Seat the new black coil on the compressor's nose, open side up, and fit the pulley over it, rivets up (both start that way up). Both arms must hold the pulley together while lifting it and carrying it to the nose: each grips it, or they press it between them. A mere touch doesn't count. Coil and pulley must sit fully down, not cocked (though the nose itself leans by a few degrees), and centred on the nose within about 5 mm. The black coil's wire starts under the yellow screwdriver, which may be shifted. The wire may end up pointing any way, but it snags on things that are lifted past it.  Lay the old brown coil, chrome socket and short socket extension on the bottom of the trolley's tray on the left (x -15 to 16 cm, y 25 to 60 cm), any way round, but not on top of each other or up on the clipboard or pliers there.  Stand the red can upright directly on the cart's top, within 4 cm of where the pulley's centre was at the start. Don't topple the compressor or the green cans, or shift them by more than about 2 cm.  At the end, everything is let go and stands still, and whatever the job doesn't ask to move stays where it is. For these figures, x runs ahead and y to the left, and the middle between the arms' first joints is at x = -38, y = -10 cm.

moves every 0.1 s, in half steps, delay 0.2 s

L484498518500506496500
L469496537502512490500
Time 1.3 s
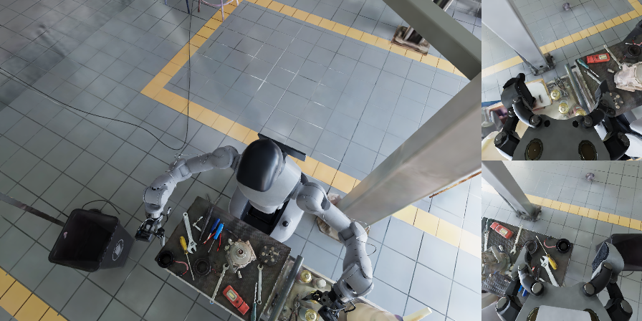C563 R387826303484559421402503522121e410840410 L569819231436557448438501579121e635834317

Re490478520 L457504549503516488500e527456510
Re489472527 L456514552502516486500e529452515
R492500506 L460526552503516483500
R495500504 L457526554502516486500
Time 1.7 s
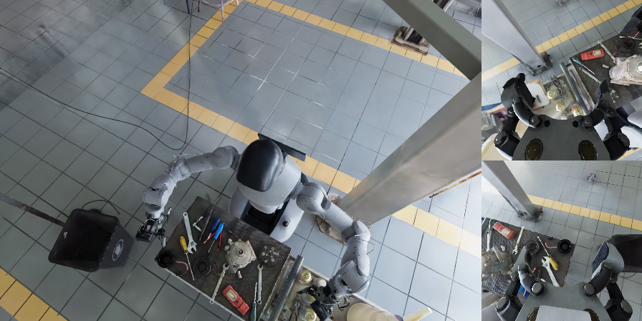C563 R388826302485559421402504521121e409839411 L562819238435561455445504583121e637830317

R496500502 L455528554502516486500
Re491476519 L457528554504516485500e519448507
Re491472524 L457526554504516485460e519434509
R492500506 L458528553503516483460
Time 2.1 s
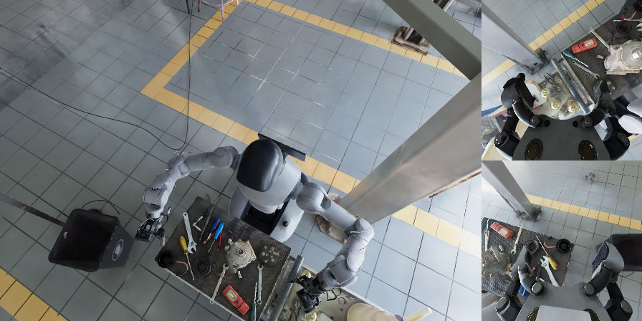C563 R388826302485559421402503521121e408837414 L554824248437568463455507589121e640824318

R495498504 L458528553502516486460
L458528553502516486460
L456528556504518485460
Re495482513 L458528553504516485468
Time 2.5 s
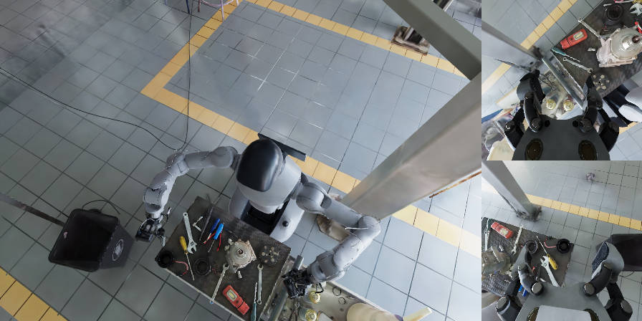C563 R387826302484559421402503521121e407833416 L545829259440574471466510594071e642811319

Re494478516 L460530552503516483484
R495500503 L459532554503516483494
L463530553503516483500
L460528552504516485500
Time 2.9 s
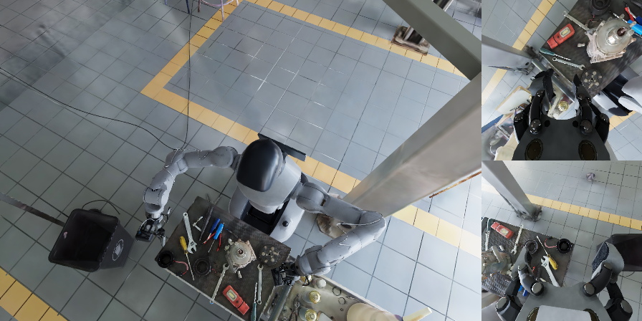C563 R388826302485559421402503521121e407831418 L536833269444580479478510597033e640793318

L457528554502516486500
Re498488510 L459530554501516484500
Re496486511 L459528554499518485500
R495500504 L457528554498518486500
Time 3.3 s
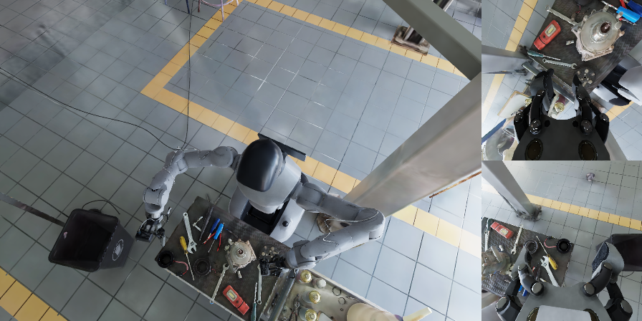C563 R388826302485559421402503521121e406831418 L527838280451586486490510599032e632777317

L458528553498516486500
L459528554496516486500
L456526556496518486500
L458526555496518486500
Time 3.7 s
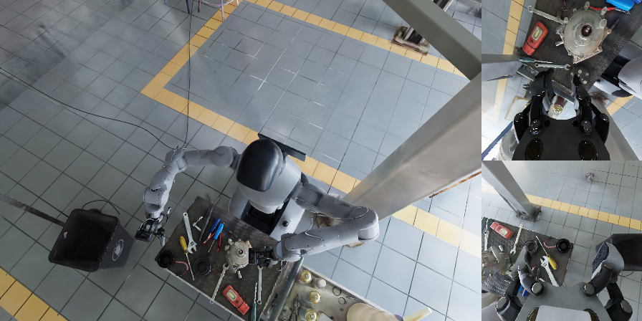C563 R387826303484559421402503522121e406829419 L519843290458590490502513599032e620766314

R499508498504504498500 L457526554494518487500
R501518497505508497500 L458528555493518486500
R504520494507508497500e497490493 L459526554496518486500
R509540491512510497500e498492490 L457526554496516486500
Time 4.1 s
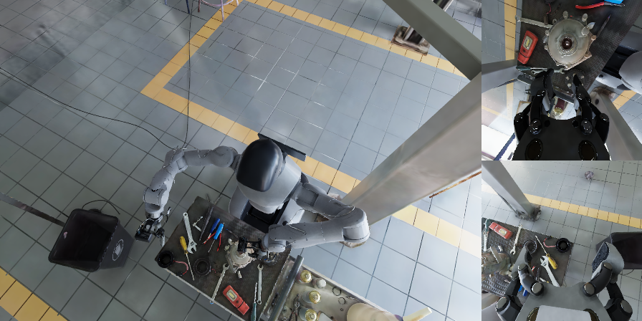C563 R386827303482561422403503524121e406829419 L510848300465593490515516598032e605758312

R505558491514516496500 L454524553494516487500
R505566491514516496500 L457524554494518487500
R512570488514514496500 L456524552494516487500
R512574488515514495500 L454526553494516487500
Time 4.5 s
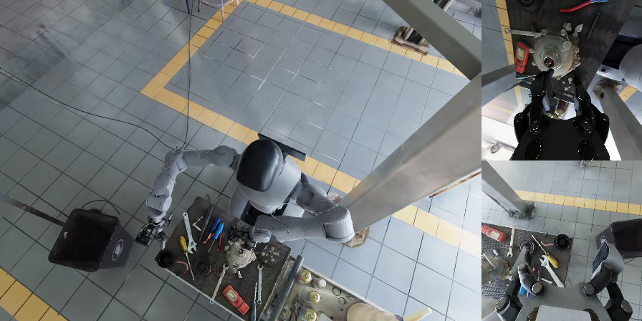C563 R386836302476567430406503535121e406828417 L502853311472596490528518594032e587753312

R512572488514512493500 L457524554495516489500
R510572489513514494500 L458528553495516489500
R508574489513516494500e501502475 L456530552494516487500
R511572490514514493500e502500472 L458532551496516486500
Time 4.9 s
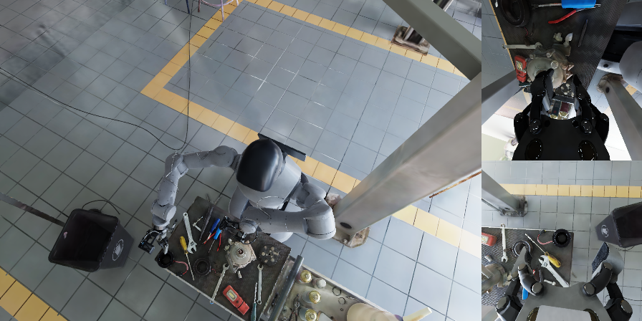C563 R386849301471574439411502546121e406831413 L493857321479597489540519590032e570752314

R506568490514514493500 L461540545497514488500
R507568488512516492500 L467552542496514491500
R512568488511516490500 L470554539496512491500
R512572488513514490500 L477560531497508493500
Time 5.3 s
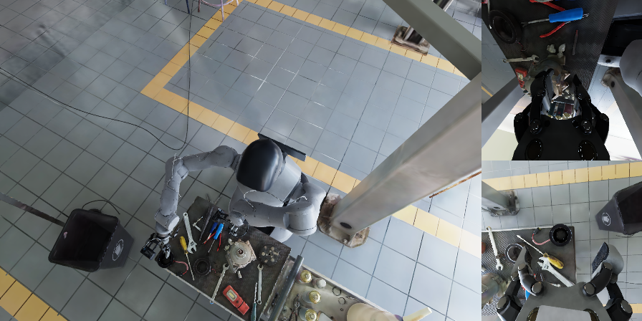C563 R386863300467580450418501557121e407832408 L485865330486598487550518584032e554755318

R510574489513514490500 L483568519498506496500
R511572490511514490500 L490570516500506496500e451548490
R511568490511514490500 L495568509e461550483
R508562489509514491500e511506466 L499564507
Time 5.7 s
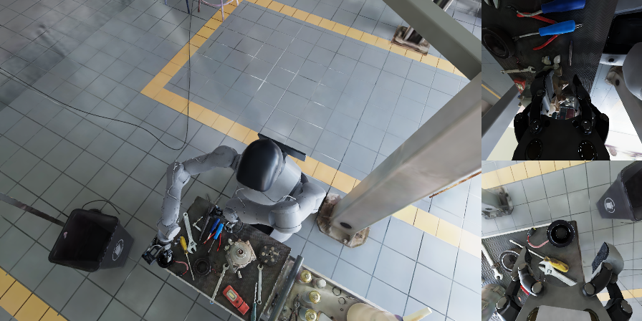C563 R386877299467586461425502566121e409835401 L480877335489598486556518581032e542761321

R511554490508510494500e511502471 L502556504
R507540492507508497500 L501544502
R507526492505504496500 L500530500e492534477
R507522492503502496500 L500524500e496536473
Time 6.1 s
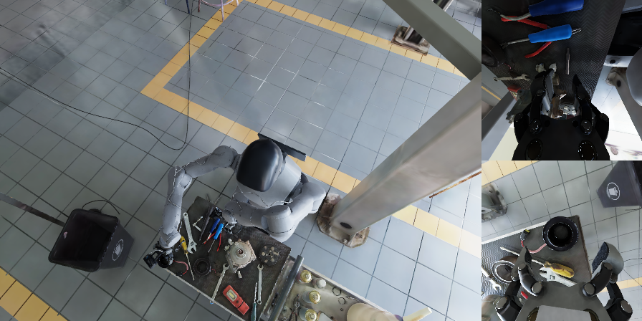C563 R387888298468590469432501573121e411837396 L480888336490599486557517580032e535769318

R507520492 L500522504
R508520494501502497500 L500520504
R509518496 L500518500
R509516496501502497500 L500516500e500528480
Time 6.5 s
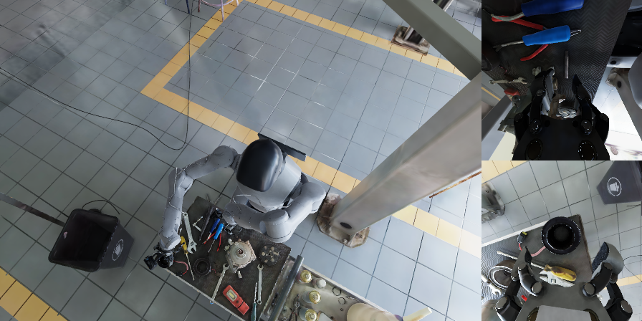C563 R387892298469591472434500575121e412838394 L480893336490599486557517580032e534775315

R508516494 L500516500e501530478
R508514494502502499500 L500516504
R508512494 L499512503
R508508494 L498506501
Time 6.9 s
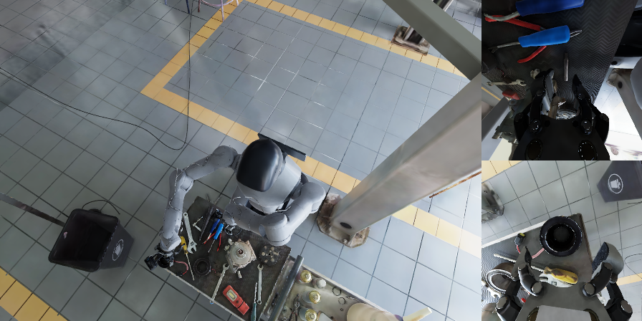C563 R387895298469591473435500576121e413839393 L480896336490599486557517580032e534778313

R507504497 Le500512491
R507504497 Le502510490
R507502497
R505502497
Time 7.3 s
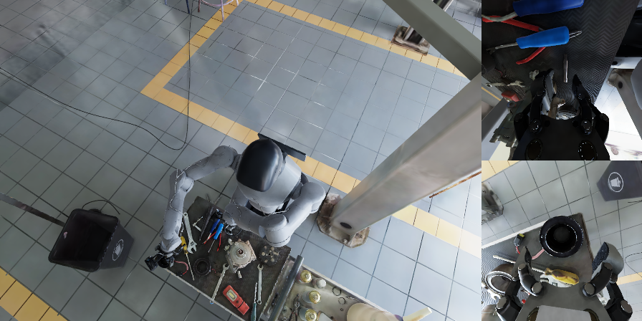C563 R387896297469591473435500576121e413839392 L480897336490599486557517580032e533780312

R505502496
R506502495
R507502497
R507502497
R506502495
R506502495
R507502497
R505502497
R503518492 L499518498
R500534487499498498500 L498536496
R501548484 L501548497
R501548484 L501550497e491550486
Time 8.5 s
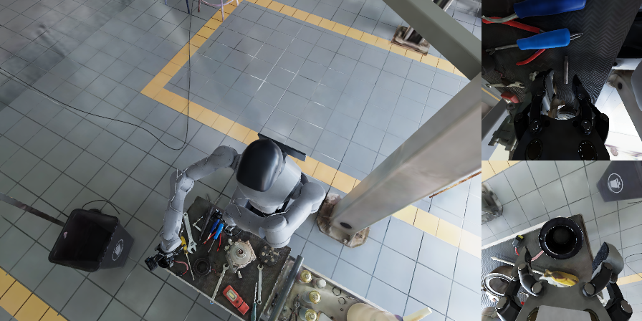C563 R386898297468591473435500576121e414840392 L480899336490598486557517580032e533782311

R504540485 L501542497e496550482
R503532488 L503534501
R505516491501498497460 L500516500500500500468
R508506494501500497460 L502508499500500500468
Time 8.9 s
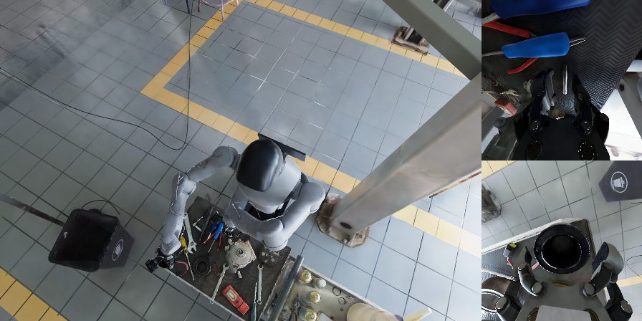C563 R385906295469591473435500576121e416843389 L479907335490598486557517580032e531790309

R508502494499500498460 L504508498499500498480
R505502496499500498460 L502504499500500500494
R505502496500498500460 L502504499500500500494
R505502496500498500460 L502504499500500500494
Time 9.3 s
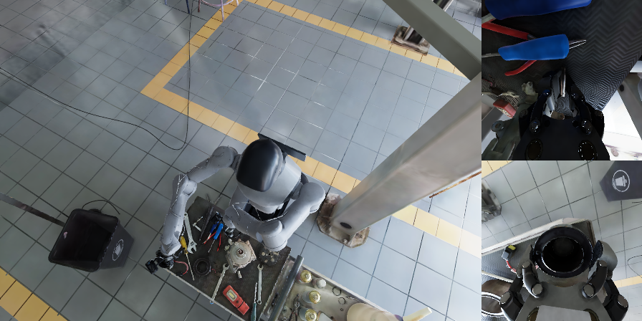C563 R385907294470592473435500576106e417843388 L479908335490598486557517580007e531791309

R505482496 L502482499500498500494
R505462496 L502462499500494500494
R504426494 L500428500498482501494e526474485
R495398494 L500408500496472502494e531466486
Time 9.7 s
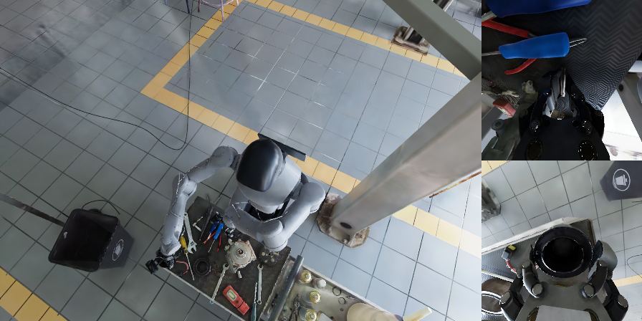C563 R386906295471592474434500576106e417842388 L479906335490599486556517581007e532790309

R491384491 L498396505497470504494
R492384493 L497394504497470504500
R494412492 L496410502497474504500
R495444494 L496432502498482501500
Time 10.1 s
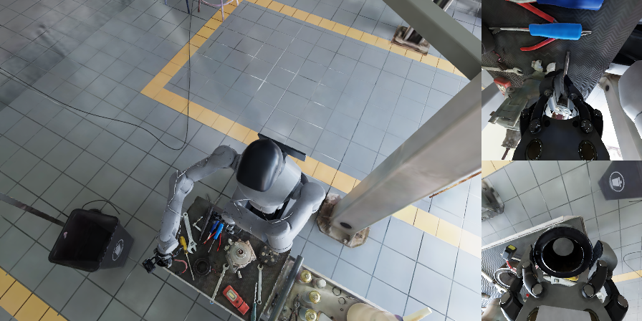C563 R386889295471592475434500575106e414836389 L480889334493598482538520590000e537783307

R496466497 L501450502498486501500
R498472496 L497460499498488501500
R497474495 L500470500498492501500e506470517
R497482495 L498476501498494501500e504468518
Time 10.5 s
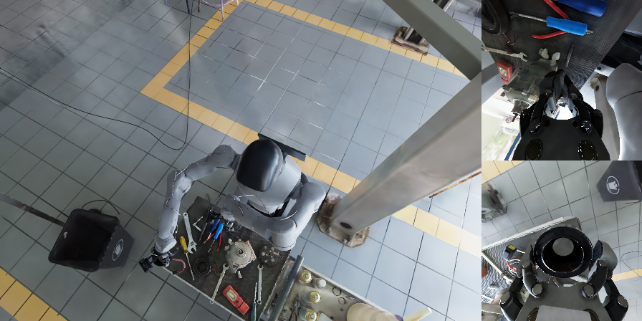C563 R386880295471592474434500575106e412831388 L480876335495598479525521594000e540776308

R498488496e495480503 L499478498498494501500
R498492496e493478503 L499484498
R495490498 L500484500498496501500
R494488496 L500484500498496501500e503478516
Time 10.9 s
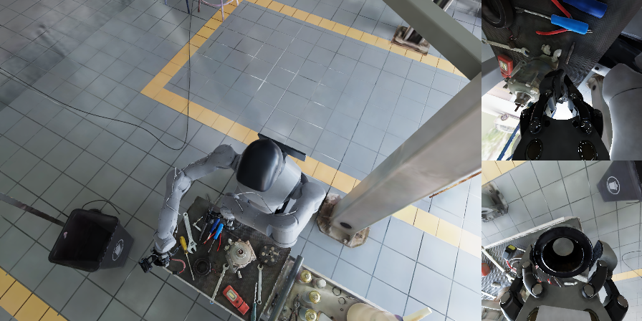C563 R386879294471592474434500575106e412829388 L480871335496598479521522595000e541771311

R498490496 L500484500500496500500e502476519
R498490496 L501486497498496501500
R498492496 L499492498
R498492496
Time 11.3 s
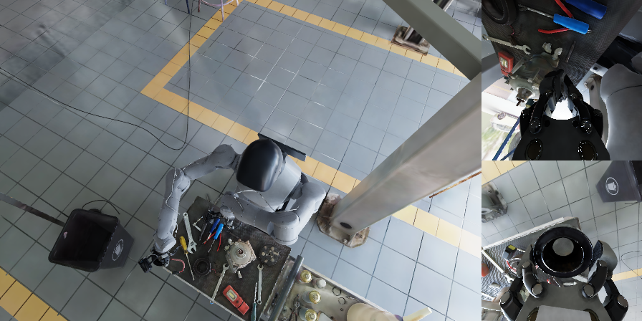C563 R386878294471592474434500575106e411827389 L480868335496598478517522596000e541769312

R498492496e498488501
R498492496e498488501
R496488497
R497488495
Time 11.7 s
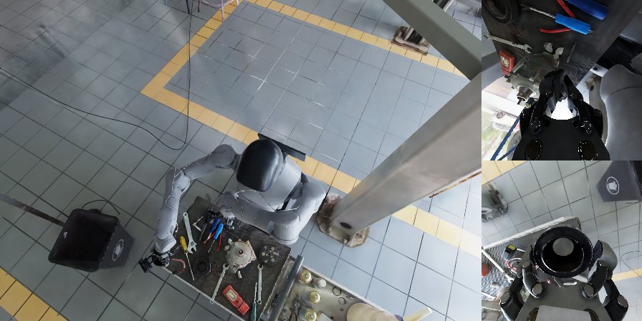C563 R386879294471592474434500575106e411827389 L480867334496597478517522596000e542768313

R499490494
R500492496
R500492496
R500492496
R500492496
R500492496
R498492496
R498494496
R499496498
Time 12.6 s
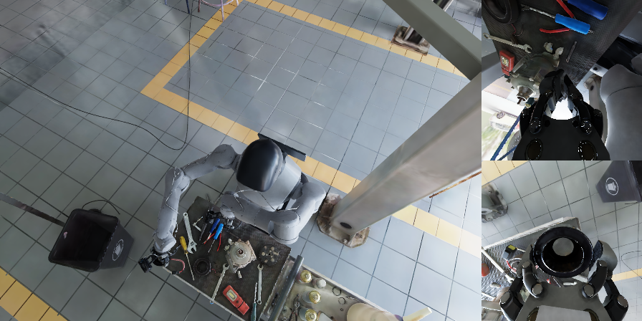C563 R386878294470592474434500575106e411826389 L480867334496597478517522596000e542768313

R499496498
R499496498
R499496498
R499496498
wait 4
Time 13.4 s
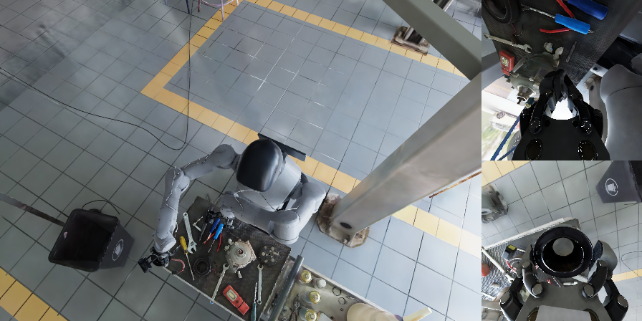C563 R386877294470592473434500575106e411826389 L480867334496597478517522596000e541769313

hold
L502524499503508496527
L504546498506516495527
L508566494509518491520
L507574492509520491505
L506566493508518494500
L506558495508516494500
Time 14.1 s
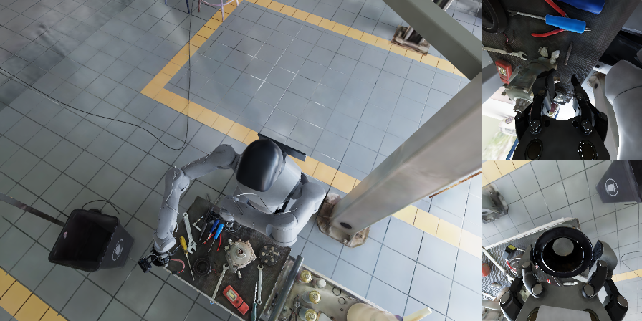C563 R386877294470592473434501575106e411826389 L480877334497598483529517594026e540773311

L504552494506514495500
L504548494506512495500
L505538496505510496500
L502528495503506496500
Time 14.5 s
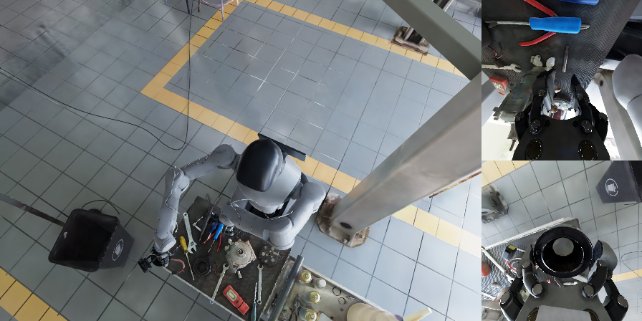C563 R386877294470592473434501575106e411826389 L481888334499599488541511591027e537779309

L501524497503506496500
L500522496
L501518497502504499500e501522488
L501516497e502524486
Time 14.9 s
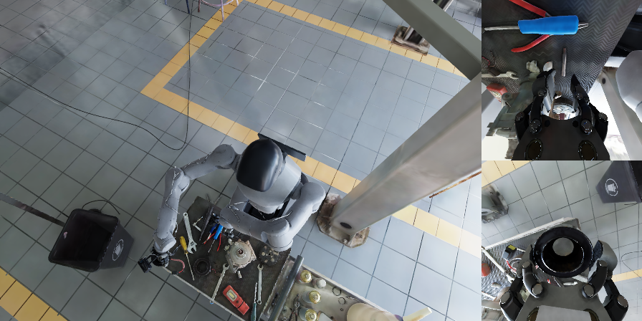C563 R386877294470592473434501575106e411826389 L482893333501600491546508589027e536783308

L501516497504504498500
L501514497
L500512496502502499500
L500508496
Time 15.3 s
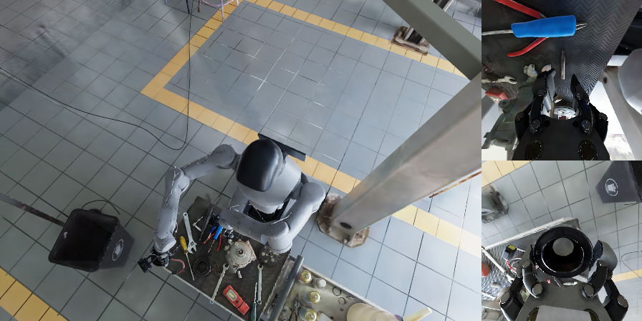C563 R386877294470592473434501575106e411826389 L482896333502600492549506587027e536786306

L500504496
L498502496
hold
hold
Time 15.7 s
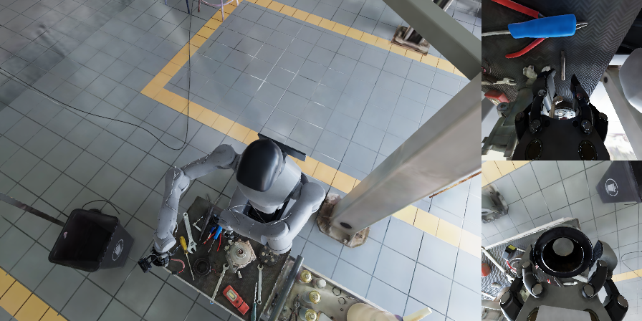C563 R386877294470592473434501575106e411826389 L482897333502600493550505587027e536787306

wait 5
L501518497
L503534496
L504528498
L502522499
L499522498
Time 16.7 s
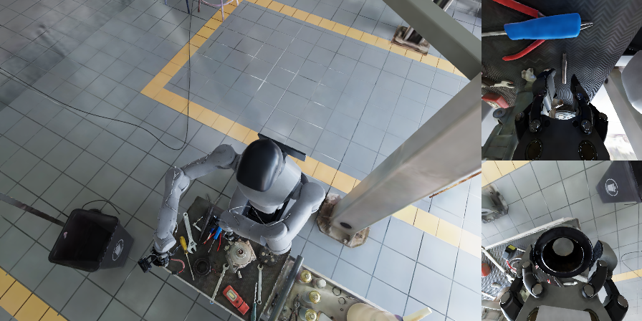C563 R386877294470592473434501575106e411826389 L482901332502600493550505587027e535789306

L502524499
L500520500e496522497
L500516500e498518496
L501514502
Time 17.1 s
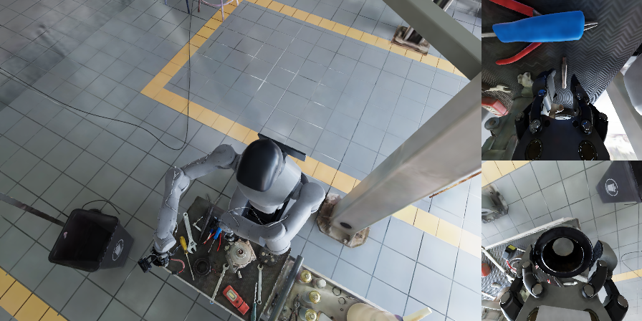C563 R386877294470592473434501575106e411826389 L482905332502600493550505587027e534792306

L500512500
L500514500
L499512503
L498510501500500500473
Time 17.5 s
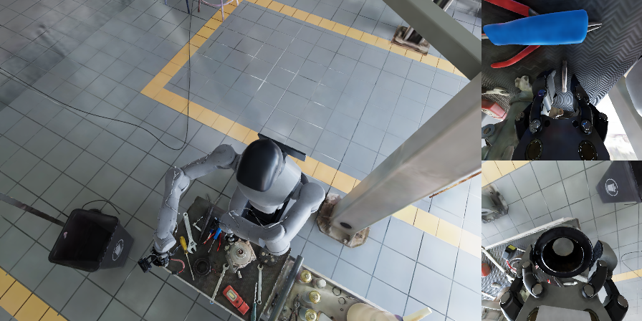C563 R386877294470592473434501575106e411826389 L482908331502600493550505587027e534794305

L499508503500502500472
L499508498498500501483
L502506495498500501493
L502506495498500501493
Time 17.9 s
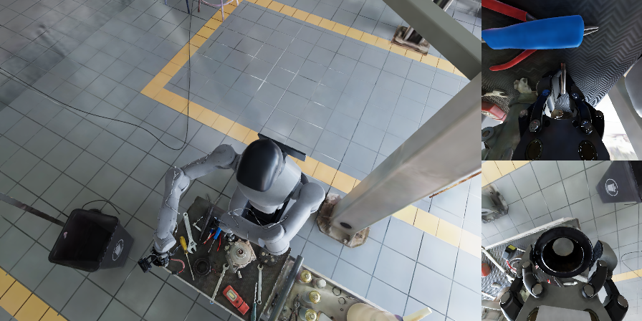C563 R386877294470592473434501575106e411826389 L482908332502600494550504586008e533795306

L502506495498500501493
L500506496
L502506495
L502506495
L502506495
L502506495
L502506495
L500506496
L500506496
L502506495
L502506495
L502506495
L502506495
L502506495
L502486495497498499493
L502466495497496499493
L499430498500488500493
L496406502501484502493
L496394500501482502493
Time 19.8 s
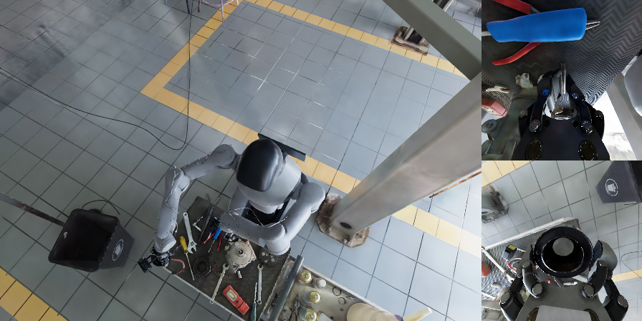C563 R386877294470592473434501575106e411826389 L483904332503600493548505588008e535792305

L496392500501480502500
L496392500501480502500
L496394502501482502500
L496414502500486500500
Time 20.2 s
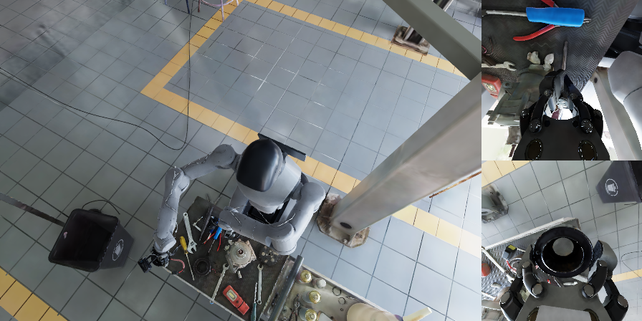C563 R386877294470592473434501575106e411826389 L483884332504600494535504594000e541782304

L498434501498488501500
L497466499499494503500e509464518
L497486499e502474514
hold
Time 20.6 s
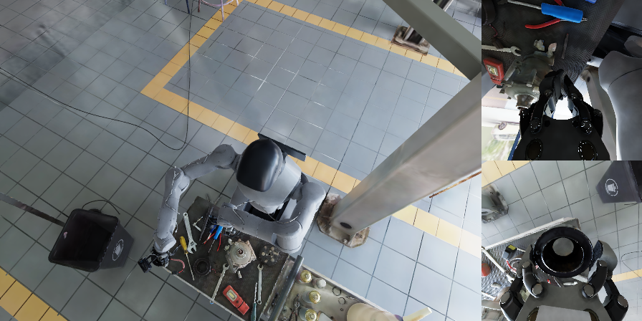C563 R386877294470592473434501575106e411826389 L482868332504600496525503597000e545774305

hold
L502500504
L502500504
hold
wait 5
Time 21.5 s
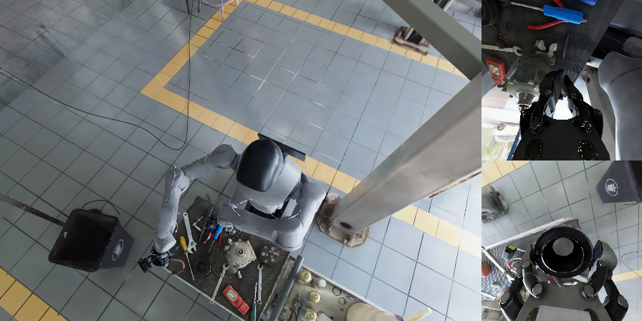C563 R386877294470592473434501575106e411826389 L482868332504600495526504597000e545772307

L502524499501504493522
L501548497501510488522
L502568495502512486517
L502574495501514484500e452538516
L503562496500512487500e459534517
L501556497501510488500
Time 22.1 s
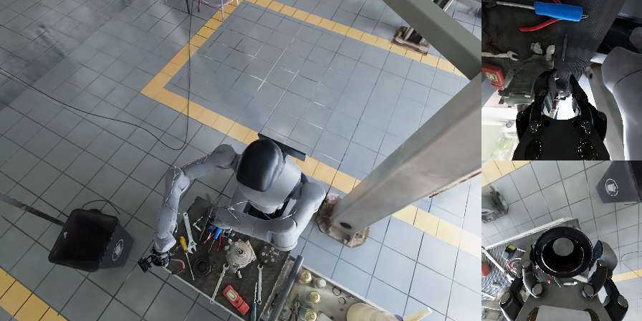C563 R386877294470592473434501575106e411826389 L483878331511599495533501594021e540777308

L498550496501508488500
L500546496501508488500
L499538498501508493500
L501530497500504496500
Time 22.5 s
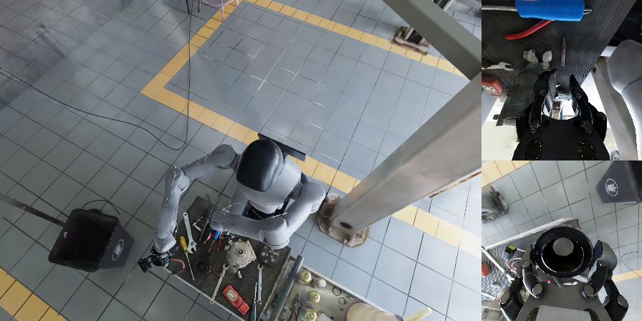C563 R386877294470592473434501575106e411826389 L483888331520598495540497592021e533784311

L499524498500504496500
L498520496500504496500
L499518498
L501516497500502496500e496524495
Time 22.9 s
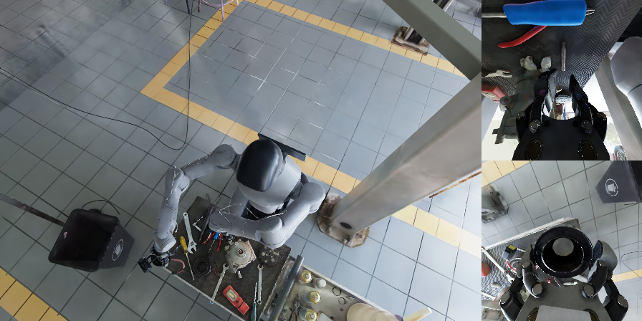C563 R386877294470592473434501575106e411826389 L483894331523597494543495590021e530788312

L499516498e496524495
L498516501501502497500
L498512501
L499508498
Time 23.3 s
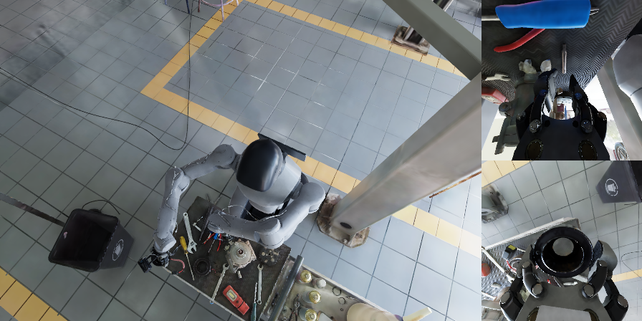C563 R386877294470592473434501575106e411826389 L483897330526596494545494589021e528792312

hold
hold
hold
hold
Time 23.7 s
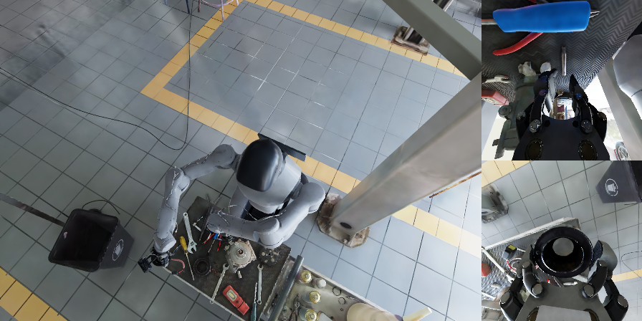C563 R386877294470592473434501575106e411826389 L483898330526596494545494589021e528793312

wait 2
L506516499
L510530498
L509526500
L507522501
L507520501
L506520499
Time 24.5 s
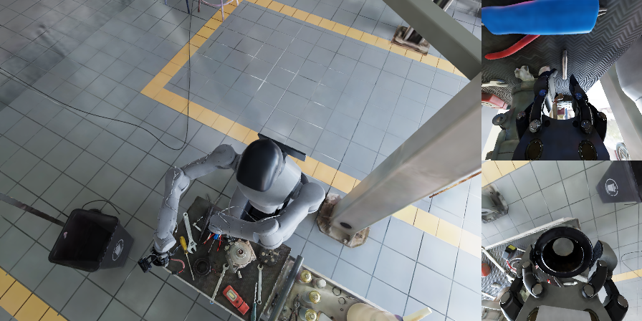C563 R386877294470592473434501575106e411826389 L484902330526596494545494589021e527795312

L504518500
L504514500
L503512501
L503512501
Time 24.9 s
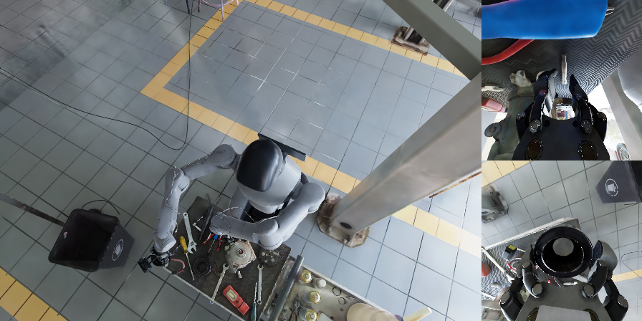C563 R386877294470592473434501575106e411826389 L485906330526596494545494589021e527797312

L504514500
L502512499
L502506499502498499478
L500504500502498499479
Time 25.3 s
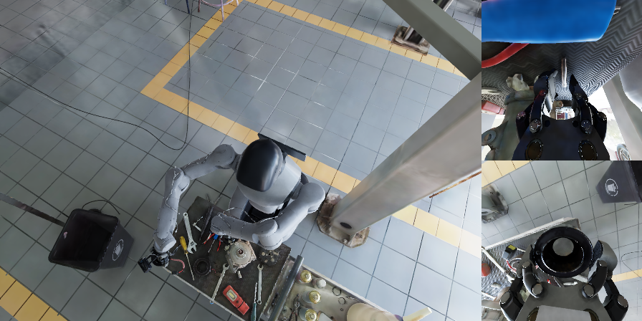C563 R386877294470592473434501575106e411826389 L486908330526596494545494589021e527798312

L501504502500500500489
L499504498500500500493
L500504500500500500493
L500504500500500500493
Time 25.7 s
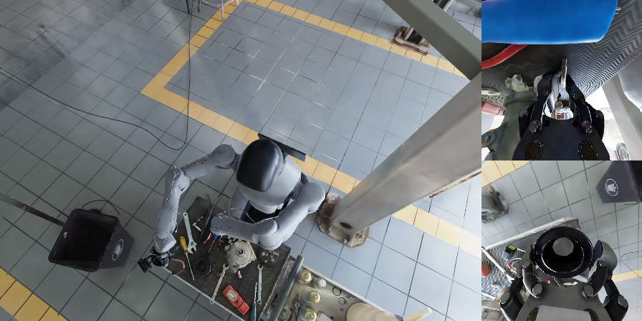C563 R386877294470592473434501575106e411826389 L486908330527596494545493589008e527799312

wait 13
L500496500
L500488500
L500488500
L499492498
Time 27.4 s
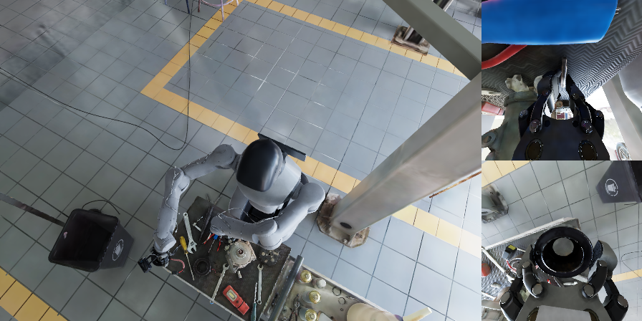C563 R386877294470592473434501575106e411826389 L486908330527596494545492589008e527799312

hold
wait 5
L500488500499498503493
L500476500499496503493
L498442501502490504493
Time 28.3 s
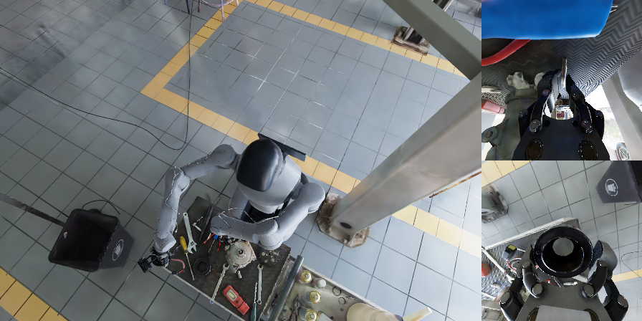C563 R386877294470592473434501575106e411826389 L486906330527596494545493589008e528797311

L498412501500484504493
L496396497498482505493
L496394497501482506493
L495396498501482506493
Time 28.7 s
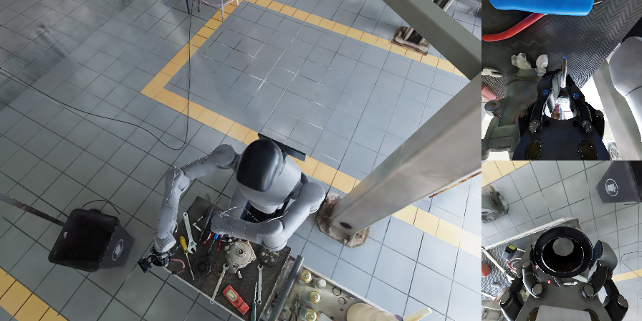C563 R386877294470592473434501575106e411826389 L486894330525597497537494593008e532789309

L495398498499482507493
L496418500498488505493e527436516
L497436499500490504493e520442524
L498468496497496504493
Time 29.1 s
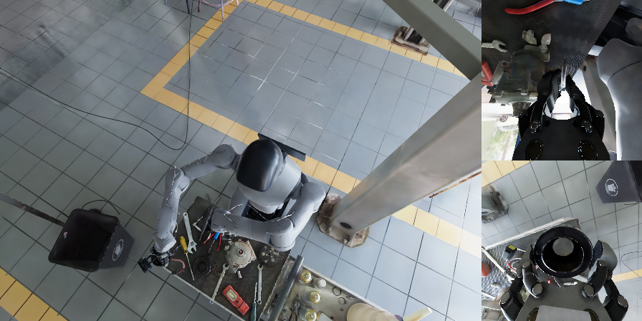C563 R386877294470592473434501575106e411826389 L486874330522598500525494597008e539778308

L500490496
hold
L498502496
L498502496
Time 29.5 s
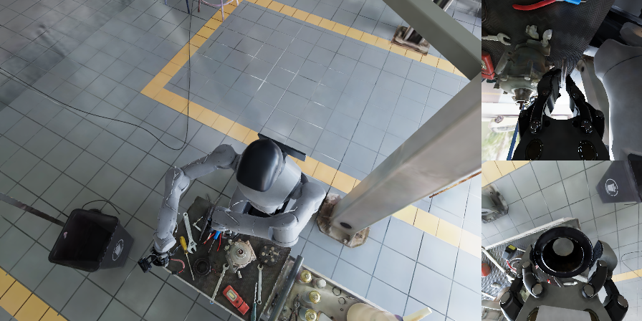C563 R386877294470592473434501575106e411826389 L486867331520598500522495597008e542771311

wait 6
L519486484500496500493
L539472471498494501493
R506500499500494500490 L553466462496492502493
R513500500500488500490 L557468462496492502493e561450502
R517502503500484500490 L558470459496494502493e562450509
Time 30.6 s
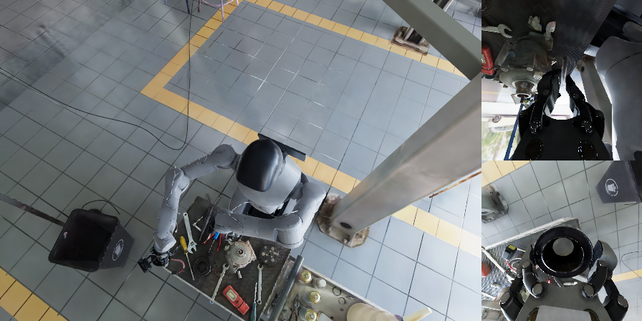C563 R386877294470592473434500575106e411826389 L491864326520598500519496598008e547768309

R520502504500480500490 L561476456494494501493
R524500504500476500490e491486518 L562484458496494502493
R526500503500476500490e489482519 L561488460496494502493
R523496507501476502490 L560494459496494502493e561476502
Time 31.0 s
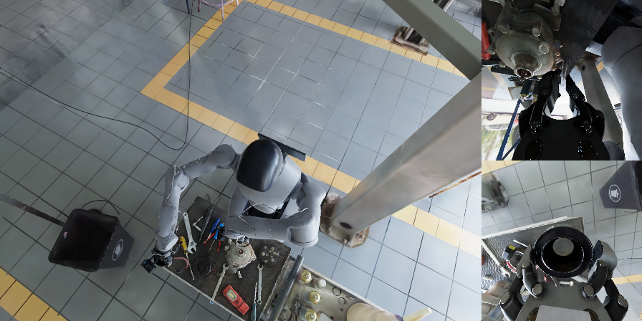C563 R390877294474592469424501565106e410826391 L502859318518598498515499599008e559760309

R527492505501476502490 L562500458498494501493e558478506
R531494505501474502490 L564502457498494501493
R533492504500474500490 L562506458496494502493
R536490505502476499490 L563510459
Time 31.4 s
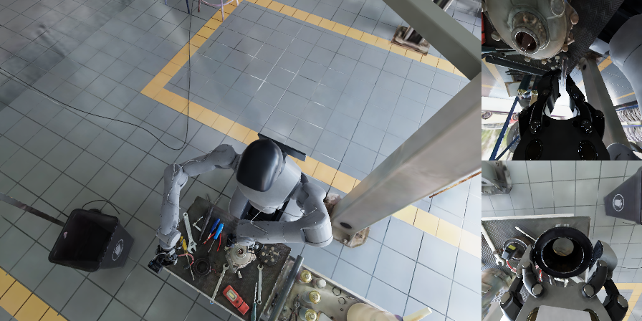C563 R396876294480592465414500550106e409824394 L514858310517598497511501599008e571757308

R536488505502476499490 L564510461498496501493
R539486504500474500490e494478511 L561510460498494501493
R540484505501476502490e493476512 L561512460
R536482505499476503490 L561512460498494501493
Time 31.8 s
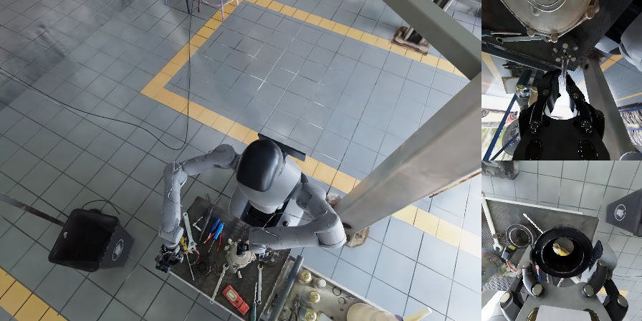C563 R405875294487592463406500533106e408823396 L526860301516599496508503600008e583757307

R539480504498476501490 L562512462498494501493e554504506
R540482505500478500490 L562512462498496501493e552506507
R541478503500478500490 L561512460498494501493
R541478503500478500490 L561512460498494501493
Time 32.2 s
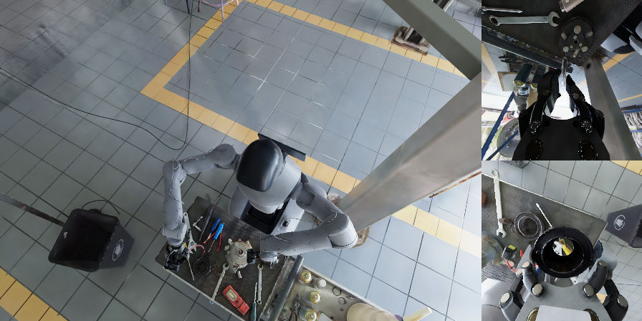C563 R413872295493592461401499516106e407820397 L539863292516599494506505600008e594759306

R541476503500478500490e498474501 L561512460498494501493
R543476502498478501490e498472501 L559512461
R539476504499478503490 L559512461498496501493
R540480505501480502490 L561510460496494502493
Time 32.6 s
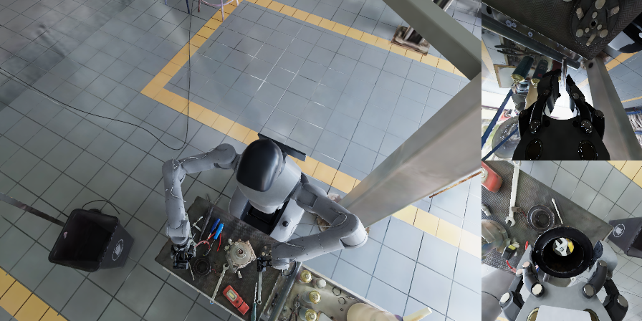C563 R422868296499592460400499500106e407818397 L551865284516599493503506600008e605762307

R542482505500480500490 L561510460497494504493
R547480500500478500490 L558510459499494503493
R550478499500476500490e502474490 L559512457498494501493
R550476499498476501490e504470489 L559510457498494501493
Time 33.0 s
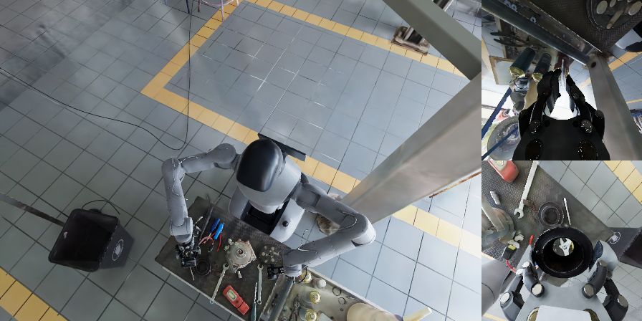C563 R429864297504592461401498486106e407815397 L563868276515599492500508600008e616767309

R547476500499478503490 L560510459498494501493
R547478502500478500490 L560510459496492502493
R549480501500476500490 L560512459496494502493
R549478501500476500490 L560512459498494501493
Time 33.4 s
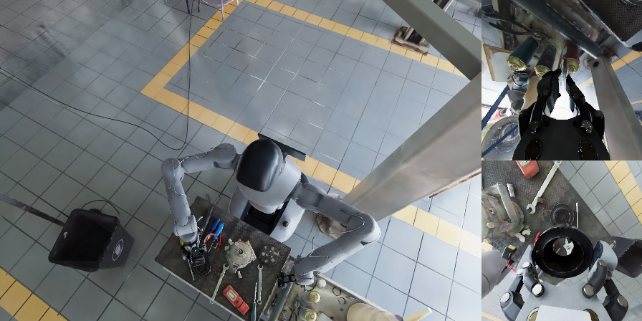C563 R439859297510592462405498469106e407810395 L576870266515599491496510599008e625773312

R549476501500478500490e507470486 L558512459498494501493
R548476499498478501490e507466486 L557510458496494502493
R547478500499476503490 L559510457496494502493
R547480502501476502490 L559510457496494502493
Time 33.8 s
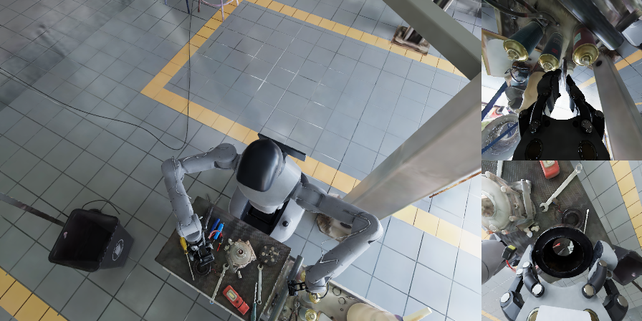C563 R447856298516592464410498456106e408808393 L587873259515598490494511599008e630777314

R547480502500478500490 L560512459498494501493
R548478499498478501490 L560512459498494501493
R549478501498478501490e512466483 L559512457496494502493
R552478502500476500490e515460484 L559512457496494502493
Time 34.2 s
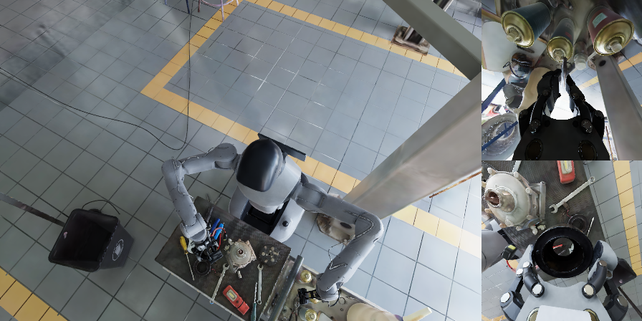C563 R456852298520592466418497442106e410804390 L599875251514598489491513599008e634782315

R545478501501478502490 L559510457496494502493
R544478499500478500490 L560512459498494501493
R545480501500478500490 L561514460498494501493
R547478500498478501490 L558520459498494501493
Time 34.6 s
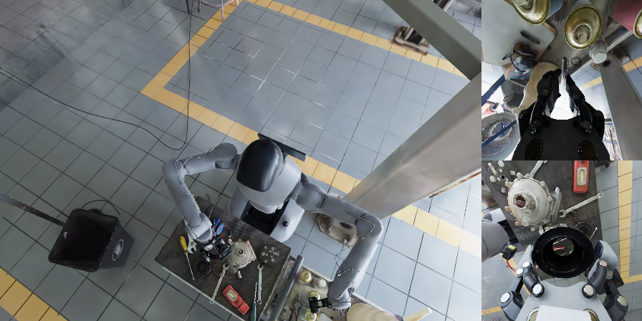C563 R465848299525592470429496430106e412799387 L611877242514598487488515598008e636786315

R547478500498478501490e518466483 L556524460498494501493
R547478500500478500490e521460484 L558528464
R544482499499478503490 L552542469497496499493
R547486500500478500490 L545554474
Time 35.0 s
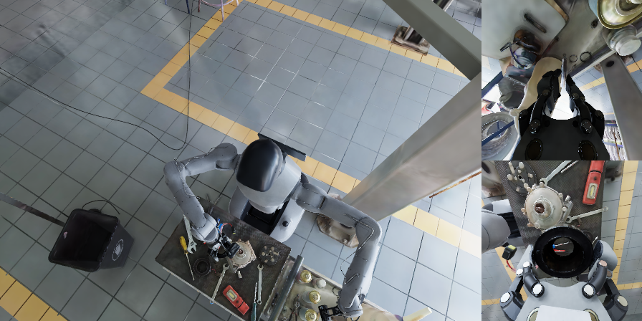C563 R474844300529592474441496419106e415795383 L622881233513598486485516597008e635790312

R549488501500478500490 L539560479500496500493e467502463
R548490499500476500490e523476478 L528564485e462502461
R549496501500476500490e525476477 L521570492
R547502500500476500490 L513578500
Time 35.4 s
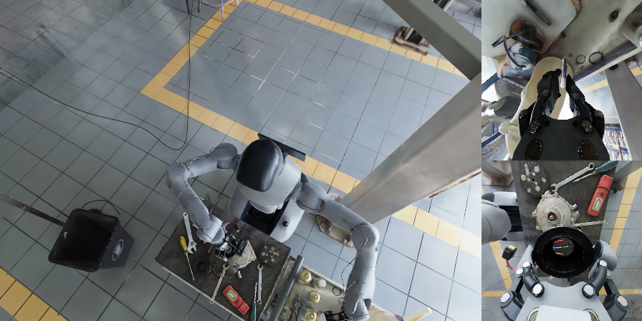C563 R483842300533592478455495411106e419792379 L630891228512598484482518597008e631793307

R547516500500476500490 L510576502
R547530500500478500490 L506576504
R546536503500478500490 L502576504
R537536503500482500490e516508477 L502572504
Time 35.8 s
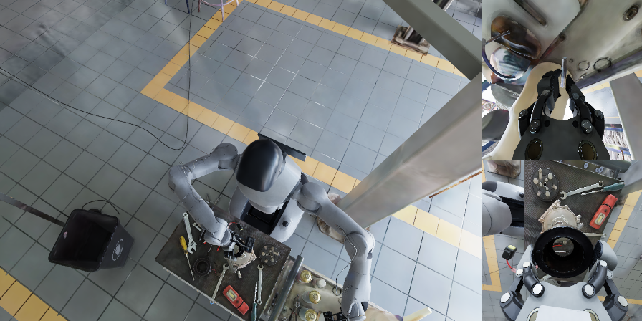C563 R492843301535592484471494404106e423790374 L632906227513598484482518597008e624797301

R525534501502490499490e512506483 L502562504
R513532500503494501490 L502550504
R512526501502494499490 L501540502
R511520499 L500532500
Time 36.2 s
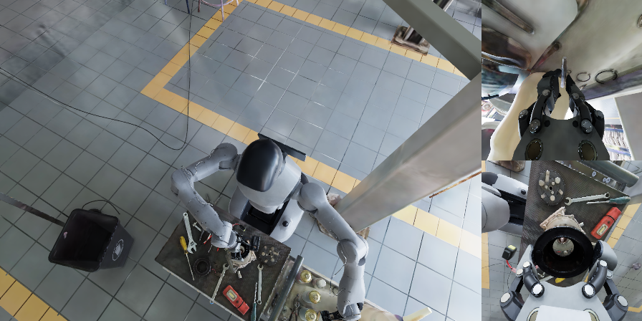C563 R498849301536592487481493402106e425791370 L632918227513598485482517597008e619803296

R506514499502496499490 L499520498
R504516500 L497516499e479508488
R502516499 L497516499e477506489
R502518499 L503516501
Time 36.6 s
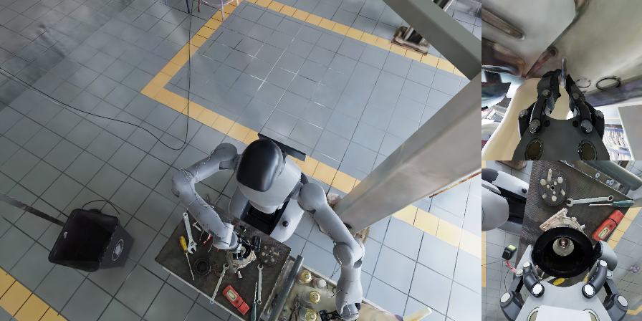C563 R499853301537592488485494401106e426793369 L632924227513598485482517597008e616807294

R502516499 L504516500
R503516501 L500514500
R503516501 L497514499
R503514501 L497512499
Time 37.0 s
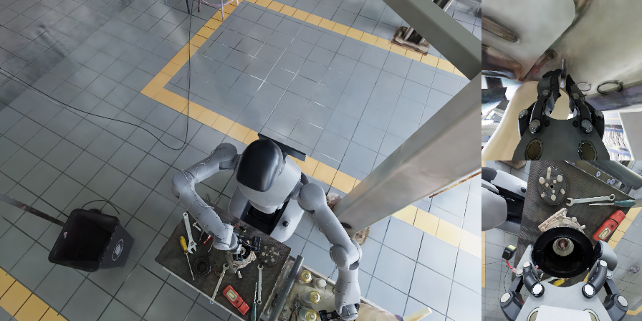C563 R499856301537592488485494401106e426794368 L633927227514598485482517597008e613809292

R503508501 L497506499
R503504501 Le489498494
R503504501 Le489498494
R503504501
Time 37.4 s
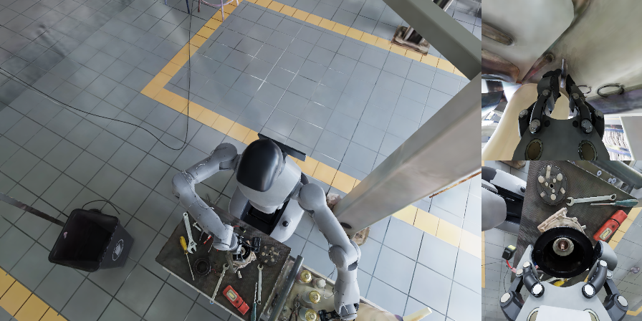C563 R499857301537592488485494401106e425795368 L633929227514598485482517597008e612811292

R503502501
hold
hold
hold
hold
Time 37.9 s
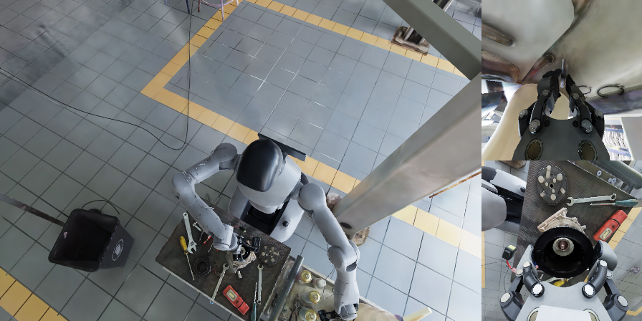C563 R499857301537592488485494401106e425795368 L632928227514598485482517597008e611810291

hold
hold
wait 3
R497508499 L500500500500500500516
R496514500 L500500500500500500516
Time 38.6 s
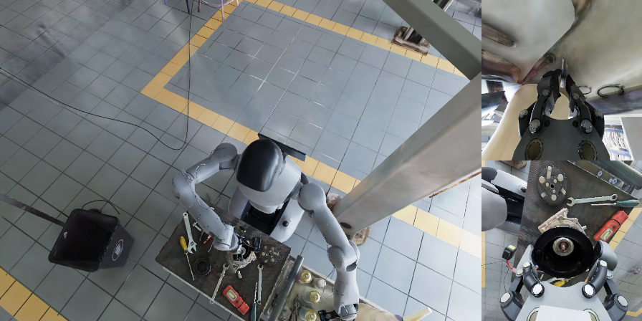C563 R499857301537592489485494401106e426795368 L632928227514598485482517597008e611810291

R494518501 L500500500500500500512
R494518501
R494516501 L500472500
R493516499 L500444500
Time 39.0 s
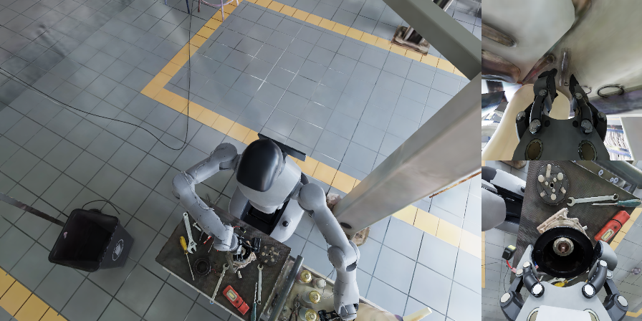C563 R499860301537592489485494401106e425797368 L632928227514598485482517597021e611809291

R494518501 L504426498e519436513
R494512501 L502424499e518438516
R496510500 L502424499
R496506500 L502452499
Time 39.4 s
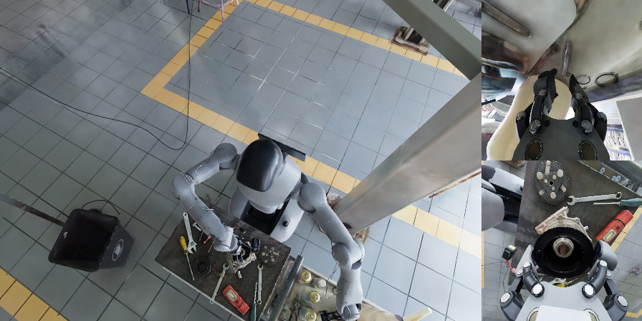C563 R499863301537592489485494401106e425798368 L632918227514598485482517597022e614801293

R496502500 L502452499
R496500500 L504440505
R496500500 L502424499
R496500500 L499452498
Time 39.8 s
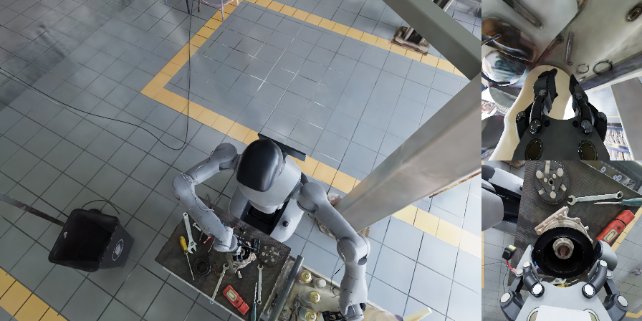C563 R499864301537592489485495401106e425799367 L632906227514598485482517597022e617793296

R496500500 L502454499
R496500502 L504450505
L502446499
L500456500
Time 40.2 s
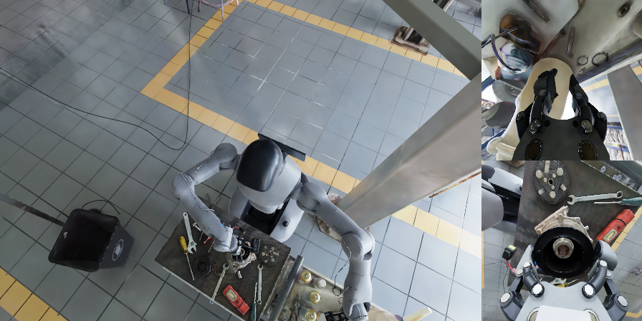C563 R499864301537592489485494401106e425799368 L632895227514598485482517597022e620787300

L500468500
L500474500
L501478502
L503482501e489482501
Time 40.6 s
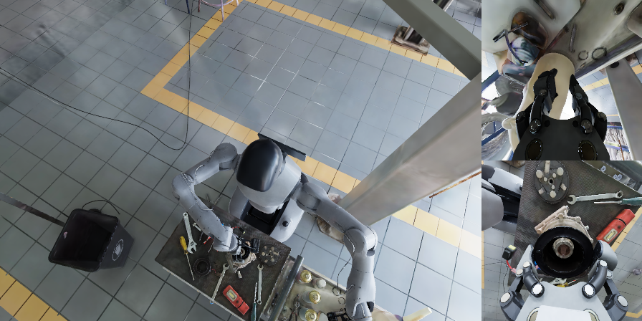C563 R499864301537592489485494401106e425799368 L632887227514598485482518597022e621782303

L503484501e486482498
L504486503
L501486502
L501488502
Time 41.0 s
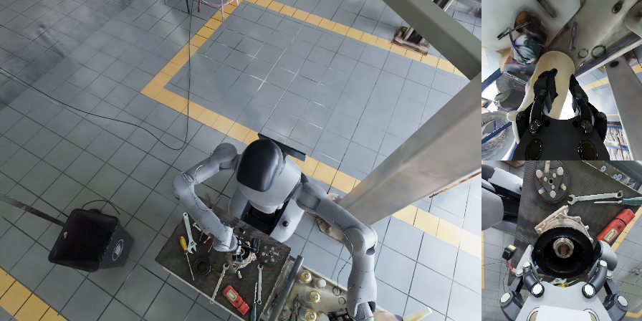C563 R498864301537592489485494401106e425799368 L632883227514598485482518597022e619779303

L503490501
L501494502
L501498502e489494496
Le489494496
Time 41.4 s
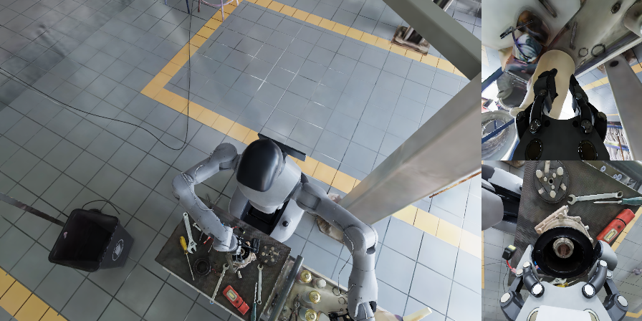C563 R498864301537592489485494401106e425799368 L632881227513598485482518597022e619778304

L504502503
L504504505
L504504503
L501502502
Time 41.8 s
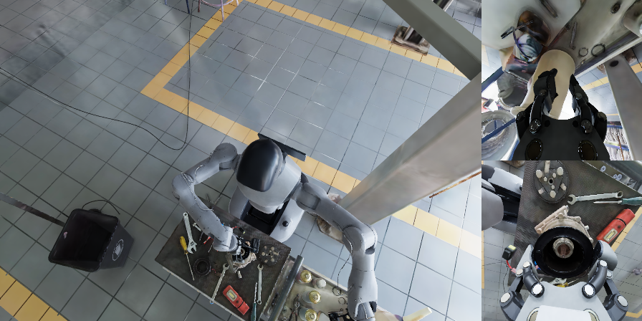C563 R498864301537592489485494401106e425799368 L632881227513598485482518597022e618777304

L501502502
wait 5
R499506498 L482490509502492499500
R499514498 L460478514502486499500
R500518500 L439478516502482499500
R500516500 L432486519504480498500
R500512500 L433492523505480497500
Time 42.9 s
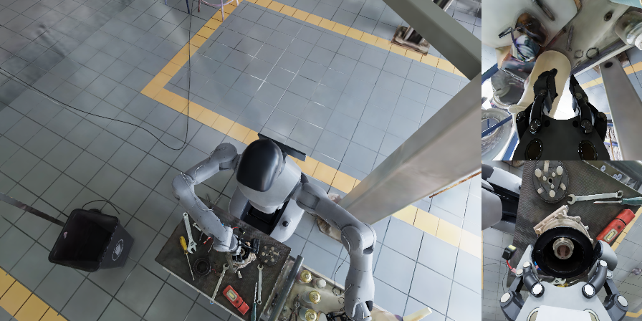C563 R498865300537592489485494401106e425800368 L627879229515598487475517595022e615774303

R500512500 L433496523504480498500
R500514500 L431498523504480498500
R500514500 L433498523504482498500
R498514501500502500516 L432496521504482498514
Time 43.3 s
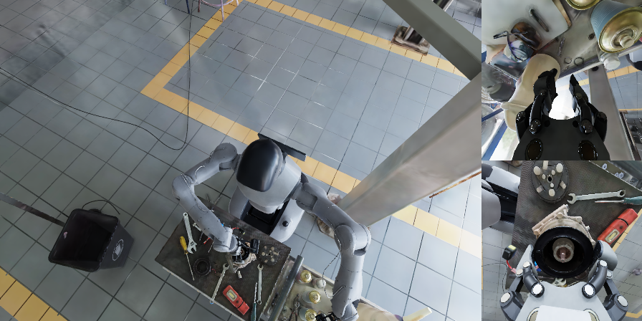C563 R498867300537592489485494401106e424801368 L613877233518598492459515590022e606769302

R496512502501502502516 L431496523505480497514e473496495
R496512502501500502513 L432498521505480497509e477498493
R499508503 L430498520504480500500
R499508503 L429498522504480498500
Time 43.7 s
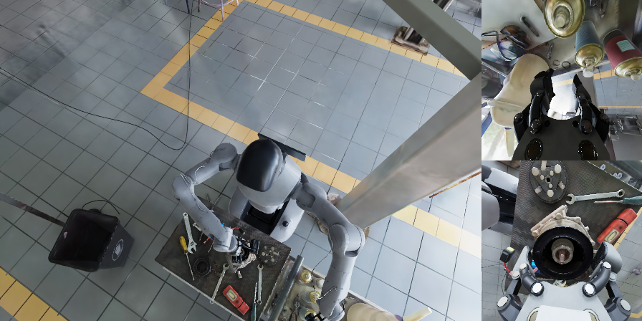C563 R498868300538592488484493402119e424801368 L600876238520598498446513583034e599767301

R497506504 L432498521504482498500
R492490506 L431498522504482500500
R484474508 L431496522503480501500
R481464507 L432496519502480499500
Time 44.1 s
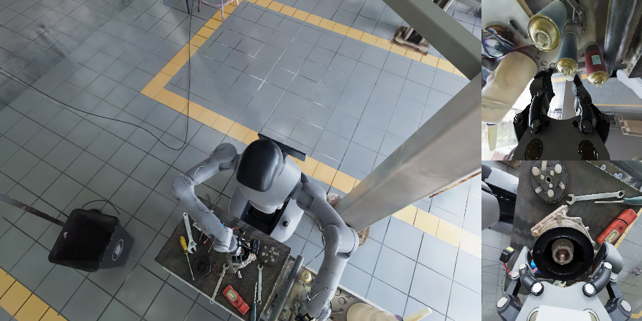C563 R498868300538592488484493401120e424801368 L586876243521598504434511574035e593766300

R470462516499504498500 L432496521504480500500
R458460529498508496500 L431498522504480500500e479508492
R453462531498510496500 L433496516503480501500e483508492
R451472536499514494500e456510562 L429496518504480503500
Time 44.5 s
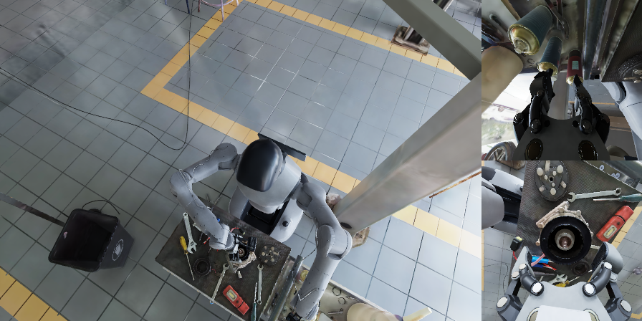C563 R494861303539591487483494402120e421799373 L573875247520598509423510563035e586766299

R447482543498516490500e453522573 L430496520504480503500
R448488544498516490500 L432498519503482501500
R448488544498516490500 L432496519503480501500
R449486546498516490500 L430496520503478501500
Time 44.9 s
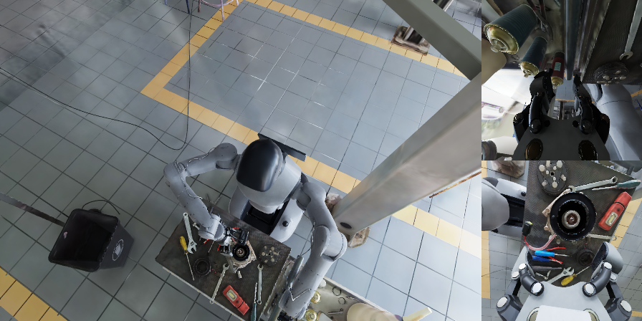C563 R485855310542589482473493404120e413799385 L559875252517597515414507550035e581768298

R448486544498516490500 L433496518503480501500
R448486544498516490500 L432500519503482501500
R447486547498516490500 L430504520504480503500
R449486546498516490500 L432506519504480503500
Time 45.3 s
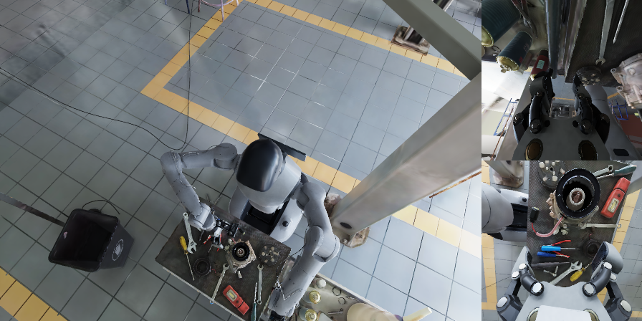C563 R475852318546585475463493408120e407802402 L546874256514597519407506536035e575769297

R448486544498516490500 L435510517503480501500
R446486545497516488500 L432516519503480501500
R448486544498516490500 L433518518504482503500
R448486544498516490500 L435524517504482503500
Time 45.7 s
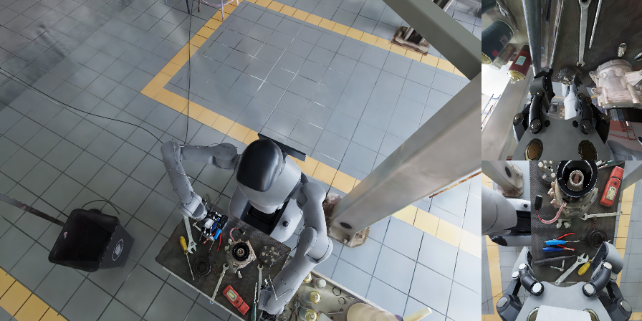C563 R465849327549581468452494412120e405806419 L532876260510597524402505522035e569772296

R449486546498516490500 L435530517502480504500
R448488544498518490500 L438532518501482502500
R450486544498518490500 L441534516503482501500
R448486544498516490500 L440538517504482503500e476540491
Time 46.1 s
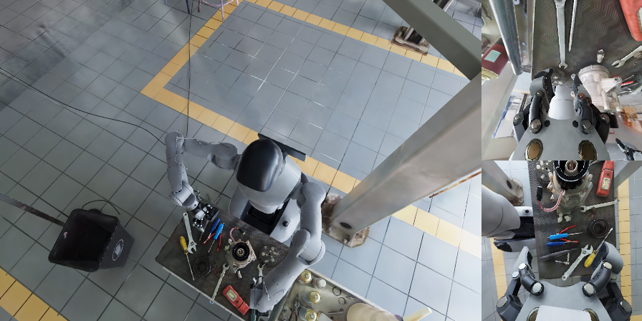C563 R456845336551577461443497418120e407810436 L519881265505596527400503507035e563778295

R450486544498516490500 L443540516502484504500
R459490535498514492500 L444538517502484504500
R470494525498510496500 L450534515501486502500
R477496517498506496500 L458528513501488502500
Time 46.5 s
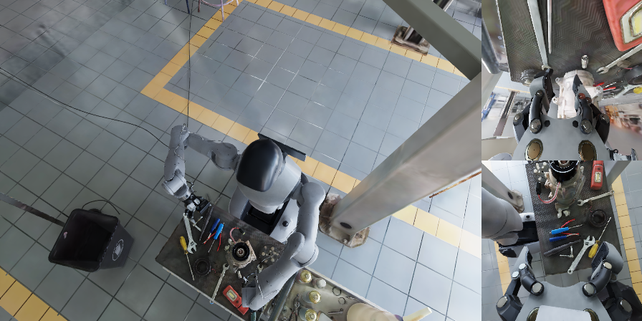C563 R446842344552572454434499425120e412814449 L508888268500596529400502494035e558785294

R483496515 L467522509501490502500
R485498511501504497500 L476516505501492502500e473510508
R492500506 L479512503501494502500e470504512
R496502502 L486512498
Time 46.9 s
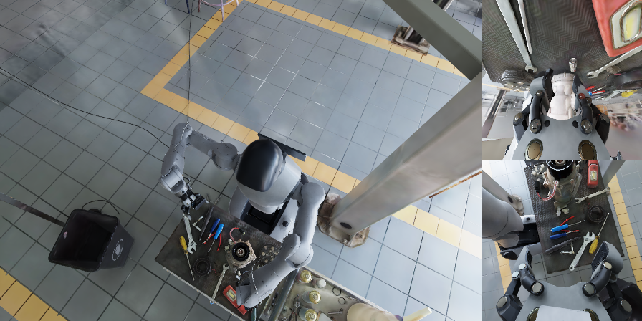C563 R442841347552570451431500427120e415816454 L499894272495595531401500485035e553790294

L487508495498496501500
L489510501
L489508501500496500500
L486506502e478502510
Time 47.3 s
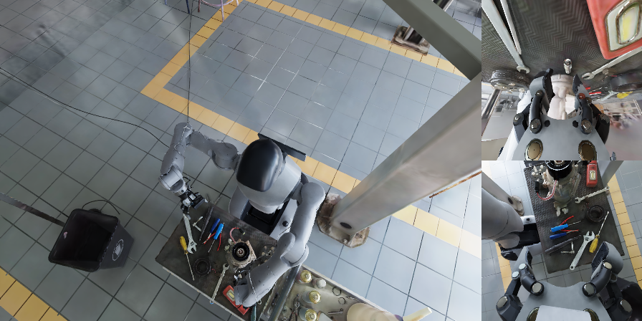C563 R442841348552570451431500428120e415817455 L497896272495595530402500482035e549791295

L485506501500496500500e476500514
L492506497
L497502493
hold
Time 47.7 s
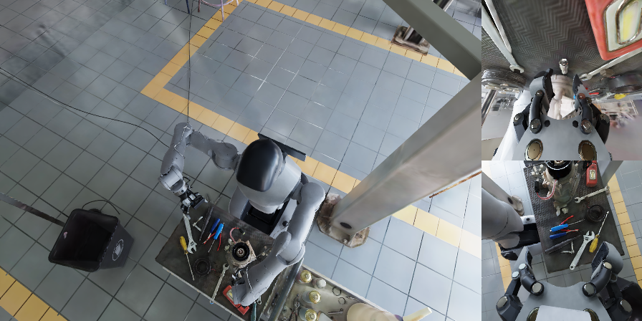C563 R442841348551570451431500428120e415817455 L494897273494595531402501480035e547792296

hold
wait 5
L501516506499496503500
L501530511499492503500
L501526513502494499500
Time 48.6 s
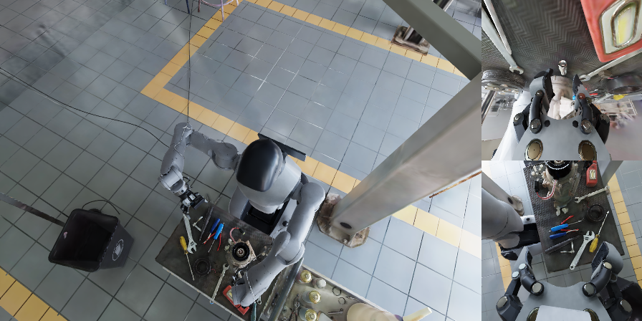C563 R442841348551570451430500428120e415817455 L494898272494595530402500479035e546793296

L500522509e487508506
L499520507500496500500e484506508
L503522505
L503518505
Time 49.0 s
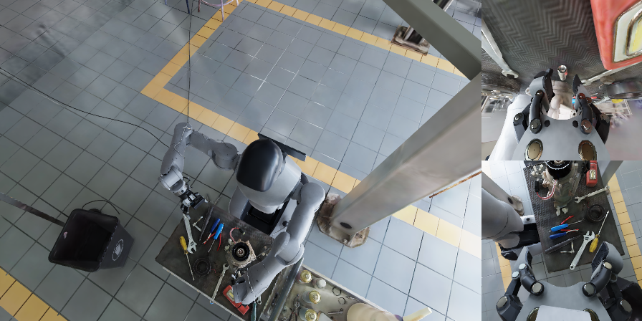C563 R442841348551570451430501428120e415817455 L493903274492595530403500476035e546794296

L501514506500498500500
L499512503
L498512505
L498514505e485504509
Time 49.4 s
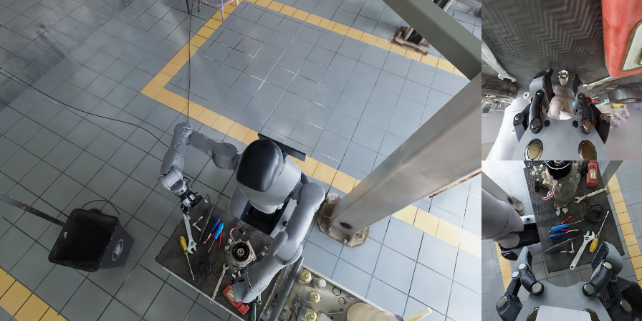C563 R442841348551570451430501428120e415817455 L494906275492595529403500474035e545795297

L497512504e483502510
L502506499499500498465
L502504499500500500464
L500504500500500500476
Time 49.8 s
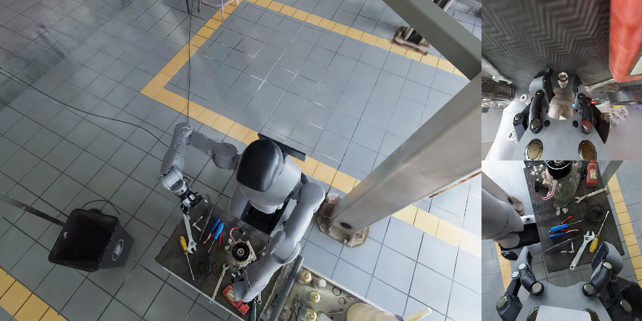C563 R442841348551570451430501428120e415817455 L493908276492595530404500474030e543796298

L501504502500500500483
L503504501500500500483
L503504501500500500483
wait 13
L501496502
L501488502
L501488502
L499492498
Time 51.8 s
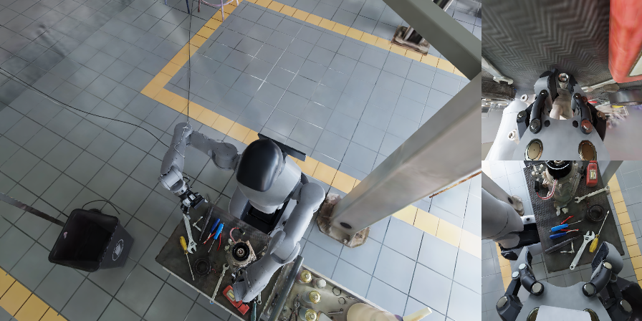C563 R442841348551570451431501428120e415817455 L494907276492595530404500474018e543796298

hold
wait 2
L506486493
L510474489
L519442475
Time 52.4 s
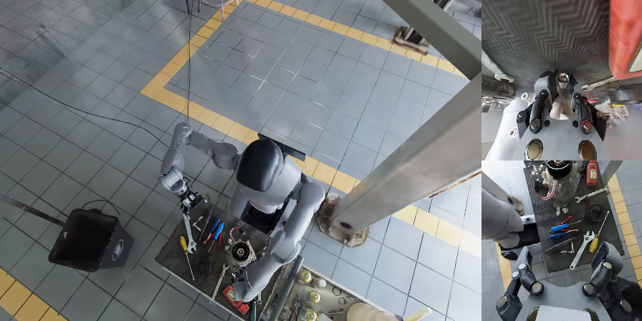C563 R442841348551570451431501428120e415817455 L494906276492595530404500474018e543794298

L526414470
L527398463
L526398466
L522418472
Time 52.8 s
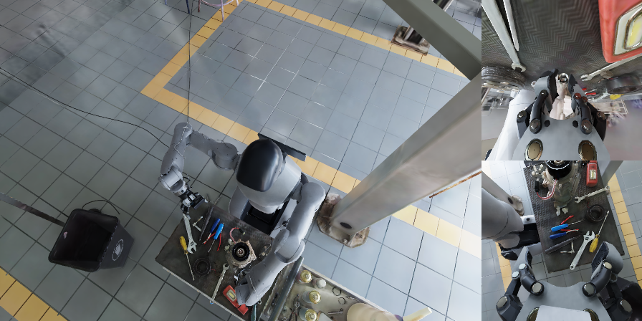C563 R442841348551570451431501428120e415817455 L497894272492595531404500474018e546787298

L516436477
L540468481496508495490e502472514
L564488481494514492490e503474512
L578500483492514488490
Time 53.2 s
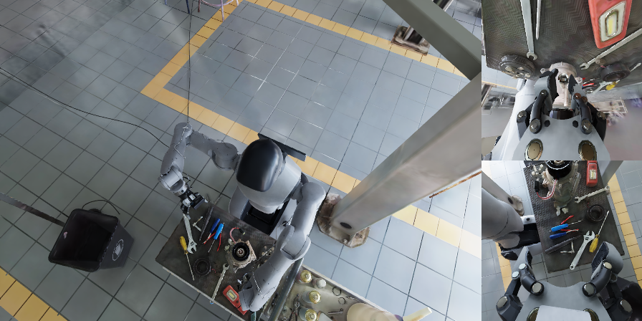C563 R442841348551570451431501428120e415817455 L503878267492595530403500476018e550777300

L575498485494512492490
L574496483494512492490
L576494482495510494490
L574494483497510493490
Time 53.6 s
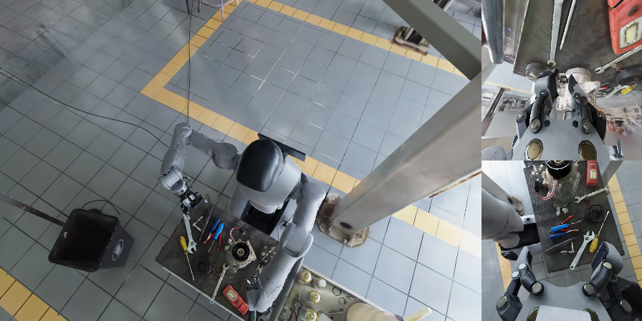C563 R442841348551570451431501428120e415817454 L518879264502597526401506485018e553773301

L576494482497510493490
L572496484496510495490
L574494483496508495490
L574494483495506494490e540484496
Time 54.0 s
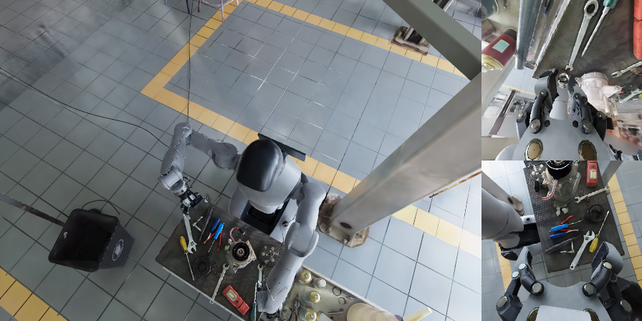C563 R442841348551570451431501428120e415817454 L531878261507597523401509492018e557770302

L574494483496508495490e542484496
L571494487496508497490
L572494484496508495490
L574494483496508495490
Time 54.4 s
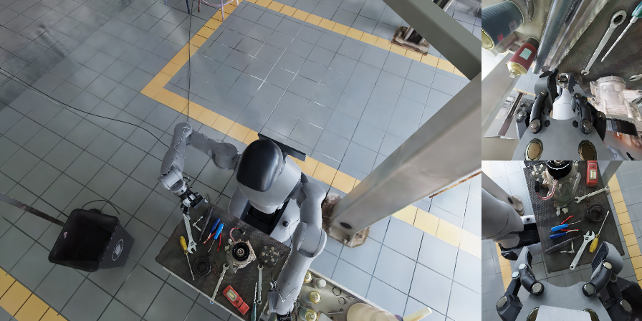C563 R442841348551570451431501428120e415817454 L546877257512597520401512498018e564767301

L574494483496508495490
L575494485496506495490
L575494485496506495490
L574494483496508495490e542492500
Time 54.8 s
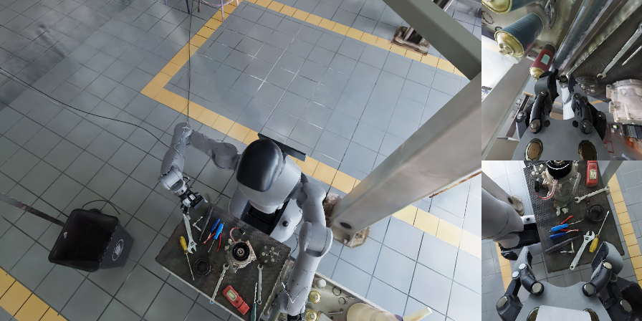C563 R442841348551570451431501428120e415817454 L560876254516597516401516503018e570764302

L574494483496508495490e544492499
L570494485495508498490
L572494484494508496490
L573494486496506495490
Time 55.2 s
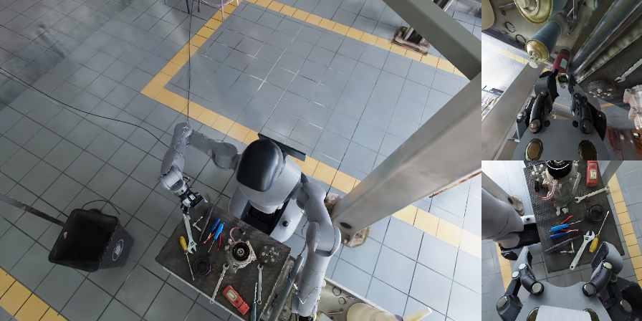C563 R442841348551570451431501428120e415817454 L575875251520597512402519509018e577763302

L573498486496506495490
L575502485496508495490
L575504485496508495490
L570514485496508495490e539508495
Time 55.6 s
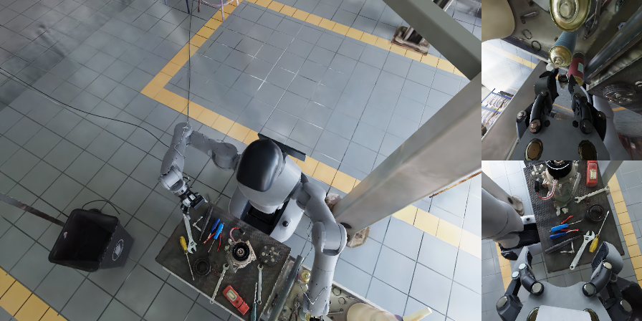C563 R442841348551570451431501428120e415817454 L589875248523597508403522514018e582762302

L568524486496508495490e542514491
L564530485495506498490
L560538487495506498490
L557548491496506497490
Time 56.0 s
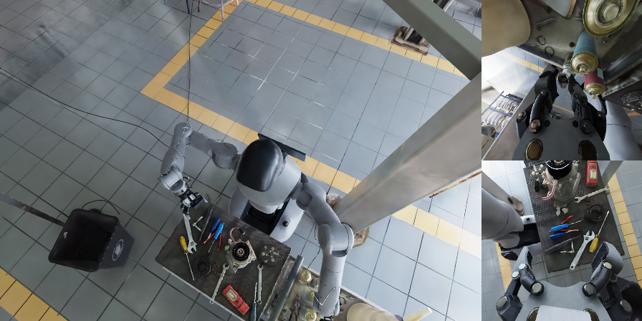C563 R442841348551570451431501428120e415817454 L603878245527596503405526519018e589764301

L556552492498506496490
L551556491498506496490
L547560491496506497490
L543562493496504497490
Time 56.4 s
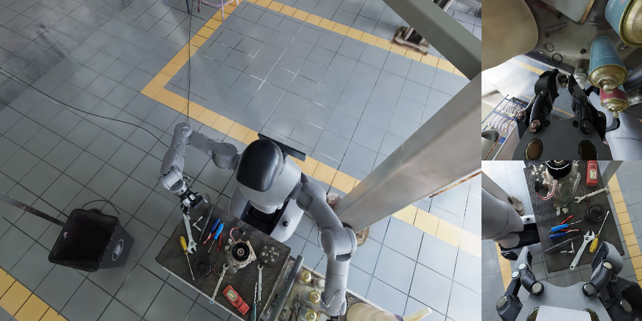C563 R442841348551570451431501428120e415817454 L614887242528596499406528522018e593769298

L544564495498504496490
L543564493499506498490
L541564494499506498490e527552483
L543562493496506497490e526552485
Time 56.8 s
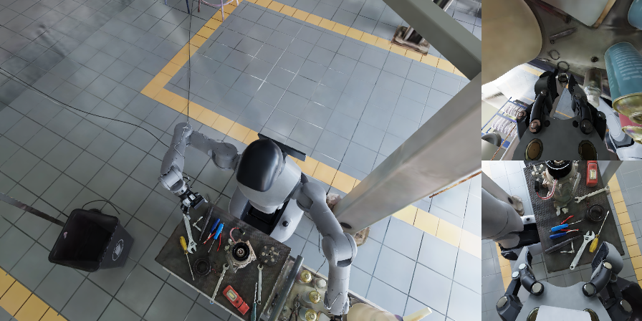C563 R442841348551570451431501428120e415817454 L623899240530595495408530525018e596778293

L540564492496506497490
L541562494498506496490
L539558495
L536552496497504499490
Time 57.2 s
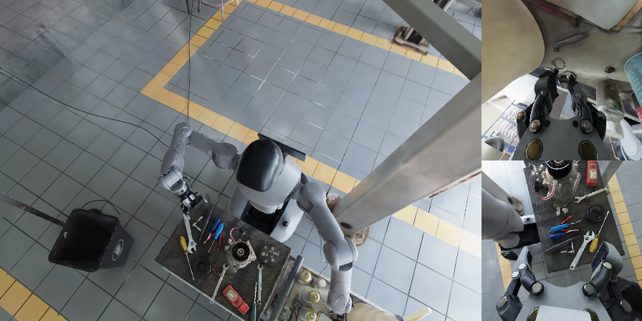C563 R442841348551570451431501428120e415817454 L631911238531595492409532528018e599788290

L529542495
L523534498499504498490
L518526496
L511518499
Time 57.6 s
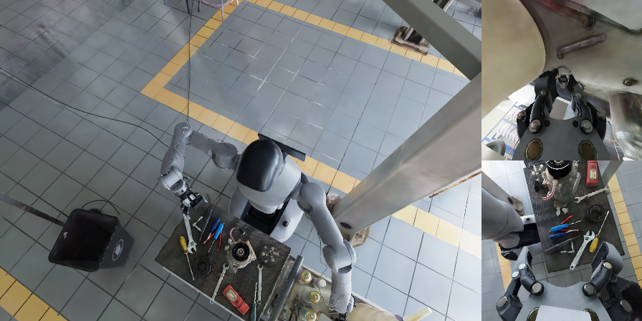C563 R442841348551570451431501428120e415817454 L637921237531594490410533530018e601797289

L506516499e512516503
L503516496e512514503
L504516498
L504514500
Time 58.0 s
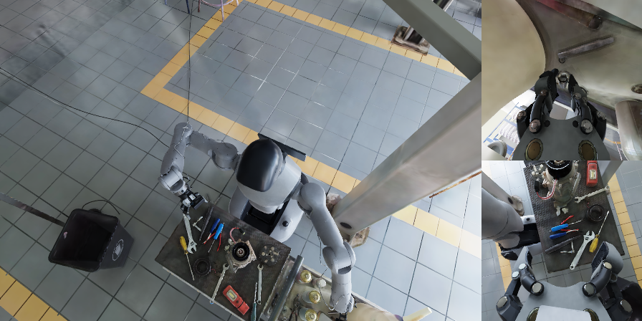C563 R442841348551570451431501428120e415817454 L639925237532594489411533531018e602801288

L504514500
L504514500
L502512499
L500506500
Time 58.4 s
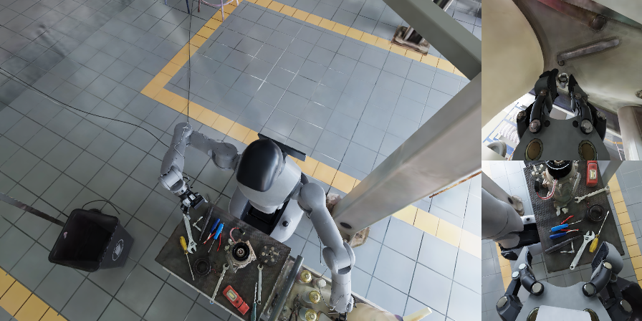C563 R442841348551570451431501428120e415817454 L640928237532594489411534531018e603804288

hold
hold
hold
L499500498498502501514
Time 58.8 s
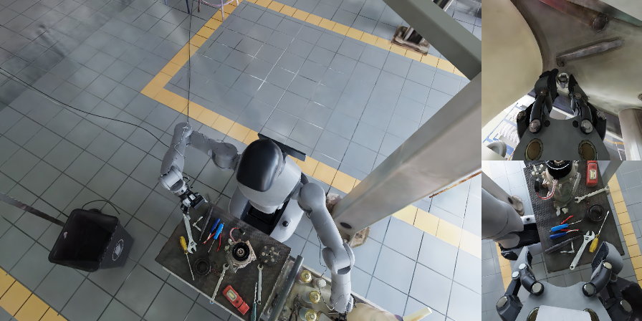C563 R442841348551570451431501428120e415817454 L640928237532594490411534530018e603805288

L499500498500502500512
L501500502500500500510
hold
hold
hold
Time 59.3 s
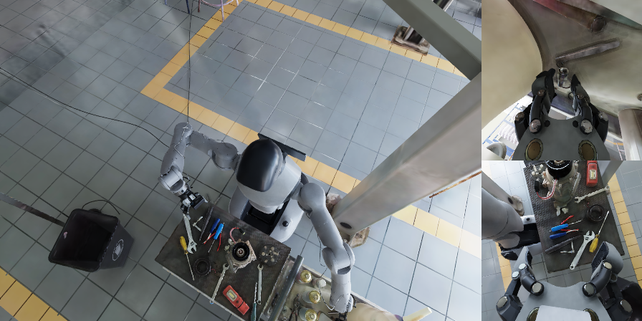C563 R442841348551570451431501428120e415817454 L639928237532594489411533531028e603805288

hold
L502472499
L502444499
L501410497
L499392498
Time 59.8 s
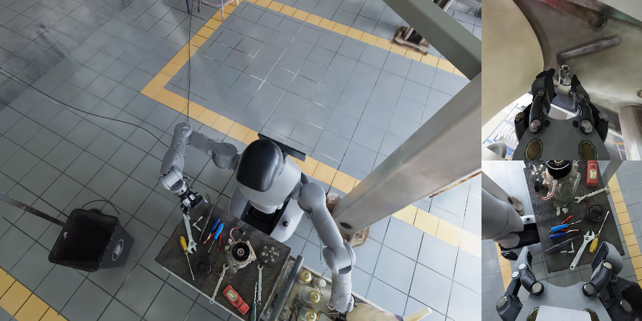C563 R442841348551570451431501428120e415817454 L640925237532594489411534531028e603801289

L498382496
L497382495
L497382495e520418543
L498382496e522424547
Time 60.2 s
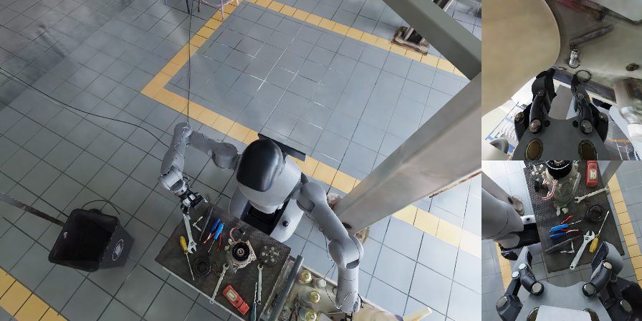C563 R442841348551570451431501428120e415817454 L640905237532594489411533531028e605785294

L496404495
L497426495
L499462498
L500486500
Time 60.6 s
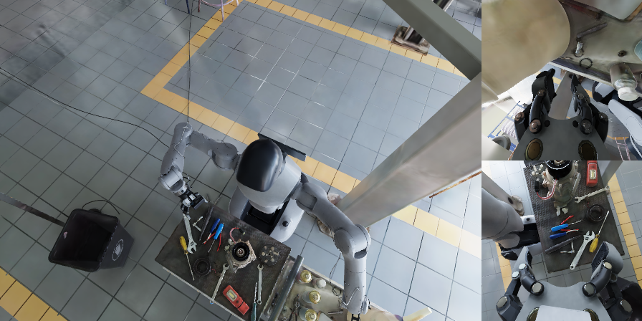C563 R442841348551570451431501428120e415817454 L640884237532594489411533530028e608772301

hold
hold
hold
L469494499501506502500
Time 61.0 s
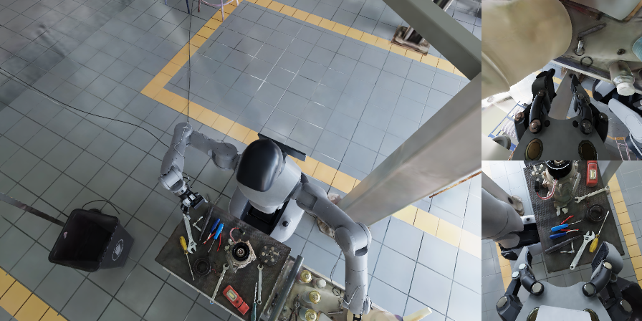C563 R442841348551570451431501428120e415817454 L640881237532594489411534530028e607769303

L440492499499512503500
L423488496498516505500
L423488496496516506500
L425488496496514506500
L426490497499514507500
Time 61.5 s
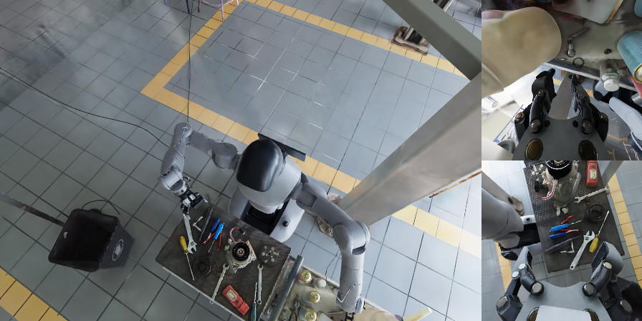C563 R442841348551570451431501428120e415817454 L629880237528595486413531537028e605766304

L425490496499514507500e500488509
L423488496496514506500e500490509
L421490497497514508500
L421490497499516507500
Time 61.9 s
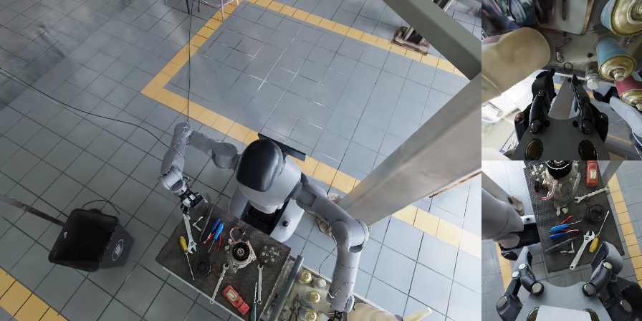C563 R442841348551570451431501428120e415817454 L614878236523596482415528545028e603763305

L423488496498516505500
L424488498496514506500
L422490499496514506500
L423490501499514507500
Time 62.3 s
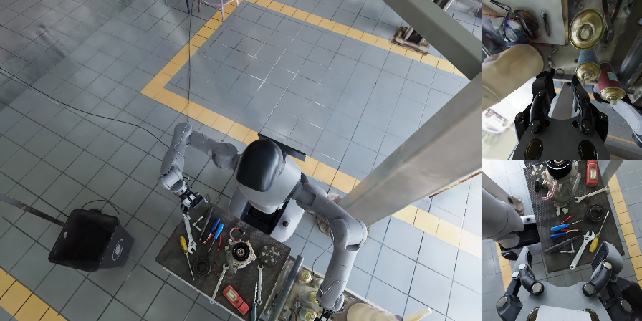C563 R442841348551570451431501428120e415817454 L597875236516596479420525554028e600761306

L424490503499514507500e498498501
L426492506498512505500e497500499
L425492509498512505500
L424492512500512504500
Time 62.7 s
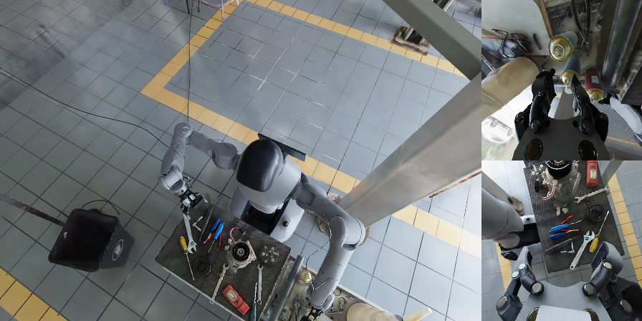C563 R442841348551570451431501428120e415817454 L584873236510597476424523560028e598760307

L425494513500512504500
L425496515500512504500
L425496515500510504540
L426494517500510504540
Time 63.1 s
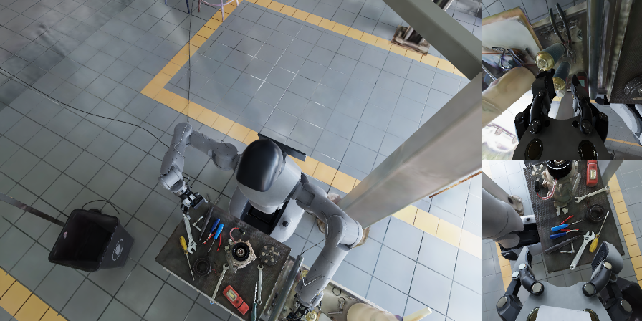C563 R442841348551570451431501428120e415817454 L569872238505597475428521566028e595759307

L427496519500510504540e489504494
L427496519500510504540e489506492
L425496520503510505540
L427496519502510504535
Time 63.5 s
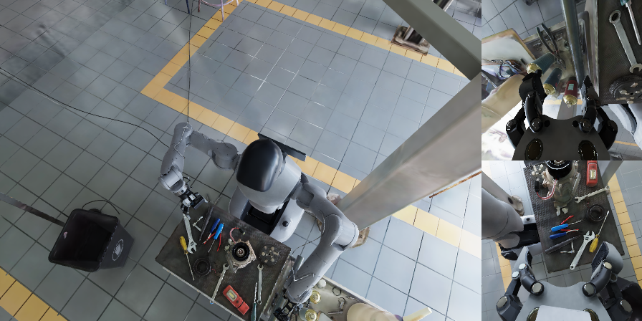C563 R442841348551570451431501428120e415817454 L555870241500597474432519571078e591758306

L428496516500510504519
L426494517500510504507
L426494517500510504500
L426494517500510504500
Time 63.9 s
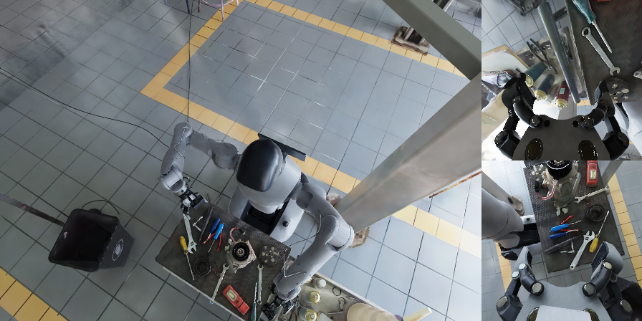C563 R442841348551570451431501428120e415817454 L540869245495597476437516576119e587758305

L426496517500508504500
L426494517500508504500
L426494517502510504500e475512490
L426494517502510504500e475514490
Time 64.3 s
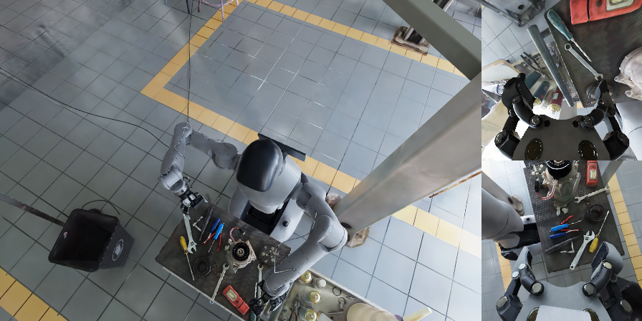C563 R442841348551570451431501428120e415817454 L526868249491597476441514580120e580759305

L426496517500510504500
L427496519500510504500
L427496519503510505500
L427496519503510505500
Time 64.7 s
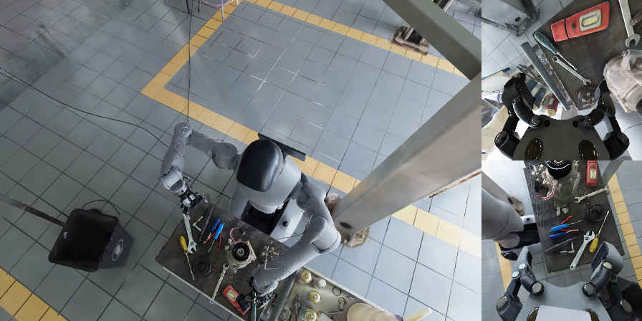C563 R442841348551570451431501428120e415817454 L511866253487596477447512584120e574761304

L428502521500508504500
L427508523502510504500
L427510523502510504500
L430516526503510505500
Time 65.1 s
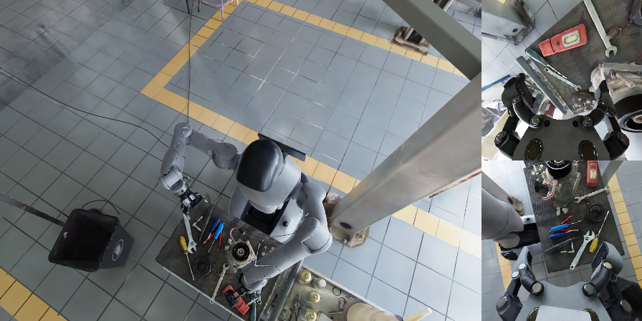C563 R442841348551570451431501428120e415817454 L497866257482596479452510587120e567763303

L432522530503510505500
L434526529503510505500
L435530531502510504500
L438534533502510504500
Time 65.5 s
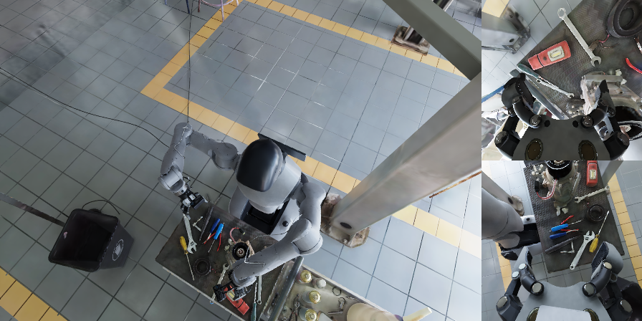C563 R442841348551570451431501428120e415817454 L484869262478596482458508591120e559767303

L439538535503510505500e467540491
L441540534503508505500e469542490
L443542534504508505500
L443540534502510504500
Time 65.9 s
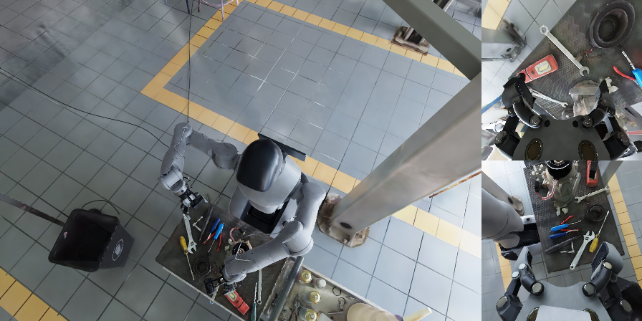C563 R442841348551570451431501428120e415817454 L472875268474595484464506593120e551773302

L445540533502510504500
L444540535502510504500
L443540534503508505500
L443540534503508505500
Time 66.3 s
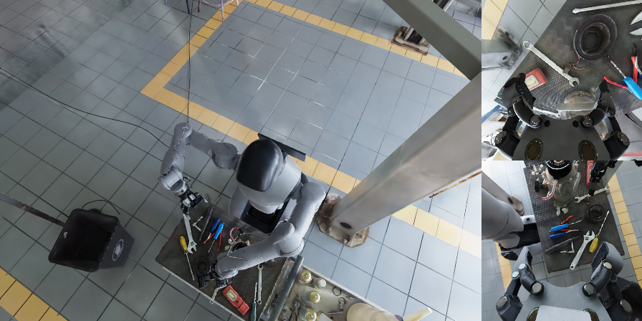C563 R442841348551570451431501428120e415817454 L459884275470595488471504596120e542782303

L450536530502508504500
L459530526502508504500
L466524518502506504500
L476518511
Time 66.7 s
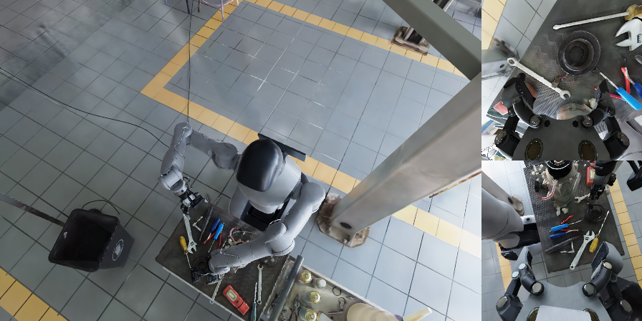C563 R442841348551570451431501428120e415817454 L450890281467594490476502597120e536789305

L481514511501502502500
L483512510e495526498
L483512510501504502500e495526498
L485512509
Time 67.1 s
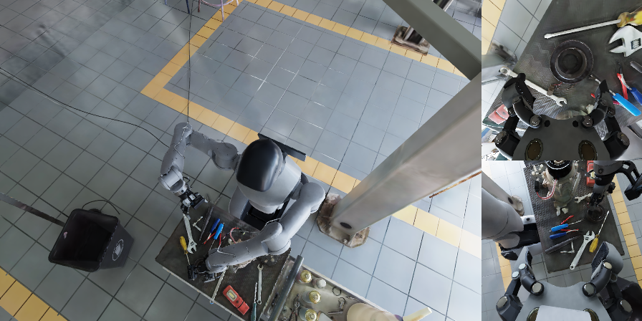C563 R442841348551570451431501428120e415817454 L446893283466594491479501598120e533793306

L489510505
L490508507
L490508507500502500500
L489508505
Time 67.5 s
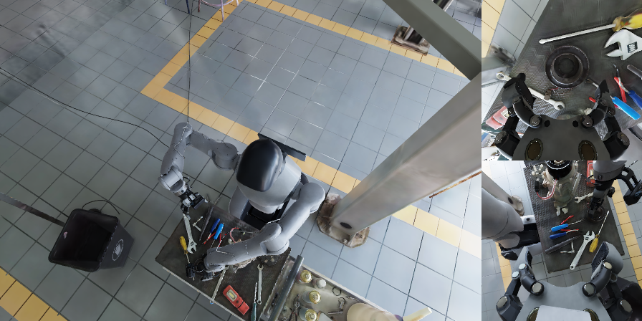C563 R442841348551570451431501428120e415817454 L443895285465593492480501598120e532797306

L493506503
L498504501
hold
hold
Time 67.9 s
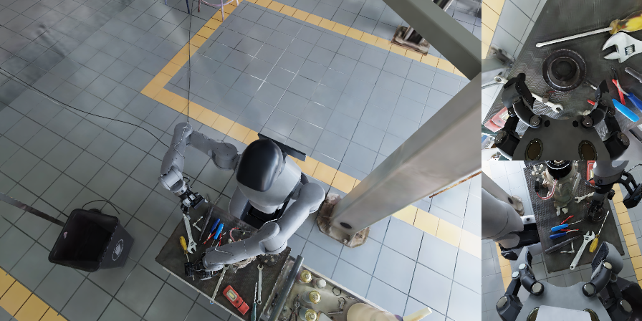C563 R442841348551570451431501428120e415817454 L442896286465593493481500598120e531798307

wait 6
L495518498
L488534497
L485548501
L485548501
L489540501
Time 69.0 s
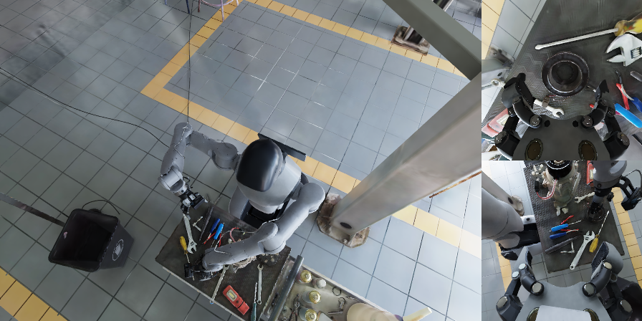C563 R442841348551570451431501428120e415817454 L440900285465593492481501598120e529803308

L490532502
L494516501502500499460
L499506503502500499460
L500500500500500500460
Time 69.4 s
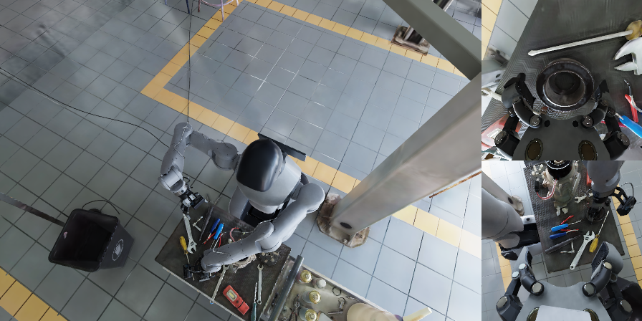C563 R442841348551570451431501428120e415817454 L438907285465593493481500598114e527811311

L499500498500500500460
L499500498500500500460
L500476500500498500490
L500452500500496500490
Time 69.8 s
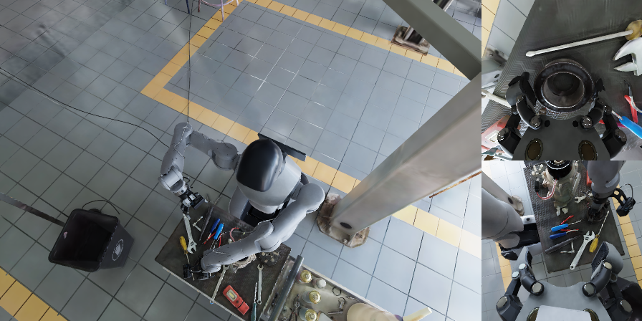C563 R442841348551570451431501428120e415817454 L438908285465594494481500598109e526811311

L496410497499488503490
L492382493499482503490
L491390495499486503490
L492412497497488504490
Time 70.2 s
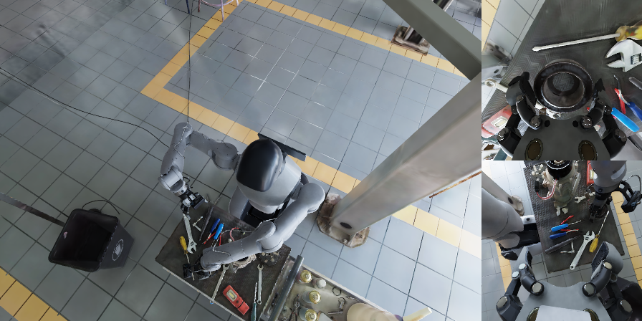C563 R442841348551570451431501428120e415817454 L439898285467594492475500597109e528804310

L496452500499494503490
L494478501e508494494
L497492499e506504493
L497494499
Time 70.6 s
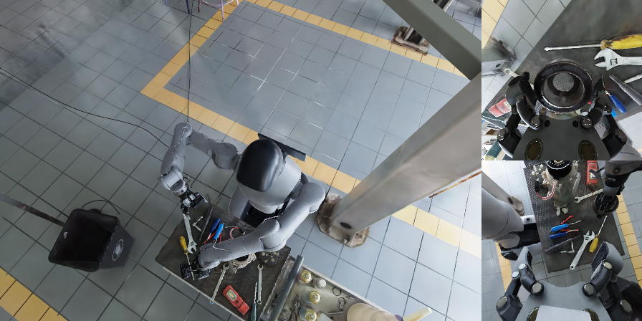C563 R442841348551570451431501428120e415817454 L438885285467594489469501595109e530794309

L497494499
L497494499
L496494497
L495494498
L495494498
L495492498
L496492500
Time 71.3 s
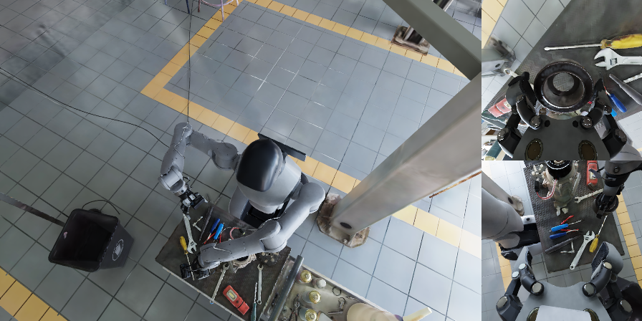C563 R442841348551570451431501428120e415817454 L438885285467594489469500595109e531794308

L496492500
L497494499
L497494499
L521488484500498500490
L545482470500494500490
L559476457499492503490
L562476458499494503490
L562478462
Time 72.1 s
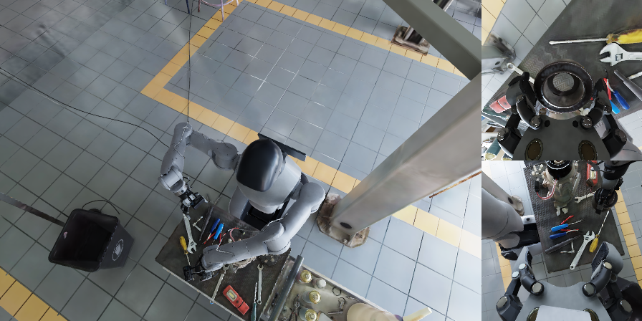C563 R442841348551570451431501428120e415817454 L444884282467594489467500594109e535791305

L559480461498494501490
L559478461498494501490
L559478461498494501490
L559478461499494503490
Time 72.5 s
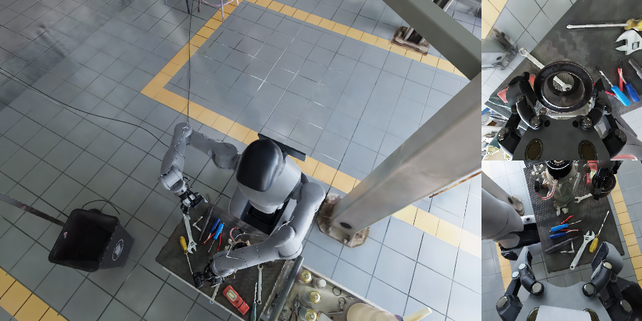C563 R442841348551570451431501428120e415817454 L458881274468594487463500593109e547784299

L561478460499494503490e559482479
L559480461
L559480466500494500490
L562480468
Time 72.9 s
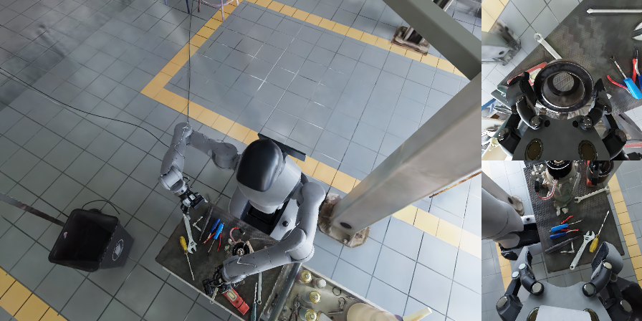C563 R442841348551570451431501428120e415817454 L469878267468594486460500592109e556780296

L564482468498494501490
L565484469499494503490
L565484474499494503490
L566486476
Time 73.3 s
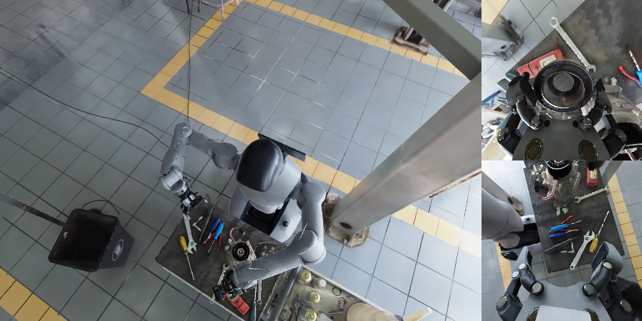C563 R442841348551570451431501428120e415817454 L482876261469594485457500590109e567777294

L566488480498496501490
L569490483500496500490
L567490484501496502490
L568490486499496503490
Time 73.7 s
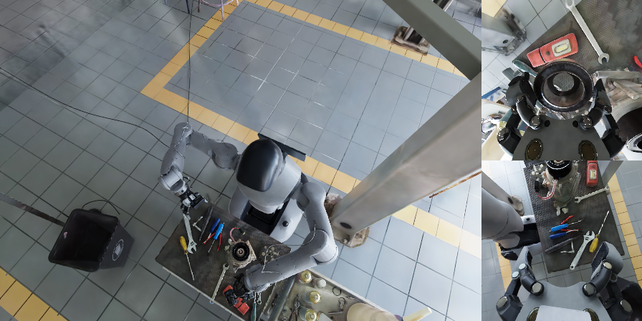C563 R442841348551570451431501428120e415817454 L496875257469594484454500589109e578774294

L569492487499496503490
L566492491499496503490
L567492488498494501490
L568492490
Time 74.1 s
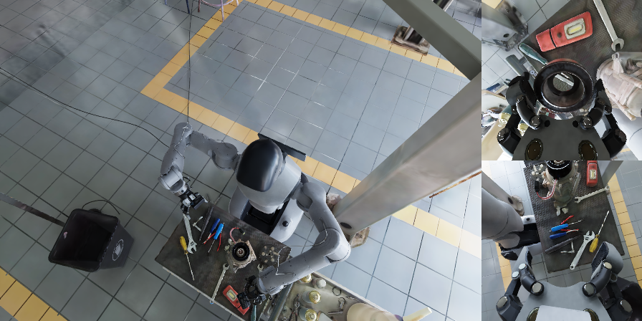C563 R442841348551570451431501428120e415817454 L511874254470594483452500588109e590773295

L568494490501496502490e569508514
L568494490e569512516
L568494490499496503490
L566494491
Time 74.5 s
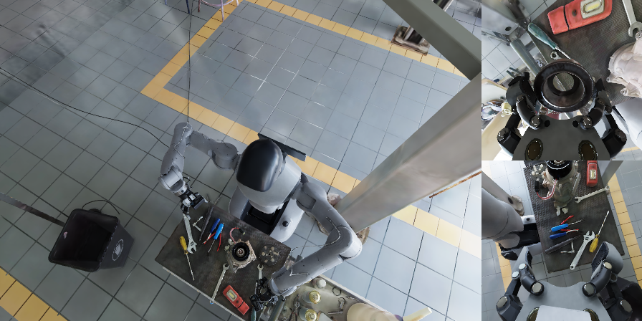C563 R442841348551570451431501428120e415817454 L525874252470594482449500586109e602773298

L567494493501496502490
L568494490501494502490
L567492488
L566494491498496501490
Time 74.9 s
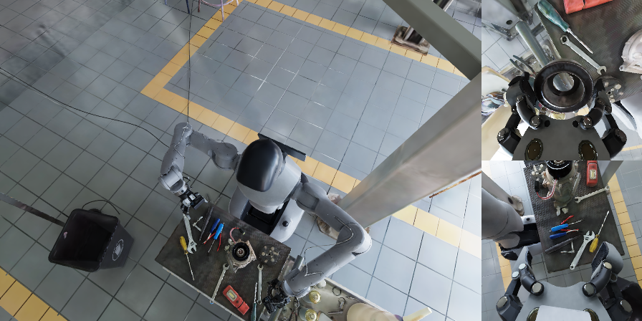C563 R442841348551570451431501428120e415817454 L540874251471594482447500585109e614776302

L566494491
L564494490499496503490
L565492487499494503490e560540534
L567492488499494503490e559548536
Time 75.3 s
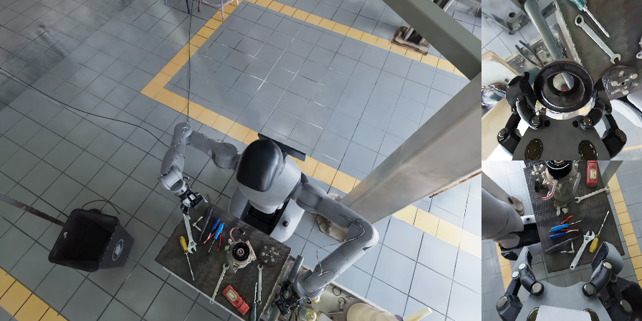C563 R442841348551570451431501428120e415817454 L556874249472594481445500583109e627781309

L565492487498496505490
L564492485497496504490
L564490485499494503490
L561488484
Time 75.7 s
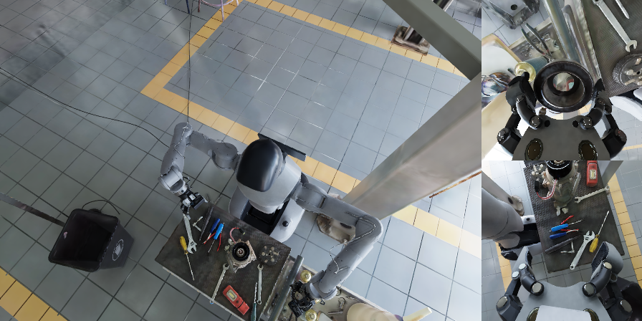C563 R442841348551570451431501428120e415817454 L569875247472594481443500582109e636788315

L565490483496496502490
L572490484496494502490
L573492486
L573492486498494501490
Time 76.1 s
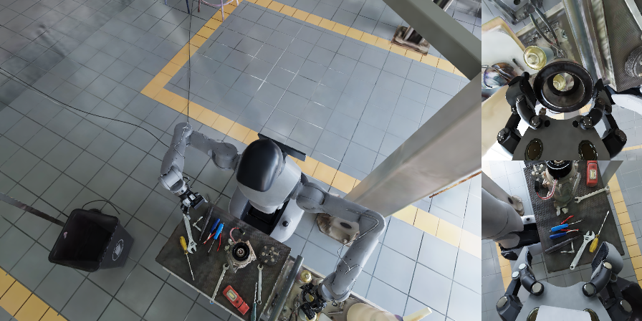C563 R442841348551570451431501428120e415817454 L582874245471594480441499581109e640788320

L573494486498494501490
L571492487
L571498487499494498490
L572502484497494499490
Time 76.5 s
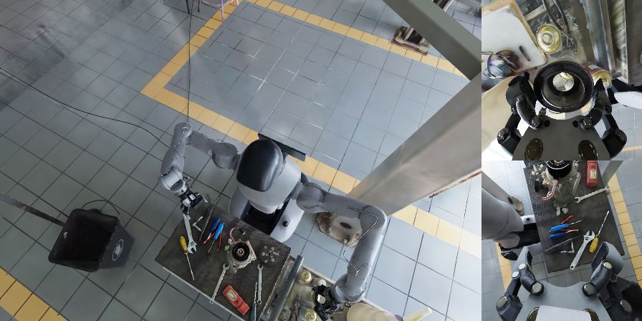C563 R442841348551570451431501428120e415817454 L597874244471594479439499579109e640782324

L570504485
L565520487498496501490
L556538487498494501490
L547546491
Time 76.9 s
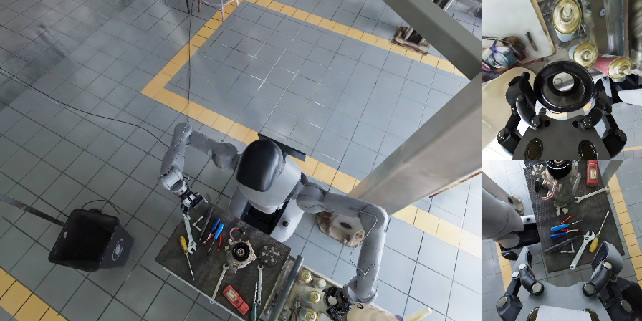C563 R442841348551570451431501428120e415817454 L611876241473594478437500577109e640782325

L531556496
L518564496
L508568498
L504568498
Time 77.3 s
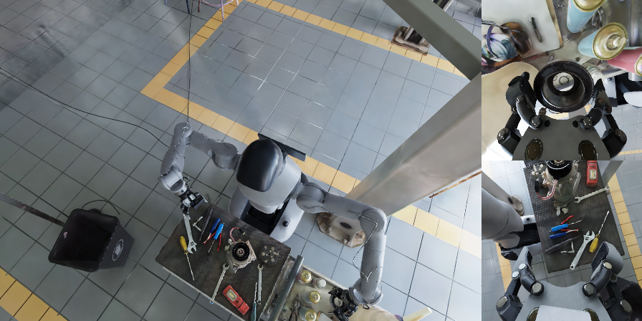C563 R442841348551570451431501428120e415817454 L620888240473594477435500576109e641789323

L501570497
L495570498
L494568496
L496568495
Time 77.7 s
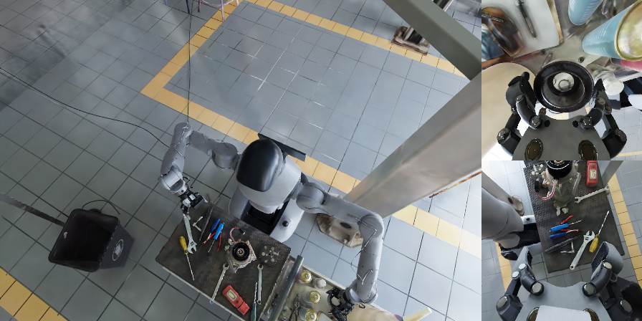C563 R442841348551570451431501428120e415817454 L621901240473594477435500576109e642798320

L496566495
L496562495
L495552494
L496540495
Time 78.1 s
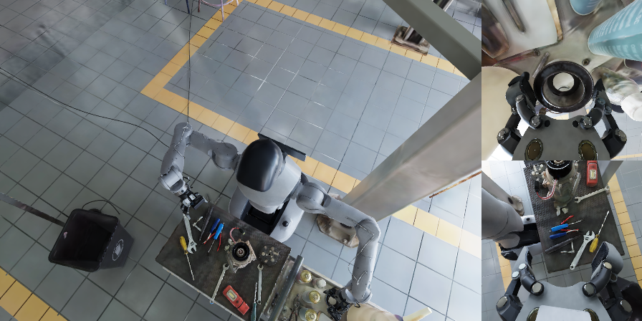C563 R442841348551570451431501428120e415817454 L621915241473594478436500576109e643809319

L494530492
L494522492
L494510492
L494506492
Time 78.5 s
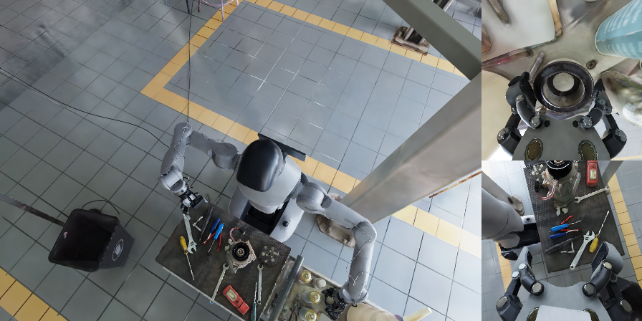C563 R442841348551570451431501428120e415817454 L621925241474594478435500576109e642818319

L494508492
L492508493
L492508493
L494506492
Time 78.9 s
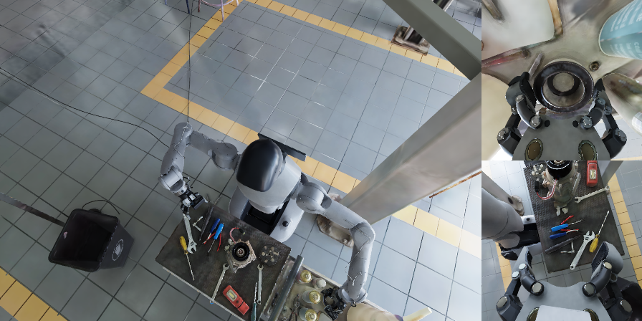C563 R442841348551570451431501428120e415817454 L621928241473594478435500576109e641821319

L495506494
L495502494
L495500494
L495498494
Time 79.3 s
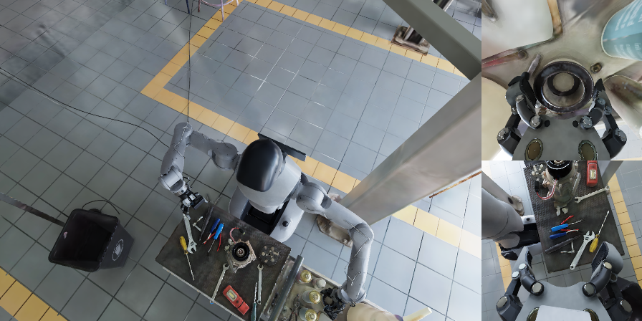C563 R442841348551570451431501428120e415817454 L621930241473594477435500576109e640823318

L497496495
L497496495
L497496495
L497496495
L496496495
L497498495
L496498497
L496498497
L496498497
L496498497
L496498497
L496498497
L496498497
L496498497
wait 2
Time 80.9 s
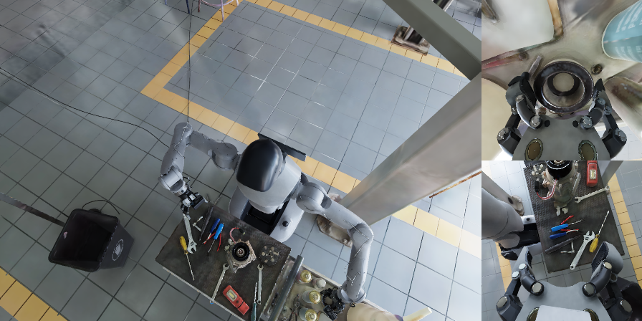C563 R442841348551570451431501428120e415817454 L620930240473593477435500576109e640824318

hold
hold
L500498500502498499514
L502498499502498499508
L500500500500500500506
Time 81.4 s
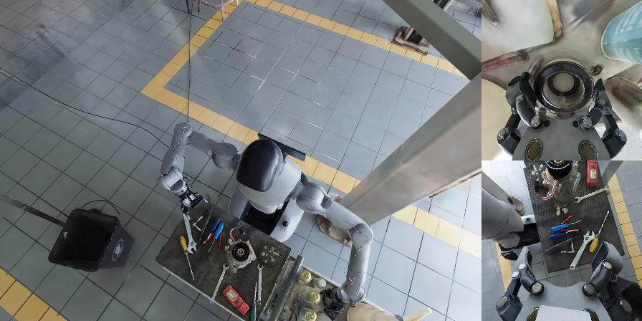C563 R442841348551570451431501428120e415817454 L620930240473593477435500576109e640824318

L505506506
L505506506
L506506508
L506478508
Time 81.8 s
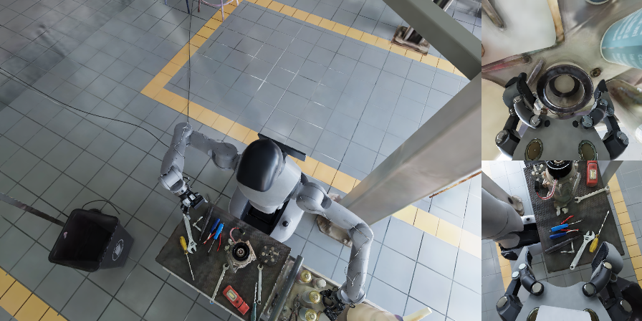C563 R442841348551570451431501428120e415817454 L620929239472593476435500576116e640823318

L506450508
L507418506
L506402508
L508394507
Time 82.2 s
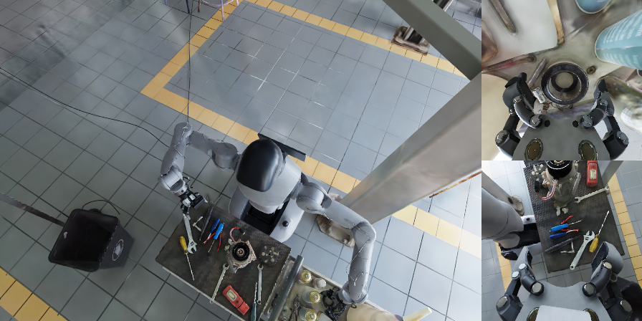C563 R442841348551570451431501428120e415817454 L619921239472593476434500575116e641816319

L509394509
L508396512
L510398511
L509418509
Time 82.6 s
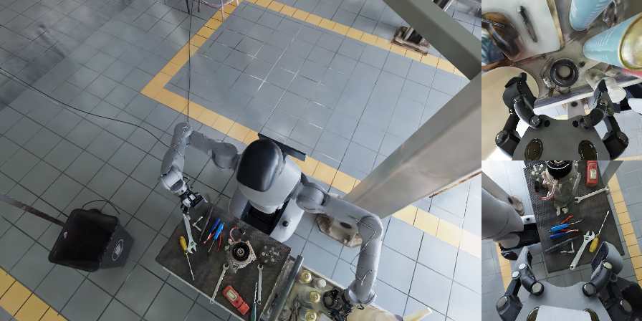C563 R442841348551570451431501428120e415817454 L619898238472593476434500576116e642797320

L507436506
L506472508
L507494506
L503508507
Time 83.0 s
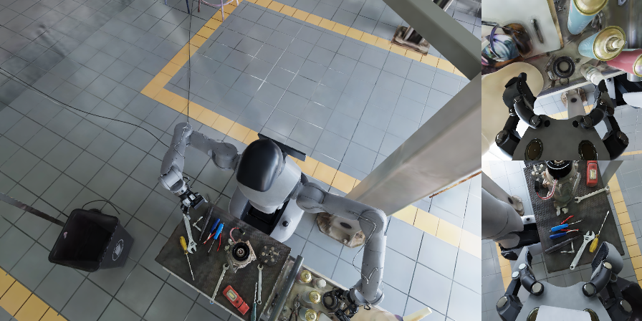C563 R442841348551570451431501428120e415817454 L620882239472593476435500576116e640784322

L503508507
L503508507
L503506505
L504506505
L504506505
L505508506
L505508506
L505508506
L505508506
L505508506
L502504504
L502504504
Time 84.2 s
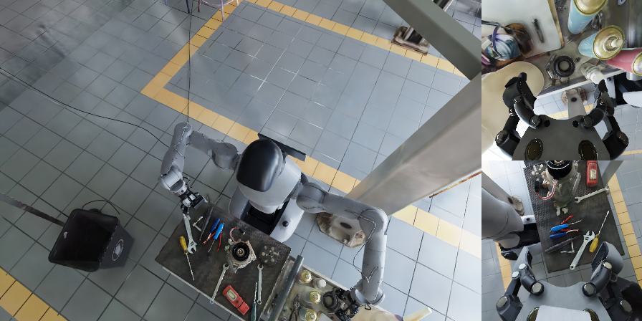C563 R442841348551570451431501428120e415817454 L620882239473593476435500576116e639783323

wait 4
L492492506497508504500
L484484512496518506500
R518498478497500499500 L473474517495528509500
R537494456496502497500 L466470521493532512500
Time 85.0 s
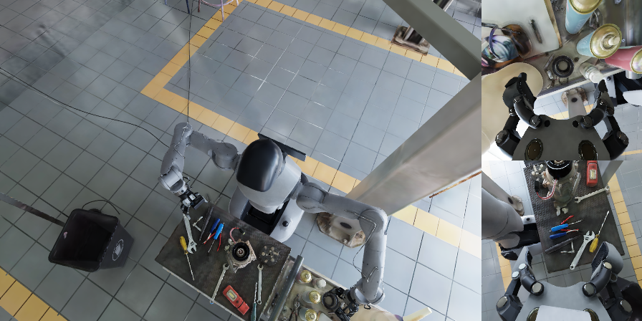C563 R442841348551570451431501428120e415816454 L619882241470593477438499579116e640783323

R552494447498500496500 L467476520493528512500
R554496446496498497500 L472482520495524509500
R554496446496498495500 L471486518497524508500
R556498449497498495500 L467488520495524509500
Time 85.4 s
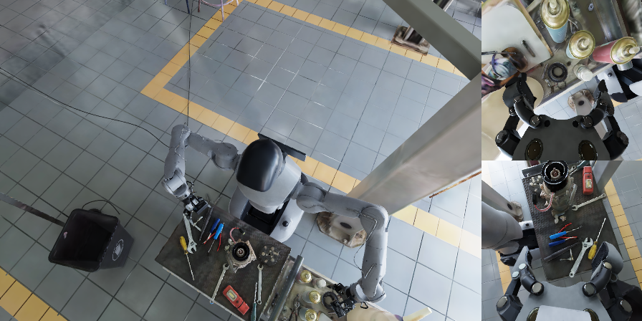C563 R448839339552568447429500430120e412814448 L612877245459589481456498590116e640781325

R558500450496498497500 L464492521496522511500
R559502452496498497500 L463492524498524510500
R565504459498498496500 L462496522498524510500
R568506461498500496500 L460496523499522512500e498504496
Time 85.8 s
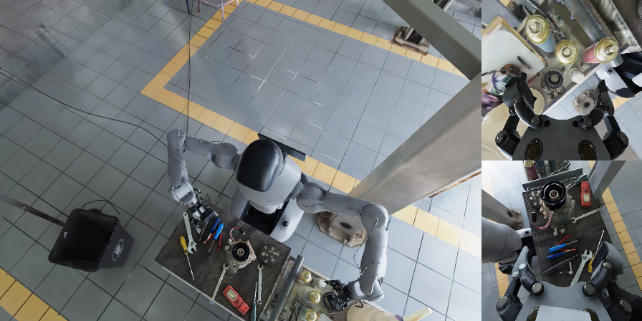C563 R458838328553564445428500431120e408811439 L606875250451586487472498596116e642783327

R571508462496498497500 L459498526499522512500e490490487
R571512469496498497500 L464504528499524507504
R574514474498498496500 L464506528499522507500
R577516479498498496500e494506441 L462504527500522509500
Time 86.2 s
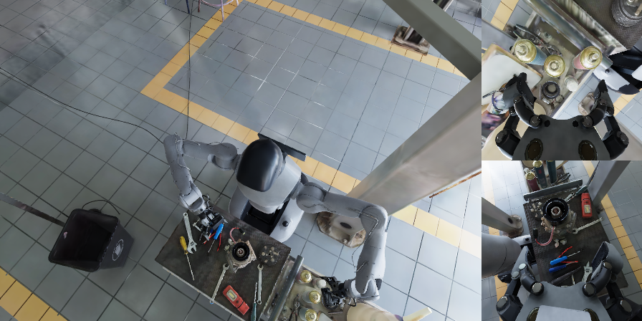C563 R470838319554561442427500432120e405808428 L598875255443582495489498599117e641783326

R577516481496498497500e496510440 L460504528501522511500e492500484
R581516484 L460506528500522509500
R580516487498496496500 L461508529501522506500
R580516487496498497500 L458504529500522509500
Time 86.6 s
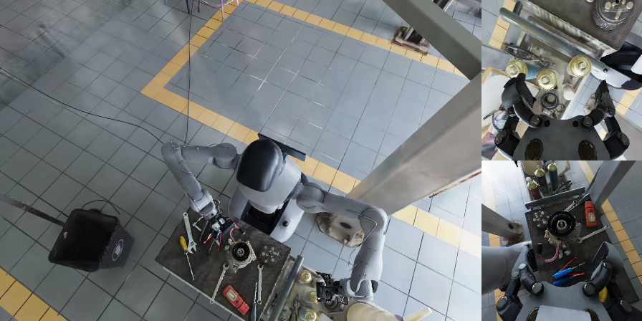C563 R484841314555558440426500433120e404809417 L590875260437578504505498600119e640784323

R578520488496498497500 L459504526501522511500
R581520489498496496500 L460506528501522511500e491510482
R580518487498498496500 L462506527502522508500e491510482
R579518485 L463506529503522507500
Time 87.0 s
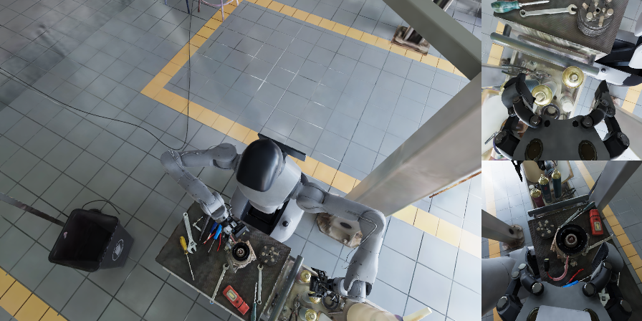C563 R498843310556555438425500433120e405809404 L582876266434574515521499598119e640788321

R577518486498498496500e525524422 L460506528504522509500
R577518486496498497500e530530424 L460506528504520509500
R579516485496498495500 L462506527503520507500
R581514484 L462506527505522506500e479508470
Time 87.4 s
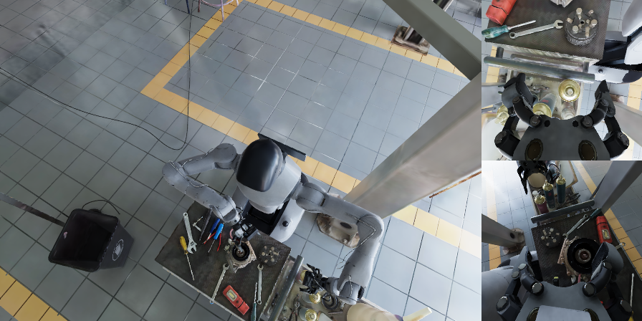C563 R512847306556553436425500434120e410811389 L574877272433569527536499593119e639791317

R579518485498498496500 L460506528506522508500e470500463
R579518485498500496500 L464510528505522506500
R577520486498500496500 L467510529504522505500
R577522486496498497500 L464508528505522506500e439474451
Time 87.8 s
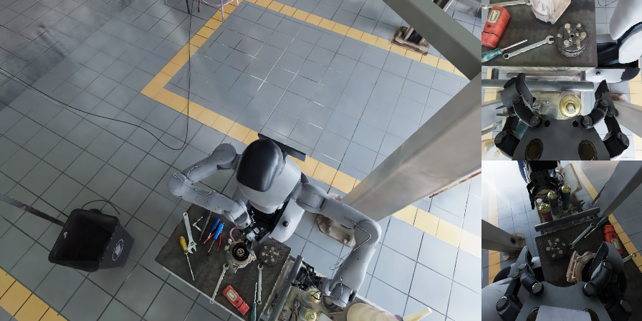C563 R528850301557549434424500435120e419815373 L565878278434563541552498586119e633791310

R575528485496498497500 L464508526505522506500e429470447
R573532486498500496500e557540453 L466512527506522504500
R557548491e546548467 L464512528506524504500
R542566496501498497500 L463512529507524506500
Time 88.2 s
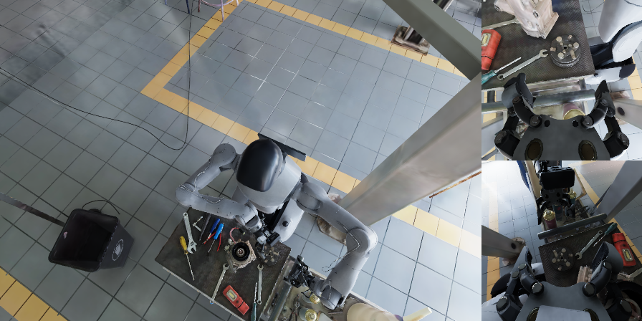C563 R542854297557546432424500435120e428821363 L558879284438558553564499577119e622788302

R529568495 L464512526505522506500
R511572504500504500500 L465518525504520505500e438506467
R497572512500508500500 L465518525504522505500e436510468
R489578519503510501500 L468518526506522504500
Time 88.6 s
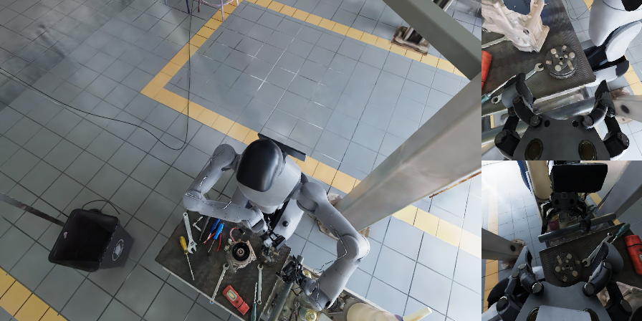C563 R547864296558545432424500435120e434828360 L551881289444554563574499567119e613790295

R483574519503512501500 L469524523507520506500
R480566518502514499500e500556524 L472524520504518505500
R479556516502514499500e499554527 L478522515504514503500
R481548516504512500500 L481516511504510503500
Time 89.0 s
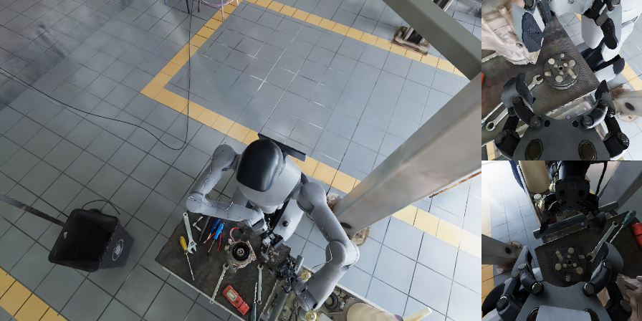C563 R545877299553544427419500441120e436836361 L545885294452549573583499556119e602793290

R485534511503508501500 L488514508501508502500
R488526508 L490514507501508502500
R489524505500506500500 L489512505501508502500
R486524504500506500500e499532521 L490512507503506501500
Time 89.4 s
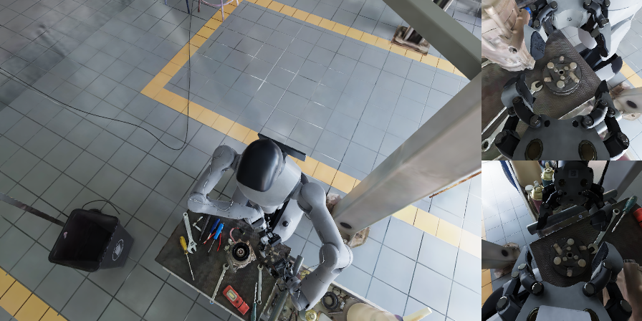C563 R543885301548545425415500447120e436843365 L542888296456546577587500550119e597796288

R489520505500506500500e499532522 L491510504501504502500
R488518503502506499500 L493512503501504502500
R489516501 L493510503501506502500
R488516499503504501500 L493510503
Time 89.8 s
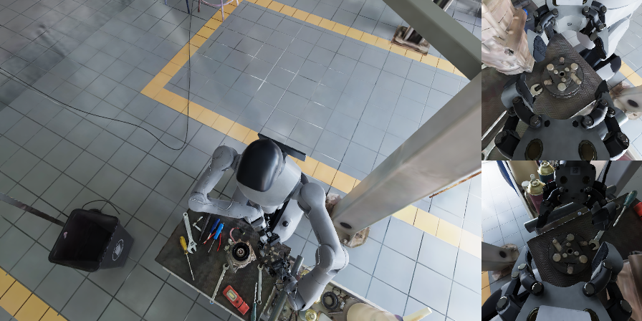C563 R542888303546544423414500449120e436848367 L540890297459545579589500546119e593799287

R489516501503504501500 L492508502500504500500
R492510502e499520516 L494504501
R494508501e499518516
R493504499
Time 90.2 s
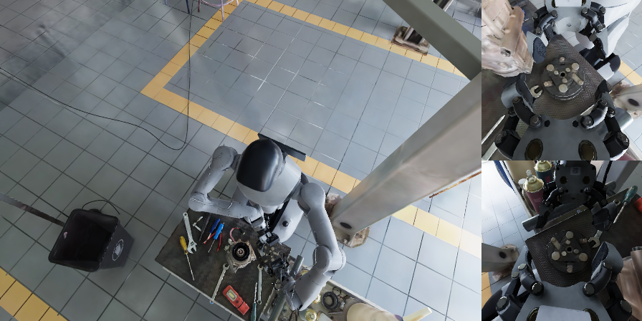C563 R541890303544545423413500450120e436849369 L539892298461544581590500544119e591801286

R495502498
R495502498
R495502498
R495502498
R495502498
R495502498
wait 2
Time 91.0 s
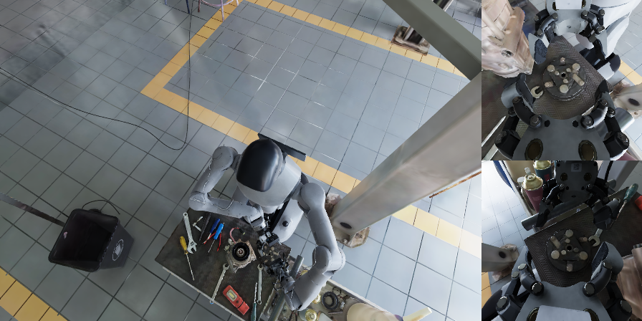C563 R540891303544545422413501451120e436851370 L538892298461544581590500544119e590801286

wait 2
R495516503499502498500 L499518503
R491532504499504498500 L498534505498500496500
R486550507501506497500 L496544511
R487552506e504544542 L493544512501500497500
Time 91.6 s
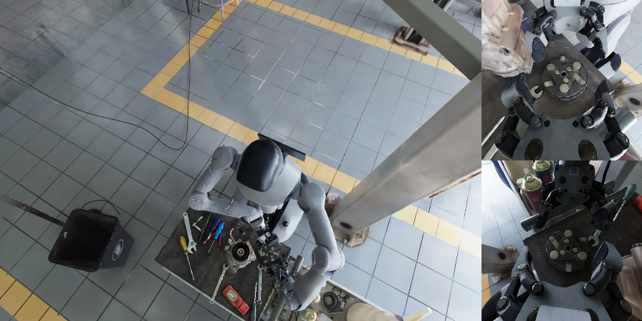C563 R540892303544544422412501452120e436853372 L538894298461545581590500543119e590802286

R490550502502504499500e507542539 L493538514
R492544497502508499500 L494532516
R498530492 L493524514
R505522491 L493518514e482506500
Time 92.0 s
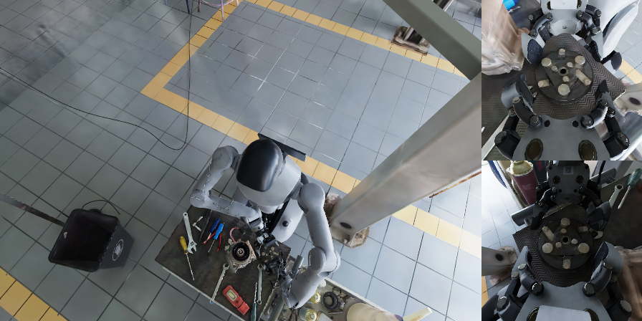C563 R537901303541544420411502455120e437859378 L537902301462546581590498543119e587807285

R508508494502500499472e512518512 L495510509500498500472e482498500
R507502497502500499472e509518515 L501510506500500496472
R505500497499500498474 L499508507498500496476
R505500497499500498474 L499510507499500498476
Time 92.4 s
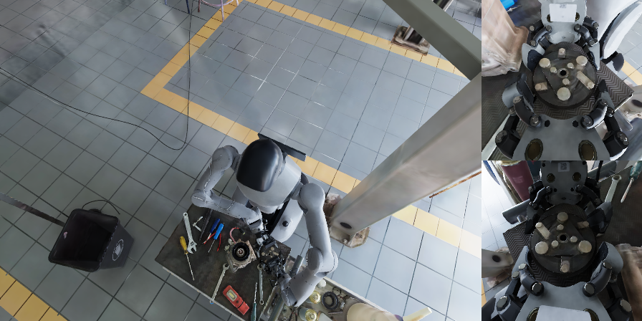C563 R537905302540544420410502456119e439862380 L536904302461545581590499544117e585809285

R508494494499500498474 L499506507501500497476
R510488493 L500500509
R516474488500498500490 L505488506
R521460484e515502489 L511476504502498499490
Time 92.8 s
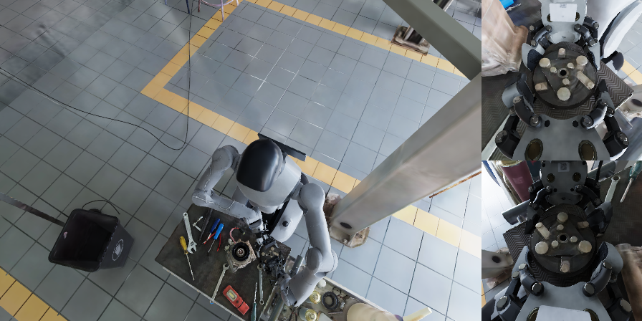C563 R537905302540544419410502457119e439863381 L536904302462545580590499544117e585808285

R530442479497496499490e517502485 L517458499504496503490
R530430475496496500490 L518446496504496505490
R529432473495496498490 L515448495504496505490
R526434475493496499490 L514452496504496505490
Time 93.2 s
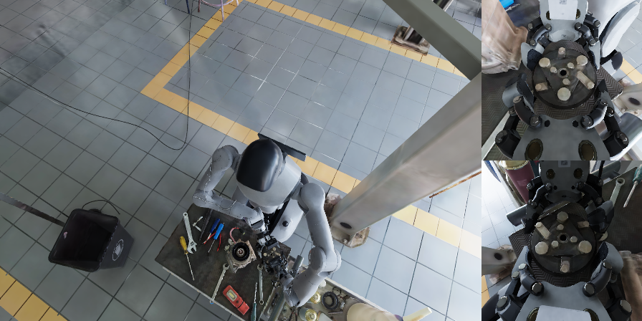C563 R540902301540548422411501455119e441863379 L540900301461547579589498545117e588804286

R517452481493498499490e515500489 L505468502504498505490
R511464486494500496490e511506499 L499482507504500505490
R508474489494500496490 L496490511
R508474489494500496490 L494490510
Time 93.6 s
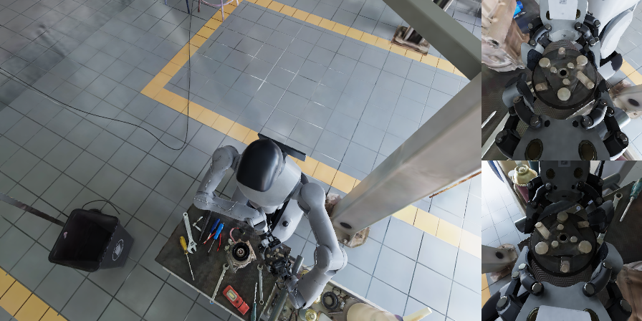C563 R543896299541549423412500453119e443861375 L542894298459546578588500547117e592799287

R507474488494500496490 L494490510
R507474488494500496490 L494490510
R507474488494500496490 L494490510
R507474488494500496490 L494490510
R507474488494500496490 L494490510
R508474489494500496490 L494490510
R508474489494500496490 L494490510
R507474488494500496490 L494490510
R507474488494500496490 L494490510
R515446484494494496490 L503462505504492503490
R524416480492486497490 L511434499504486505490
R531382472490480498490 L516398492503478507490
R536364468490476498490 L518380487503474505490
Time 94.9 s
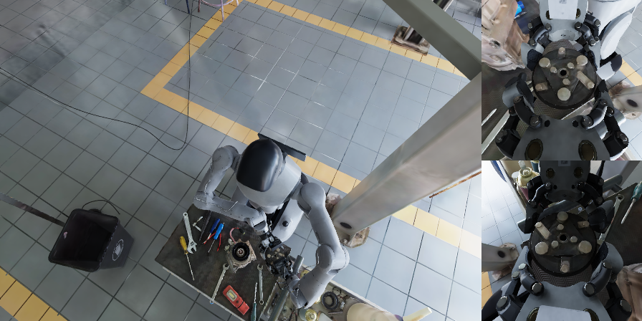C563 R544893299544549425413501450119e443860374 L544891298456547577587499550117e596796288

R532352469492476497490e502454457 L515370489503474505490
R526350475492478497490e504454461 L509368491501476506490e592438569
R514350482491480495490 L497368499501480506490e575442571
R505350487489482496490 L486368504502482508490
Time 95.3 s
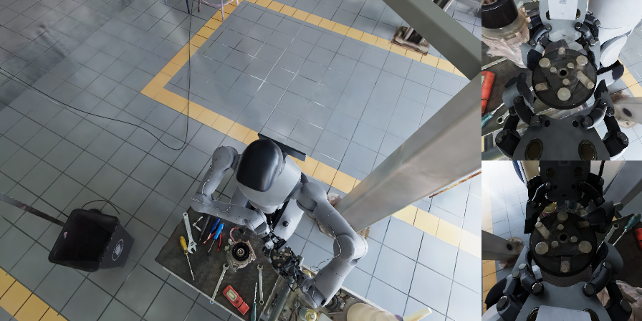C563 R550869295557549434425500434119e441850367 L550868295442547567576500565117e613782299

R466374494490484498490 L450392510500482509490
R435400502490484498490 L417418517500482509490e480438532
R425432504489488496490 L408448521502488508490e448442507
R429456505489490496490 L413474521501492506490
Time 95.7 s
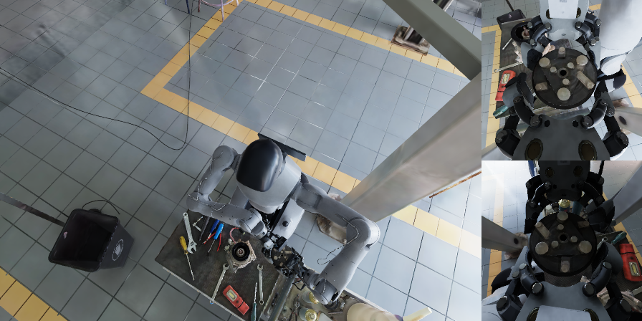C563 R545852295564550441432499426119e437843365 L545851294434547559567501574117e620773308

R435474508491492495490 L418490523503494507490
R437476507491492495490e458506553 L418490523503494507490
R435476508491492495490 L418490523503494505490e442476490
R438476509491492495490 L418490523503494505490e440476491
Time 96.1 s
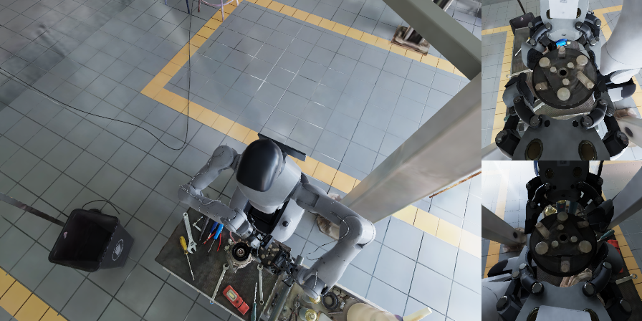C563 R529849296567549444438496422119e425841374 L529847296429547553561504579117e611765308

R438478509494492496490 L418492523503494505490
R436478510494492496490 L418492523503494505490
R438476509492492497490 L420490522501494506490
R446480508493492494490 L428494521501494506490
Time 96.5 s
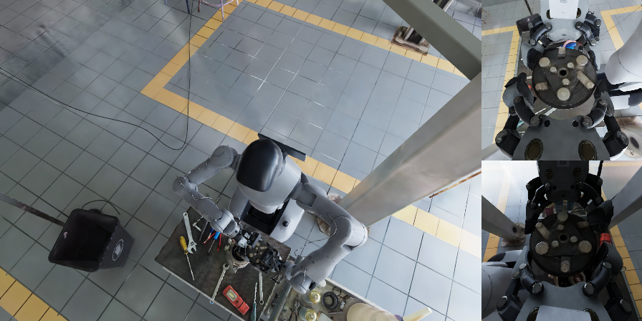C563 R514849298570549447442495419119e418841385 L514848298426546548557506582117e601762306

R457482507493492494490 L438496518503496505490
R468484506496494495490 L448496516503496505490
R478482504496496495490 L456494514
R484482503496496495490 L464494513
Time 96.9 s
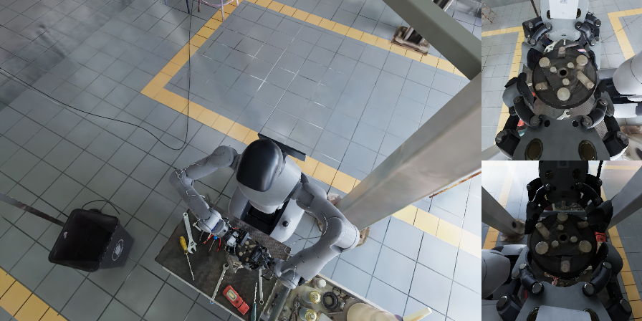C563 R502850300572548450446493416119e413839394 L502849300423545544553508585117e593761304

R496480500495496494490 L475492512e497506495
R504484500495496494490 L485498509e504508494
R511490499496498495490 L489502510
R511492499496498495490 L491504509502500504490
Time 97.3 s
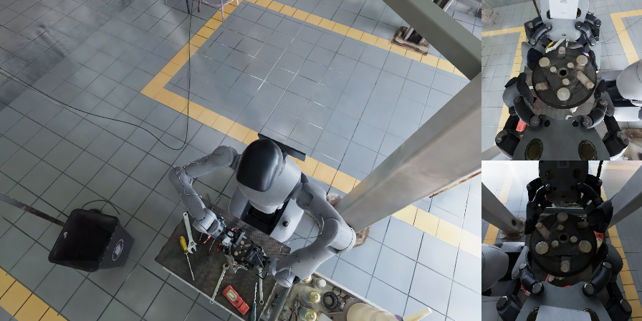C563 R497851300572549451447492415119e412838397 L497850300422545543552508585117e590762303

R512492501496496495490 L492504511
R512492501495498494490 L491504509
R511494499497498493490 L491506509
R513490499497498495490 L491502509
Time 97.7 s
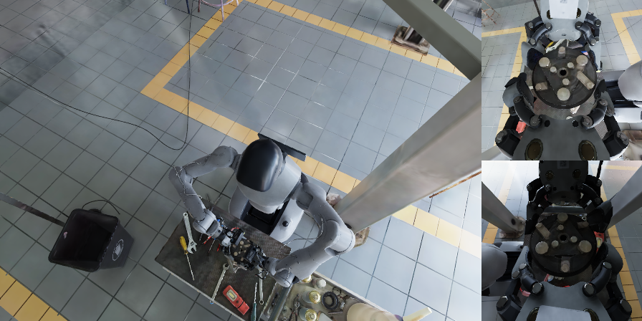C563 R496853300572548451448492415119e412839398 L496852300421545543551509585117e589763302

R513482499496498495490 L493496508
R514480498496498495490 L493492508
R514478498496498495490 L493490508
R515478499496498495490 L493490508
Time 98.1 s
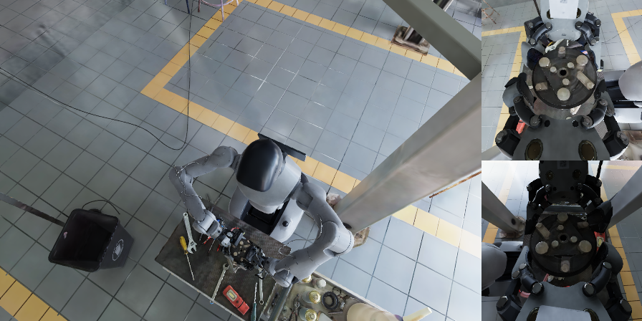C563 R496854300572548451448492415119e412840399 L496854300422545543551508585117e588764301

R515478499496498495490 L493490508
R515478499496498495490 L493490508
R515478499496498495490 L493490508
R515478499496498495490 L493490508
R515478499496498495490 L493490508
R515478499496498495490 L493490508
R515478499496498495490 L493490508
R515478499496498495490 L494490510
R515478499496498495490 L494490510
R512484503493498490490 L493496512499500498490
R511488506490498487490 L490502516497500495490
R511492506492498488490 L491504513
R512490501495498494490 L492502511
R513490499496498495490 L491502509
R513490499496498495490 L493502508
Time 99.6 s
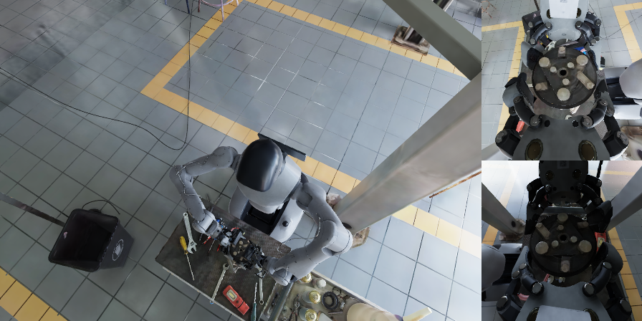C563 R496857301574545450448492415119e412841401 L496856301423549541551509585117e587763301

R513492499495498494490 L493504508
R513492499495498494490 L493504508
R513486499497498495490 L493498508
R513482499 L493492508
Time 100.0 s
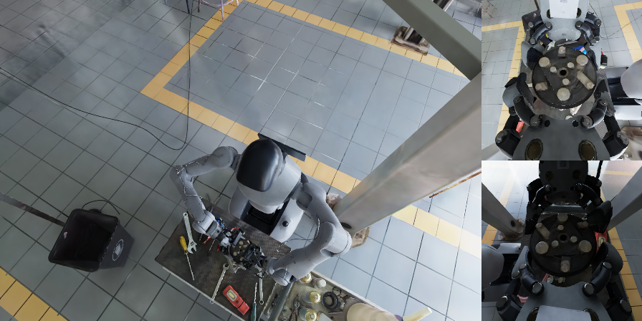C563 R496859301574544450448492415119e412842402 L495858301423549541551509585117e586764300

R514480498496498495490 L493490508
R515480499496498495490 L493492508
R515480499497498495490 L493492508
R515480499497498495490 L494490510
R515478499496498495490 L494490510
R515478499496498495490 L493490508
R515478499496498495490 L493490508
R515478499496498495490 L494490510
R515478499497498495490 L494490510
R515478499496498495490 L493490508
R514478498496498495490 L493490508
R513486499496498495490 L494496507
R511494499496498495490 L494504507
R511500499497498495490 L494508507
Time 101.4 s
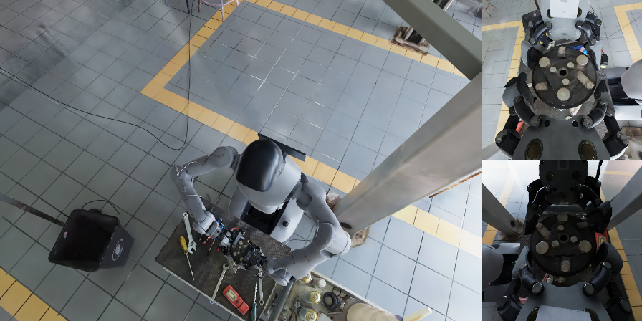C563 R496860301574545450448492415119e412843402 L495859301423549541551508586117e585765300

R509502500497498495490 L496508506
R507502501 L496508506
R507504501 L497510504
R507498501498498496514 L497504504501502502514
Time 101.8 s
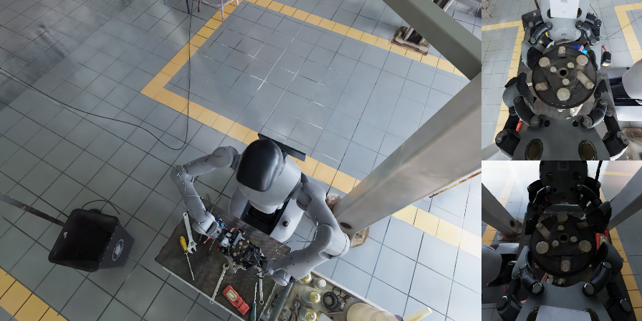C563 R496862301575544450448492415119e412844403 L495862301423548541551508586117e585767298

R507498501 L498504505500502500505
R508498503 L498504505
R507498501
R507498501
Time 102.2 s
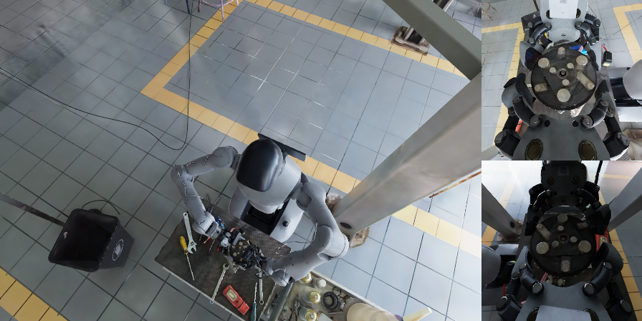C563 R496862301575542449448491415120e413844403 L495863301423547542552509585120e584768298

R507498501
R487492515 L522494490
R466484527 L543488480
R447472534 L561490469497500495500
R443464534 L567494469494504492500
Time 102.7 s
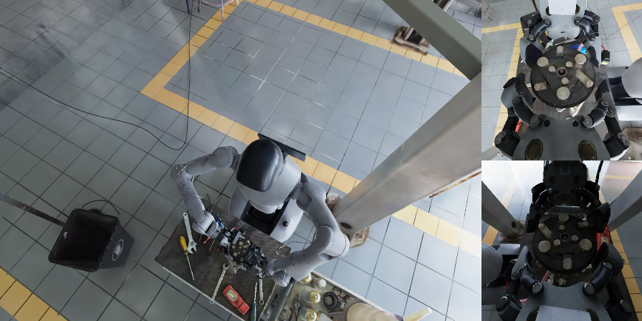C563 R495862303576541450449492415120e412843405 L497862300423548543553508585120e586768298

R448464531 L559494470494504492500e545494512
R448462531 L559496470493504490494e546494514
R449458533 L563498470490504489494
R447458529 L564498472490504489495
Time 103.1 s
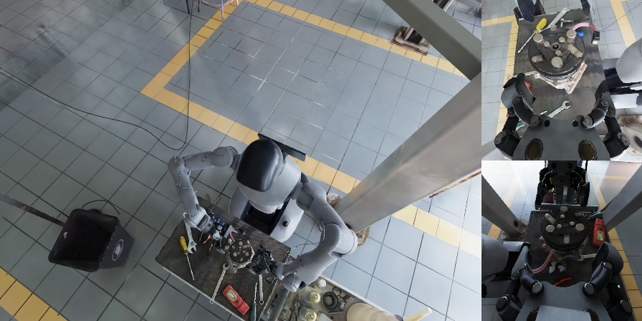C563 R484854310577541451449493414120e408836415 L512862295429555544557507582119e594766301

R447458529 L565498474492506488495
R448456531 L568500470491506486500
R450458530 L563500470490504489500
R459466526 L564498472490506489495
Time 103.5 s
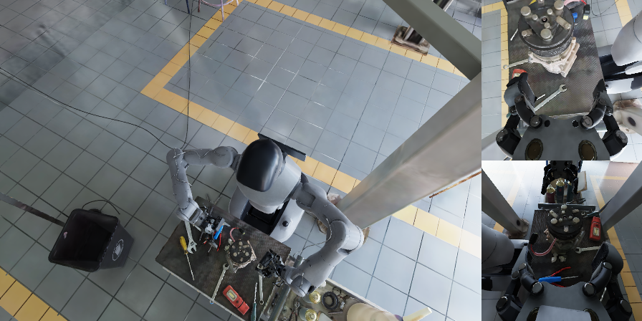C563 R475847316577541451449493414120e407831423 L524863291436563544561507579112e599764303

R466472521 L567498473491506486500
R471474518 L562498473492506488500
R480484509 L563500475492506488500
R489494501 L567502473491506486500
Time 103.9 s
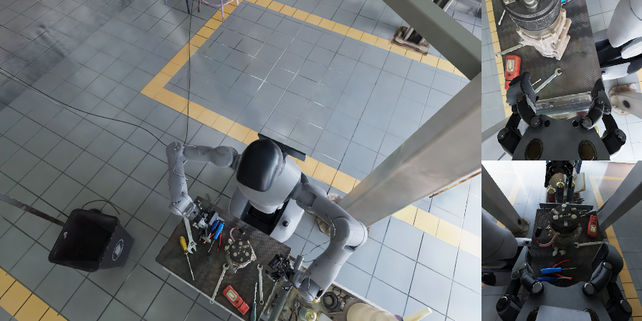C563 R468841321577541451449492414120e406826429 L537863286445571543566506575107e602762306

L565500474492504488500
L565502474492504488493
L568504475492504488493e493490508
L563504475493504490500e489490505
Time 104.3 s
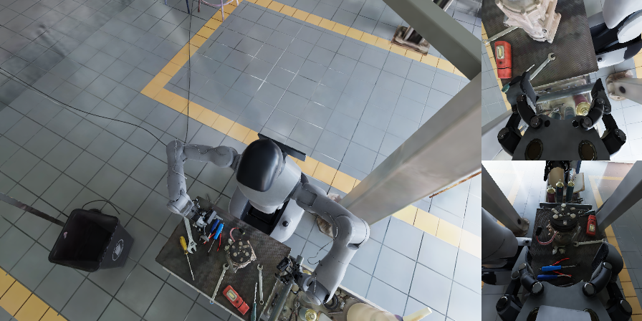C563 R467839322576541450449492415120e406825430 L550864281454579541570503571106e604761308

L566510476493504490500
L568514475493504490500
L564516476494504492500
L561520476496502495500
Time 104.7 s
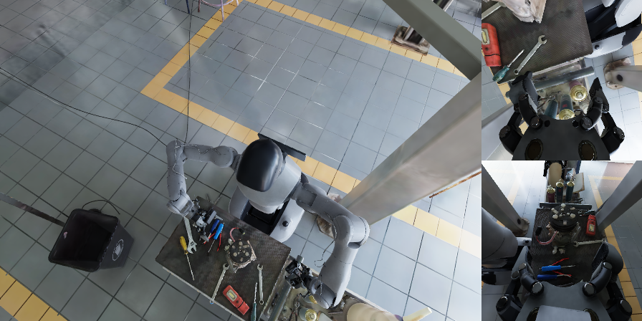C563 R466839321576542450448492415120e406825430 L566866276463585538573501568100e603760308

L562528477497502495500
L560528478
L555530481498500496500
L550532483
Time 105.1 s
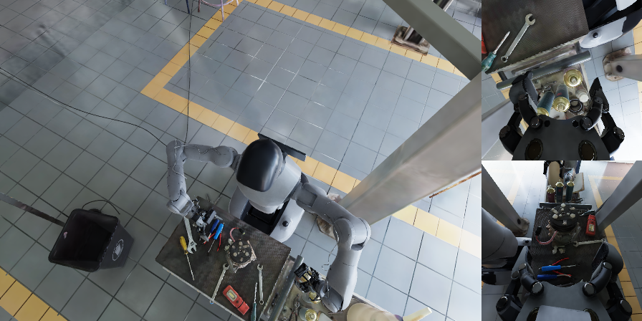C563 R466839321576542450448492415120e406825430 L577871271467587537575501566100e605763306

L542528487499500498500
L535522490
L523516493
L514516498
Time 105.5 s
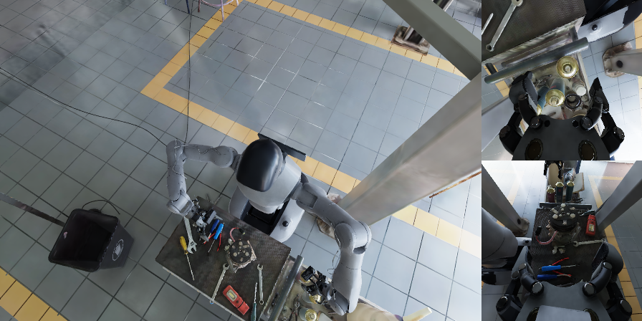C563 R466839321576542450448492415120e406825430 L585876268469588536576500565100e607767304

L506518499
L504518500
L502516499499500498500
L502514499
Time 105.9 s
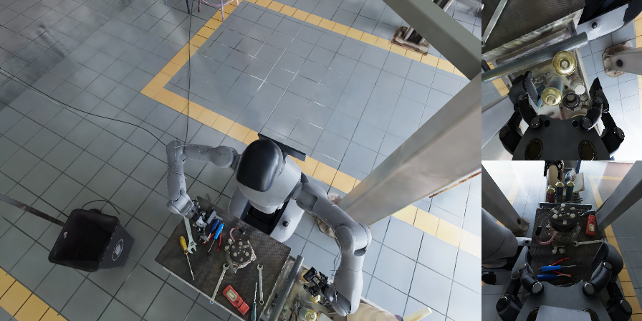C563 R466839321576542450448492415120e406825430 L588879267469588536576500565100e608770302

L501514502
L503514501
L502510499
L500506500
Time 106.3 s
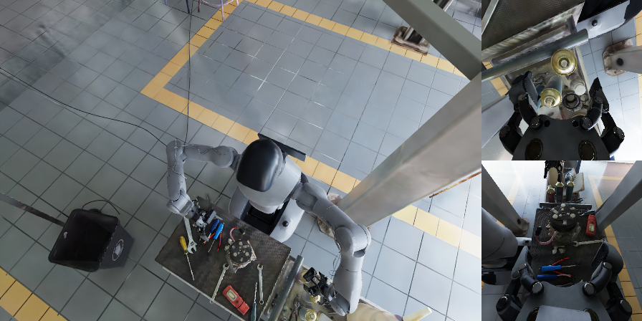C563 R466839321576542450448492415120e406825430 L589882267470589536576499565100e608771302

hold
hold
hold
L493516508
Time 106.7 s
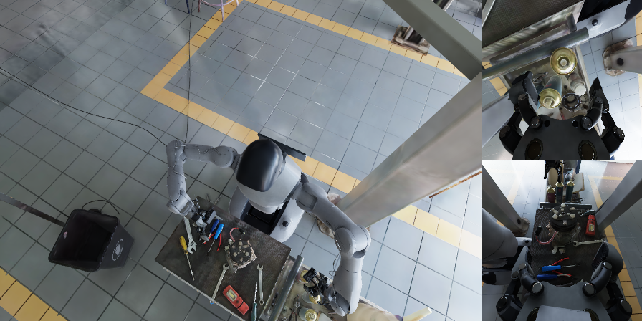C563 R466839321576542450448492415120e406825430 L589883267470589535576499565100e608772301

L488534517
L483548526
L481554529
L481552529
L481548526
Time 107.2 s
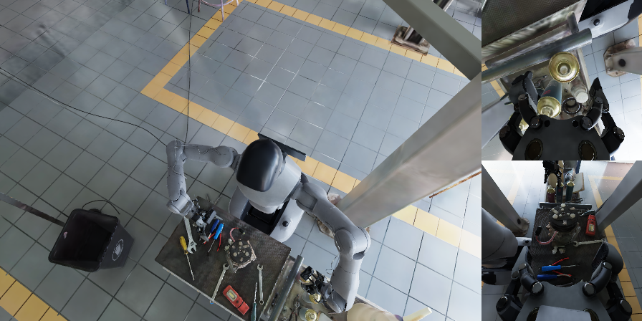C563 R466839321576542450448492415120e406825430 L586890269470589535576500565100e608774300

L485538520
L488530517
L494514510501500502460
L498504505501500502460
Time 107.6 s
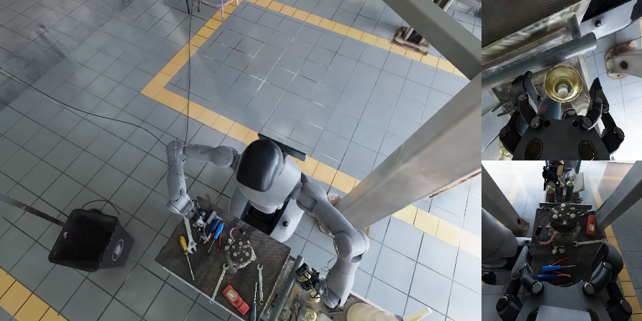C563 R466839321576542450448492415120e406825430 L583899273470589535576500565100e609778298

L500500500500500500460
L500500500500500500460
L501500502500500500460
L501500502500500500460
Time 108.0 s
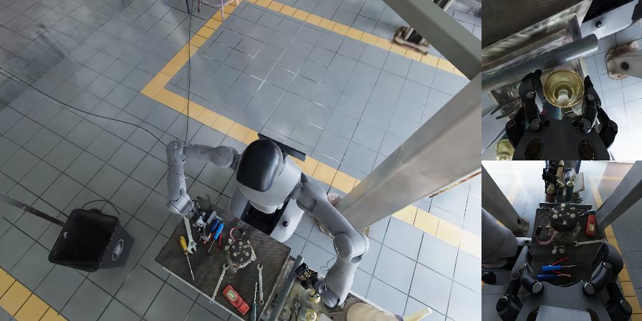C563 R466839321576542450448492415120e406825430 L583900274469588535576500565072e609779297

L504480500
L510460498
L516426492
L519404489
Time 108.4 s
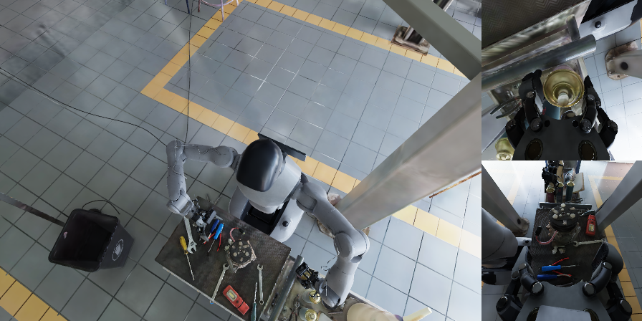C563 R466839321576542450448492415120e406825430 L583898274469588535576500566072e609777298

L521392488
L523392487
L519412489
L515432491e507472530
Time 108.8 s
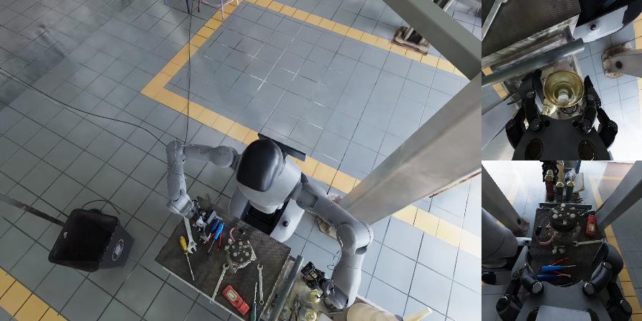C563 R466839321576542450448492415120e406825430 L587880273469588536576500565072e610768305

L508464494e509488518
L502486495
L500496500
L499496498
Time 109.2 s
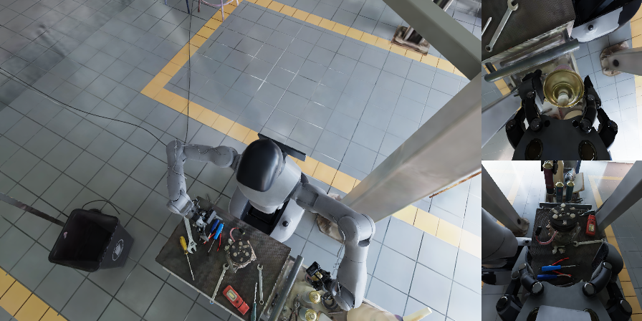C563 R466839321576542450448492415120e406825430 L590869272470588535576500565072e610762310

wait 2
L474496515
L449496528
L431494537
L433494536
L434494538
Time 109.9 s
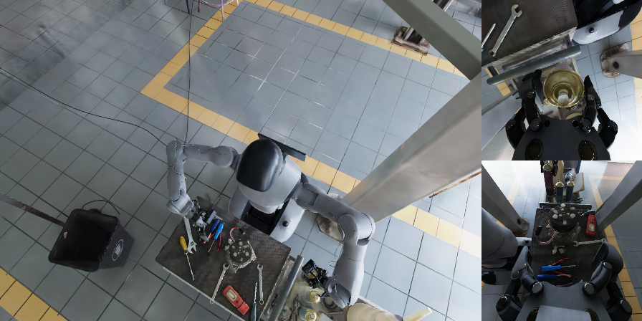C563 R466839321576542450448492415120e406825430 L584869275469589535575500566072e609760312

L434496538
L434496538
L434494538
L436494537
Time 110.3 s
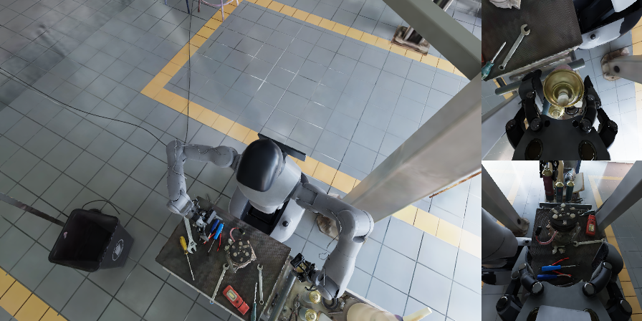C563 R466839321576542450448492415120e406825430 L571869283469589535575500566072e607757314

L434496538
L436496537
L436496539
L437498541
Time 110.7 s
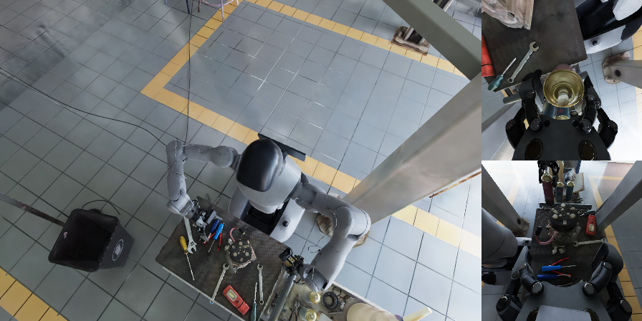C563 R466839321576542450448492415120e406825430 L557868289469589535575501566072e602754315

L437500541
L436506539
L436510539
L448510535
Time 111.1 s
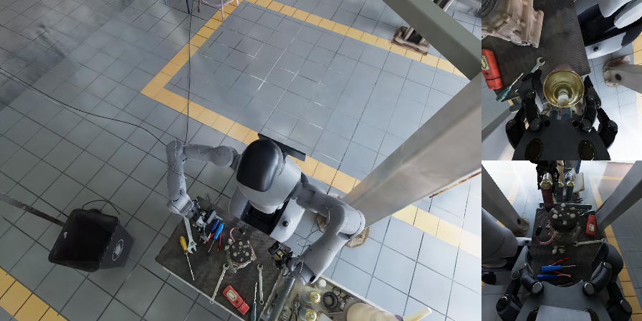C563 R466839321576542450448492415120e406825430 L544868297469588535575501566072e596752315

L459528530
L461546525
L476546520
L491536513
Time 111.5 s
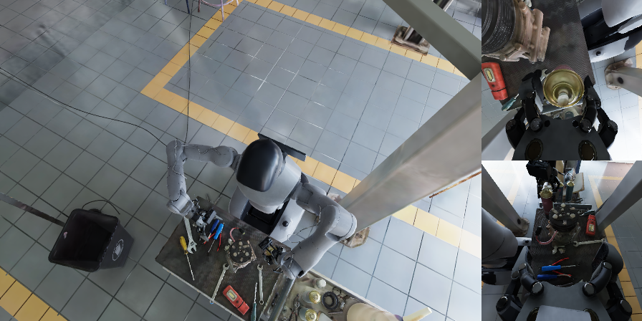C563 R466839321576542450448492415120e406825430 L534872302469589534575501566072e588752313

L497520504502500499527
L498506501502500499527
L499500498500500500523
L500500500500500500506
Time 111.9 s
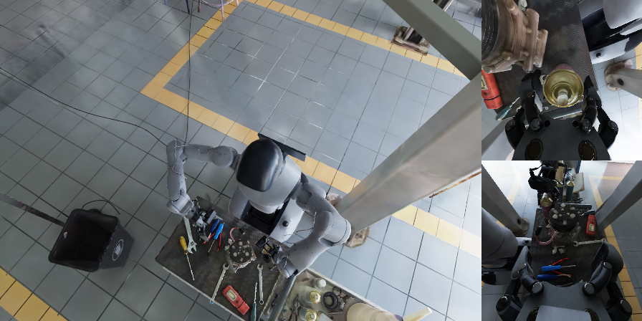C563 R466839321576542450448492415120e406825430 L532878304469588535576500565083e583755309

hold
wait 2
L509476491
L517452481
L523420465
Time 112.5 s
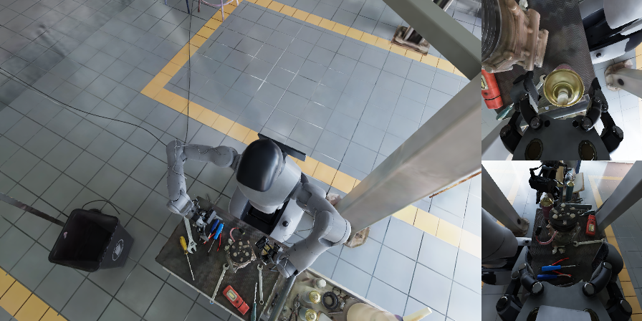C563 R466839321576542450448492415120e406825430 L532877304470588536576499565097e584754310

L527402459e561472549
L521392464e553470557
L511388473
L507408481
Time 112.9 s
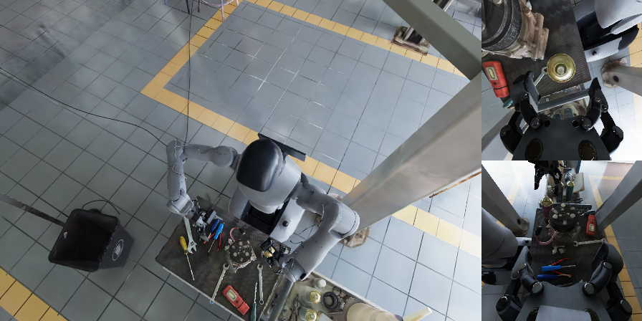C563 R466839321576542450448492415120e406825430 L537862300470588537576498565097e592749317

L504430485
L503464492e489484527
L499486494e481488516
L505500496
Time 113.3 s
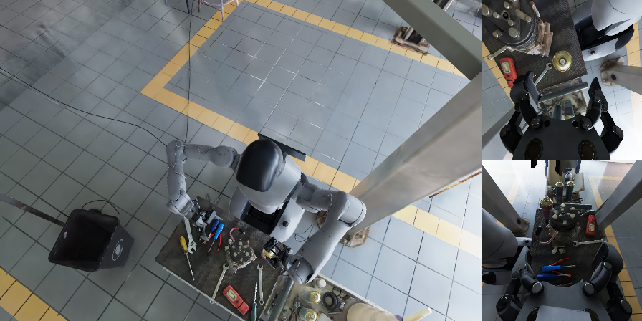C563 R466839321576542450448492415120e406825430 L538845297469588536576500565097e597745326

hold
hold
hold
hold
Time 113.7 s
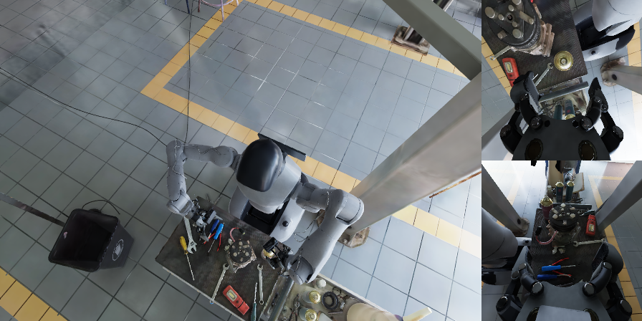C563 R466839321576542450448492415120e406825430 L538845297469588536576500565097e595744327

hold
hold
hold
hold
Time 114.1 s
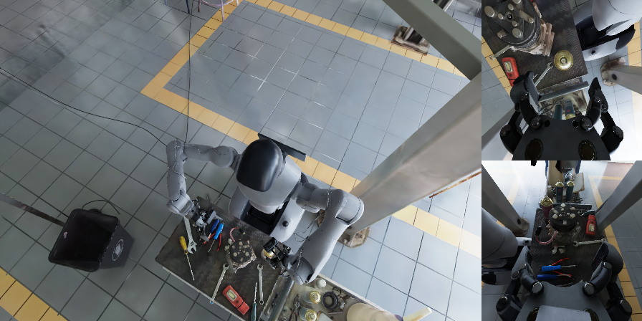C563 R466839321576542450448492415120e406825430 L538845296469588536576500565097e595744327

hold
hold
hold
hold
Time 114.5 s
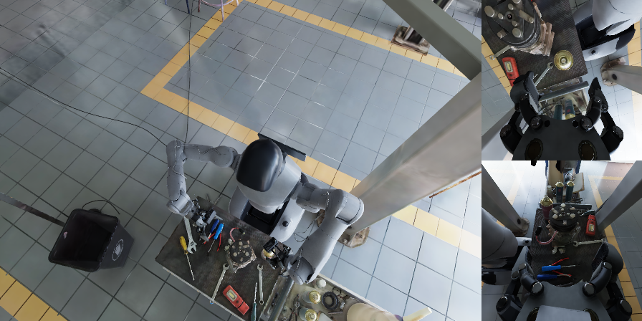C563 R466839321576542450448492415120e406825430 L538845296469588536576500565097e595744327

done
